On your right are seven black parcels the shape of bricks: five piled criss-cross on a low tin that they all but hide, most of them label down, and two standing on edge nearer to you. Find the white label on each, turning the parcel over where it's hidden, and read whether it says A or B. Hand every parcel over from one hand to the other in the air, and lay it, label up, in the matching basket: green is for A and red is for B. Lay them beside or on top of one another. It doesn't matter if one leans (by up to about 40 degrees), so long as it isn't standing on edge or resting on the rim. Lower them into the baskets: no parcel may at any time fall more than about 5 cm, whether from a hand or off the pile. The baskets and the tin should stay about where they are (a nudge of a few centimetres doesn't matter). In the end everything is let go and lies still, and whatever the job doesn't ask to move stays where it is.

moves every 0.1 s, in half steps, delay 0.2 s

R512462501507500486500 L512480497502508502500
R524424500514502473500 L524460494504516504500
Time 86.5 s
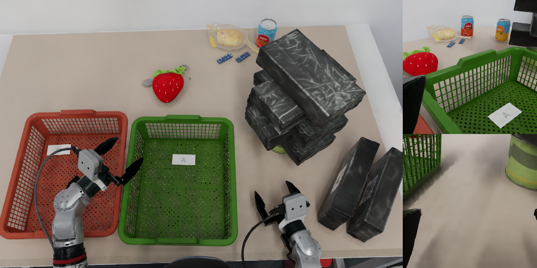C560 R547711332468518593595503532084e560703245 L461683346565498576575492435083e438696269

R534392500518502463500 L535444488504522506500
R538386500518504463500 L539442486506524504500
R538384500518504463500 L539442486504524504500
R540386501518504463500 L537444486504524504500
R540388501518504463500 L537444486504524506500
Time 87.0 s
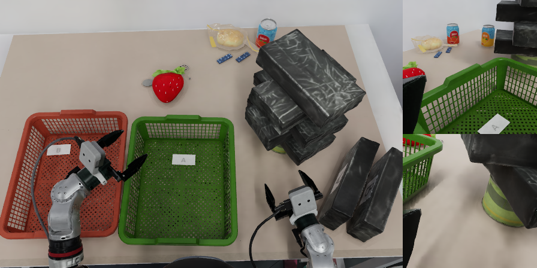C560 R552694333471515594592479532084e566699246 L466673345573497568568497426083e437692273

R542388499518504463500 L535446486504524506500
R542388499518504463500 L535446488502524506500
R544388499518504463500 L533450490502522506500
R544386501520506465500 L533450490502522504500
R550388501520508465500 L531450490502522504500
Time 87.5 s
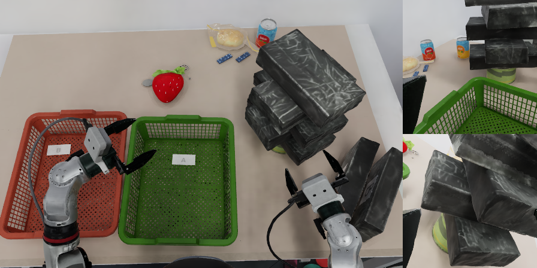C560 R560670333474509596581448527084e576688252 L474660343585498553553504416083e436684280

R550386503520508465500 L531448490502522506500
R552384501520506463500 L531448490502522506500
R540420501514506477500 L520472495498514504500
R530460500509506491500 L506492500496506502500
R518486499504506500500
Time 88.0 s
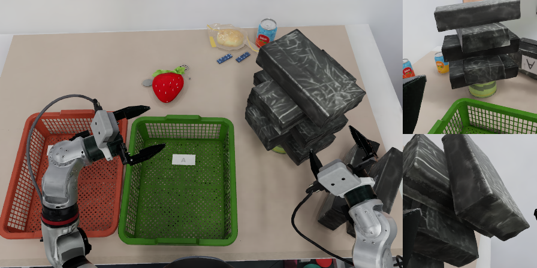C560 R566647334476503597564425518084e582676256 L482647340592500538538509408083e437675287

R516488499504506500500
R516490499502506500500
R516488499502506500500
R512492499
R506494500
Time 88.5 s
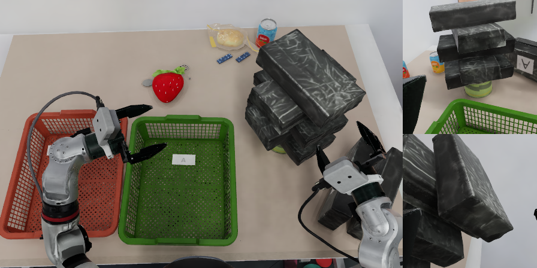C560 R568645334477502597562424517084e582674256 L482647340593501537537508407083e437673288

hold
hold
hold
hold
R495512510503504484500
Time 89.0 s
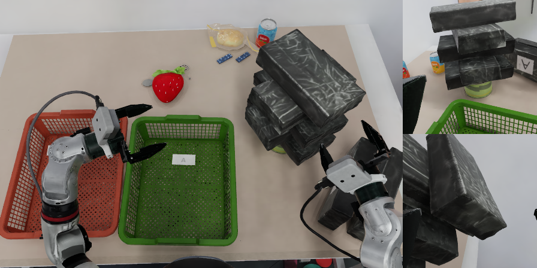C560 R569643334479501598563423515084e582673256 L482647340593501537537508407083e437673288

R493522518504508470500
R488528523505508458500
R482528525505508454500
R482530525507508454500
R482530525507508454500
R486528531505508456500
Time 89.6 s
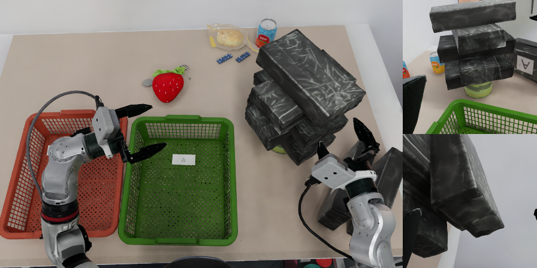C560 R569648338486503599544411509084e583671256 L482647340593501537537508407083e437673288

R488524537505508458500
R495518548504508464500
R505516552502508472500
R507516549499506480500
R507520541497506484500
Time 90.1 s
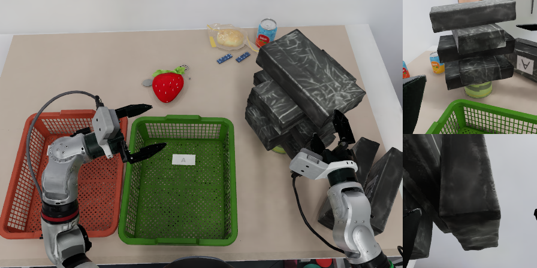C560 R566651347492501600513401502084e583666260 L482647340593501537537508407083e437673288

R506516532497504488500
R502512528499502490500
R503510522499502492500
R501506520500502494500
R501502518500500494500
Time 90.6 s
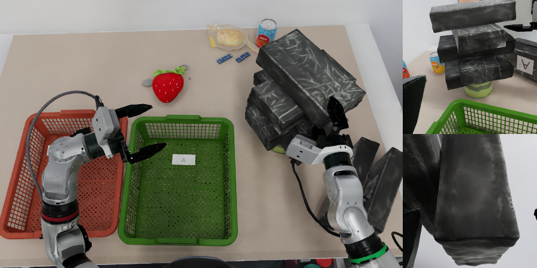C560 R567653354495502600504400502084e581665266 L482647340593501537537508407083e437673288

R499500518500500494500
R499500516
R497500510
R498500504
R496496502
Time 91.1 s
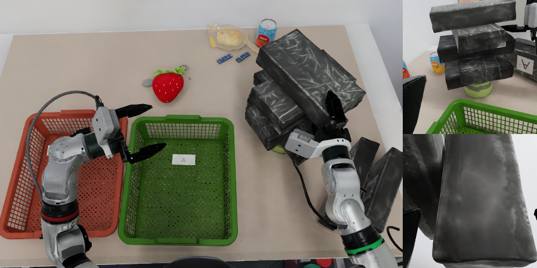C560 R568653357497502600500400502084e580665269 L482647340593501537537508407083e437673288

R494496502
R494496502
R494494500
R496494500
R498496500
R500496500
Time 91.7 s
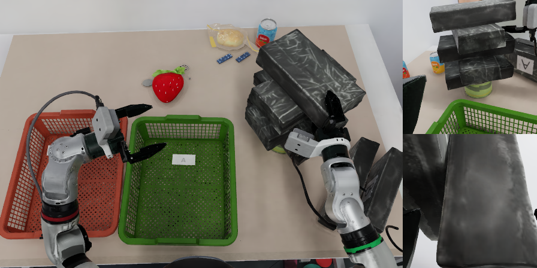C560 R568653357496502600500400502084e580666269 L482647340593501537537508407083e437673288

hold
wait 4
R500500500500500498460 L501496508500496494500
R500500500500500498460 L501492516499490490500
R500500500500500500463 L503486522499486486500
R500500500500500500482 L501482522497486484500
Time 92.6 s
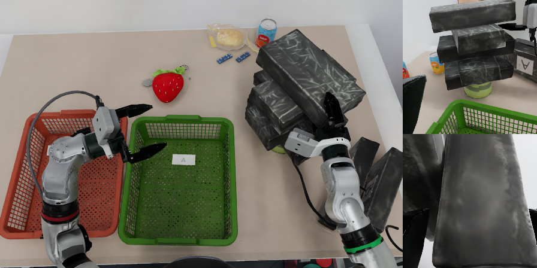C560 R567653357496502600500400502052e580666269 L482646341592499538538507408083e438673289

R500504500500500500487 L505478518499488484500
R500504500500500500487 L507476516499488484500
R498476498502498504487 L509474515499486484500
R496446498506496506490 L509472511499486484500
R486428493515492517490 L509472509499488484500
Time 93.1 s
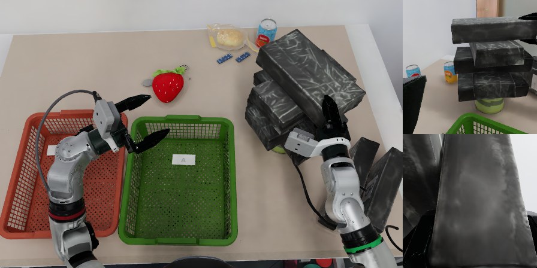C560 R567652357496501600500400501048e580666270 L483643346587491548548501412083e441675290

R477418488527488524490 L511472509499488486500
R463430486530486530490 L512472507499488486500
R451432483532484530490 L512472507499486486500
R441440480534482530490 L512474505499486484500
R437446480534484530490 L514474505499488484500
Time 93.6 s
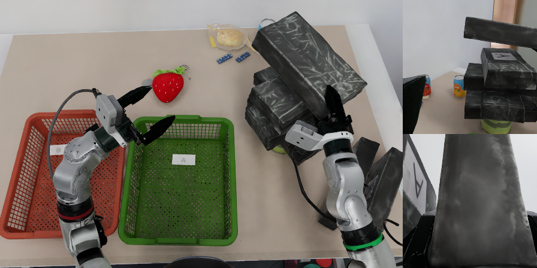C560 R562641356490488599516402490048e579667272 L485638349579482558558493419083e445676293

R433458480534482532490 L514474503499488486500
R433466478534484530490 L512472503499488486500
R431472478534484530490 L514474503499488486500
R429478477534486528490 L514474503499488486500
R431484480531486524490 L514476501499488488500
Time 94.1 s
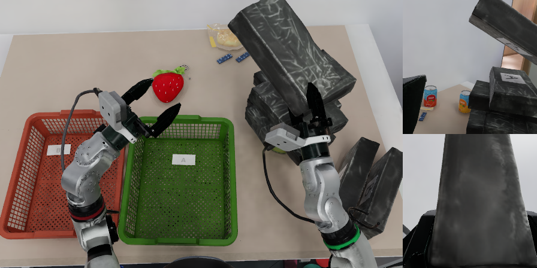C560 R548634353484464592541413473048e574674278 L487632351570474566565484426083e451678295

R439484480529488520490 L512480501499490490500
R449486483525490518490 L512484499499492492500
R465488486517494509490 L510490499500496496500
R469488486516494507490 L510492497500496496500
R471488486516494507490 L510494497
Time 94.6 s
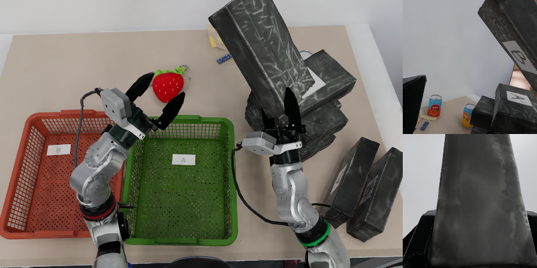C560 R538634352485448584557426464048e567682282 L488628352562470572569478432083e456678297

R469488486515492509490 L512492497500498496500
R471488488514494507490 L512492497
R473490488514494505490 L514492497500498496500
R473490488514494505490 L512494497
R473492488514494505490 L512494497500498498500
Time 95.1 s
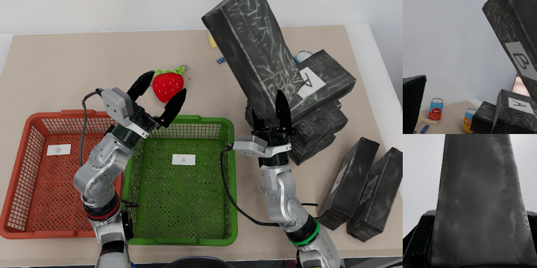C560 R534633351486442580562432461048e563684284 L488626352558468575571476434083e459677297

R477492488510494505490 L510494497
R483490491508496503490 L510496495
R487488491506496500490 L510500497
R489490491506496500490 L510500497
R489490491506496498490 L510500495
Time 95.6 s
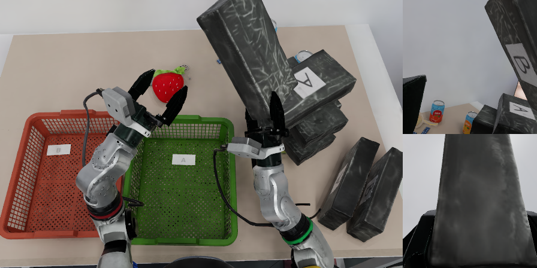C560 R532634350487439578565435460048e561685285 L488626352556468576572474436083e460677298

R489490491506498498490 L510500497
R490492493 L510500497
R494496494 L508502499
R498498496 L504500498
R498498496
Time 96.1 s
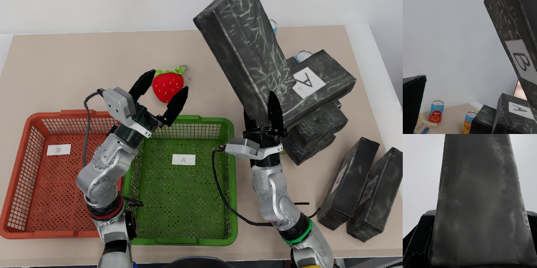C560 R530633350486437577565436459048e561685285 L489626352557468576572475435083e460677298

hold
hold
hold
hold
hold
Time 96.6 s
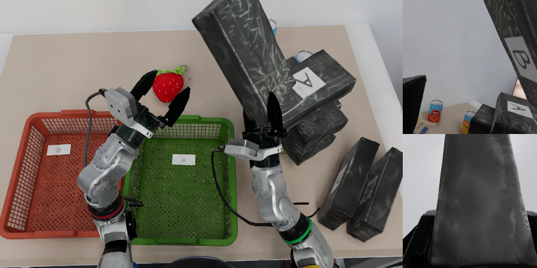C560 R530632349486437576565436459048e561685285 L490626352557468575572475435083e462677298

R479508511510494499490 L509496487491496487500
R457514521520486495490 L518492475481490477500
R440520528529482492490 L520492465474488470500
R436520528531482490490 L512494467472484470500
R436522528529482490490 L515496485475486476500
R436524530529482490490 L518496505479486481500
R461520521516488493490 L520494531487490491500
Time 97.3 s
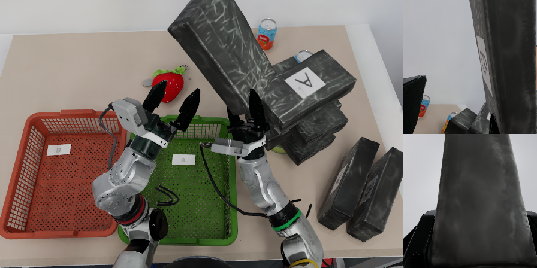C560 R520634353477425562567442455048e556684289 L495623346546469583568453444083e475676298

R483514513506494496490 L523494546490494495500e496490504
R502506504 L525496548
L522498529
L521500523
L515498523
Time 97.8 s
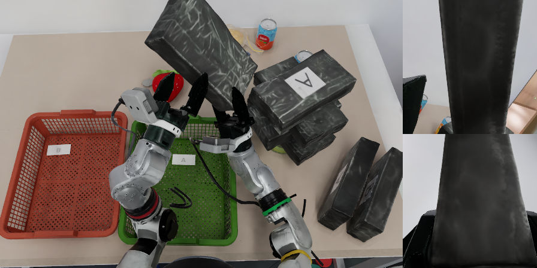C560 R514637356470420553568443453048e550681293 L499620352540472587567443452083e480673298

L516498525
L515500521
L513500519
L511500517
L511500519
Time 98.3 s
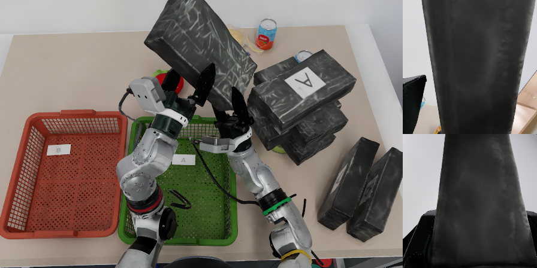C560 R514637356470420552568443453048e550681293 L501619355540472587567443452083e479671299

L511500517
L509500513
L506502506
L504502502
hold
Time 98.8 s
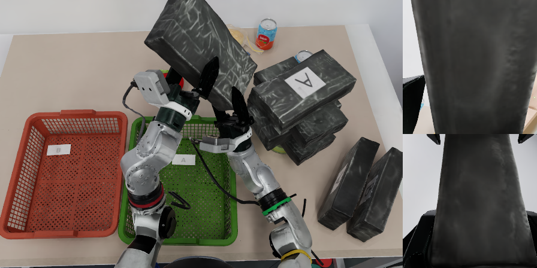C560 R514637356470420552568443453048e550681293 L502619358540473588567443452083e479670299

hold
hold
hold
hold
hold
hold
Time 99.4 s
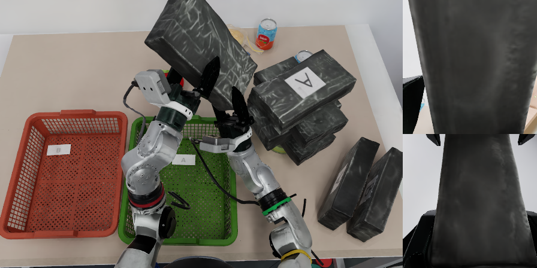C560 R514637356470420553568444453048e550681293 L502619358540473588567444452083e479670299

hold
L502500502500500502460
L502500504500500502460
L504500504500500502464
L504500504500502502484
L504498500502502502487
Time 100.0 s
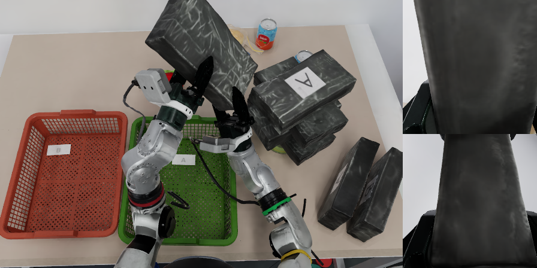C560 R514637356471420552568444453048e550681293 L502619359540474588568444453050e479669299

L504498498502502500487
L502498498502500500487
R496500498
hold
hold
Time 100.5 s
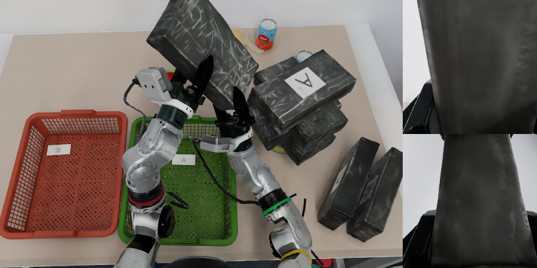C560 R514637357471420553568444452048e550681293 L503619359540474588568445452048e479669299

hold
R498500496500498498536 L502496500
R500500496500498498536 L500492500
R513518489500502500526 L495486508
R523538485498506500507 L491476511
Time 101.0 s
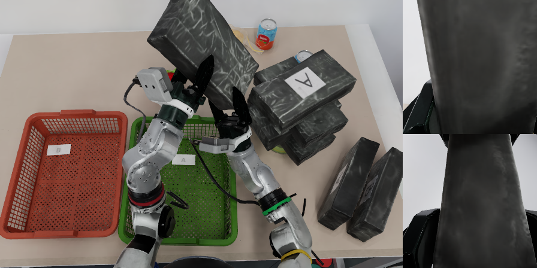C560 R513636355468420551569444454075e551682292 L503619359541474588569446452048e478668300

R528550476 L477478513502500504490
R528548470 L465482512501500508490
R528538474494506500500 L446500501507502522490
R525524480490506499500 L439512490508504531490
R525510488486506501500 L433524480512506539490
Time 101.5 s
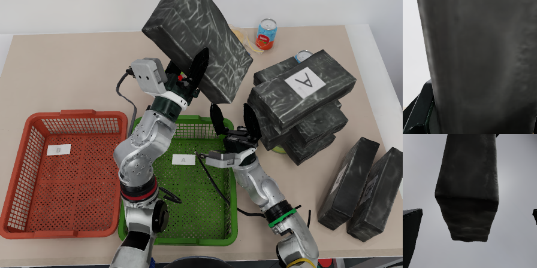C560 R517646350469421553568443455082e555687287 L499616361543475587573452451048e472665300

R529504492484508503500 L435526476513506541490
R530504496482508503500 L437530476513506543490
R530504496480508503500 L437530478513504543490
R532506496480508503500 L435532480513502543490
R532506496480508503500 L435532482513500543490
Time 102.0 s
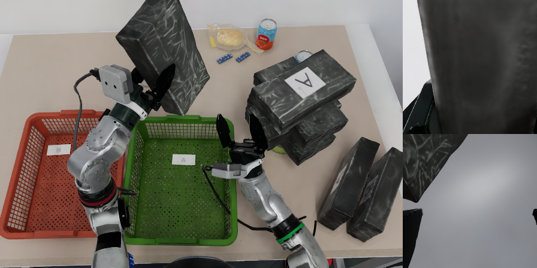C560 R520647347469427561567438459082e560690282 L484623358551483584582479446048e456666299

R532506496480508501500 L431530486513498541490
R532506496480508501500 L431528486514498539490
R532508496480508501500 L429530487514496539490
R532510498480508503500 L429528489515494541490
R532510498480506503500 L426528491517494541490
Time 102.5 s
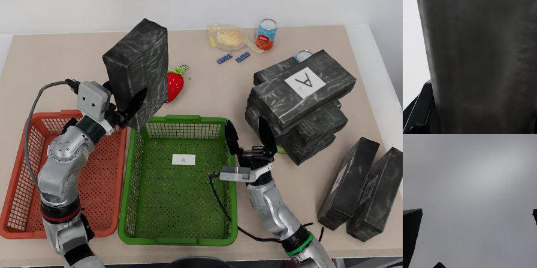C560 R524648345470436571566432467082e564691277 L470633355557497582582510444048e439667291

R532510498480506501500 L426526491517492541490
R534510498480506501500 L424528493515492541490
R534512498480506501500 L424526493515490541490
R534512498478506501500 L424528495513490541490
R534512498478506501500 L424530497513488541490
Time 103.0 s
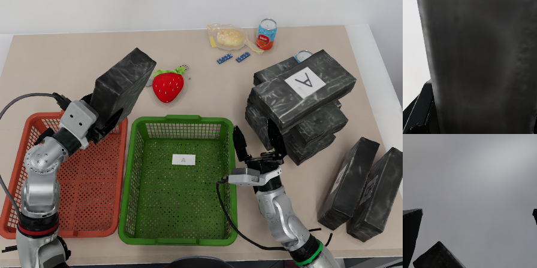C560 R529649343471446579565428475082e568690273 L457645353555512582574540445048e429668281

R534512498478506501500 L424530499513488543490
R534514498480506501500 L426532499513488545490
R534514498480506499500 L428530501513488545490
R534514498478506499500 L430532501511488545490
R536512500478506499500 L430534503509488545490
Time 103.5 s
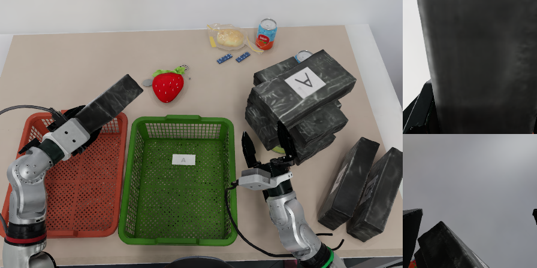C560 R534651341471459586565425486082e572688269 L443660352545528585556565449048e425669273

R536514500478504501500 L430536503509488547490
R536514500478504501500 L433538506507488547490
R536514500478504501500 L433538508507488547490
R536514500480504499500 L437540510507488545490
R536516500478504499500 L439544510505488542490
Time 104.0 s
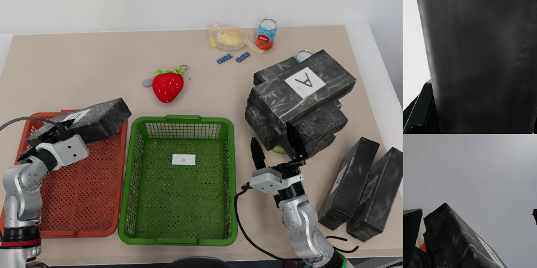C560 R538652340470470590564423496082e575686266 L434673352531542585535579449048e424670270

R536514500478504499500 L445546512506490532490
R538514502478504499500 L451548515507492520490
R538516502478504499500 L461550516509494513490
R540516503478504499500 L467548516511494511490
R540516505480506499500 L479544517511494513490
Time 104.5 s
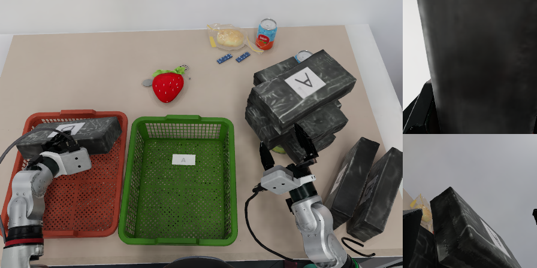C560 R542653339467484593562422508082e577683263 L425691354517551585514584447048e425673271

R538514504482506499500 L485534515511494513490
R534514506484506499500 L489520515511494513490
R530514506488506499500 L487500513511494509490
R528514506490506501500 L485498511510494507490
R528512506490506501500 L485494511512494505490
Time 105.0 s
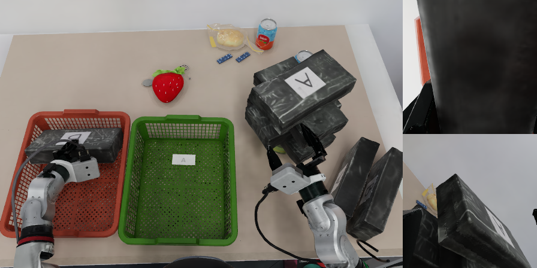C560 R545654338465493594560422517082e579680262 L426704356513552584506584447048e427677273

R526510506490506499500 L485496511512494505490
R526510508490506499500 L485498509510494505490
R526512506492508499500 L485500509508494503490
R526512506492508501500 L488502507506492502490
R526510506492508499500 L488504505504492502490
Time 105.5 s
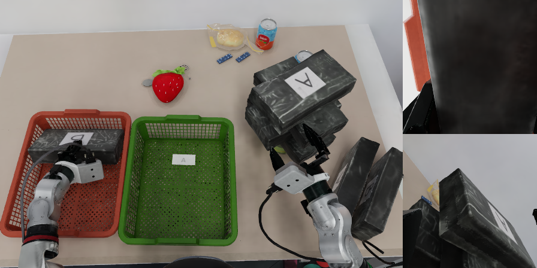C560 R547655338465497594560422520082e580679261 L426706357510550586501586450048e428678273

R524510506492506499500 L488506503504494502490
R524510508492506501500 L488504501504496500490
R522508505494506502500 L486502499502494498490
R520510505496508502500 L486500499502494496490
R520508505496508500500 L486498499502494496490
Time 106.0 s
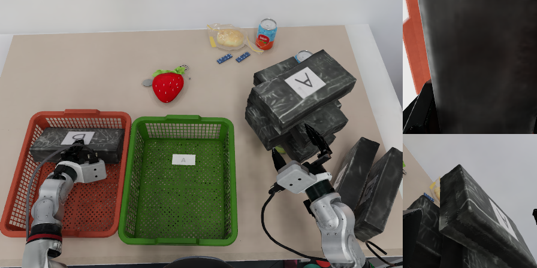C560 R547655338464499593559423522082e580679261 L426708358509549587499587451048e429679274

R520508505496508500500 L486498499502494496490
R516506505496506500500 L486498499502494498490
R512504503 L486498499502494498490
R506502502 L490498499
L490498497
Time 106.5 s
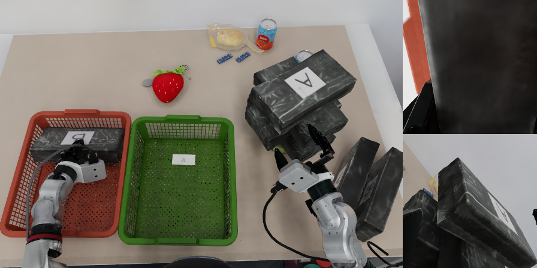C560 R550656339467501594560423522082e580678260 L426707358509548587500588452048e429680274

L492498497
L494500500
hold
hold
hold
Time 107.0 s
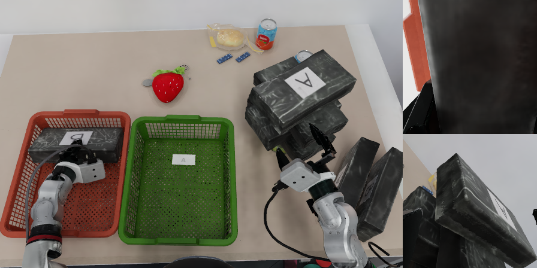C560 R550656339468501595560423522082e580678261 L425707358508547588501588453048e429680274

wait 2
R496510506501508488500 L500498500500500500536
R493518514504516474500 L500498500500500500536
R491524517504522464500 L503490478504502498527
R491524519505524460500 L503484454506504498508
R493528518505524460500 L506470442506504498500
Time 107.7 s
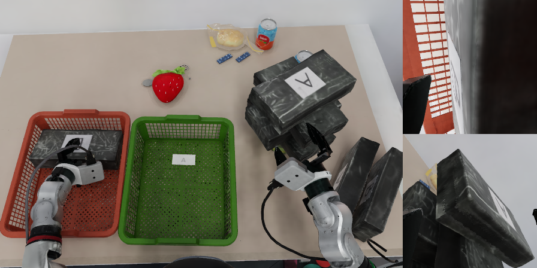C560 R549657340472503596555419519082e580676262 L424710357506551586502586449079e428679272

R493530518505524460500 L509454450508504499500
R495532518504524462500 L512430471510504497500
R495530518505526460500 L511414487510506495500
R498530526502524462500 L510406501508512493500
R500526532502522464500 L506408506507518492500
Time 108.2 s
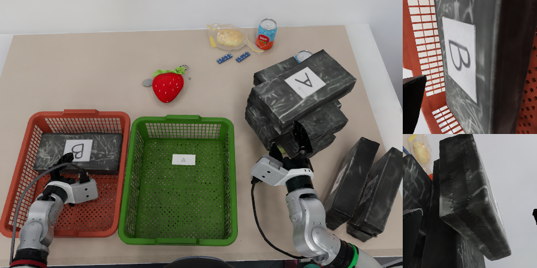C560 R547662344490505599532406508082e579671270 L423706344507551585501586448083e423675261

R507520545502520470500 L503416510505522492500
R513512547502518474500 L497428510505520492500
R513506545503512480500 L496444506503518492500
R508502529503508488500 L496472502498512496500
R502498524505504490500 L494478502498508498500
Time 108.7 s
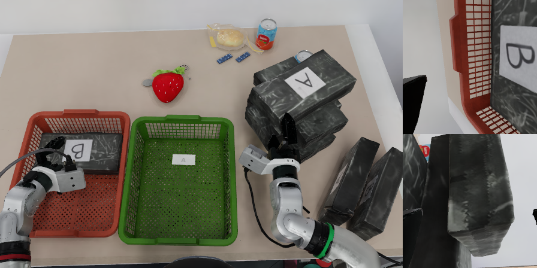C560 R548666353506505600510401504082e574668280 L423687347521548585499588452083e422668263

R499490522505504490500 L496482502498508498500
R500488524505504490500 L498478504500508496500
R499490520505502492500 L498484504500508496500
R499490518506500494500 L498486504500508496500
R497488518506502494500 L496488502500506498500
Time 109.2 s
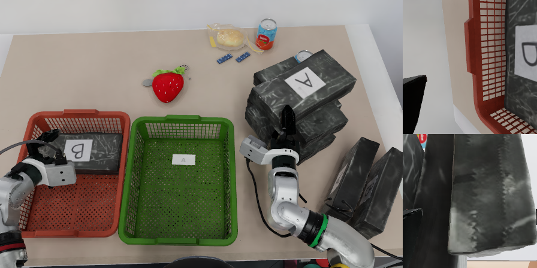C560 R549667358510505599504400504082e572667283 L422682348527548584497587451083e423667268

R495486520506502494500 L496490502498506498500
R497486516506502494500 L498490502
R497488510506500494500 L500496500
R494486504506498496500
R490484501506498498500
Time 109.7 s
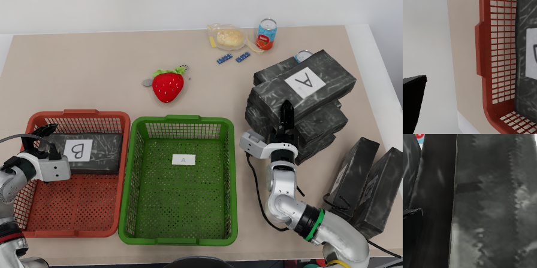C560 R550667361512504599501400504082e571667285 L422679349531547583497587451083e425666272

R490484501506498498500
R492484501506498498500
R494488502
R496492502
R498496500
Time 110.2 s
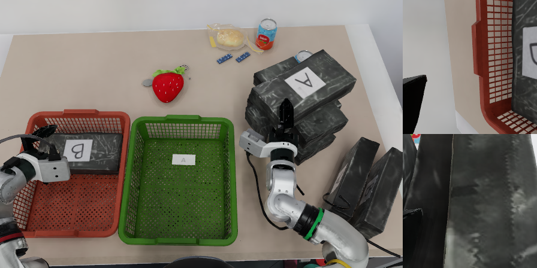C560 R550666361512502599500400502082e570667285 L421680348531548582497587451083e425666272

hold
hold
hold
R500500500500500502460 L524480498500510498500
R500500500500500502460 L547462493500520494500
R500500500500500502465 L543466493500518494500
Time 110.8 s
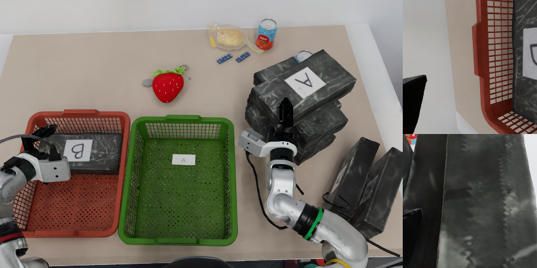C560 R549665362512501599499400501070e570667285 L422679348532548582497587451083e425666272

R502502500500500500484 L543468493500518494500
R502504500498500500487 L545466493500518494500
R502504500498500500487 L555458492501522492500
R502504500498500500487 L557460490501522492500
R498476498498494500490 L559462488501522492500
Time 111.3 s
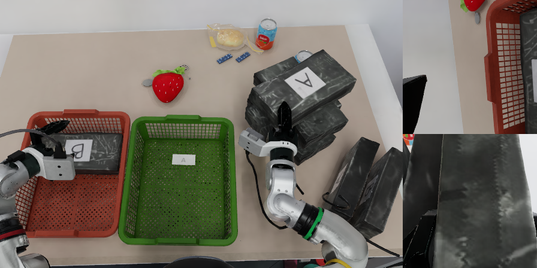C560 R549665362512501599500400501048e570666285 L433671347546546576493587452083e425664273

R496450496498490502490 L561466488501522492500
R481436487500476504490 L561464488501522492500
R467428480504464504490 L561464488501522492500
R450442469506454506490 L561468488499522492500
R438458464506452506490 L563472488499522492500
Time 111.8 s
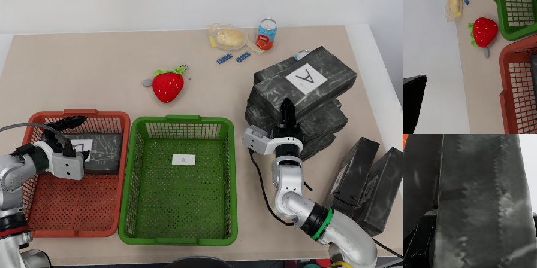C560 R549659361505505600500400505048e573663283 L444664344558543569490588453083e425663275

R429476457505450508490 L563474488499522492500
R429478455507450508490 L561476486499522492500
R433488456507452508490 L561474486499522492500
R433494456507452508490 L563474484498522494500
R435498456507452508490 L563476484496524494500
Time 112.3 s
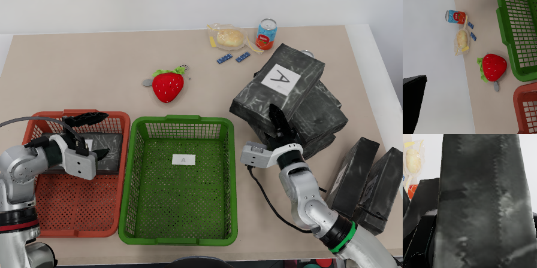C560 R537657352469506595503400507048e578661274 L458657341572539557487589456083e427663278

R437502456505452508490 L563478484496524494500
R439506458505452508490 L563480486497522492500
R444510460505454508490 L563480484498522494500
R450510463505456508490 L559482486498520494500
R454514467503460508490 L551484487498518494500e511490515
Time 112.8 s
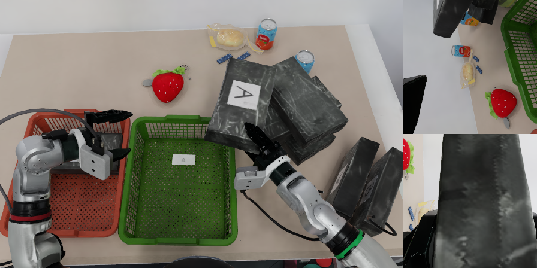C560 R524660344441503580504400507048e580662271 L469652338582536545485589457083e430662282

R464512474502468506490 L543488489498514496500e507488510
R479504485502482506490 L528492494498510498500
R483502487502486504490 L524494496500508498500
R485502487502486504490 L522494497500508496500
R483502487502486506490 L520494497498506496500
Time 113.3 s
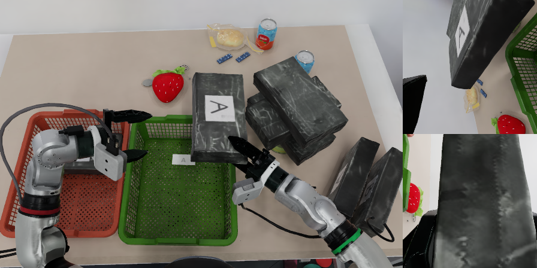C560 R516664339423501564505400508048e579665272 L478649335587534536482589459083e432661284

R485502489502486506490 L522492495500506496500
R487502489502488506490 L520492495500506498500
R487500489502488506490 L520492495500506498500
R487500489502488506490 L520490497500506496500
R489498491502492506490 L514494499
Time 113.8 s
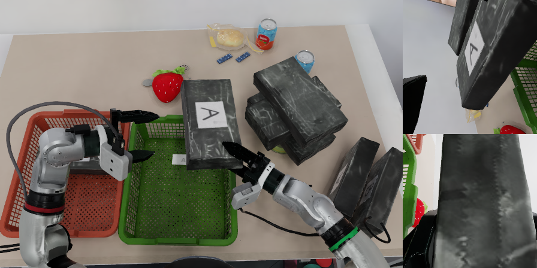C560 R514667336418501557505401509048e578667273 L482648335589532532482589459083e433661285

R494494496502496504490 L512496499
R498490500 L506496500e500490500
R498490500 L506496500e500490500
R498490500 L504498500
R498488498 L504498502
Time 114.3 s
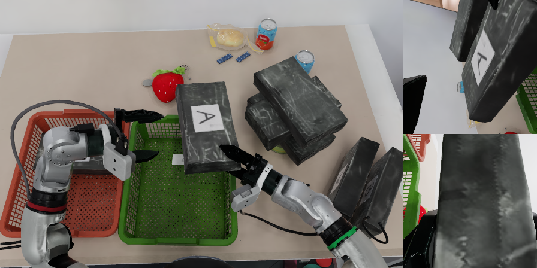C560 R512668336416501554505401509048e578668274 L484647334590532530482590459083e433661286

R498490498
R498492500
R498494500
R498496500
hold
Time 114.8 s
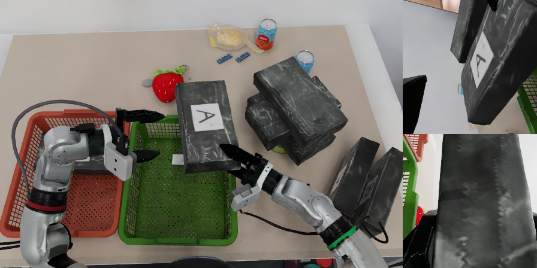C560 R512667336416499554506401508048e578668274 L484647334590531530482590460083e433660286

hold
hold
R495488486498486504490 L496502474506512494500
R492476473498472506490 L491506447515522489500
R488468463496460506490 L489506427521528483500
R490466461496460506490 L493498417525532480500
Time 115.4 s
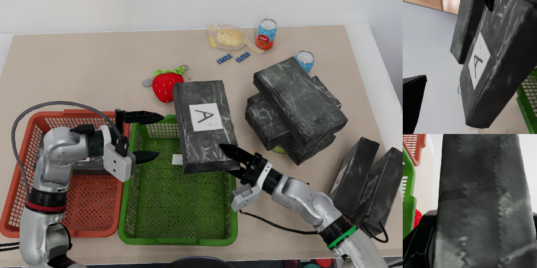C560 R511665334413498550507401509048e577668275 L483648333591530528483590461083e432661285

R490466461495460508490 L495494420525532480500
R490470461495460508490 L497494422525532480500
R490470461493458508490 L512496445521524485500
R492470461494460506490 L528498466515518489500
R498480476496474504490 L545502491508508495500
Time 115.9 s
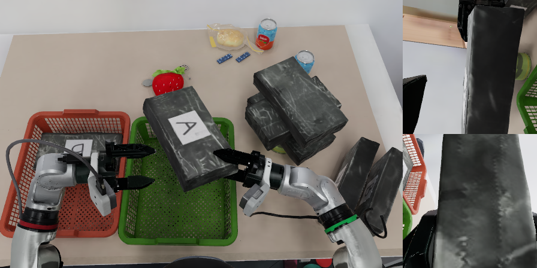C560 R507657325402494518509401515048e574667280 L482650317599513510490597478083e428667279

R503492490496488502490 L548510507
L545514513
L529512510
L523510510
L522508507
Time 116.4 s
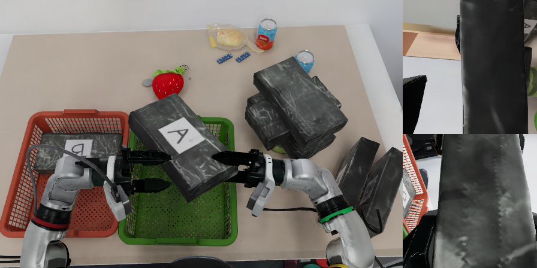C560 R507655322401493507508402518048e572667283 L490650316599509506492598483083e430670281

L524508508
L520510507
L518508505
L518508505
L518506505
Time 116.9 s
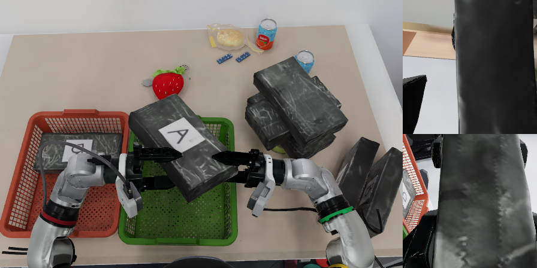C560 R507655322401493507508402518048e572667283 L494651318599509506492598483083e432671283

L516506503
L508504501
L504504500
hold
hold
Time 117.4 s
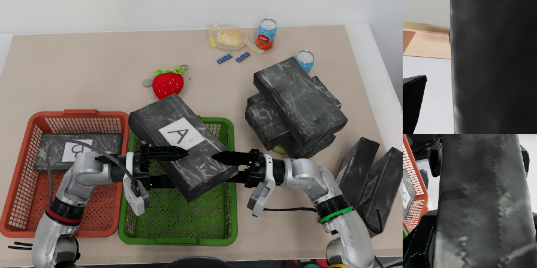C560 R507655322401493507508402518048e572667283 L497652319599509507492598483083e433671285

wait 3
L502502498500502500460
L504504500500502500460
L504504500500500502465
L504502502500500502484
L502500502500500500488
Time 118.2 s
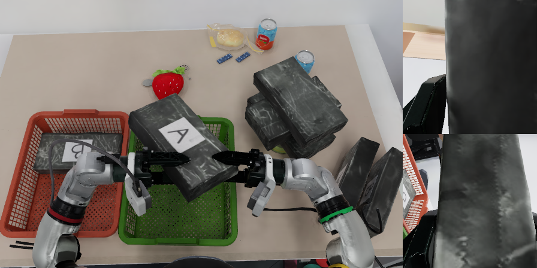C560 R507655322401492507509402518048e572667283 L497652319599510506491598482049e434671285

L502500500500500500488
L502500500500500500488
hold
R502500498500500500536 L500498500
R504498498500500500536 L498496500
R524498494502500500527 L488492501
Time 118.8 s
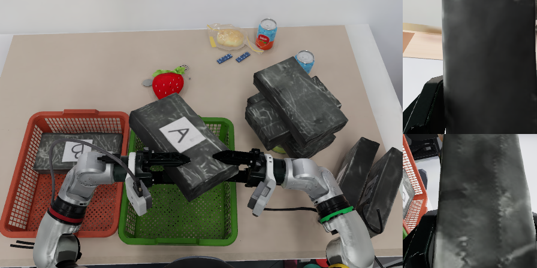C560 R507654322401492508509402518051e572666283 L498653319599510506491598482048e434671285

R545500493500500500508 L478488501
R565506492500504500500 L467492508500496498490
R571508493500506504500 L465496514500494498490
R562514496503514512500 L472508524500488498490
R550512497505522520500 L482514533498484500490
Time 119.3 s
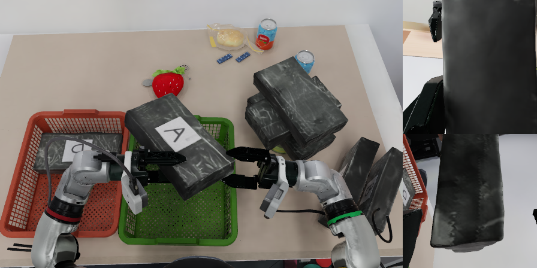C560 R516655321401492509510402518082e575667279 L494653320599513507489598481048e433671285

R538518500506530524500 L495522540496478502490
R528518498508532525500 L505522542494476502490
R526514500510532527500 L513524543494474502490
R526514500510532529500 L519524541494474502490
R528514500508532531500 L523522540494472502490
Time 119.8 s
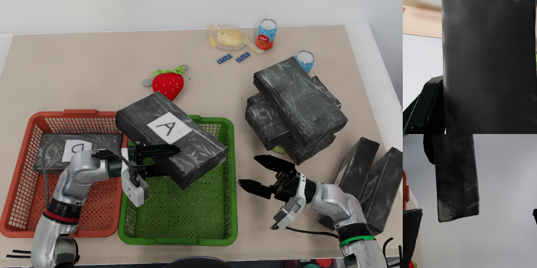C560 R525659321407473527531406515082e578673270 L493658327597515519490597476048e433672284

R528516500506532530500 L525522540492472501490
R530516498504530530500 L526520538492472501490
R530518498504530530500 L526520536492470501490
R532522498502528530500 L526516534494470502490
R532524496500528530500 L526516532494470502490
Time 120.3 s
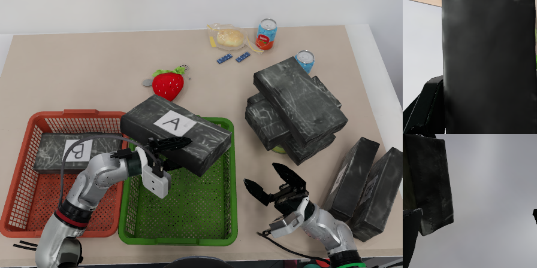C560 R532662322427450547558418502082e577685260 L499664335591519537493594467048e434674285

R532526496498526532500 L522516531494470502490
R530526494496524532500 L520518531492470501490
R532526494496522532500 L518518529492470501490
R533528492494522534500 L516518529494470502490
R535528492492520536500 L510520527494470502490
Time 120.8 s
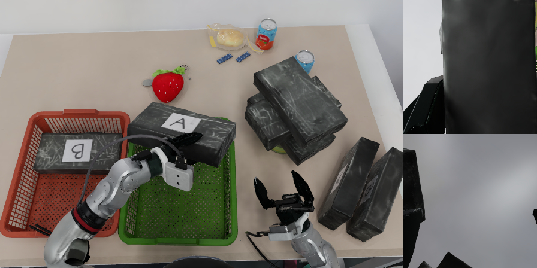C560 R542667322459432561579440486082e570696252 L505670342580525554500591458048e438676287

R535528492490520535500 L506522524494470500490
R535526490488518533500 L501524522494470500490
R539526490488518537500 L497522520496470500490
R541526489485516539500 L491524517498474502490
R541526489483514539500 L487526513500478502490
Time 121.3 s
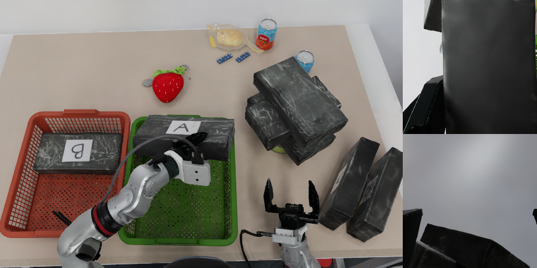C560 R550672321487429569589460476082e564700247 L507677346569531566508587451048e442679290

R541526489479514539500 L483530513502488500490
R541526489478512537500 L481536511504494500490
R541526489476512537500 L485536513
R541524489474512536500 L485534513506498502490
R543522487472512534500 L495536512506500506490
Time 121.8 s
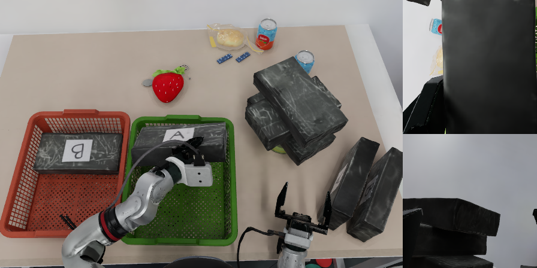C560 R562678319519441579593485466082e561701239 L505687348560534572512585449048e443682289

R543520485470512534500 L501538510505500508490
R543520485468510530500 L507540510507500510490
R541518485466510528500 L507542510505500512490
R525512490477506517500 L505526508505500508490
R521508489477504515500 L503522508505500508490
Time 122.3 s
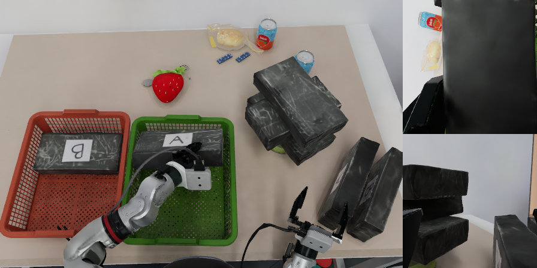C560 R573682317539465585591500458082e561699233 L505696349559537572508586449048e444685287

R521508489475504512500 L505518508508500507490
R523510487473504512500 L508522507505500508490
R513506491484504507500 L506510506506500504490
R509506491486502503500 L504508506506500504490
R509506491486502503500 L504504506506500504490
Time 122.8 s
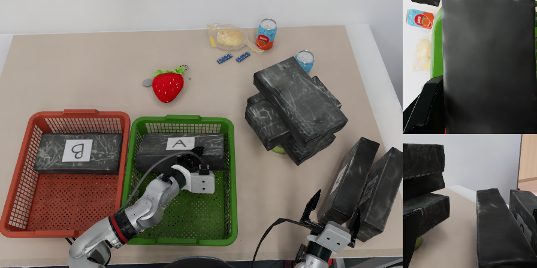C560 R580684315548486587588504452082e565694230 L506704350556541572503586449048e446686288

R511504491484502503500 L504508504504502504490
R511504491484502503500 L504510504
R509506491484502503500 L504512504502500504490
R509506491484502503500 L504514502
R505504492490500501500 L504512500
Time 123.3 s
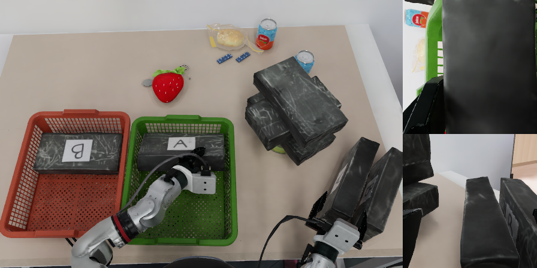C560 R583685314550495586586503450082e567692229 L506705351555540573501587451047e447687288

R500502494494500498500 L502508498
R496502494 L502508498
R494502496 L502506498
R494502496 L502506498
R494502496 L500504498
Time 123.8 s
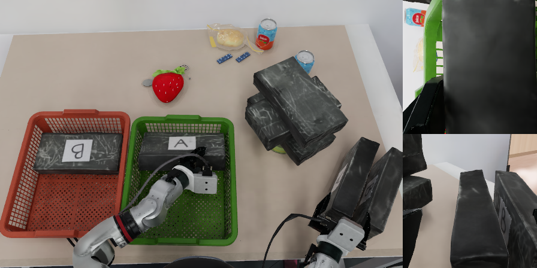C560 R584686313552500586585502448082e569690229 L507706352554540574500588452048e448687288

R494502498 L500504496
R496500500 L500504496
L502504498
L502504498
L500504498
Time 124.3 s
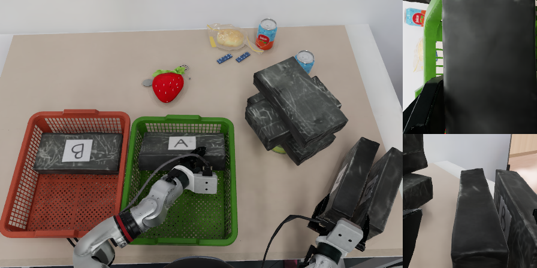C560 R584686313551501586586501449082e569690229 L507706352554540574500588453048e448687288

hold
hold
R502512504490498503482 L500500500500500500537
R503524508481496509482 L500500500500500500537
R505538510477498513489 L491494479504500500527
R509546509479500515500 L483490457506500500508
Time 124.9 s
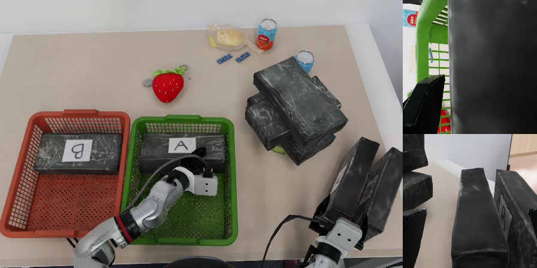C560 R584687313550503586586499450071e569690229 L507708351555542572499587450066e447687288

R511550509479502515500 L484478441506502498500
R511550511477502515500 L490462441506502498500
R509542511477500515500 L496434462504502494500
R509538509477502517500 L497416480503502490500
R510528507479502515500 L499420492499502488500
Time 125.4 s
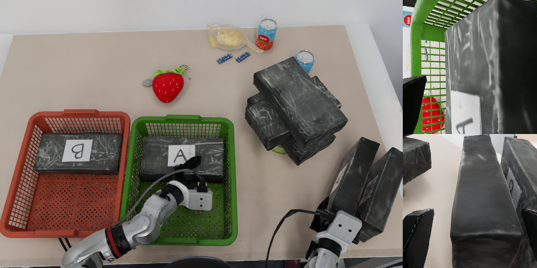C560 R584695316548520585587499451065e572689232 L504706341555543572499586449083e442688283

R510520507485502511500e517484517 L498430504497502486500
R510516505487502509500 L497440512497502486500
R510512503492502507500 L497448516499502486500
R506512502493504510500 L495458516499500490500
R506508502494502506500 L495464514499500492500
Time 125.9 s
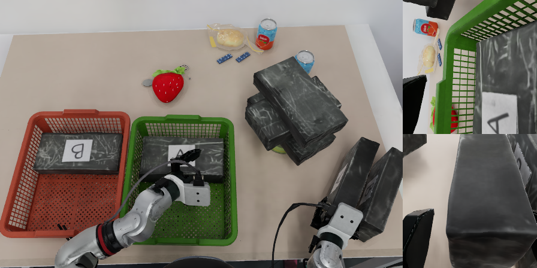C560 R585700317546534582587498451065e575686236 L504693340561539569505585447083e440685284

R506506504496502506500 L495468512500500494500
R508504503496502504500 L493474512500498494500
R508502503498502504500 L493476512500498494500
R506502502496502504500 L495476512
R508502503 L495474512500500494500
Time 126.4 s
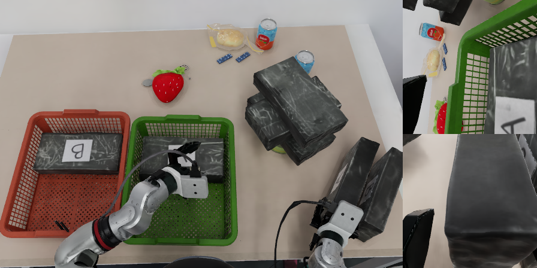C560 R586702317545539580587499451065e576686237 L504687341563537568510583445083e440683286

R508500503 L495480510
R508498501 L496486506
R506498502 L498488506
R506496502 L498490506
R506496502 L496490506
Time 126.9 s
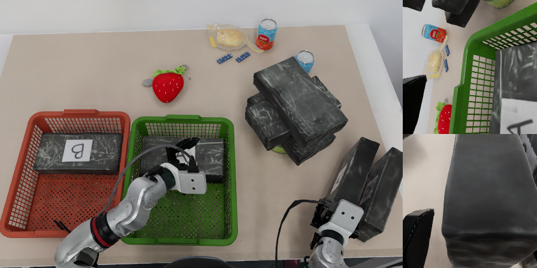C560 R586703317545541579587498451065e576685238 L504685342565537567511582444083e440682286

R504498500 L496492504
L496494504
L498496502
L498496502
hold
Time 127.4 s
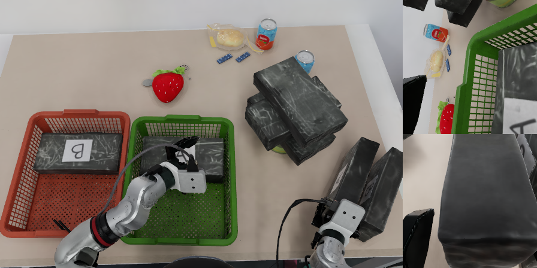C560 R586702318545541579587499451065e576685238 L503684343565536567512583445083e440682286

hold
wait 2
R500500500500500502469 L496478500495504492500
R500500500500500502469 L490454501487508481500
R500500500500500500481 L488436501484512473500
R500500500500500500487 L488430501482514471500
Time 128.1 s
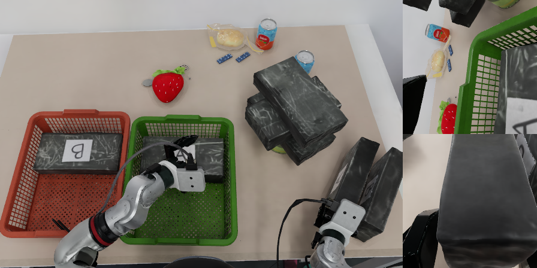C560 R587702318546541579587500450048e576685238 L502680343567535566514581443083e440681287

R500500500500500500487 L488428499482512471500
R498500500500500500487 L488428501482512471500
R500466504504500496490 L490428499480510469500
R499434508508500493490 L490428501480510469500
R499400520519498485490 L494428500480510469500
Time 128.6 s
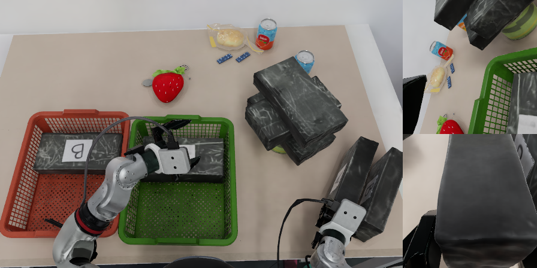C560 R587702318546542579587499450048e577684239 L500665344578527556525569432083e440677289

R496384530529498480490 L494428500480510469500
R492384534534500476490 L496426500480508469500
R486384533536500472490 L498426500480508469500
R480384535536500470490 L500426500480506469500
R474388534534500470490 L502426500478506469500
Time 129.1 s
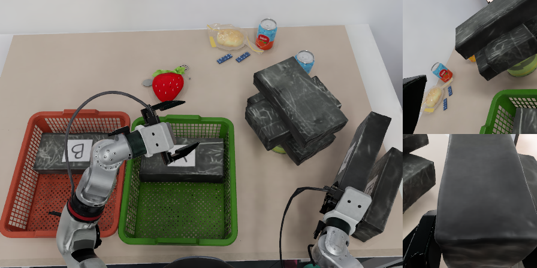C560 R585680324548520585587497451048e580680245 L498647344586514549535554423083e443671293

R466392536534502470490 L502424500480506469500
R462398534534502470490 L504424502480506469500
R458404533534502470490 L506424502482504467500
R460408533532504472490 L508424505482502467500
R456410535532504470490 L510422503482502467500
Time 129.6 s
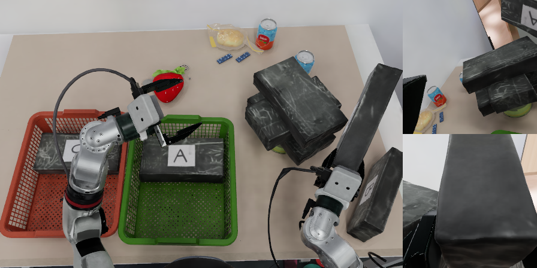C560 R577656332548487587587492451048e580676259 L499629344589498545543535417083e448663297

R454414535532504470490 L512420503482500469500
R450418537532504470490 L516420503484500469500
R446418537532504470490 L516422505486500469500
R466446524522504477490 L512456507489500479500
R487478511509506487490 L508486507493500492500
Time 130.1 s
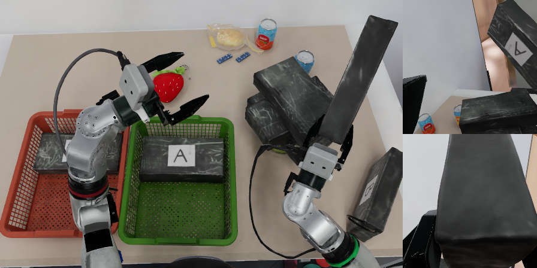C560 R565636340542456580585489449048e577673273 L501609344587480546549516414083e454655299

R502494502502506494490 L506506504
R502490498 L508508501
R502488496 L510506499
R502486494506502500490 L510506499
R502488496 L508506499
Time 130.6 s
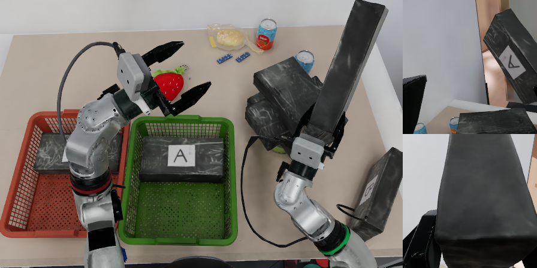C560 R563635342540453579584484448048e575672278 L501607345585477547550511414083e457653299

R500492498 L506504498
R502496498 L504502498
R500498498
hold
hold
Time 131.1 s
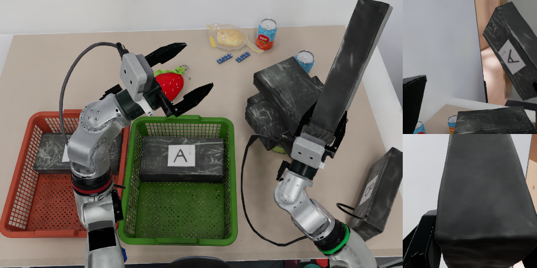C560 R563633342541451577583485447048e575672278 L502607345586478547550511414083e457653300

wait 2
R482506505508494495490 L518502495501486492500
R465512510517490489490 L537506488499472484500
R451516513523486483490 L545504479499464478500
R449518515523486481490 L535498478500458476500
R447516513525486480490 L533500482500456476500
R447518513525486480490 L533504486498456476500
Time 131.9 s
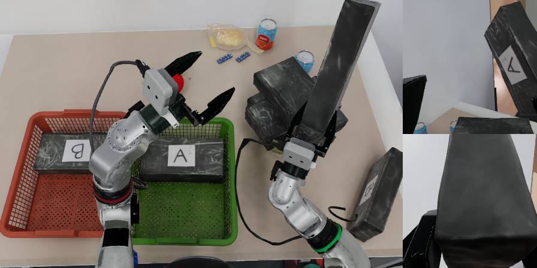C560 R558635343534442574585486450048e573675279 L510609342576472558562505422083e466660301

R445520512523486479490 L533506490498454476500
R445520512523486481490 L533510492497452478500
R445520512523486481490 L537510490499454478500
R445516512525484482490 L537508490499456478500
R445518512525484480490 L534502506501464482500
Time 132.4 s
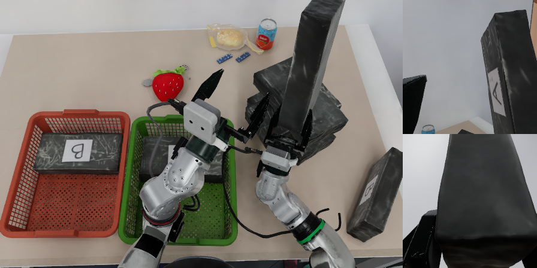C560 R548638346519426564588484455048e568681282 L521610337550462577581491442083e485666298

R443518512523484481490 L532502526499470488500
R461514508515490487490 L525496548500480494500
R480508503507494492490 L523494552500490498500
R494502500 L517496551
R494500500 L508498535
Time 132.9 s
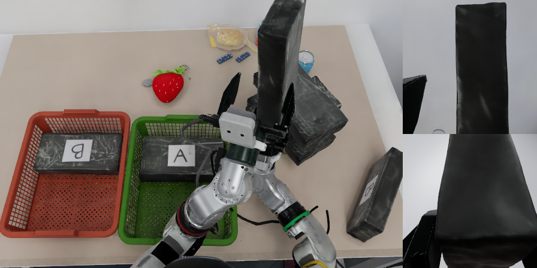C560 R538641348505415552590480460048e561683286 L529610341529458586590481461083e494666293

R496500502 L504500530
R496500502 L502498526
L504496528
L502496524
L503498522
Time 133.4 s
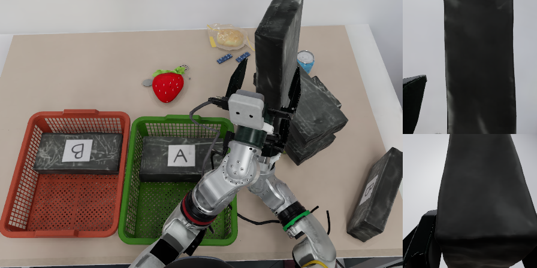C560 R537642348503415552590480461048e561683286 L532609348528459587590480461083e494663293

L501498520
L501496518
L501496516
L499498512
L497498508
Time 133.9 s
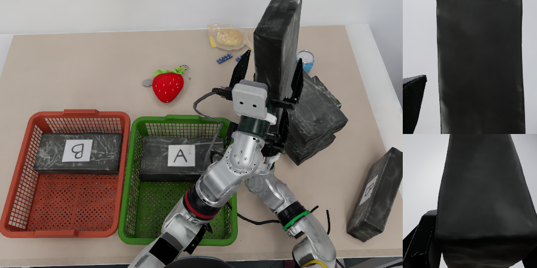C560 R537641348503415552590480461048e561683287 L533609351528459587590480461083e494660293

L496496504
L496496502
L496496502
L496496500
L496498500
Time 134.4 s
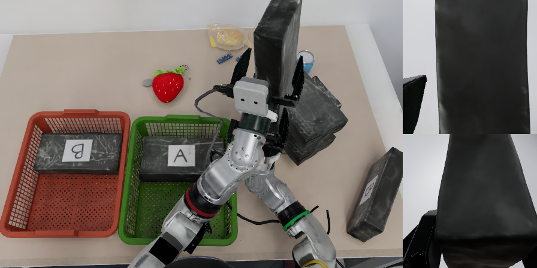C560 R537641348503415552590480461048e561683287 L533609352528459587590480462083e494659293

hold
hold
hold
hold
hold
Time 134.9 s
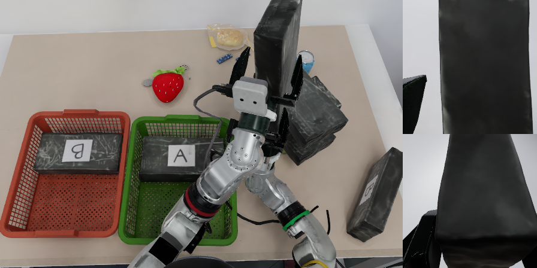C560 R537641348503415552590480461048e561683287 L533608352527458587590480462083e494659293

L500500502500500502460
L500500504500500502460
L502500504500500502465
L504500504500500500484
L502500502500500500488
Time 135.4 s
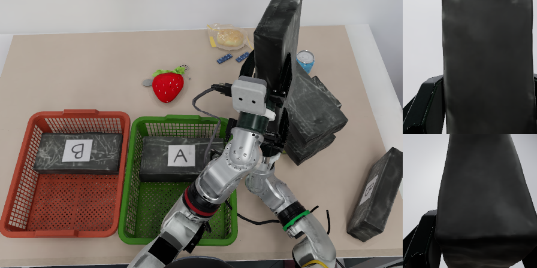C560 R537641348503415552590480461048e561683287 L532608352528458587591481462048e494659294

L502500502500500500488
L500500500500500500488
L500500502
R498498496500500500536 L500496502
R496496494500500500536 L502494504
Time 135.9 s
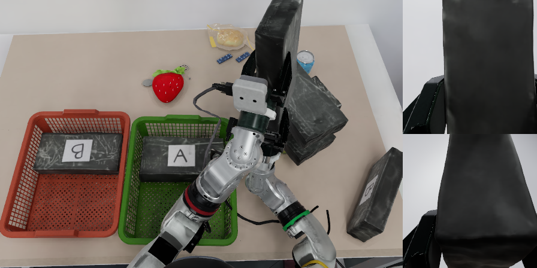C560 R538642348504415553590480461048e561683286 L533608353528458587591481462048e494659293

R492500475500500500527 L503490512
R488506461498502500508 L507484516
R486514445 L502492524506504502490
R486516437 L500502530508508507490
R506520442 L488518527513514515490
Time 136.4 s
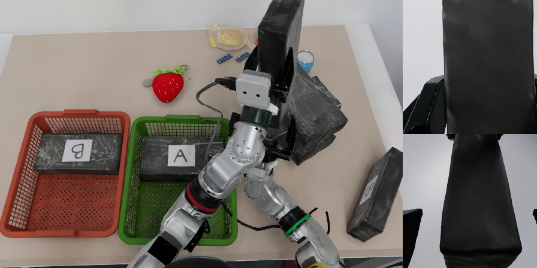C560 R536642343504415553590481462082e564684283 L534608356529459587591483462048e493657294

R525522452 L482530523519520523490
R544524463 L479538509524522532490
R554524465 L482534495530524534490
R556524470500508504500 L485538483532524536490
R554524471497514508500 L483540481532522536490
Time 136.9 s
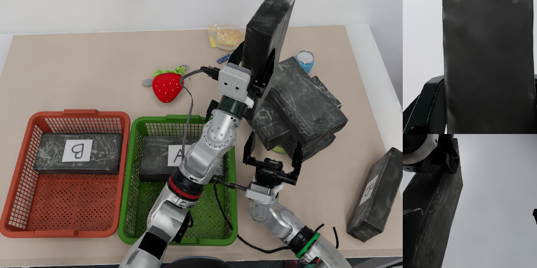C560 R540646333503415553590479461082e569685276 L529617364543459580588500452048e486662298

R548522477493522512500 L484542475532520538490
R545522479489528511500 L484546471532518538490
R545524483485534515500 L482550469530514538490
R549526483483536517500e496526470 L482552467530510538490
R551528483481534521500e490530469 L482552467527506540490
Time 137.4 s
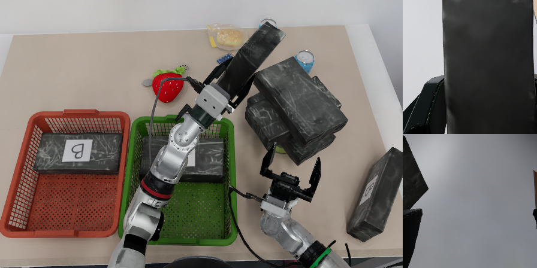C560 R551651327517418555585483449082e573687268 L522634362567464565574537444048e471673299

R551530483479534521500 L482552467527504540490
R553528481479530521500 L480554467523500540490
R555534482476528523500 L480554465521498539490
R557540480474526524500e486528461 L478554465520494539490
R557542480474524526500e483532459 L478554469516492539490
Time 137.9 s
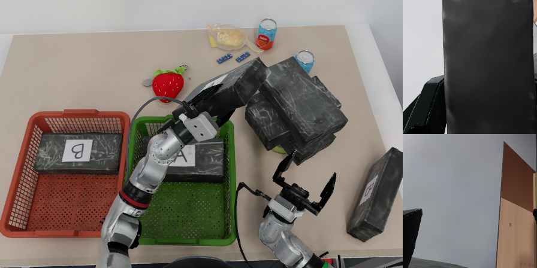C560 R561657324542431559573487433082e572691262 L517650357577479560556567451048e459680296

R561542480472518526500 L478554471512488539490
R559540482472512524500 L478554473510484539490
R559546482470506526500 L475554476508482539490
R557546482470502526500 L475552480506480538490
R557548484468496524500e508490438 L475552484502478536490
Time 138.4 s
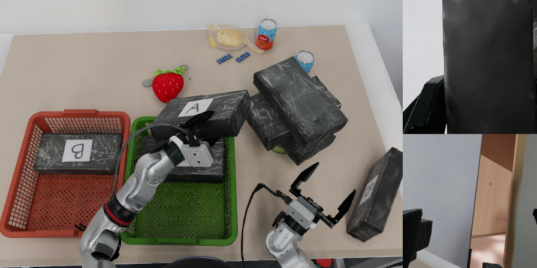C560 R573664320560451563567488427082e571694254 L512665352576499565536584459048e450684291

R555546486467492522500e508484436 L475552488498476536490e491506489
R553546485467488520500 L472554496496478532490
R549544487467484518500 L470554506498480526490
R543538489471482516500 L475554510501486520490
R535530492475484512500 L481546513503492514490
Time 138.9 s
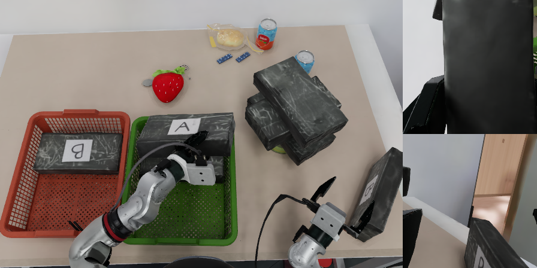C560 R586676317562480576574482435082e573690241 L507682349562524574514590459048e446685288

R531526492479486509500 L485536515505494508490
R520520493486492505500 L487516513506496502490
R518518493488494503500 L495508512506496504490
R514516495488494503500 L499506510504498504490
R518520493486496501500 L501512510504496506490
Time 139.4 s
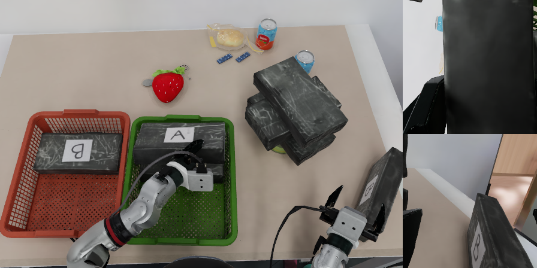C560 R590680316554494584581480446082e575684233 L505691349558530576506591459048e445687287

R516518493488496501500 L499510508504496504490
R514518493488496501500e505476486 L499510508502496504490
R514518493490496501500e507476486 L499510508502498504490
R512516493490496501500 L499510508500496504490
R515516491490498501500 L499512508500496504490
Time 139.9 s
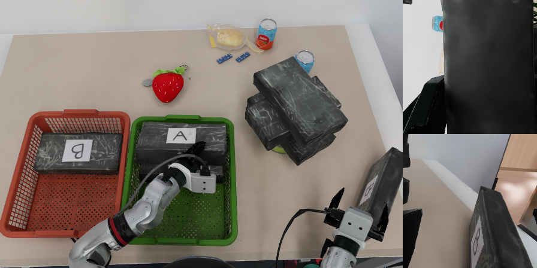C560 R592682316550499586584478451082e575682231 L506694350556532576501592461048e446687287

R512512493492500501500 L500506506
R510510493494502500500 L498504506
R508510493494502500500 L496502504
R507510492494502500500 L494502504
R507510492 L494502504
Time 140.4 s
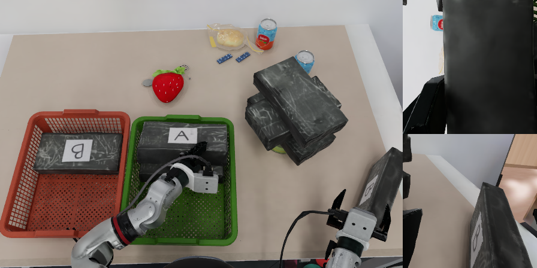C560 R593683316548502588586478453082e576680230 L507696351555532577498593463048e447687288

R507512492494502500500 L494500504
R504508494 L494500504
R504504496 L496498502
L496500502
hold
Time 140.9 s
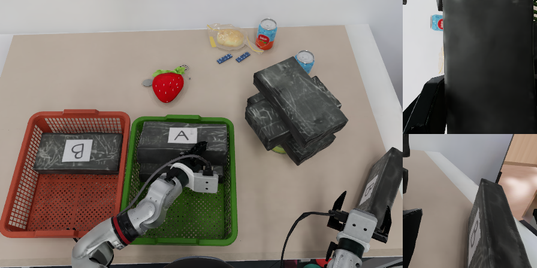C560 R594684315549504587585477453082e576679229 L507696351555532577499593462048e447687288

hold
hold
R515514485505504512500 L500500500500500500537
R528528470508506527500 L500500500500500500537
R537536462512510535500 L496490476502502498527
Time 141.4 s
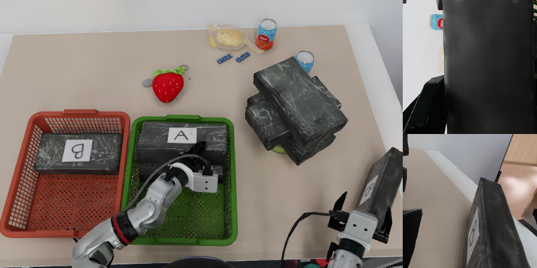C560 R594684314549505587585477453082e576679229 L506696351554533577499592461052e447687287

R536538464510508533500 L489484451502502498507
R527544480500506528500 L488468437
R521552491490504523500 L492450441504502496500
R512548505483502519500 L496426462505504492500
R507546508477500519500 L497416480501504490500
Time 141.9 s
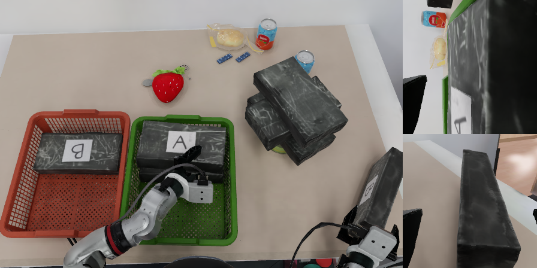C560 R601693308553513584585497447082e572682224 L504696343554536576499591458083e443688284

R503540510477500517500 L499416492497504488500
R504532506481502515500 L498428502495504488500
R506522504485502511500 L495442510495504488500
R506516502488502507500 L495452514497502488500
R506512502492500505500 L495462514497502490500
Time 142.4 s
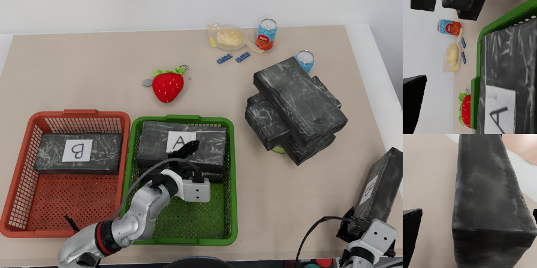C560 R602701310550532581585499448082e575680228 L503680340559533574505590456083e441684286

R504508502494502506500 L495468510499502492500
R504506502494502504500 L497472508498502494500
R502504504496500504500 L497476508
R504504502496500504500 L497476508500500496500
R502504502 L497478508500500496500
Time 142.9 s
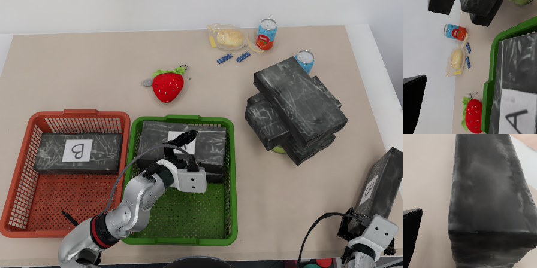C560 R603703310549538578585499448082e576679230 L502674342562531572509588454083e441682288

R502502504496500502500 L499478508498502494500
R502502502 L500482506
L500488504
L500492502
L500492502
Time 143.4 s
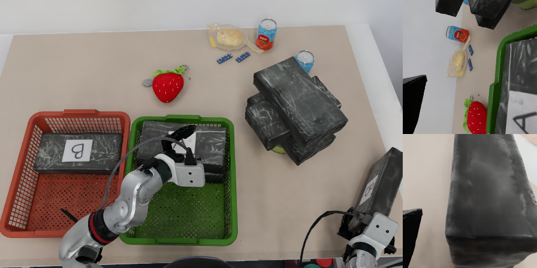C560 R603704311548541577585498448082e577678231 L502671343563531571511587452083e442680289

L500494502
L500496502
hold
hold
R500500500500502502460 L494474504497502490500
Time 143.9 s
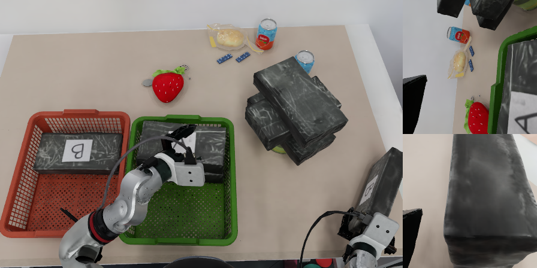C560 R603704311548541577585499448082e577678231 L502671343563530571511587453083e442680289

R500500500500502502460 L490452505489504479500
R500500500500500500464 L488438507486508471500
R500498502500500500483 L488436505484508467500
R500498502500500500487 L490436503482510467500
R500500500500500500487 L492434503482510467500
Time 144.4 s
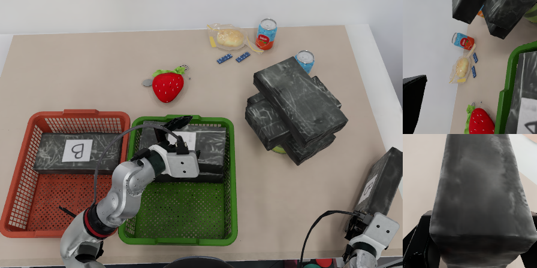C560 R603704311548542577585499447048e577678231 L500661345569525568522582447083e443678291

R497464508504498496487 L492436503482510469500
R497428514508498493490 L492438503482508469500
R486392529521498485490 L494438502480508469500
R479372543531498478490 L498440502480510469500
R473384542531498478490 L500450502482508473500
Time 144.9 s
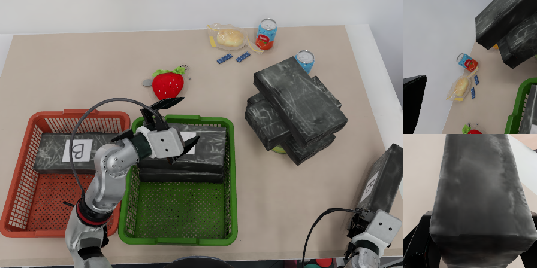C560 R603696312549538578585497448048e578676232 L498646346578514561537569437083e446673294

R471398538527498480490 L500458502483508477500
R472412534525498482490 L502464500485506479500
R478438523519498487490 L502478500491506485500
R475442522519500487490 L504478500491506487500
R470440524519500483490 L504472500491506485500
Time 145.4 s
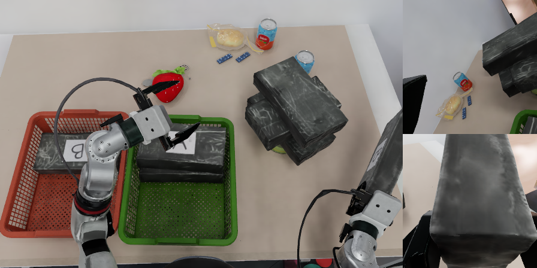C560 R598677320551517584586496449048e581674237 L497636346582506557544556430083e449669297

R462422534523498479490 L508464499487508483500
R475446522517500485490 L506478498489506487500
R471450520517500485490 L506478498489506487500
R467446522519500485490 L508474499489506485500
R454428531523498479490 L510464499489506483500
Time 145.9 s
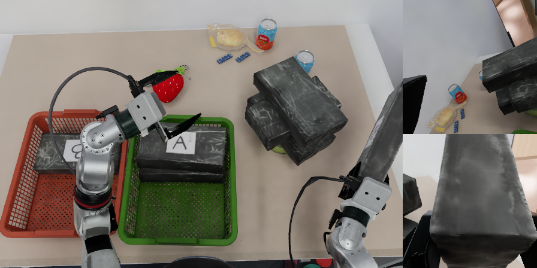C560 R592665326552502585585493448048e583671245 L497628346584499554548545425083e452665298

R469450522517500485490 L508476501491504487500
R467458520515502487490 L506478500491504487500
R465454522517502485490 L508474501489506485500
R452436529521500481490 L510464499489508483500
R471462520513502485490e495498542 L510476499491506489500
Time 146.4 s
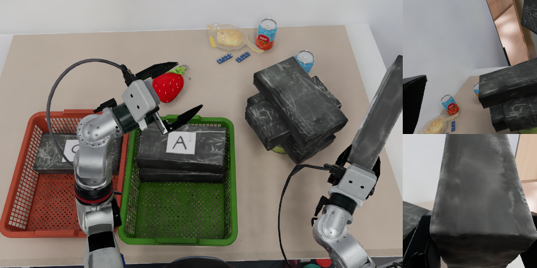C560 R583654331549486586586492449048e583668253 L498622346585492552551536421083e454662299

R471470520511504485490e491508548 L510478499491504489500
R464464524515504483490 L512474499491506487500
R452448527519502479490 L514468499489506483500
R467468522513504483490 L510478501491504489500
R475476518509504485490 L510484499493504492500
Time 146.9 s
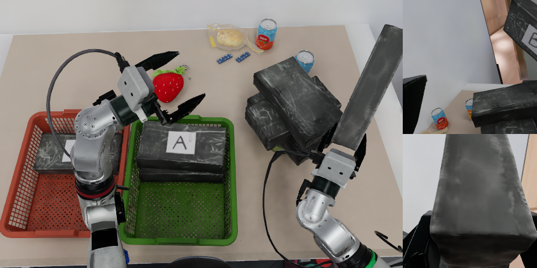C560 R573642337545468583586491450048e582667264 L499614346586485549551525418083e457657300

R477472515511504487490 L510484499492504493500
R475466512513502489490 L512484497494504494500
R477472511513502491490 L512488499494504496500
R484476507510504493490 L512492499496504496500
R486478505510504493490 L512494499
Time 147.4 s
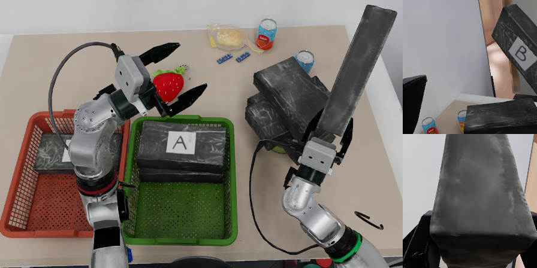C560 R566636341542458581585487449048e578668273 L499608346585479548551515416083e460654300

R488478503508504493490 L512496497498504498500
R488478503508502493490 L512494497
R488476503508502495490 L512494497498502500500
R488476503510500495490 L512494497498502500500
R490480501508500497490 L510498497
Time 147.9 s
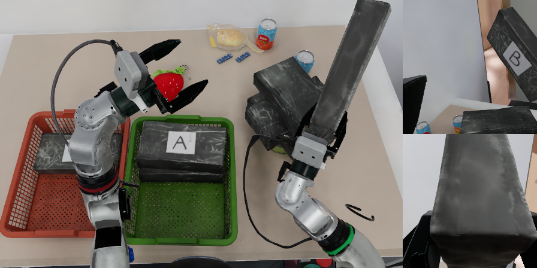C560 R563634343541455579584485448048e576668277 L500607346585477548551512415083e461653300

R494484500506502496490 L510502497
R496486498506502498490 L510504497
R498486498506502498490 L510504497
R498486496506502498490 L510504497
R498486496506500498490 L510504497
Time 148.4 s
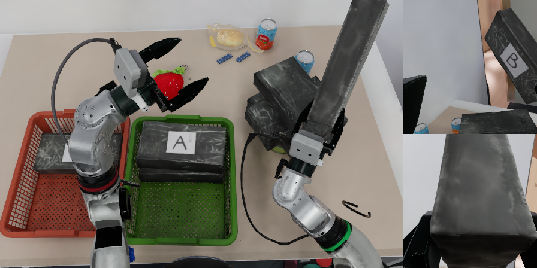C560 R562633343540453578584485448048e575668278 L500606346585476547551511415083e461652300

R498490496 L508502499
R500494498 L504500498
R500496498
hold
hold
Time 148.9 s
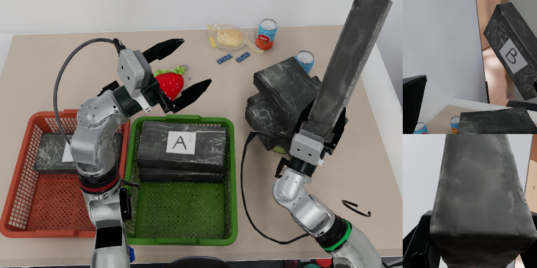C560 R562632343541451577584486447048e575668279 L501606346585478547550511414083e462652300

hold
R483506511507500486490 L512514505489494487500
R467512520512500471490 L523528510477490476500
R454520529517500461490 L527536512468486468500
R452522529519500457490 L519534515468482466500
R450520529521498457490 L519536517466482466500
R450520527521500455490 L519538521466482466500
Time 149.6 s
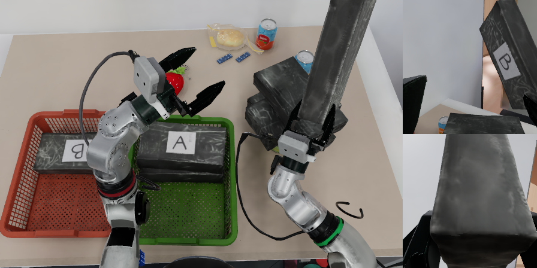C560 R557634346532440573581476446048e573670280 L507611347580474554554493416083e470658301

R448520529519500455490 L517542523466480468500
R448522529519500455490 L516544525466480468500
R448522529519498457490 L520536529472482474500
R450522527519498457490 L526528536475484478500
R452522527517498461490 L531510546485488487500
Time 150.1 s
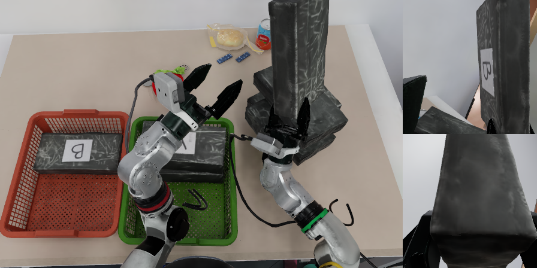C560 R547638353509423563570460441048e568674285 L514619350566471569557459429083e486666297

R460520523514500465490 L535502546492494495500
R469516518512500473490 L533494544
R483508511509500485490 L530498536
R494502504504500494490 L528498528
L523498522
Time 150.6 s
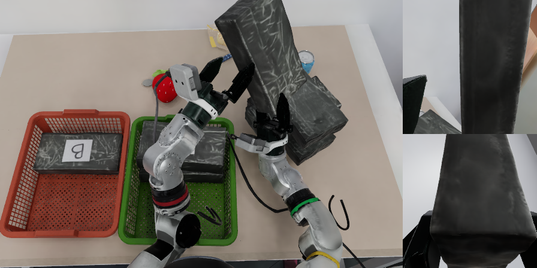C560 R538642358485417554558448437048e562674290 L520620360559472576557448437083e491664295

R500496500 L517498517
R500496500 L515498513
R500496500 L513498513
L513496513
L511496513
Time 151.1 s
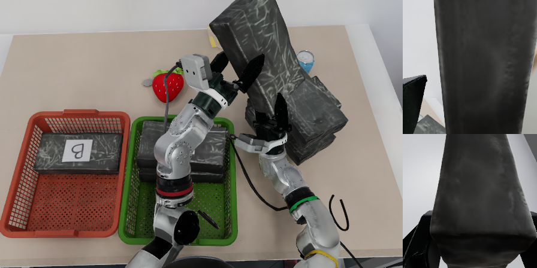C560 R538643358484417553557448436048e561674291 L524620363559472576557448437083e490661296

L509498509
L506500504
hold
hold
hold
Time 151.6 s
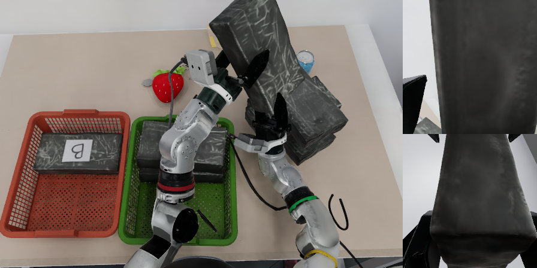C560 R537642358485417553558449436048e560674291 L526620365559473576557448437083e490659296

hold
hold
hold
hold
hold
hold
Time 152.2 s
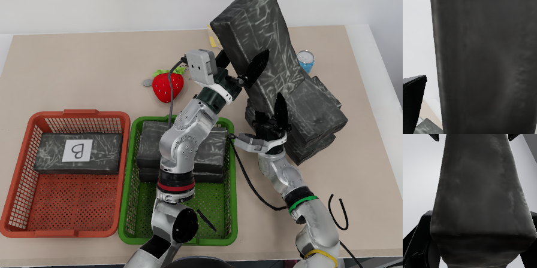C560 R537642358485417553558449436048e560674291 L526620365559472576558449436083e490659296

hold
L500498500500500498460
L500498502500498498460
L502498502500498500465
L504500502498500500484
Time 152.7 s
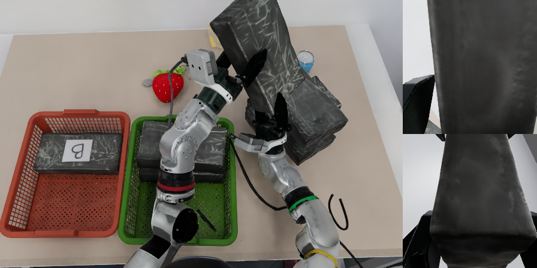C560 R537642358485417553558449436048e560674291 L526619365559472576558449436060e490659296

L502500502498500500487
L500500502498500500487
L500500502498500498487
hold
hold
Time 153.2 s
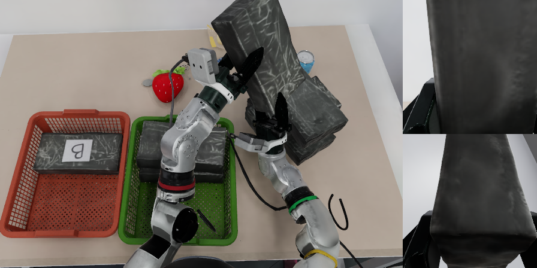C560 R538642358486417553558449436048e560674291 L526619365559472576558449436048e490658296

hold
hold
R500500496500500500536 L502496500
R500500494500500500536 L502492500
R499518484500500500527 L500482506
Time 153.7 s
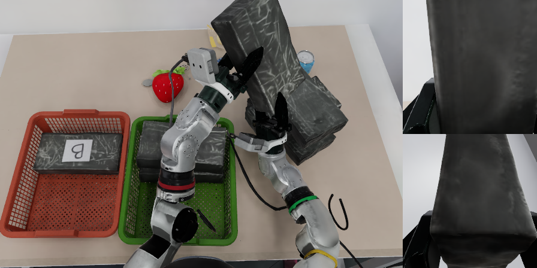C560 R538642358486416553558450436056e561674291 L526620366558473577558448437048e489657296

R504536476498502500508 L493470512
R504550466 L483472513508498503490
R502554462496504498500 L477482511512502507490
R504546468494510496500 L456496499519502515490
R506532476492516495500 L441502486527502524490
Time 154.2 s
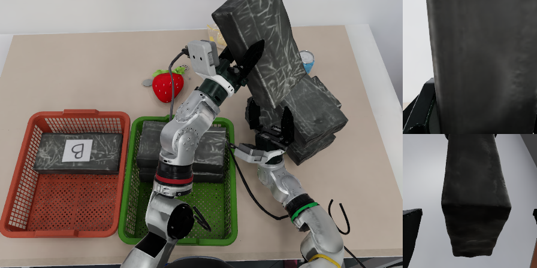C560 R538649352487416553559450436082e564677288 L525616368560473575558450436048e486654297

R507520484490522495500 L432510474532502528490
R511518489488524495500 L424508471536500530490
R515518491484526497500 L428510469536500532490
R518518493484526499500 L432514468534498534490
R521516491482526501500 L434518470532498532490
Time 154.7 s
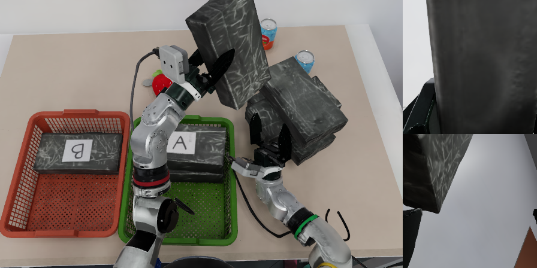C560 R539653348490419558549446432082e567679284 L511620366565470570564471429048e479661300

R523516491482524501500 L434522472530496532490
R525516492482524501500 L431524476528494532490
R525518492482524503500 L433524476528492532490
R527520492480522503500 L431528478528490532490
R527520490478522505500 L431530480526490532490
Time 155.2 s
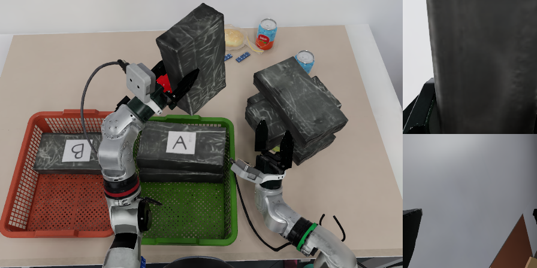C560 R542655345501425567538439431082e569680281 L496626361570473566569501428048e466670300

R529520488476520506500 L431532482524488532490
R527520488475518508500 L431532484524488532490
R529520488475514508500 L431534486522486533490
R529520488475512508500 L429534487520484533490
R531520488473508510500 L429536487518482533490
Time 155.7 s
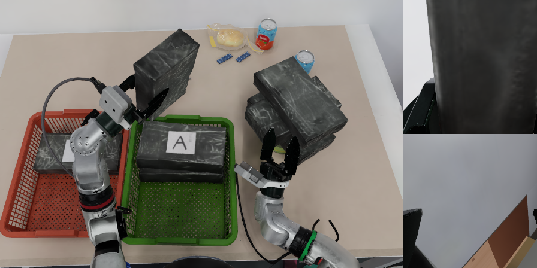C560 R547659343514436576532430436082e571681278 L481634358571479567570528435048e454677296

R529520488473506510500 L429540489518482533490
R529520488473502512500e516504471 L424540491516480533490
R527520488473500512500e516502469 L424538491516480535490
R527516488473496512500 L422542495512478535490
R525512490475494510500 L422544495510478535490
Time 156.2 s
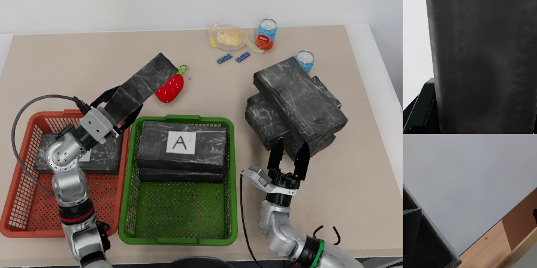C560 R553663340522454586536422449082e574680273 L466645355567491574565555447048e444681289

R523514489475492510500 L422546495508478535490
R521516491475490512500 L424548495508476537490
R521514491477488513500 L424550497506476538490
R519512491477486513500 L424550499505476540490
R517510491479486511500 L422548501503476540490
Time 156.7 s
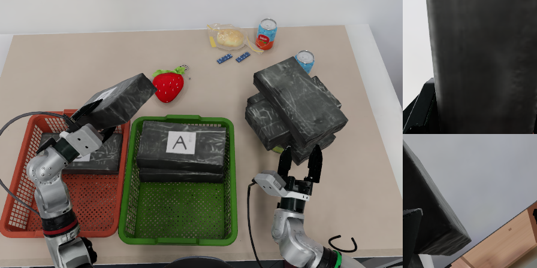C560 R558665337520471594544418465082e579676265 L453658354558505582554573457048e437683283

R515508491479484511500 L424550499501476540490
R512508493479482511500 L426552499499476542490
R512506493479482511500 L430556501497476544490
R512502495481482509500 L434558504495478544490
R514500495483482509500 L436558504493478544490
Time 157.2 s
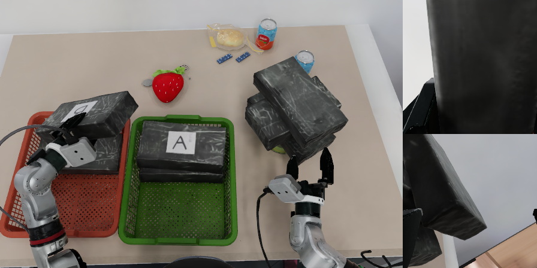C560 R561667335512486598552417482082e583669257 L441669355544520588537585462048e433684277

R514494497486482507500 L440560504496482538490
R514490497488482507500 L445564506496484534490
R510490499492488503500 L460540503499490520490
R512494499492490501500 L468538504501492516490
R510500499490490499500 L470534504503494512490
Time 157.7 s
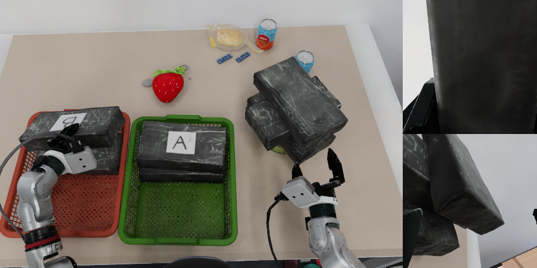C560 R563669334499500600559419501082e584664248 L432684356527534590517590460048e431684275

R514506497488490501500 L472540504501494512490
R512506497492494499500 L478526501502496506490
R512506497492496499500 L484518501503496508490
R512508497492496499500 L488514501503496510490
R512510497492496499500 L490514501503496512490
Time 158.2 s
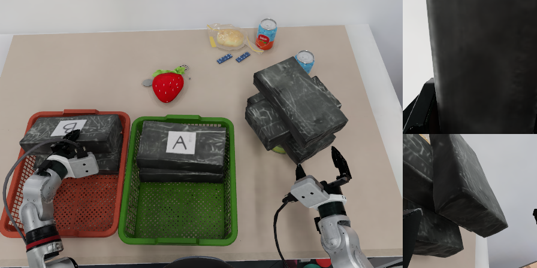C560 R564668333491505599561421510082e584665245 L430692357524537590510591460048e432684275

R512510499492496499500 L490514499501496510490
R510510499492498497500 L490510499501496510490
R512510497492498497500 L490512499501496510490
R510512497492498499500 L488512499501494508490
R512510497494498500500 L488512497501494508490
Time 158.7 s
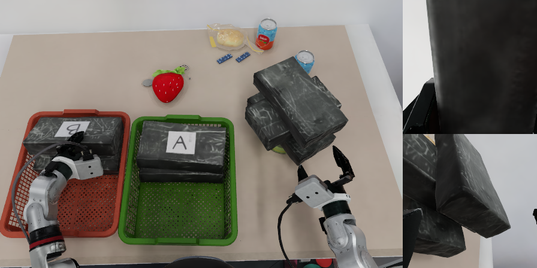C560 R565668333487508599561422515082e583665244 L431696358522538590503592461048e432685274

R510510499 L488508497502494506490
R510510499 L486504495
R508510499 L486502495
R508510499494502498500 L486500495
R506506498 L486500495
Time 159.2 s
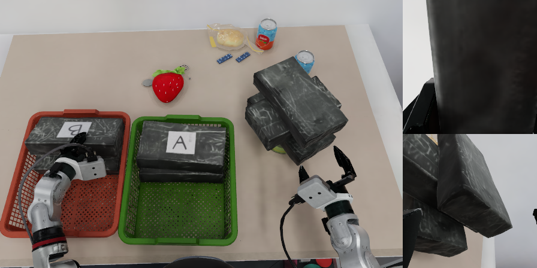C560 R565668333485509598561422517082e583665244 L431697358520537591501592462048e432686274

R504504500 L484500495
L486500497
L488500497
L490500497
L492500499
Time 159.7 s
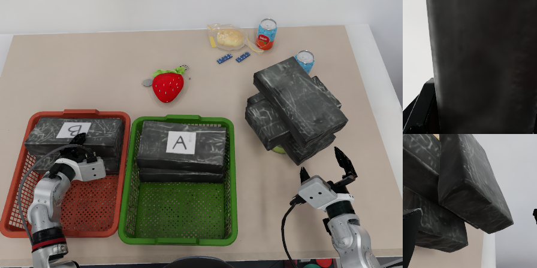C560 R566669333486511598560422517082e583665244 L431697358520537591500592462048e432686274

L496500500
hold
hold
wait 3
R499510510503502486500 L500500500500502500536
R497518520506506470500 L500500500500502500536
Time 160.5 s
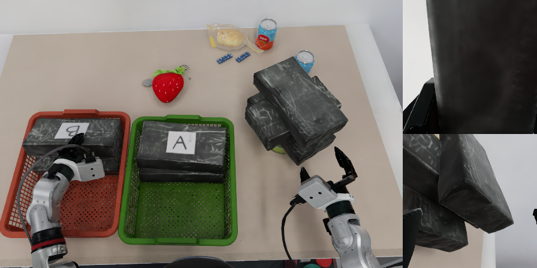C560 R566669333486511598560422517082e583665244 L430697358518537591501592462048e432686273

R496524526509506458500 L500494474500502500527
R498528526509508456500 L501486450500502500507
R500532526507510458500 L500470438
R500534526507510458500 L502458442
R508542531503512460500 L503430460506502494500
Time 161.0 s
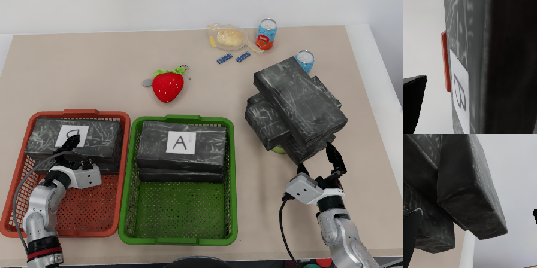C560 R565671338491508599541410511082e584660250 L428698352518540590500591459082e430687269

R512550533500512462500 L502412474505502490500
R511546523496508472500 L501430488505502490500
R510528529496506474500 L500434498501502484500
R508510539499504478500 L498434504499504480500
R505502544503504480500 L494432506499504478500
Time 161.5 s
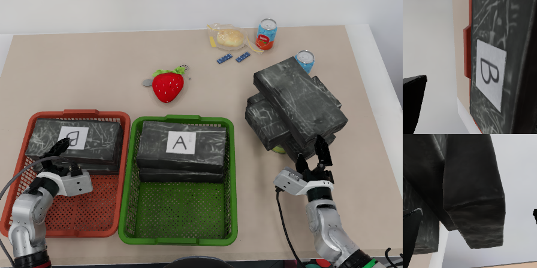C560 R565676345499505600519402505082e583664259 L428686345520539590503592460082e427685263

R506508526501502484500 L494462502497502484500
R505504522501502486500 L494472504497500486500
R503498522503500490500 L493472508497500488500
R498494526505500490500 L493470510497502486500
R499496520503500490500 L494480506497502488500
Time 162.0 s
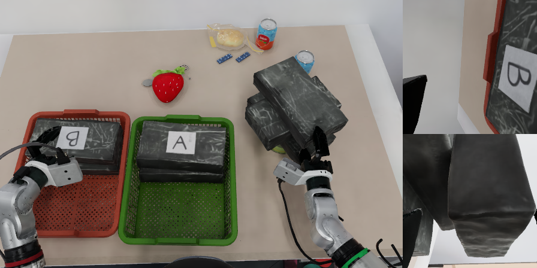C560 R567678351502504600508400504082e581668264 L427674346526537589513591459082e426680267

R497496518503498492500 L496486504497502490500
R497494514502498494500 L496488504499502492500
R495494514504498494500 L498486506498502494500
R495492514504498494500 L498488504498502494500
R495490516504498494500 L498488504498502494500
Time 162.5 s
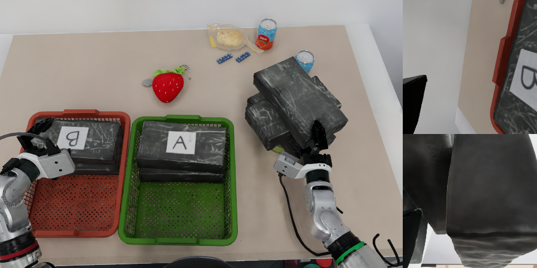C560 R568678355503504600503400504082e580670268 L426669348529535589519589458082e426676270

R495490512 L498492502498500494500
R492492507
R492492503
R492490503
R492488503
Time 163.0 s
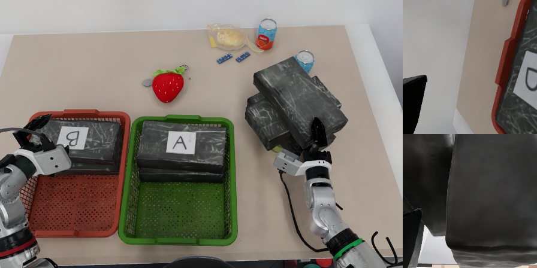C560 R568678357503503600501400503082e580670269 L425667348530535589522588458082e426675272

R492488503
R494492502
R496496500
R496498500
hold
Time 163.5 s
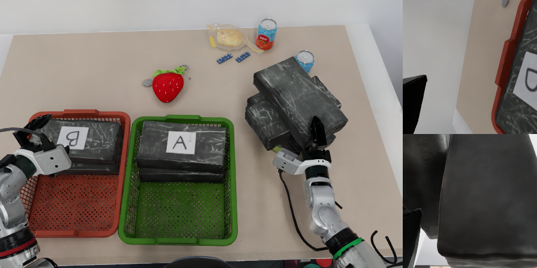C560 R568677357503502600500400502082e580670269 L426667348530535589522588458082e426675272

hold
hold
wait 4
R500496500500500500460 L524490504497504486500
R500496500500500500460 L548478507496506470500
R500496500500500500464 L566470508495508458500
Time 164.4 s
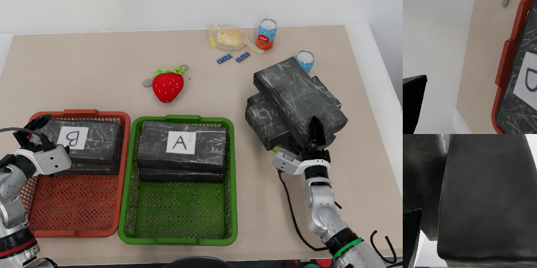C560 R567677357502502600500400502070e580670269 L426667348531535588523587457082e426675272

R502496500498502500483 L570472507493508455500
R504498500498502500487 L568470506491506455500
R504496500498502500487 L568468506491506455500
R502478498500500500487 L566468504491508455500
R502462498502498502490 L566470504493508455500
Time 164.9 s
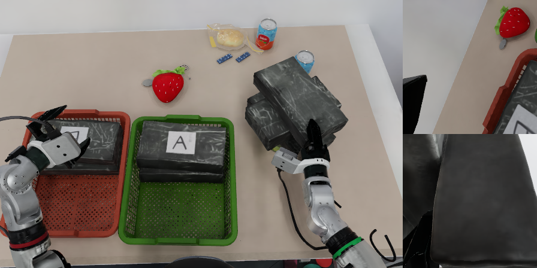C560 R567676358502501600500400501048e580669269 L440659350545526585547574452082e429676277

R494436494511494511490 L566468504493506455500
R486418493521490519490 L566466504493506455500
R473410490526486526490 L564464504493506457500
R467414488530484528490 L564466504491506457500
R459418485530484528490 L562466502491506457500
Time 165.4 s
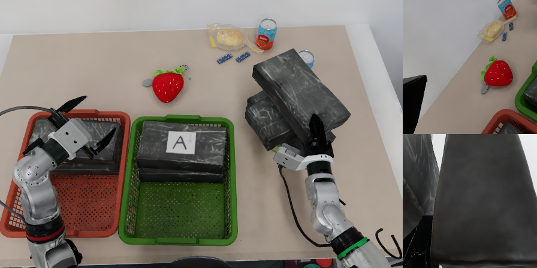C560 R565668357498497600506400497048e580667269 L452652351556514582564555447082e433677282

R455420485532482530490 L564466502491506455500
R447426485530482530490 L562464502493506455500
R447428485530482530490 L560460502493506455500
R443432482530484530490 L558460500493506457500
R445436482530484530490 L558462500491506457500
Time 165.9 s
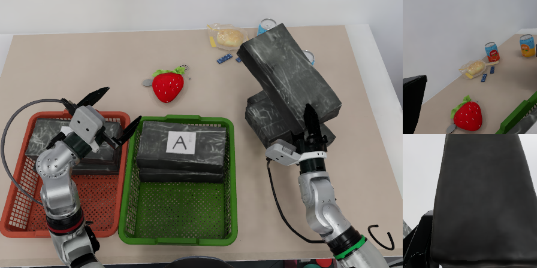C560 R553652354487474596530407478048e579670271 L467642352562496578576525440082e443678290

R445442482530484528490 L558462500493506457500
R445444484528484526490 L558462500493506457500
R443448484526486526490 L560460500493506459500
R441452484527486524490e459530541 L560458500493506459500
R441456484527486524490e455530539 L560460500493506459500
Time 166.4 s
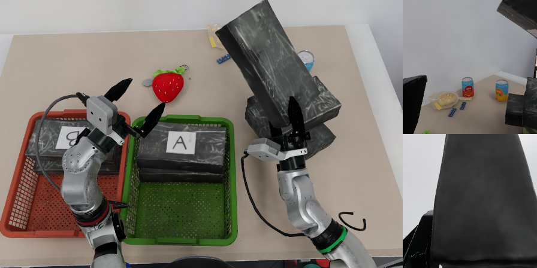C560 R542641352484454587550420467048e574674277 L479634352562480576577499436082e456678296

R443456484529486524490 L558460498493506459500
R467466488521494513490 L538474498494502476500
R482488495510496505490 L520490499497500492500
R498498498 L508500501
R498496498 L514500499
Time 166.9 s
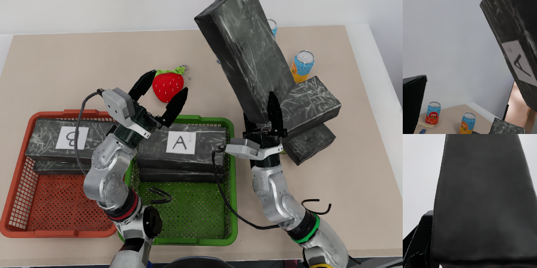C560 R530633350485438577565435460048e566679285 L488625352556466575571474435082e471676299

R498496496 L514500497
R498496498 L514500497
R498496498 L514500497
L510500499
L506498498
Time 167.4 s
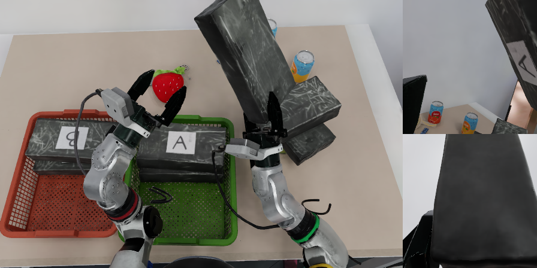C560 R530633349486438577565436460048e566679285 L488626352557467576571474435082e472675299

hold
hold
hold
hold
R504498502504502502490 L520480493501496490500
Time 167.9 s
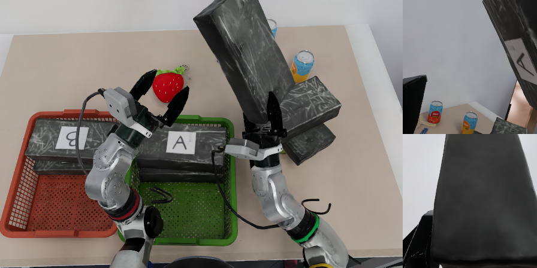C560 R530632349485437576565436460048e565679285 L489625352557467575571475435082e474675299

R508494507510504503490 L541458489503494480500
R507494508512504505490 L547450485504492476500
R505494508512504505490 L537448488504488474500
R505494508512504505490 L541448489502486472500
R507494508512504505490 L541450489502488474500
R507494510512504505490 L541450493504486474500
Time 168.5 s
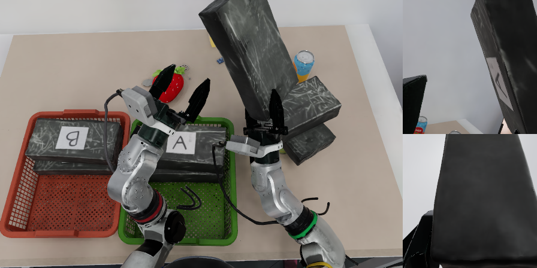C560 R532631351490431571566441452048e564679286 L501615348548457576569464437082e486671296

R507494510512504507490 L546450497504488476500
R505494508510504505490 L544458499501490480500
R507494508512504505490 L539464515501492486500
R507492510516504505490 L540470531501494490500
R505496508512502505490 L539478545498496494500
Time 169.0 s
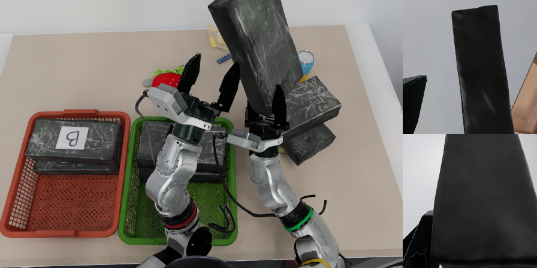C560 R534629352494425566566448446048e562679288 L510605346535448578566455440082e497667291

R502500506 L531488548
L519494545
R496502502 L512500531
R496502502 L510500525
R496502502 L511498521
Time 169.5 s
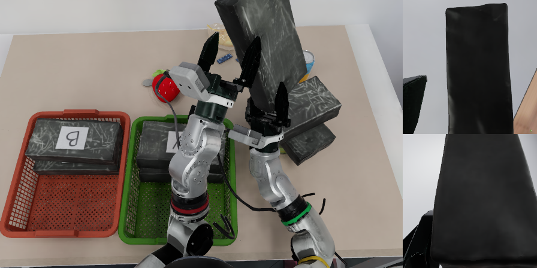C560 R535628353497421561565452441048e560679289 L517600354531447579566453442082e497660291

L509494521
L509498519
L507496518
L507496516
L507496516
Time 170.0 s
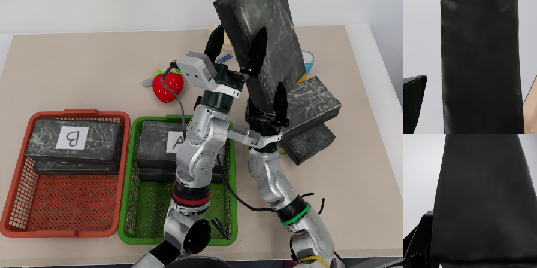C560 R534628353497421561566452442048e560679289 L520599358531448579567453443082e496657292

L505498512
L501498508
L498498504
L496498502
L494498500
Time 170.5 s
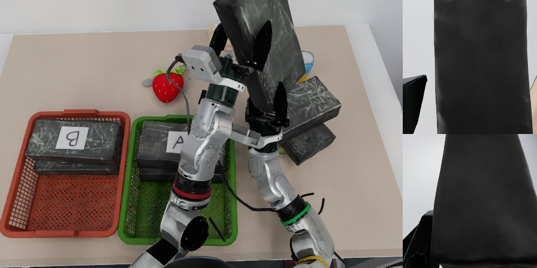C560 R534628353497421561566452442048e560679289 L521599360532448579567453443082e495654293

L494498500
L496498500
hold
hold
L500502504500500502460
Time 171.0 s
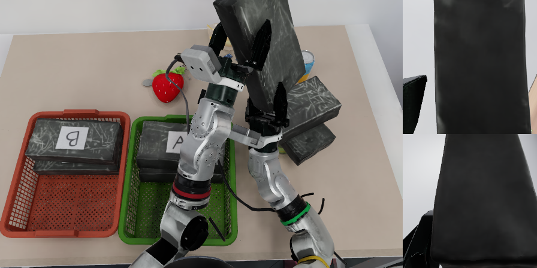C560 R534628353497421561566452442048e560679289 L521598360532448579566453442082e495654293

L500500506500500502460
L502500506500500502465
L504500504502502500484
L504496500502502500488
L502496498502500500488
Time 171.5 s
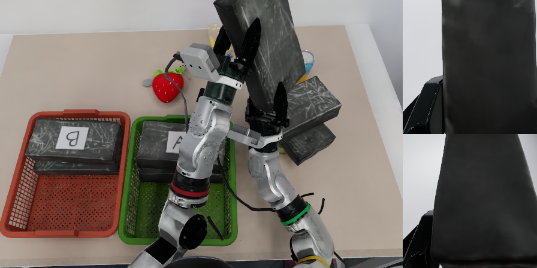C560 R534628354497421561566452442048e560679289 L520599361532448579567453442048e494653293

L502498498500500500488
L502496496
L500496498
L500496498
L502496498
L500498498
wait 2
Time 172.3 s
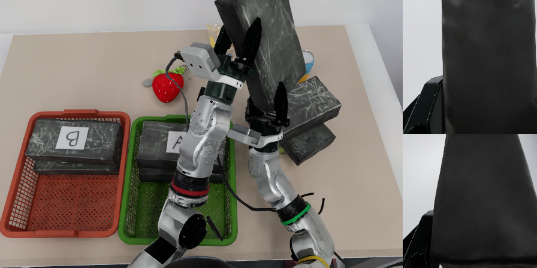C560 R535628354497421561566452441048e560679289 L521599361532448579566453442048e494653293

hold
R498500496500500500536 L500496500
R498500496500500500536 L500492500
R505520488498504500527 L500484506
R509538481496506500508 L495476514
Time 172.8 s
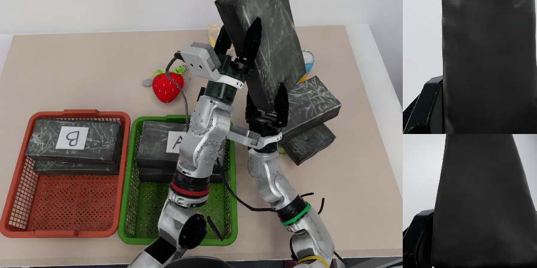C560 R533627352496420559567454442075e560680288 L521599361533448579566453442048e493652293

R510552469496506500500 L485474513500504504490
R508556462 L483478509499508510490
R512550467496504498500 L466488492497516520490
R514542473496502498500 L456492475498524528490
R513532483490500497500 L449504453500528536490
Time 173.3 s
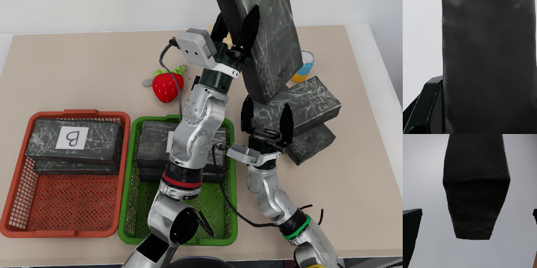C560 R534636347497421561567453443082e563684284 L519594363536449578567456440048e489646294

R513528489486498497500 L450512443502530538490
R514524493482496497500 L466534438501530542490
R518524497478496499500 L474546438501530542490
R518524499478496499500 L484558439503530542490
R518526499478496499500 L490564439503530540490
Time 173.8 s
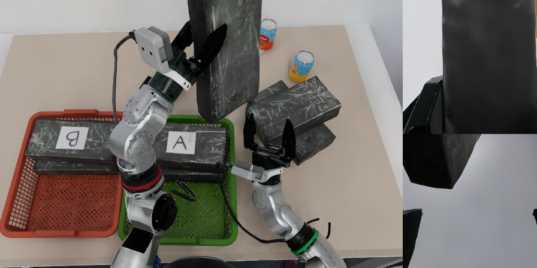C560 R535642342492425566568448449082e567686278 L507596354561462570565473429048e479648298

R518528499478496499500 L496568442505528540490
R518528499478496499500 L500570442505526540490
R516526499478496499500 L503574446508524539490
R518528499478496499500 L505576448508524539490
R518528499476496498500 L507576452508522539490
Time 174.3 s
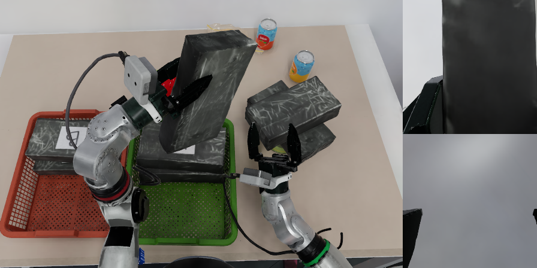C560 R537646341487435575570440461082e572685272 L503609343581482556556494417048e467654301

R518530501476496498500 L505574454508520539490
R518528501478496499500 L507576456508518537490
R518530501478496497500 L505576458510516537490
R518530501478494497500 L507576460510514537490
R520532501478494497500 L504574464512512535490e453518483
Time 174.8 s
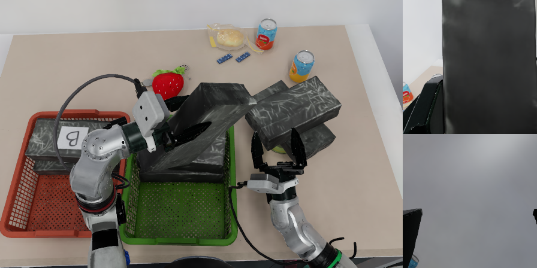C560 R539651340481447583571434474082e576683267 L504626333590505543542515410048e456660300

R520532501478496499500 L504574466510512535490e455516481
R520532501478496499500 L504574468510510535490
R520532503478496497500 L508572468512508535490
R520534503478496497500 L504574472512504535490
R522534505478496497500 L502574476512502535490
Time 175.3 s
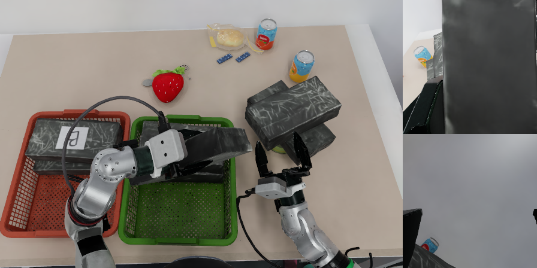C560 R541657339473460588570430490082e579680261 L507645324588532535524534409048e447664297

R526538506476498496500 L499574478510500533490
R526536506478498497500 L497574484510496533490
R526538506478498495500e505494482 L495574490512492533490e487494491
R526538508478498495500 L488574499510490531490e483496489
R528538508478498495500 L484576501506492528490
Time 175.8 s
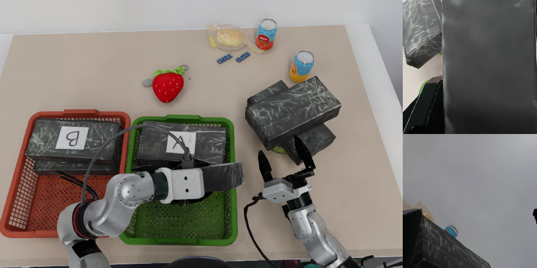C560 R543663339467473590569427504082e581676257 L508663317577553536509547412048e443666294

R527538510476498496500 L481572509505494516490
R527540510476498496500 L477570519503494508490
R527542510476498494500 L482564525506492504490
R529544510476498494500 L494558526508494505490
R529542510478498495500 L504556524508496507490e496514494
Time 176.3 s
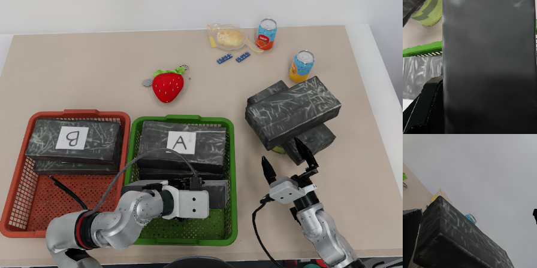C560 R545669339461485591566427516082e582675256 L505681316567565537502548412048e440668291

R527538510480500497500 L506550524505496508490e504508500
R526534508482500497500 L506542524505494508490
R522526505486502497500 L502520524506492502490
R522524505488504497500 L502512524506492500490
R520522505490504497500 L500510524506492500490
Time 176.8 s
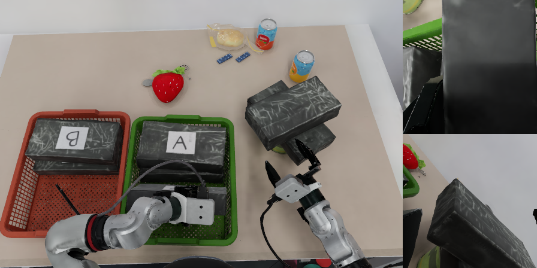C560 R547675340456496590563427527082e582674255 L506694317562570537496549413048e439671290

R520524505488504497500 L503512522504492502490
R520522505490504497500 L501508522506492500490
R520522505490504497500 L501504522506494498490
R520520505490504499500 L501504522506494498490
R518520505490504499500 L501504522504494498490
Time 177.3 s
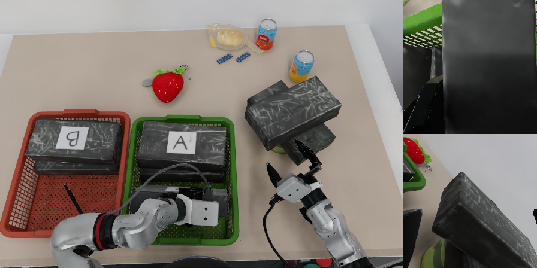C560 R548677341455500589561427531082e582674256 L507699318558572538495550413048e441673291

R518520505490504499500 L503504520504492498490
R518518505492504499500 L499500518504492498490
R518516503492506499500 L497498516502492498490
R516512503494506500500 L493498516500492498490
R516512503494506500500 L493498516500492498490
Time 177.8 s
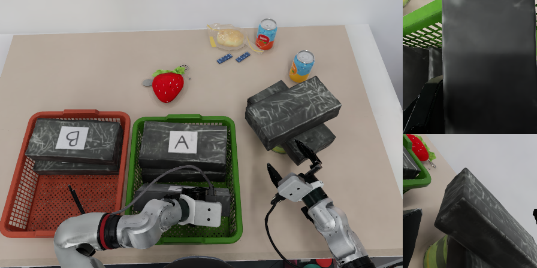C560 R549678341454503589560427533082e582674256 L509700319558571539494552415048e442673292

R516512503494506500500 L493498514500492498490
R514510501494506500500 L493498514500492498490
R510506501 L491498513500494500490
R506500500 L491498513500494498490
L493498510
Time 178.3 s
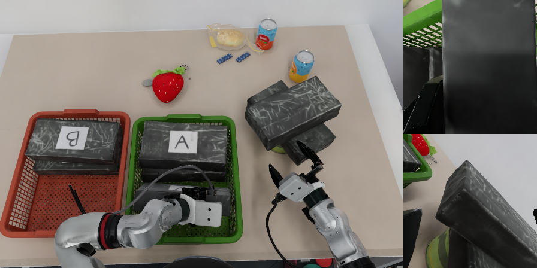C560 R551680341457506590561429534082e582673256 L509700319558571540495552415048e442673292

L495498508
L496498504
hold
hold
hold
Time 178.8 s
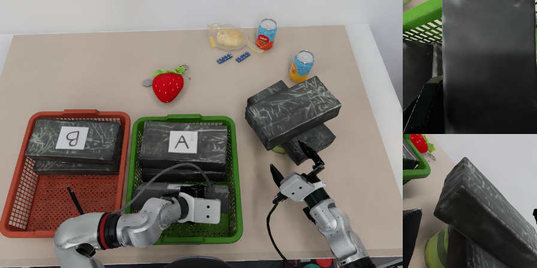C560 R551680341457505590561428534082e582673256 L508700320558571541497552415048e442674292

hold
R496508506505506486500 L500500500500500502537
R491516511510514473500 L500500500500500502537
R485526513511518459500 L493484480492500499527
R485532513509520456500 L487468457484502499508
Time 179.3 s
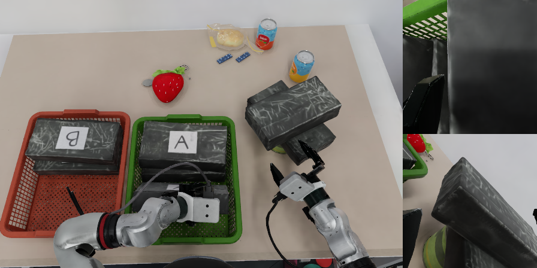C560 R551680342460505592559425529082e582674257 L507701321556572541498551414076e442673292

R487532513509520456500 L485448449484502499500
R487532513509520456500 L489440451486502499500
R489532513511522457500 L494428472494500498500
R487532511511522457500 L495420488496500496500
R491528517511520459500 L491418509501500492500e482432495
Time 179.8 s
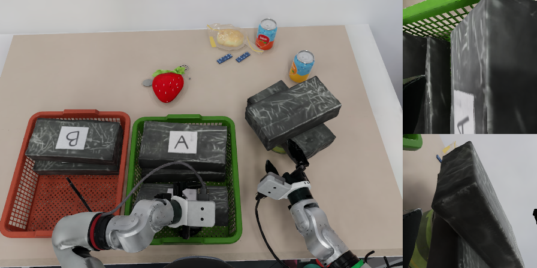C560 R548684346476507597537408516082e580676262 L504691313556575534498543410083e441668292

R492524524511518459500 L491422521501500488500e471432482
R497516520508512470500 L495448518499500490500
R504514530506512474500 L503460518499504490500
R506508538503510478500 L496466524499502492500
R503506542503508480500 L492460534503500490500
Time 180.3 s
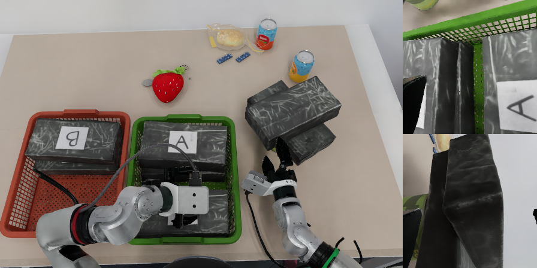C560 R546688349488505599517402507082e577680268 L502677316560572536500545411083e439658291

R504508528503506484500 L496472524502500494500
R502504524503504486500 L497478520502500494500
R498500526503504488500 L497482518
R496498526505502488500 L495484518
R497500522503502490500 L497486516
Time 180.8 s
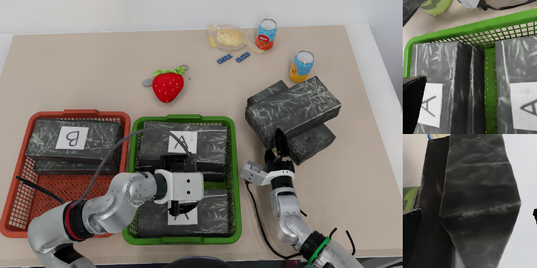C560 R548689357495504600507400504082e573681274 L501671321563569536503545411083e437656289

R499500520503502490500 L497488514502500496500
R495498520505500490500 L497488514
R495498520505500490500 L497488514
R495496518505500490500 L497488514
R493494512505500492500 L497492510
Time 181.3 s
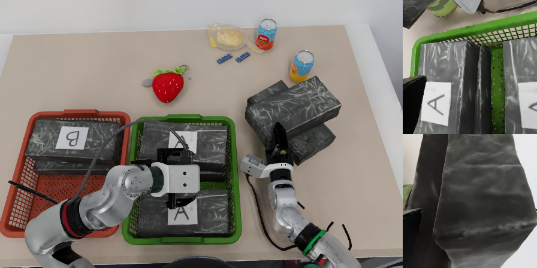C560 R549689361498503600503400503082e571681277 L500669323564567536503545411083e436655289

R492494505502498494500 L500494506
R490494503 L502494504
R492492501 L502494502
R492492501 L502496502
R492492501 L502496502
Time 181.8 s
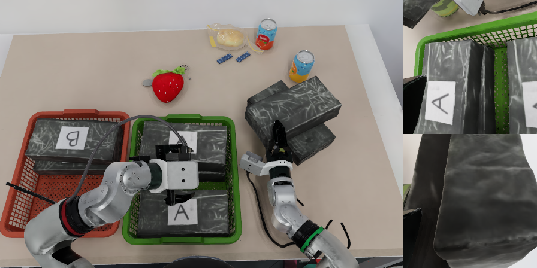C560 R549690362498503600501400503082e570681278 L499668324564567536504545411083e436655289

R492494501
R494498502
hold
hold
hold
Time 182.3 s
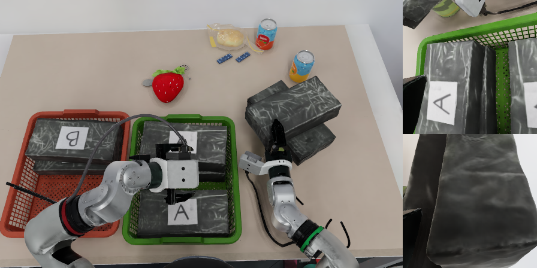C560 R548689363497502600499400502082e570681279 L499668325564567537504545411083e437655289

hold
R500500500500500500460 L501496512495498488500
R500500500500500500460 L502490526487498477500
R500500500500500500464 L502482534484498467500
R500500500500500500483 L502474536484498465500
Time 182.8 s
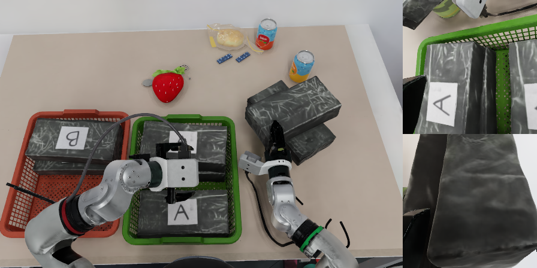C560 R548689363497502600499400502051e570681279 L500668327567565535507542410083e437656289

R500502500500502500487 L502470532484498465500
R502502500500502500487 L502468532484500465500
R498472496504498500487 L500466528484500465500
R494444494508492501490 L500466528484500465500
R485422483522484501490 L500462524484500467500
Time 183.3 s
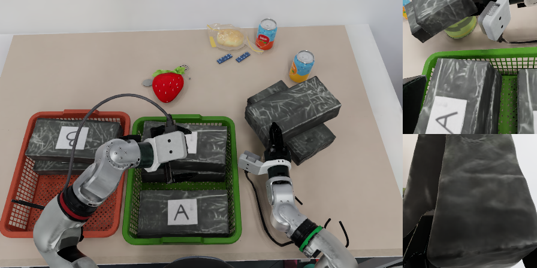C560 R548688363497502600499400501048e570681279 L500664334579552531517530406083e438659291

R479406479536480504490 L500462524482500465500
R472408468542476505490 L499460522482498465500
R470410464544474503490 L501456520484500465500
R469410458546472503490 L501454518484500465500
R467410456548472503490 L501452516484500465500
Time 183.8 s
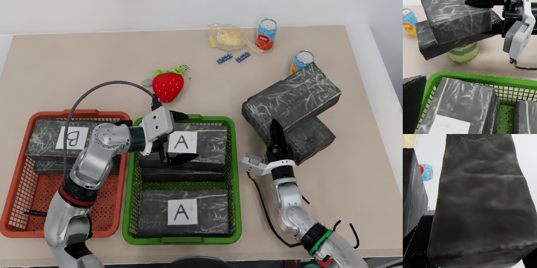C560 R544675358484485597501401485048e574678276 L499657342590534527526510404083e442661293

R465414452548472503490 L499452516484500465500
R465418450548472503490 L499452514486500465500
R465420446546472501490 L499452514484502465500
R467424446546472501490 L501450512486502465500
R468426444546472503490 L501448512484502465500
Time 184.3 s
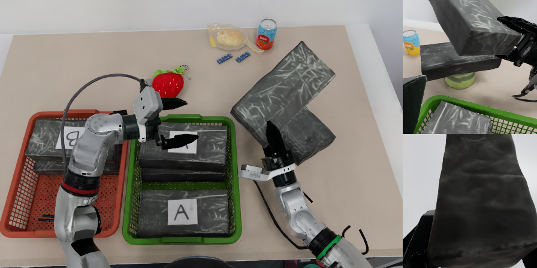C560 R536660349465456583508410456048e576677273 L498649347595515527528491404083e445661296

R468428444546474503490 L499450510484500465500
R482448463532484502490 L500464504490500475500
R484452465528486502490 L500466502491502477500
R486458469526486504490 L502466500493502480500
R484454465528484504490 L504466502491502477500
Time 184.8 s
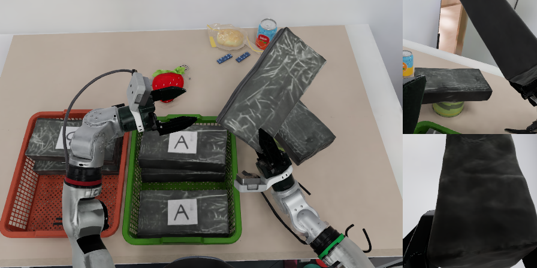C560 R530649340453439563518423439048e576676273 L498643350596499528527477407083e448660297

R492466475520490503490 L504474498497502486500
R495472480516492503490 L504474496497504488500
R495472482516494503490 L504476496499504488500
R495472480518492503490 L504476496497504488500
R497474484516494503490 L504478494499504490500
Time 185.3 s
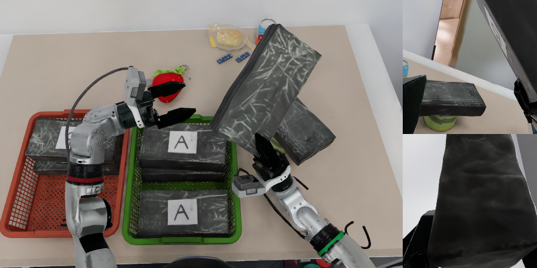C560 R526643335447431549524432431048e576675274 L497639352595490529525468409083e450659298

R499478486514494503490 L504478494499502490500
R497476486512494505490 L504478494499502490500
R499478486512494505490 L505478492499504490500
R499478486512496505490 L505482492499504492500
R501482490510498505490 L507484492500504494500
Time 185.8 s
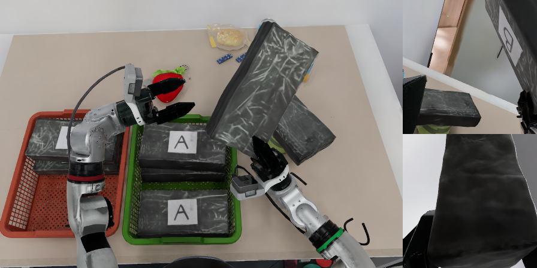C560 R524641333445427542528437427048e575675275 L497637353594485530523464410083e451659298

R504486494506500504490 L507484490
R506488496 L507488490
R508490497 L507488490
R506490496 L507488490
R506490496 L507490492
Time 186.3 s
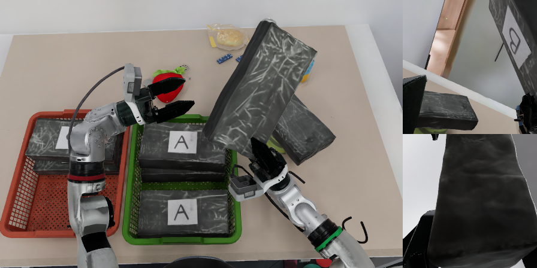C560 R523639331445426539529439426048e575675276 L497636353594483530522462410083e451659298

R506492498 L504492494
R504494498 L502496496
hold
hold
hold
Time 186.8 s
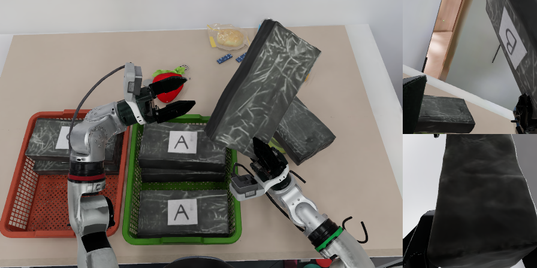C560 R524638331446425538530441425048e575675276 L498634352594481528520463409083e451658298

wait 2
R488522493507496486490 L493492480490504505500
R475544486514494473490 L487480457479508511500
R465566484519492459490 L486472439473512512500
R461574483517492455490 L492470435471514510500
R461576483519492455490 L513480451476512506500
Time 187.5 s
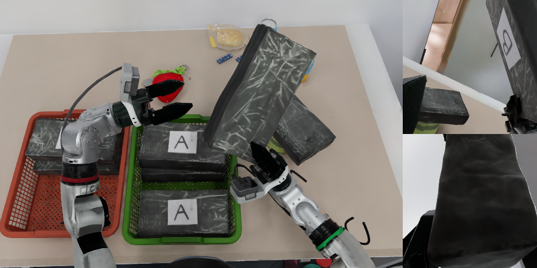C560 R522643329437428531526443422048e575675276 L496632347596489527520456412083e449656297

R461576483519492457490 L528488468482510505500
R475554490512494471490 L545496485490506501500
R486530495505496484490 L548500497
R496512500 L544500503
R498508502 L524500504
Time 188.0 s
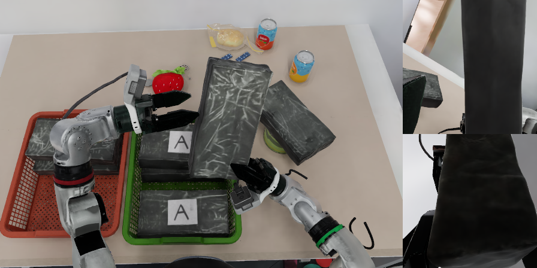C560 R516654326420443520517447417048e575674277 L502629340597497522517447417083e450653297

R498506502 L520500505
R498506502 L520498503
R498504502 L522502503
L518500503
L518498503
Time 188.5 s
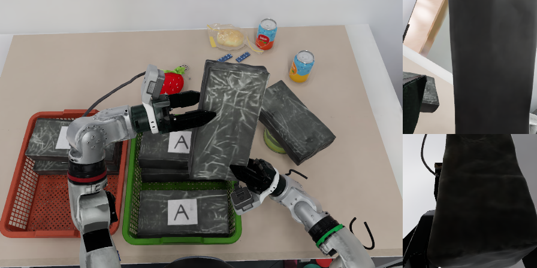C560 R515655326419444519517447417048e575674277 L508630341597497522517447417083e454654299

L516500503
L516498503
L512498503
L508496503
L504496502
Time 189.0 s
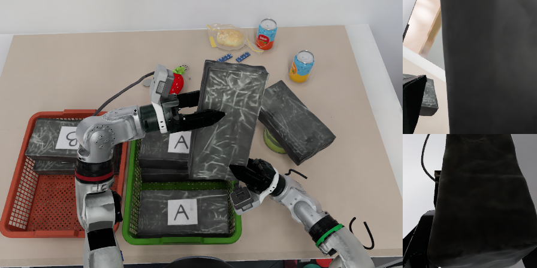C560 R515655326419444519517447417048e574674277 L511631341597497522517447417083e456654300

hold
hold
hold
hold
hold
hold
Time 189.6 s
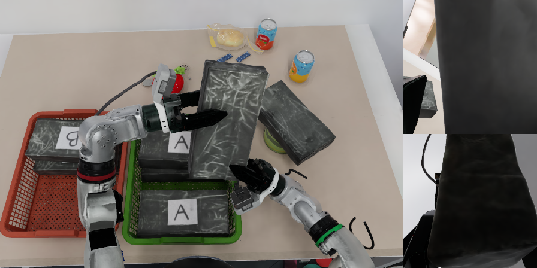C560 R515655326419444519517447417048e574674277 L512630341597496522517447417083e456654300

hold
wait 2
L502498498502502500460
L504498498502502500460
L506500500500500500465
L506502502500500500484
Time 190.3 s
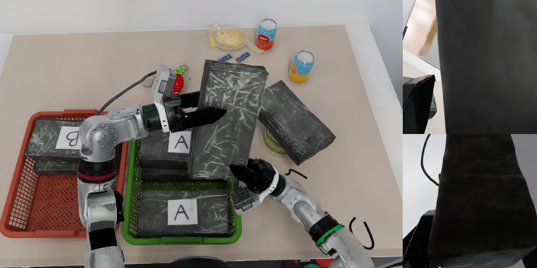C560 R515655326419444519517447417048e574674277 L512630341598496522516447417051e457654300

L504500500500500498487
L504500500500500500487
L504500500500500500487
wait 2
R502498498498500502536 L502498500
R504498498498500500536 L498494500
R522508497498500500526 L488488499
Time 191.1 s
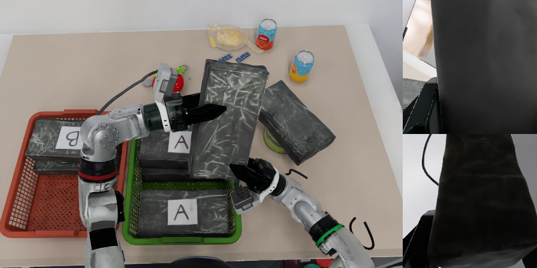C560 R515655326419444520516447417052e575674277 L513630342597496522517447417048e457654300

R542518497498502500507 L476482500
R558528498496504502500 L464486502506496502490
R564532498494508502500 L456494503510494505490
R556528504488516503500 L448508499517486511490
R546522509482522503500 L444520494525480518490
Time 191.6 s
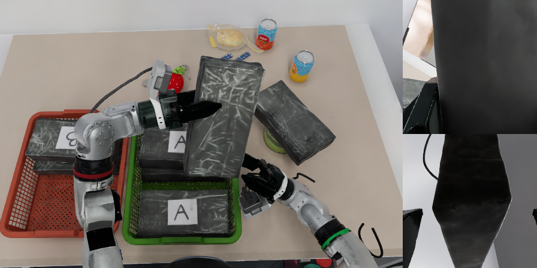C560 R521658324419444519517447417082e576674274 L509628342597496523518448416048e455652299

R533512512480526505500 L441526488531476522490
R525510514476528504500 L439518480535478524490
R525510514476532506500 L437520478534478526490
R525510514474532506500 L435524480532476528490
R527510514475532508500 L433528480530478530490
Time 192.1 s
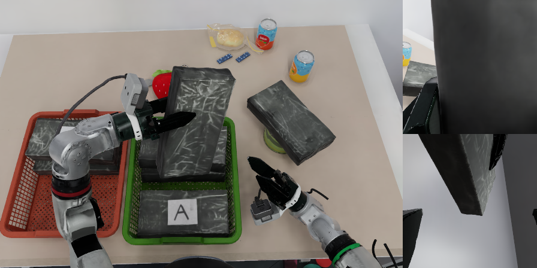C560 R530663326426447542504434425082e580672266 L495635341591507540540470414048e444659294

R527510514475532508500 L429526481530478532490
R527512516475532508500 L427524481528478534490
R529514516475532508500 L427526481526480534490
R529516514475530510500 L427526479524482534490
R531520514473530512500 L425526479522484535490
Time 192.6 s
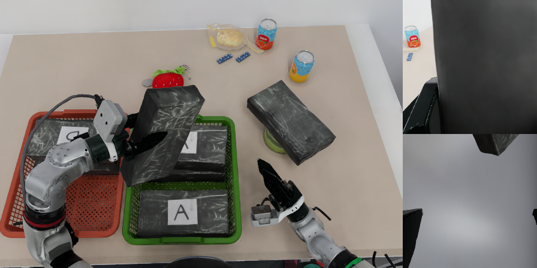C560 R535665328441453566493422438082e582670261 L480644337581520556557497418048e432662284

R531520512473530514500 L425522479522486537490
R533522512475530514500 L425520479520488537490
R533524512475530514500 L425520477520492539490
R535526512475528516500 L425518477520494539490
R535528512475526520500 L423516477519496541490
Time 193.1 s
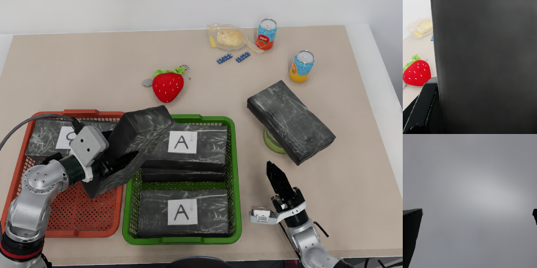C560 R540668330460460582491413452082e582671258 L467652333570533563561518423048e424663272

R537528510477526521500 L423516477519498543490
R537530510476524523500 L423516477517502545490
R540532509476522525500 L423518477517504547490
R540534509476518527500 L423524477515508547490
R540534509476516529500 L419530479513508547490
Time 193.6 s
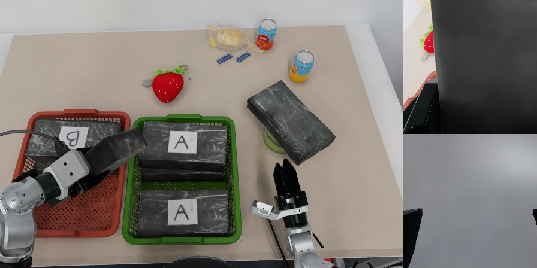C560 R548673333484470594499405469082e582674257 L451661326559548565549542424048e421666261

R540534509478512531500 L423536481511512547490
R540534509480510533500 L425542483509514547490e498498472
R540534509480504533500 L435552490507516545490e498492474
R540534507482500535500 L442554494507518543490
R538532504482494535500e502498470 L456556503506514528490
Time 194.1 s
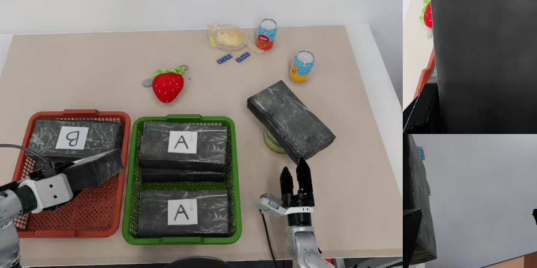C560 R556679335498481598518403482082e581677255 L438670322550559563528558423048e421670256

R538530504484492533500 L459570507501508520490
R536526504486488531500 L471578512499502516490e500502496
R532524504486484531500 L479580515499500516490e500502494
R528524500486482529500 L493574512499500518490
R524520500488482525500 L499562512501498516490
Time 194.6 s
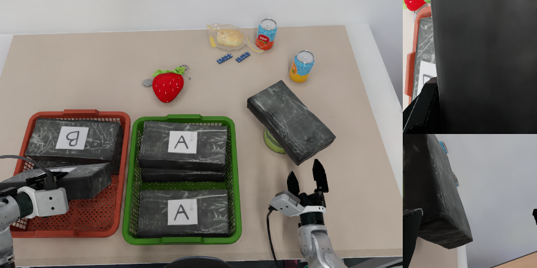C560 R563686336496493600542409495082e582676250 L430685324545565561511563424048e421672255

R520518497491484519500 L503552510501498516490
R514514497493490512500 L500530506499498512490
R512514495493492508500 L498524504499498512490
R510514497493494508500 L496520504499498510490
R512514495492494507500 L498520504501498510490
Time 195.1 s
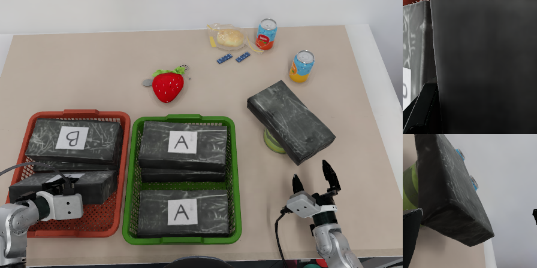C560 R567689336485497599556417506082e582675248 L432697326540569560506564423048e422674254

R512514495493494508500 L496518504499498510490
R510512495494494506500 L496514504501498510490
R510512497494494504500 L496516504499498510490
R508512497494494506500 L496514504501498508490
R510510497496496506500 L496514502499498508490
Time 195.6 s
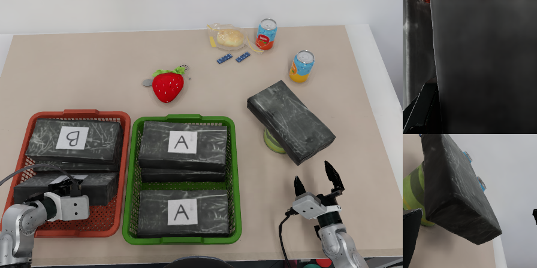C560 R568691336481500598560420512082e582675248 L433702326536571561503564423048e422675254

R508510497496498504500 L496510500
R506510496 L494506498
R504508496 L494504498
R504508496 L494504496
R504510496 L492504495
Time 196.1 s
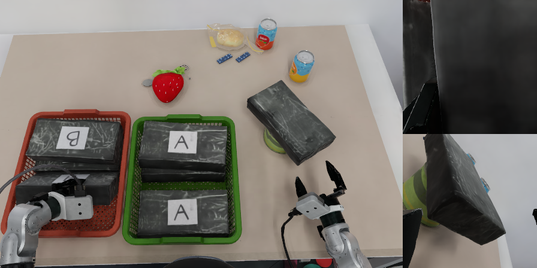C560 R569691336479500598561422513082e582676248 L433703327535571561501565424048e422676254

R504506496 L492504495
R504504496 L494502496
L494502496
L494502498
L496500500
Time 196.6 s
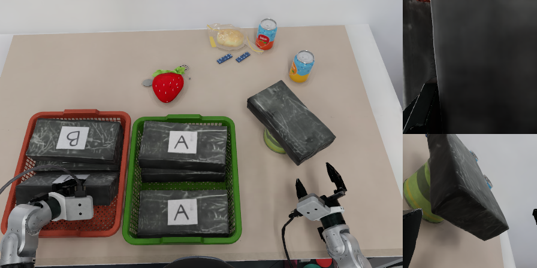C560 R569692335479501598561422515082e582675248 L433703327534571561500565424048e422675254

L496500500
hold
hold
hold
R497510508501504488500 L498500500500500500523
R495518516504506474500 L498500500500500500523
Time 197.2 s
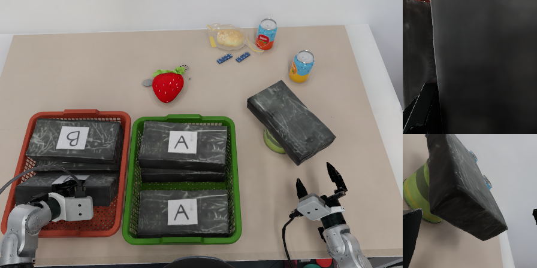C560 R570692335479501598561422514082e582675248 L433703327534572561500565424048e422675254

R491526519504508462500 L495482482496500500517
R487532517503508460500 L492466461490502499500
R489532517503508460500 L493444453488502499500
R485530517503508460500 L497430458492502497500
R487530517502508462500 L500416476502502498500
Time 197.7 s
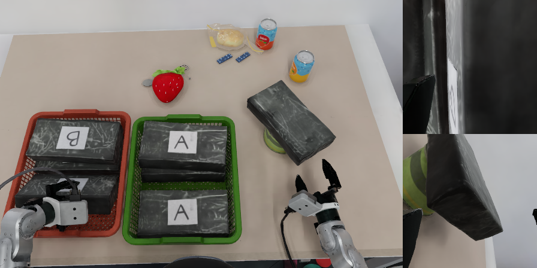C560 R569695339485502599544410508082e581678251 L430701320532577555502558418070e421673251

R487528517502508462500 L503408490512502499500
R489520513502504472500 L502428500512502499500
R493516522502504474500 L501434514520502499500
R496512532504504476500 L498430528528500500500e498480506
R494510528501504480500 L498442528528500500500e498482504
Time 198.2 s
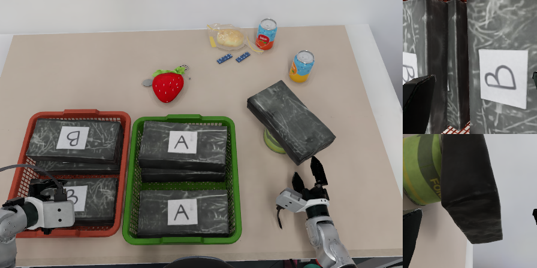C560 R568699343491503600523403505082e579681256 L429686318533574558501561421070e421669249

R498512530499502480500 L496448534528500498500
R498508534499502480500 L495454540530500498500
R498506538501502482500 L495458540528500498500
R496508526501502486500 L496478526518500499500
R497508522501500488500 L494484524514500501500
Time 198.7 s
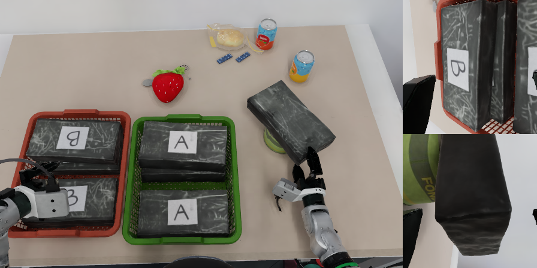C560 R568700350494502600512401503082e577684261 L429675324533562571501575434070e420666251

R495504520501500488500 L496486524514500501500
R493502522501500490500 L496486524514500501500
R491502517501498492500 L497492520510500501500
R493502516501498492500 L497492518510500501500
R493502516501498492500 L497492516508500501500
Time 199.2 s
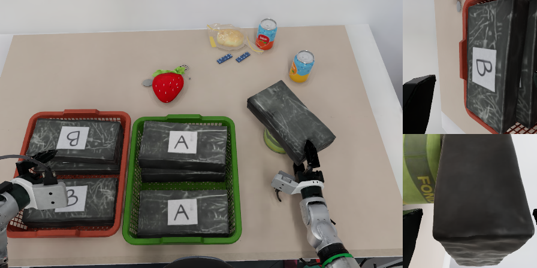C560 R569700355496502600505400502082e575685266 L428671330533553578502583444070e420665253

R489502515501498492500 L497492516510500501500
R489500515501498492500 L497492516508500501500
R489500511501498492500 L497496512506500500500
R490500507 L500498506
R490500503
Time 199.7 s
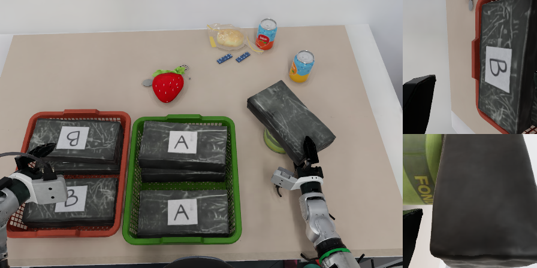C560 R569701358497502600501400502082e574685268 L427669333533548581502586448070e420664255

R490498503
R490496503
R492498503
R494498502
R496498502
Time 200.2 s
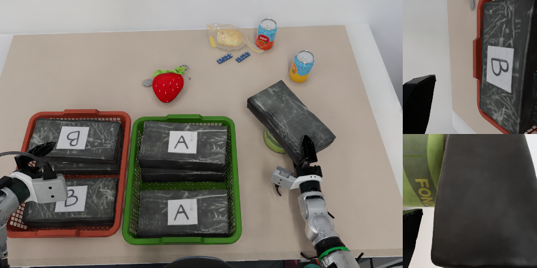C560 R568701358496502600500400502082e574685269 L427669333533548581502586449070e420664255

hold
hold
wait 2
R498500500500500502460 L521488509497502484514
R500500500500500502460 L543476517494502468514
R500500500500500500465 L559468522493502451508
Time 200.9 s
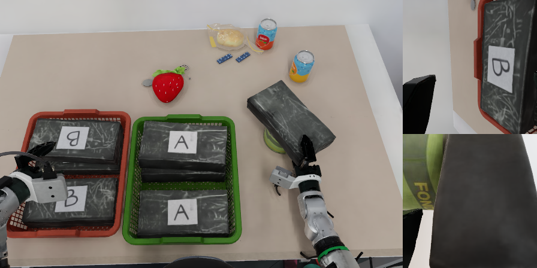C560 R568701358496502600499400502076e574685269 L428669333533547581502586449072e420664255

R500500500500500500484 L565474522489502447500
R502502498500500500487 L565472520489502447500
R502502500500500500487 L565472520487502449500
R498472498502498504487 L561474518487502449500
R496442496506498506490 L561474518487502449500
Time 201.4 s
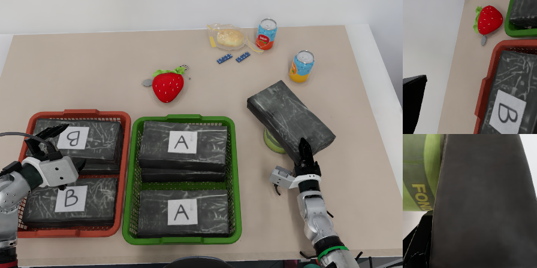C560 R568700359496501600500400501048e574685269 L440661338548537579528580446083e421660259

R494442496506498506490 L539490511488502465500
R488424497517496513490 L537490510488502467500
R482416495521492517490 L539486513490502465500
R484422493521492517490 L539484511492502467500
R476416492523492520490 L539486511490502467500
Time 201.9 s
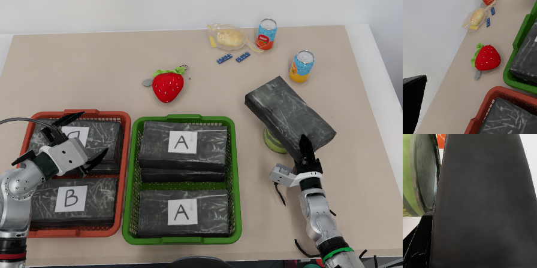C560 R566692357493499600505400499048e576683268 L451653342560523577550564442083e422659264

R470414492525492522490 L543480511490502463500
R474420492523492520490 L541480511492502467500
R475418490523492520490 L542482509490502467500
R469416488525492522490 L545476511490502465500
R471422488523492520490 L542478509492502469500
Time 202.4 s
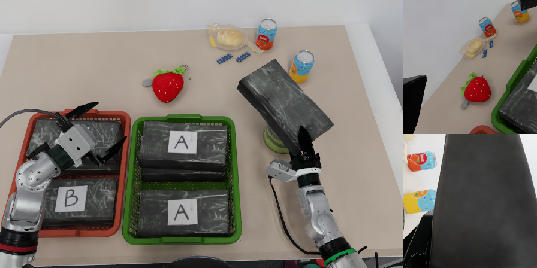C560 R560680356488487598517402490048e577682267 L459649345564513576562549439083e423661269

R469420490525492520490 L542478509492502469500
R465416488525490522490 L544474509492502465500
R469424490523492520490 L542476507494504468500
R467424488523492520490 L542474507494504468500
R463422488525492522490 L546470507494504466500
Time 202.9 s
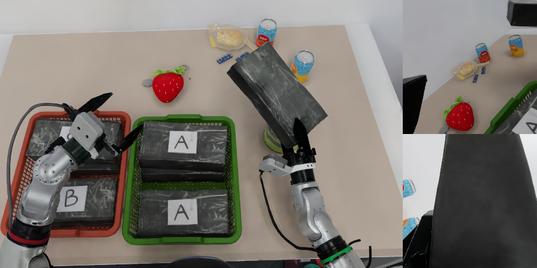C560 R552666355484473595531407479048e576682268 L468643347566500575572530437083e426664275

R467428486523492520490 L544472505494504470500
R465426486523492520490 L544472505494504470500
R463424486523492522490 L546468505494504468500
R465432486521492519490 L544472503494506470500
R465436486521492519490 L542472503494504470500
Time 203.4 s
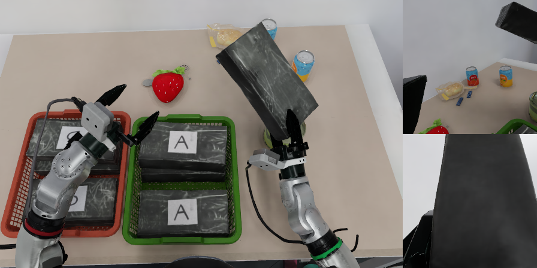C560 R543652353482458589546417469048e572684273 L477636349565485575576507436083e430667282

R465440486519492519490e470510530 L542472503494504472500
R463440486519490519490 L544470501496504472500
R479458489515496511490 L530480500497504482500
R487460489516500507490 L526482500499504486500
R485462489514498507490 L524480498501504486500
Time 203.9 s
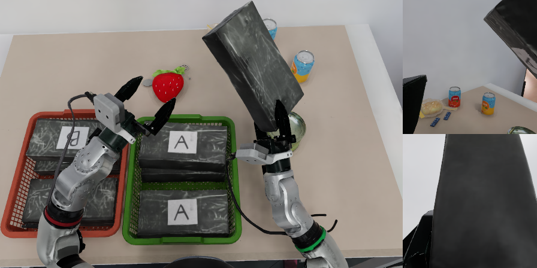C560 R536642351483447583559427465048e567685280 L484631351561475575575488435083e436670288

R481462489513496509490 L526482500499504484500
R483468491512496507490 L522484499499502486500
R485472491512498507490 L520486497501504490500
R489474491512498505490 L518486497501504492500
R489476491510500505490 L520488497501504492500
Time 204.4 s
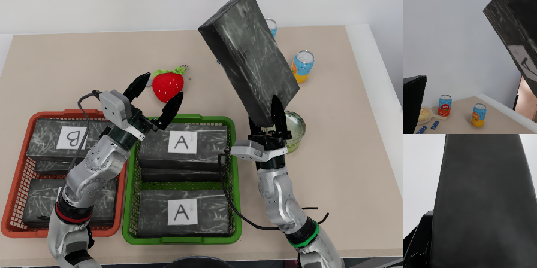C560 R533637351484442580563432463048e564685283 L486628352558471576574481436083e439671290

R489476491510500505490 L520486497501504490500
R489476491510498505490 L518488497501504492500
R493482492508498503490 L514490495500504494500
R495486492508500503490 L512494495
R496488494506500502490 L512494495
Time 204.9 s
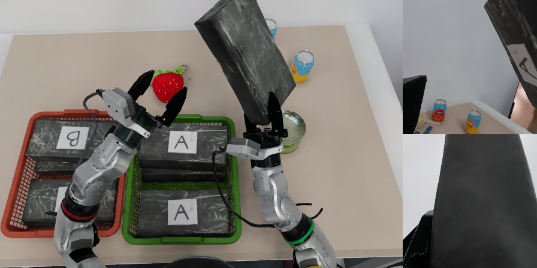C560 R531634350485439578565435462048e562685284 L488626352556468576573475436083e441671292

R498488494506500500490 L512494495
R498488494506500500490 L512494495
R498488494506500500490 L508496495
R498490494 L506498496
R498494496 L504498496
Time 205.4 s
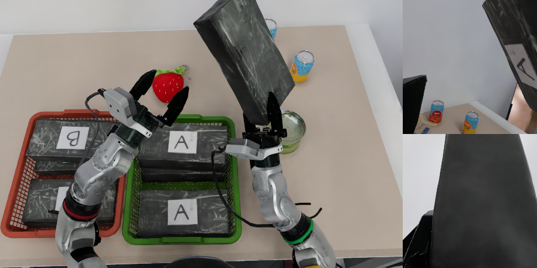C560 R530633350485439577566435461048e562685285 L489626352557468576572475435083e442671292

hold
hold
hold
hold
hold
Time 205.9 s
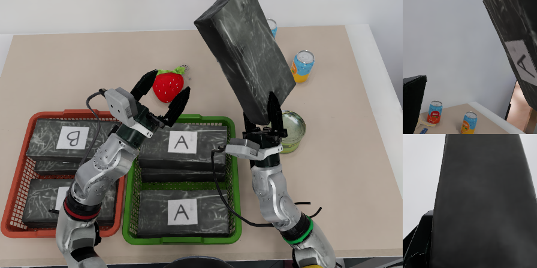C560 R530632349486437576566436460048e562685284 L490625351557467575571475435083e444672293

R501506492502496500490 L515494481499488490500
R501514484502494500490 L533486460497478480500
R499518478502490502490 L546480441498472472500
R504516476504490504490 L544480441496468470500
R504516476504488504490 L542480441496468470500
R504518476502488502490 L538482444496466470500
R504518476502488504490 L537484448496464472500
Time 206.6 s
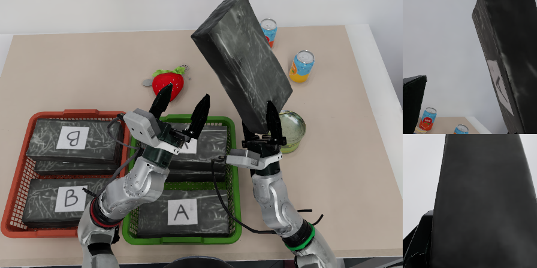C560 R530636345481435574568437463048e564687281 L500621340536460584575458448083e455674297

R504518476502490504490 L537486452496464472500
R503518478502490504490 L533488478495470478500
R503518478502488504490 L526492506495474484500
R503510484500492504490 L518496539496480494500
R503504492 L513496551498488498500e530502494
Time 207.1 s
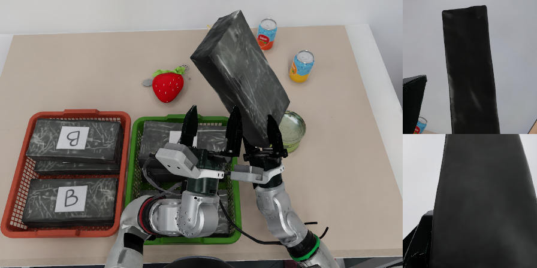C560 R530641340477434571572439467048e566690276 L509616331511458590573442464083e474671300

R504500498 L510496555498494500500e520504495
R506504502 L504496536
R506504502 L498498532
R506504502 L504496526
R506504502 L504496526
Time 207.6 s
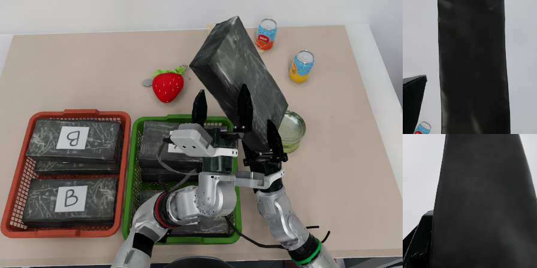C560 R529641339476433570573440468048e566691274 L511615339506460591574441468083e479669299

R504502502 L504498524
L503498520
L505498518
L505498518
L505498518
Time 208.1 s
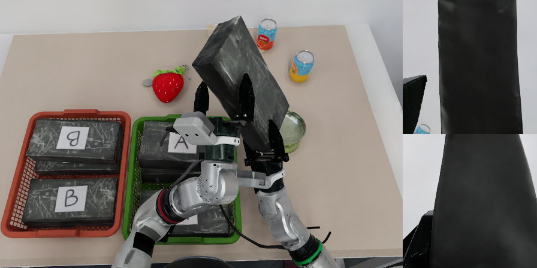C560 R530641339476434571573440469048e567691274 L512614344506460591574440469083e480668299

L501498512
L500498506
hold
hold
hold
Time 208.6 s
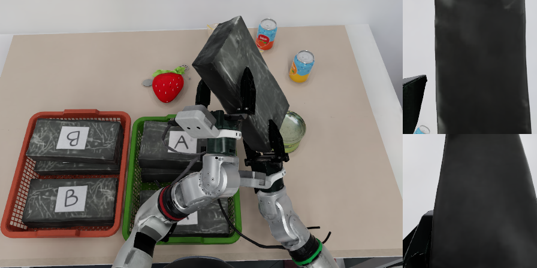C560 R530641339476434571573440469048e567691274 L513614346506460591574440469083e480667299

hold
L502500502502498502460
L502500504502498502460
L504500504502498502465
L504500504502500502484
R496502500 L504500502502500500488
R496502500 L502500500502500500488
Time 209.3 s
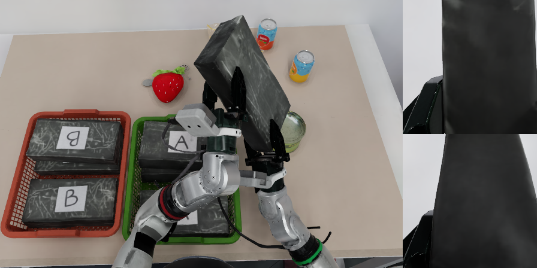C560 R531641339477434571574440468048e567691274 L513614347505459591575441470048e480667299

R496502500 L502500500502500500488
R496502500
R496502500
R496502500
R496502498
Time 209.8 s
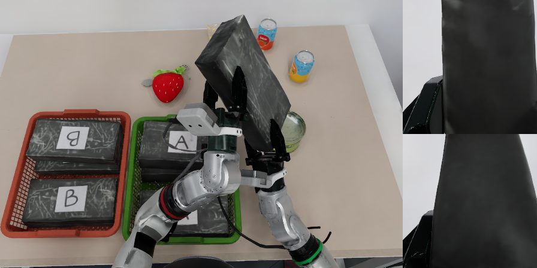C560 R531641340477434571574440468048e567691274 L513614347505459591575441469048e480667299

R496502498
R496500496500498498536 L500496500
R498500494500498498536 L500494502
R511514485500502500527 L497486508
R520528475500504502508 L495478514
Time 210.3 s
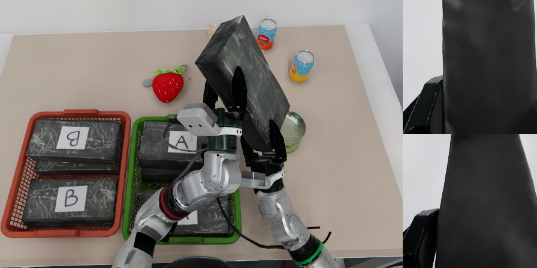C560 R529641339474434570574439470074e567691272 L513614347505459591575442469048e480667299

R527534462502504502500 L485476515502502504490
R529530456504504502500 L477478513501504510490
R526518466504504502500 L466486496505508522490
R524504477506504504500 L465492478508514531490
R523496489504504504500 L468506464510518539490
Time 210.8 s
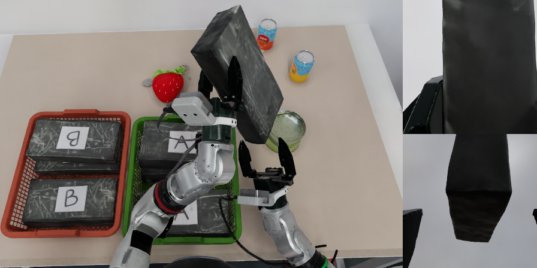C560 R532650332474435572573438471082e570692265 L509610350509458590579447468048e475665300

R524496496502504502500 L477518458509520543490
R526496502 L485530455507520545490
R526496504 L491536453507520545490
R528500506498506504500 L499542456505520542490
R528500506498506504500 L501546460505518542490
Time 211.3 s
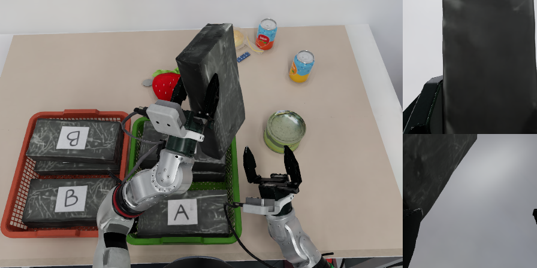C560 R534648330473433569573439470082e572692261 L503615344530458586587474457048e460667300

R528500506498506504500 L502548462503516542490
R528500506498506504500 L502550466503516544490
R528500506498506504500 L504552468503516544490
R528500506498504504500 L504554470501514542490
R528500508496504504500 L506554472499514542490
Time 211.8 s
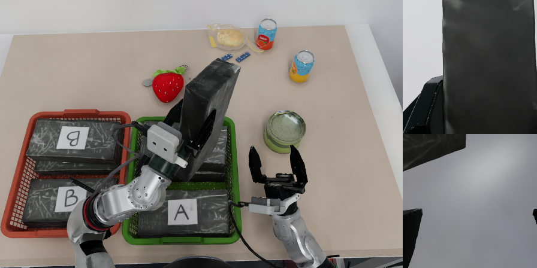C560 R537648329473433569573439469082e573691260 L503626337553470579584505446048e447669296

R528500506496504504500 L506552472497514542490
R528500506498506504500 L506554476497512542490
R530500506498506504500 L505558478495512542490
R530500506498506504500 L507562480495514544490
R530498506498506504500 L505562482493514544490
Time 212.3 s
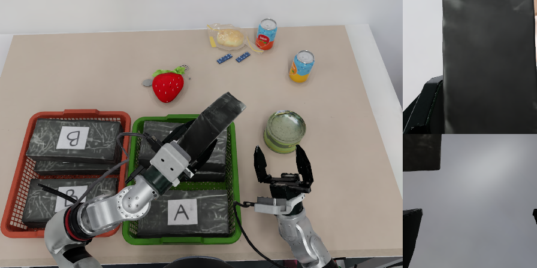C560 R539648329473433569573439469082e574690259 L505638331569491572571531436048e439666291

R528498506498504504500 L505558484493512542490
R530500506498504504500 L505558486493512542490
R530500506498506504500 L505560488493512542490
R530498506498506504500 L501560492491512542490
R530498506498506504500 L500560494491514542490
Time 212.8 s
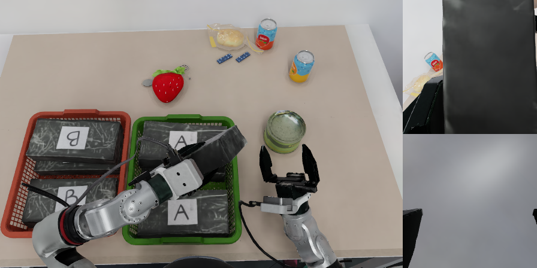C560 R542647330473433569573439469082e575689258 L508652325576519562547548426048e436661289

R530500506498506504500 L498560496489514541490
R530500506498506504500 L494562502489514539490
R530498506498506504500 L490562505487512539490
R530498506498504504500 L485564509490510533490
R530498504498504504500 L483562513494508526490
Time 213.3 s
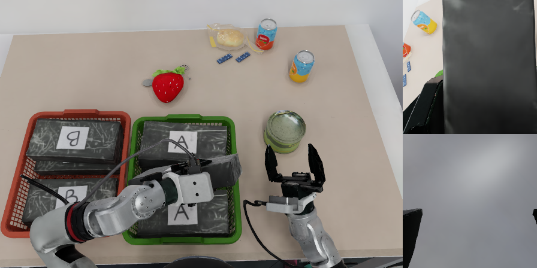C560 R545647330473433569573439469082e575689257 L510666321574548547519553417048e437657290

R530498504498506504500 L485562517497504518490
R528498504498506504500 L489554519501500512490
R526498506498506504500 L493542518501496508490
R522500505498506504500 L495522514504496504490
R522500505498506504500 L501514512504496504490
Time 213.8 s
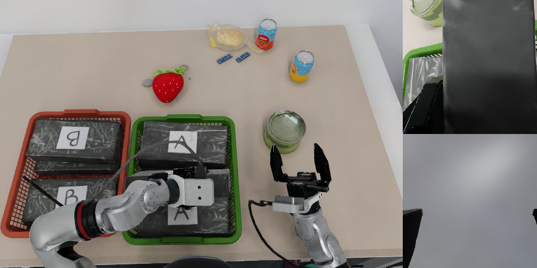C560 R547647330473433569573439469082e576688256 L507681322566564539503550413048e438658290

R522500505498506504500 L505512512504496506490
R522500505498506504500 L507514512503496508490
R522500505498506504500 L503508516506494506490
R522500505498506504500 L501508518506494504490
R522500505498506504500 L501506516504494504490
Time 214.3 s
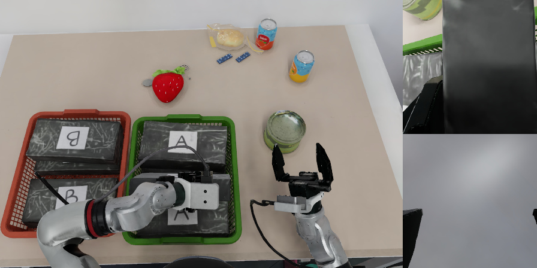C560 R548646330473433569573439469082e576687256 L509686322563568538499550413048e440659292

R520498503498506504500 L503508514504494504490
R520500503498506504500 L501508512502494504490
R520498503498504504500 L499502512
R518498503498504504500 L497500510
R518500505498506504500 L495500508
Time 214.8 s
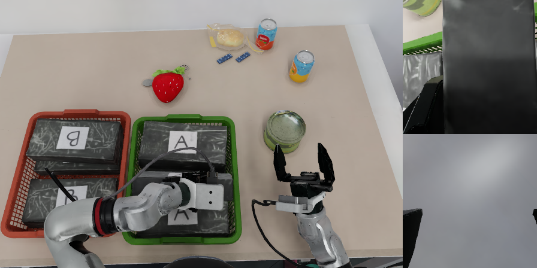C560 R549646330473433569573439469082e576687256 L510688324560570540497552414048e442659294

R518500505498506504500 L493500508
R518500505498506504500 L493500508
R516500505498504504500 L493500508
R510500503 L495500508
R506500502 L495500508
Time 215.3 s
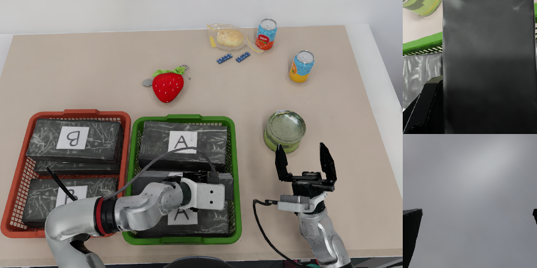C560 R550646330475434570573439469082e577687256 L510688324559570540497551414048e443659294

L496500506
hold
hold
hold
hold
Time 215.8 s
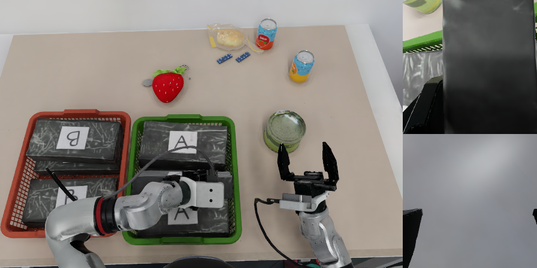C560 R551647330476434571573440469082e577687256 L510688325559569541499552414048e443660294

L500500500500502500537
L500500498500502500537
L504496498502502498527
L506496498502502498507
L504496498
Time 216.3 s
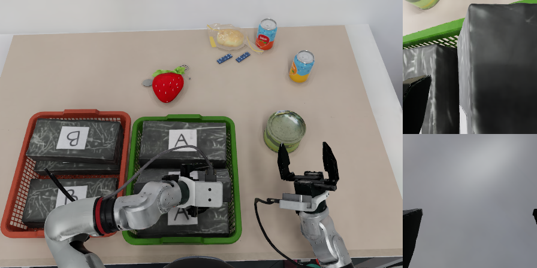C560 R551647330476434571573440469082e577687256 L509689325558570541500551414079e442660294

L504496498
L504496498
L496506476494500500500
L489516451490500499500
L482520433486500499500
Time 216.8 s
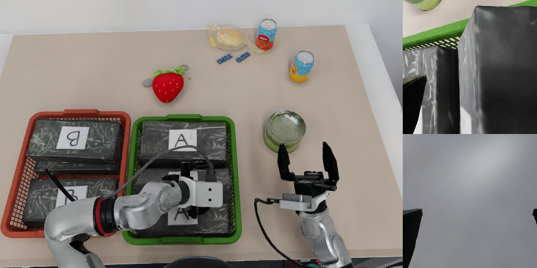C560 R551646330476434571573440469082e577687256 L509689324558570541500551414083e442660293

L483516429486502501500
L486486439490502501500
L489460451492502501500
L490424475500500502500
L489402491506500502500
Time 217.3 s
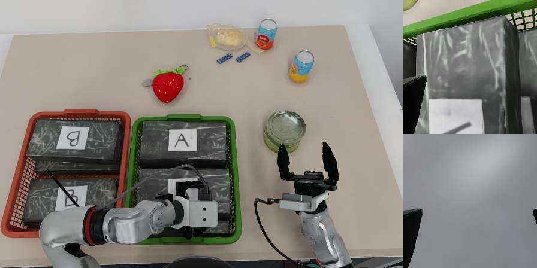C560 R551646330476434571573440469082e577687256 L506688312559572536499545411083e439658291

L483390511510498501500e494414476
L479390521508496501500e488420465
L485434517
L493478512
L496506506494498502500
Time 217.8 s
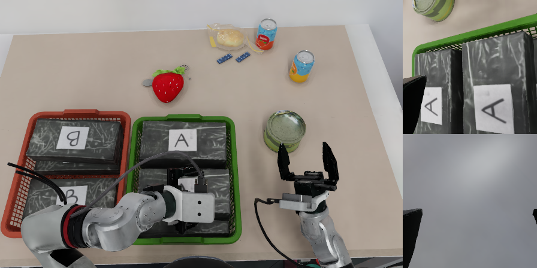C560 R551646330476434571573440469082e577687256 L504664313559568543499554416083e439646288

L496504506
L496504504
L496504504
L498504504
hold
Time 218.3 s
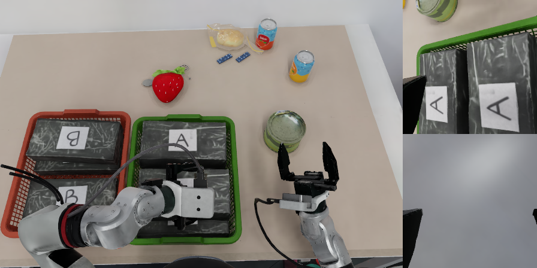C560 R551646330476434571574440469082e577687256 L504665313559569542499552415083e439644288

hold
hold
hold
hold
hold
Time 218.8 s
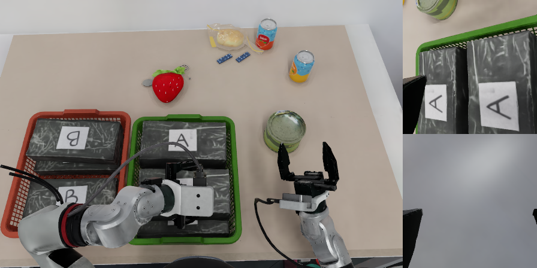C560 R551646330476434571574440469082e577687256 L503665314558570542499552415083e439644288

hold
hold
hold
hold
hold
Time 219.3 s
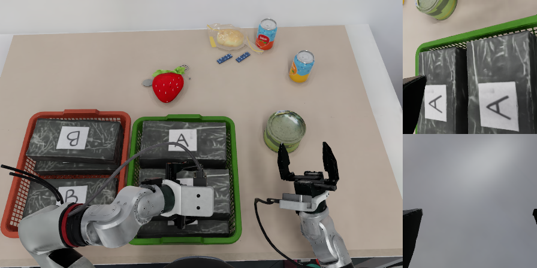C560 R551646330476434571573440469082e577687256 L504665314558570542499552415083e439644288

hold
hold
hold
hold
hold
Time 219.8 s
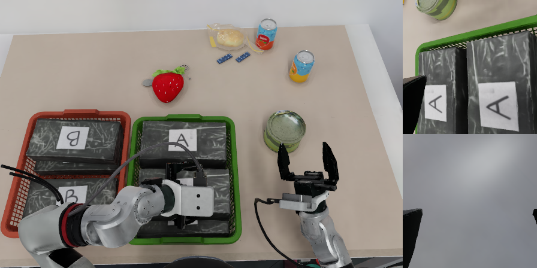C560 R551646330476434571574440469082e577687256 L504665314558570542499552415083e439644288

done
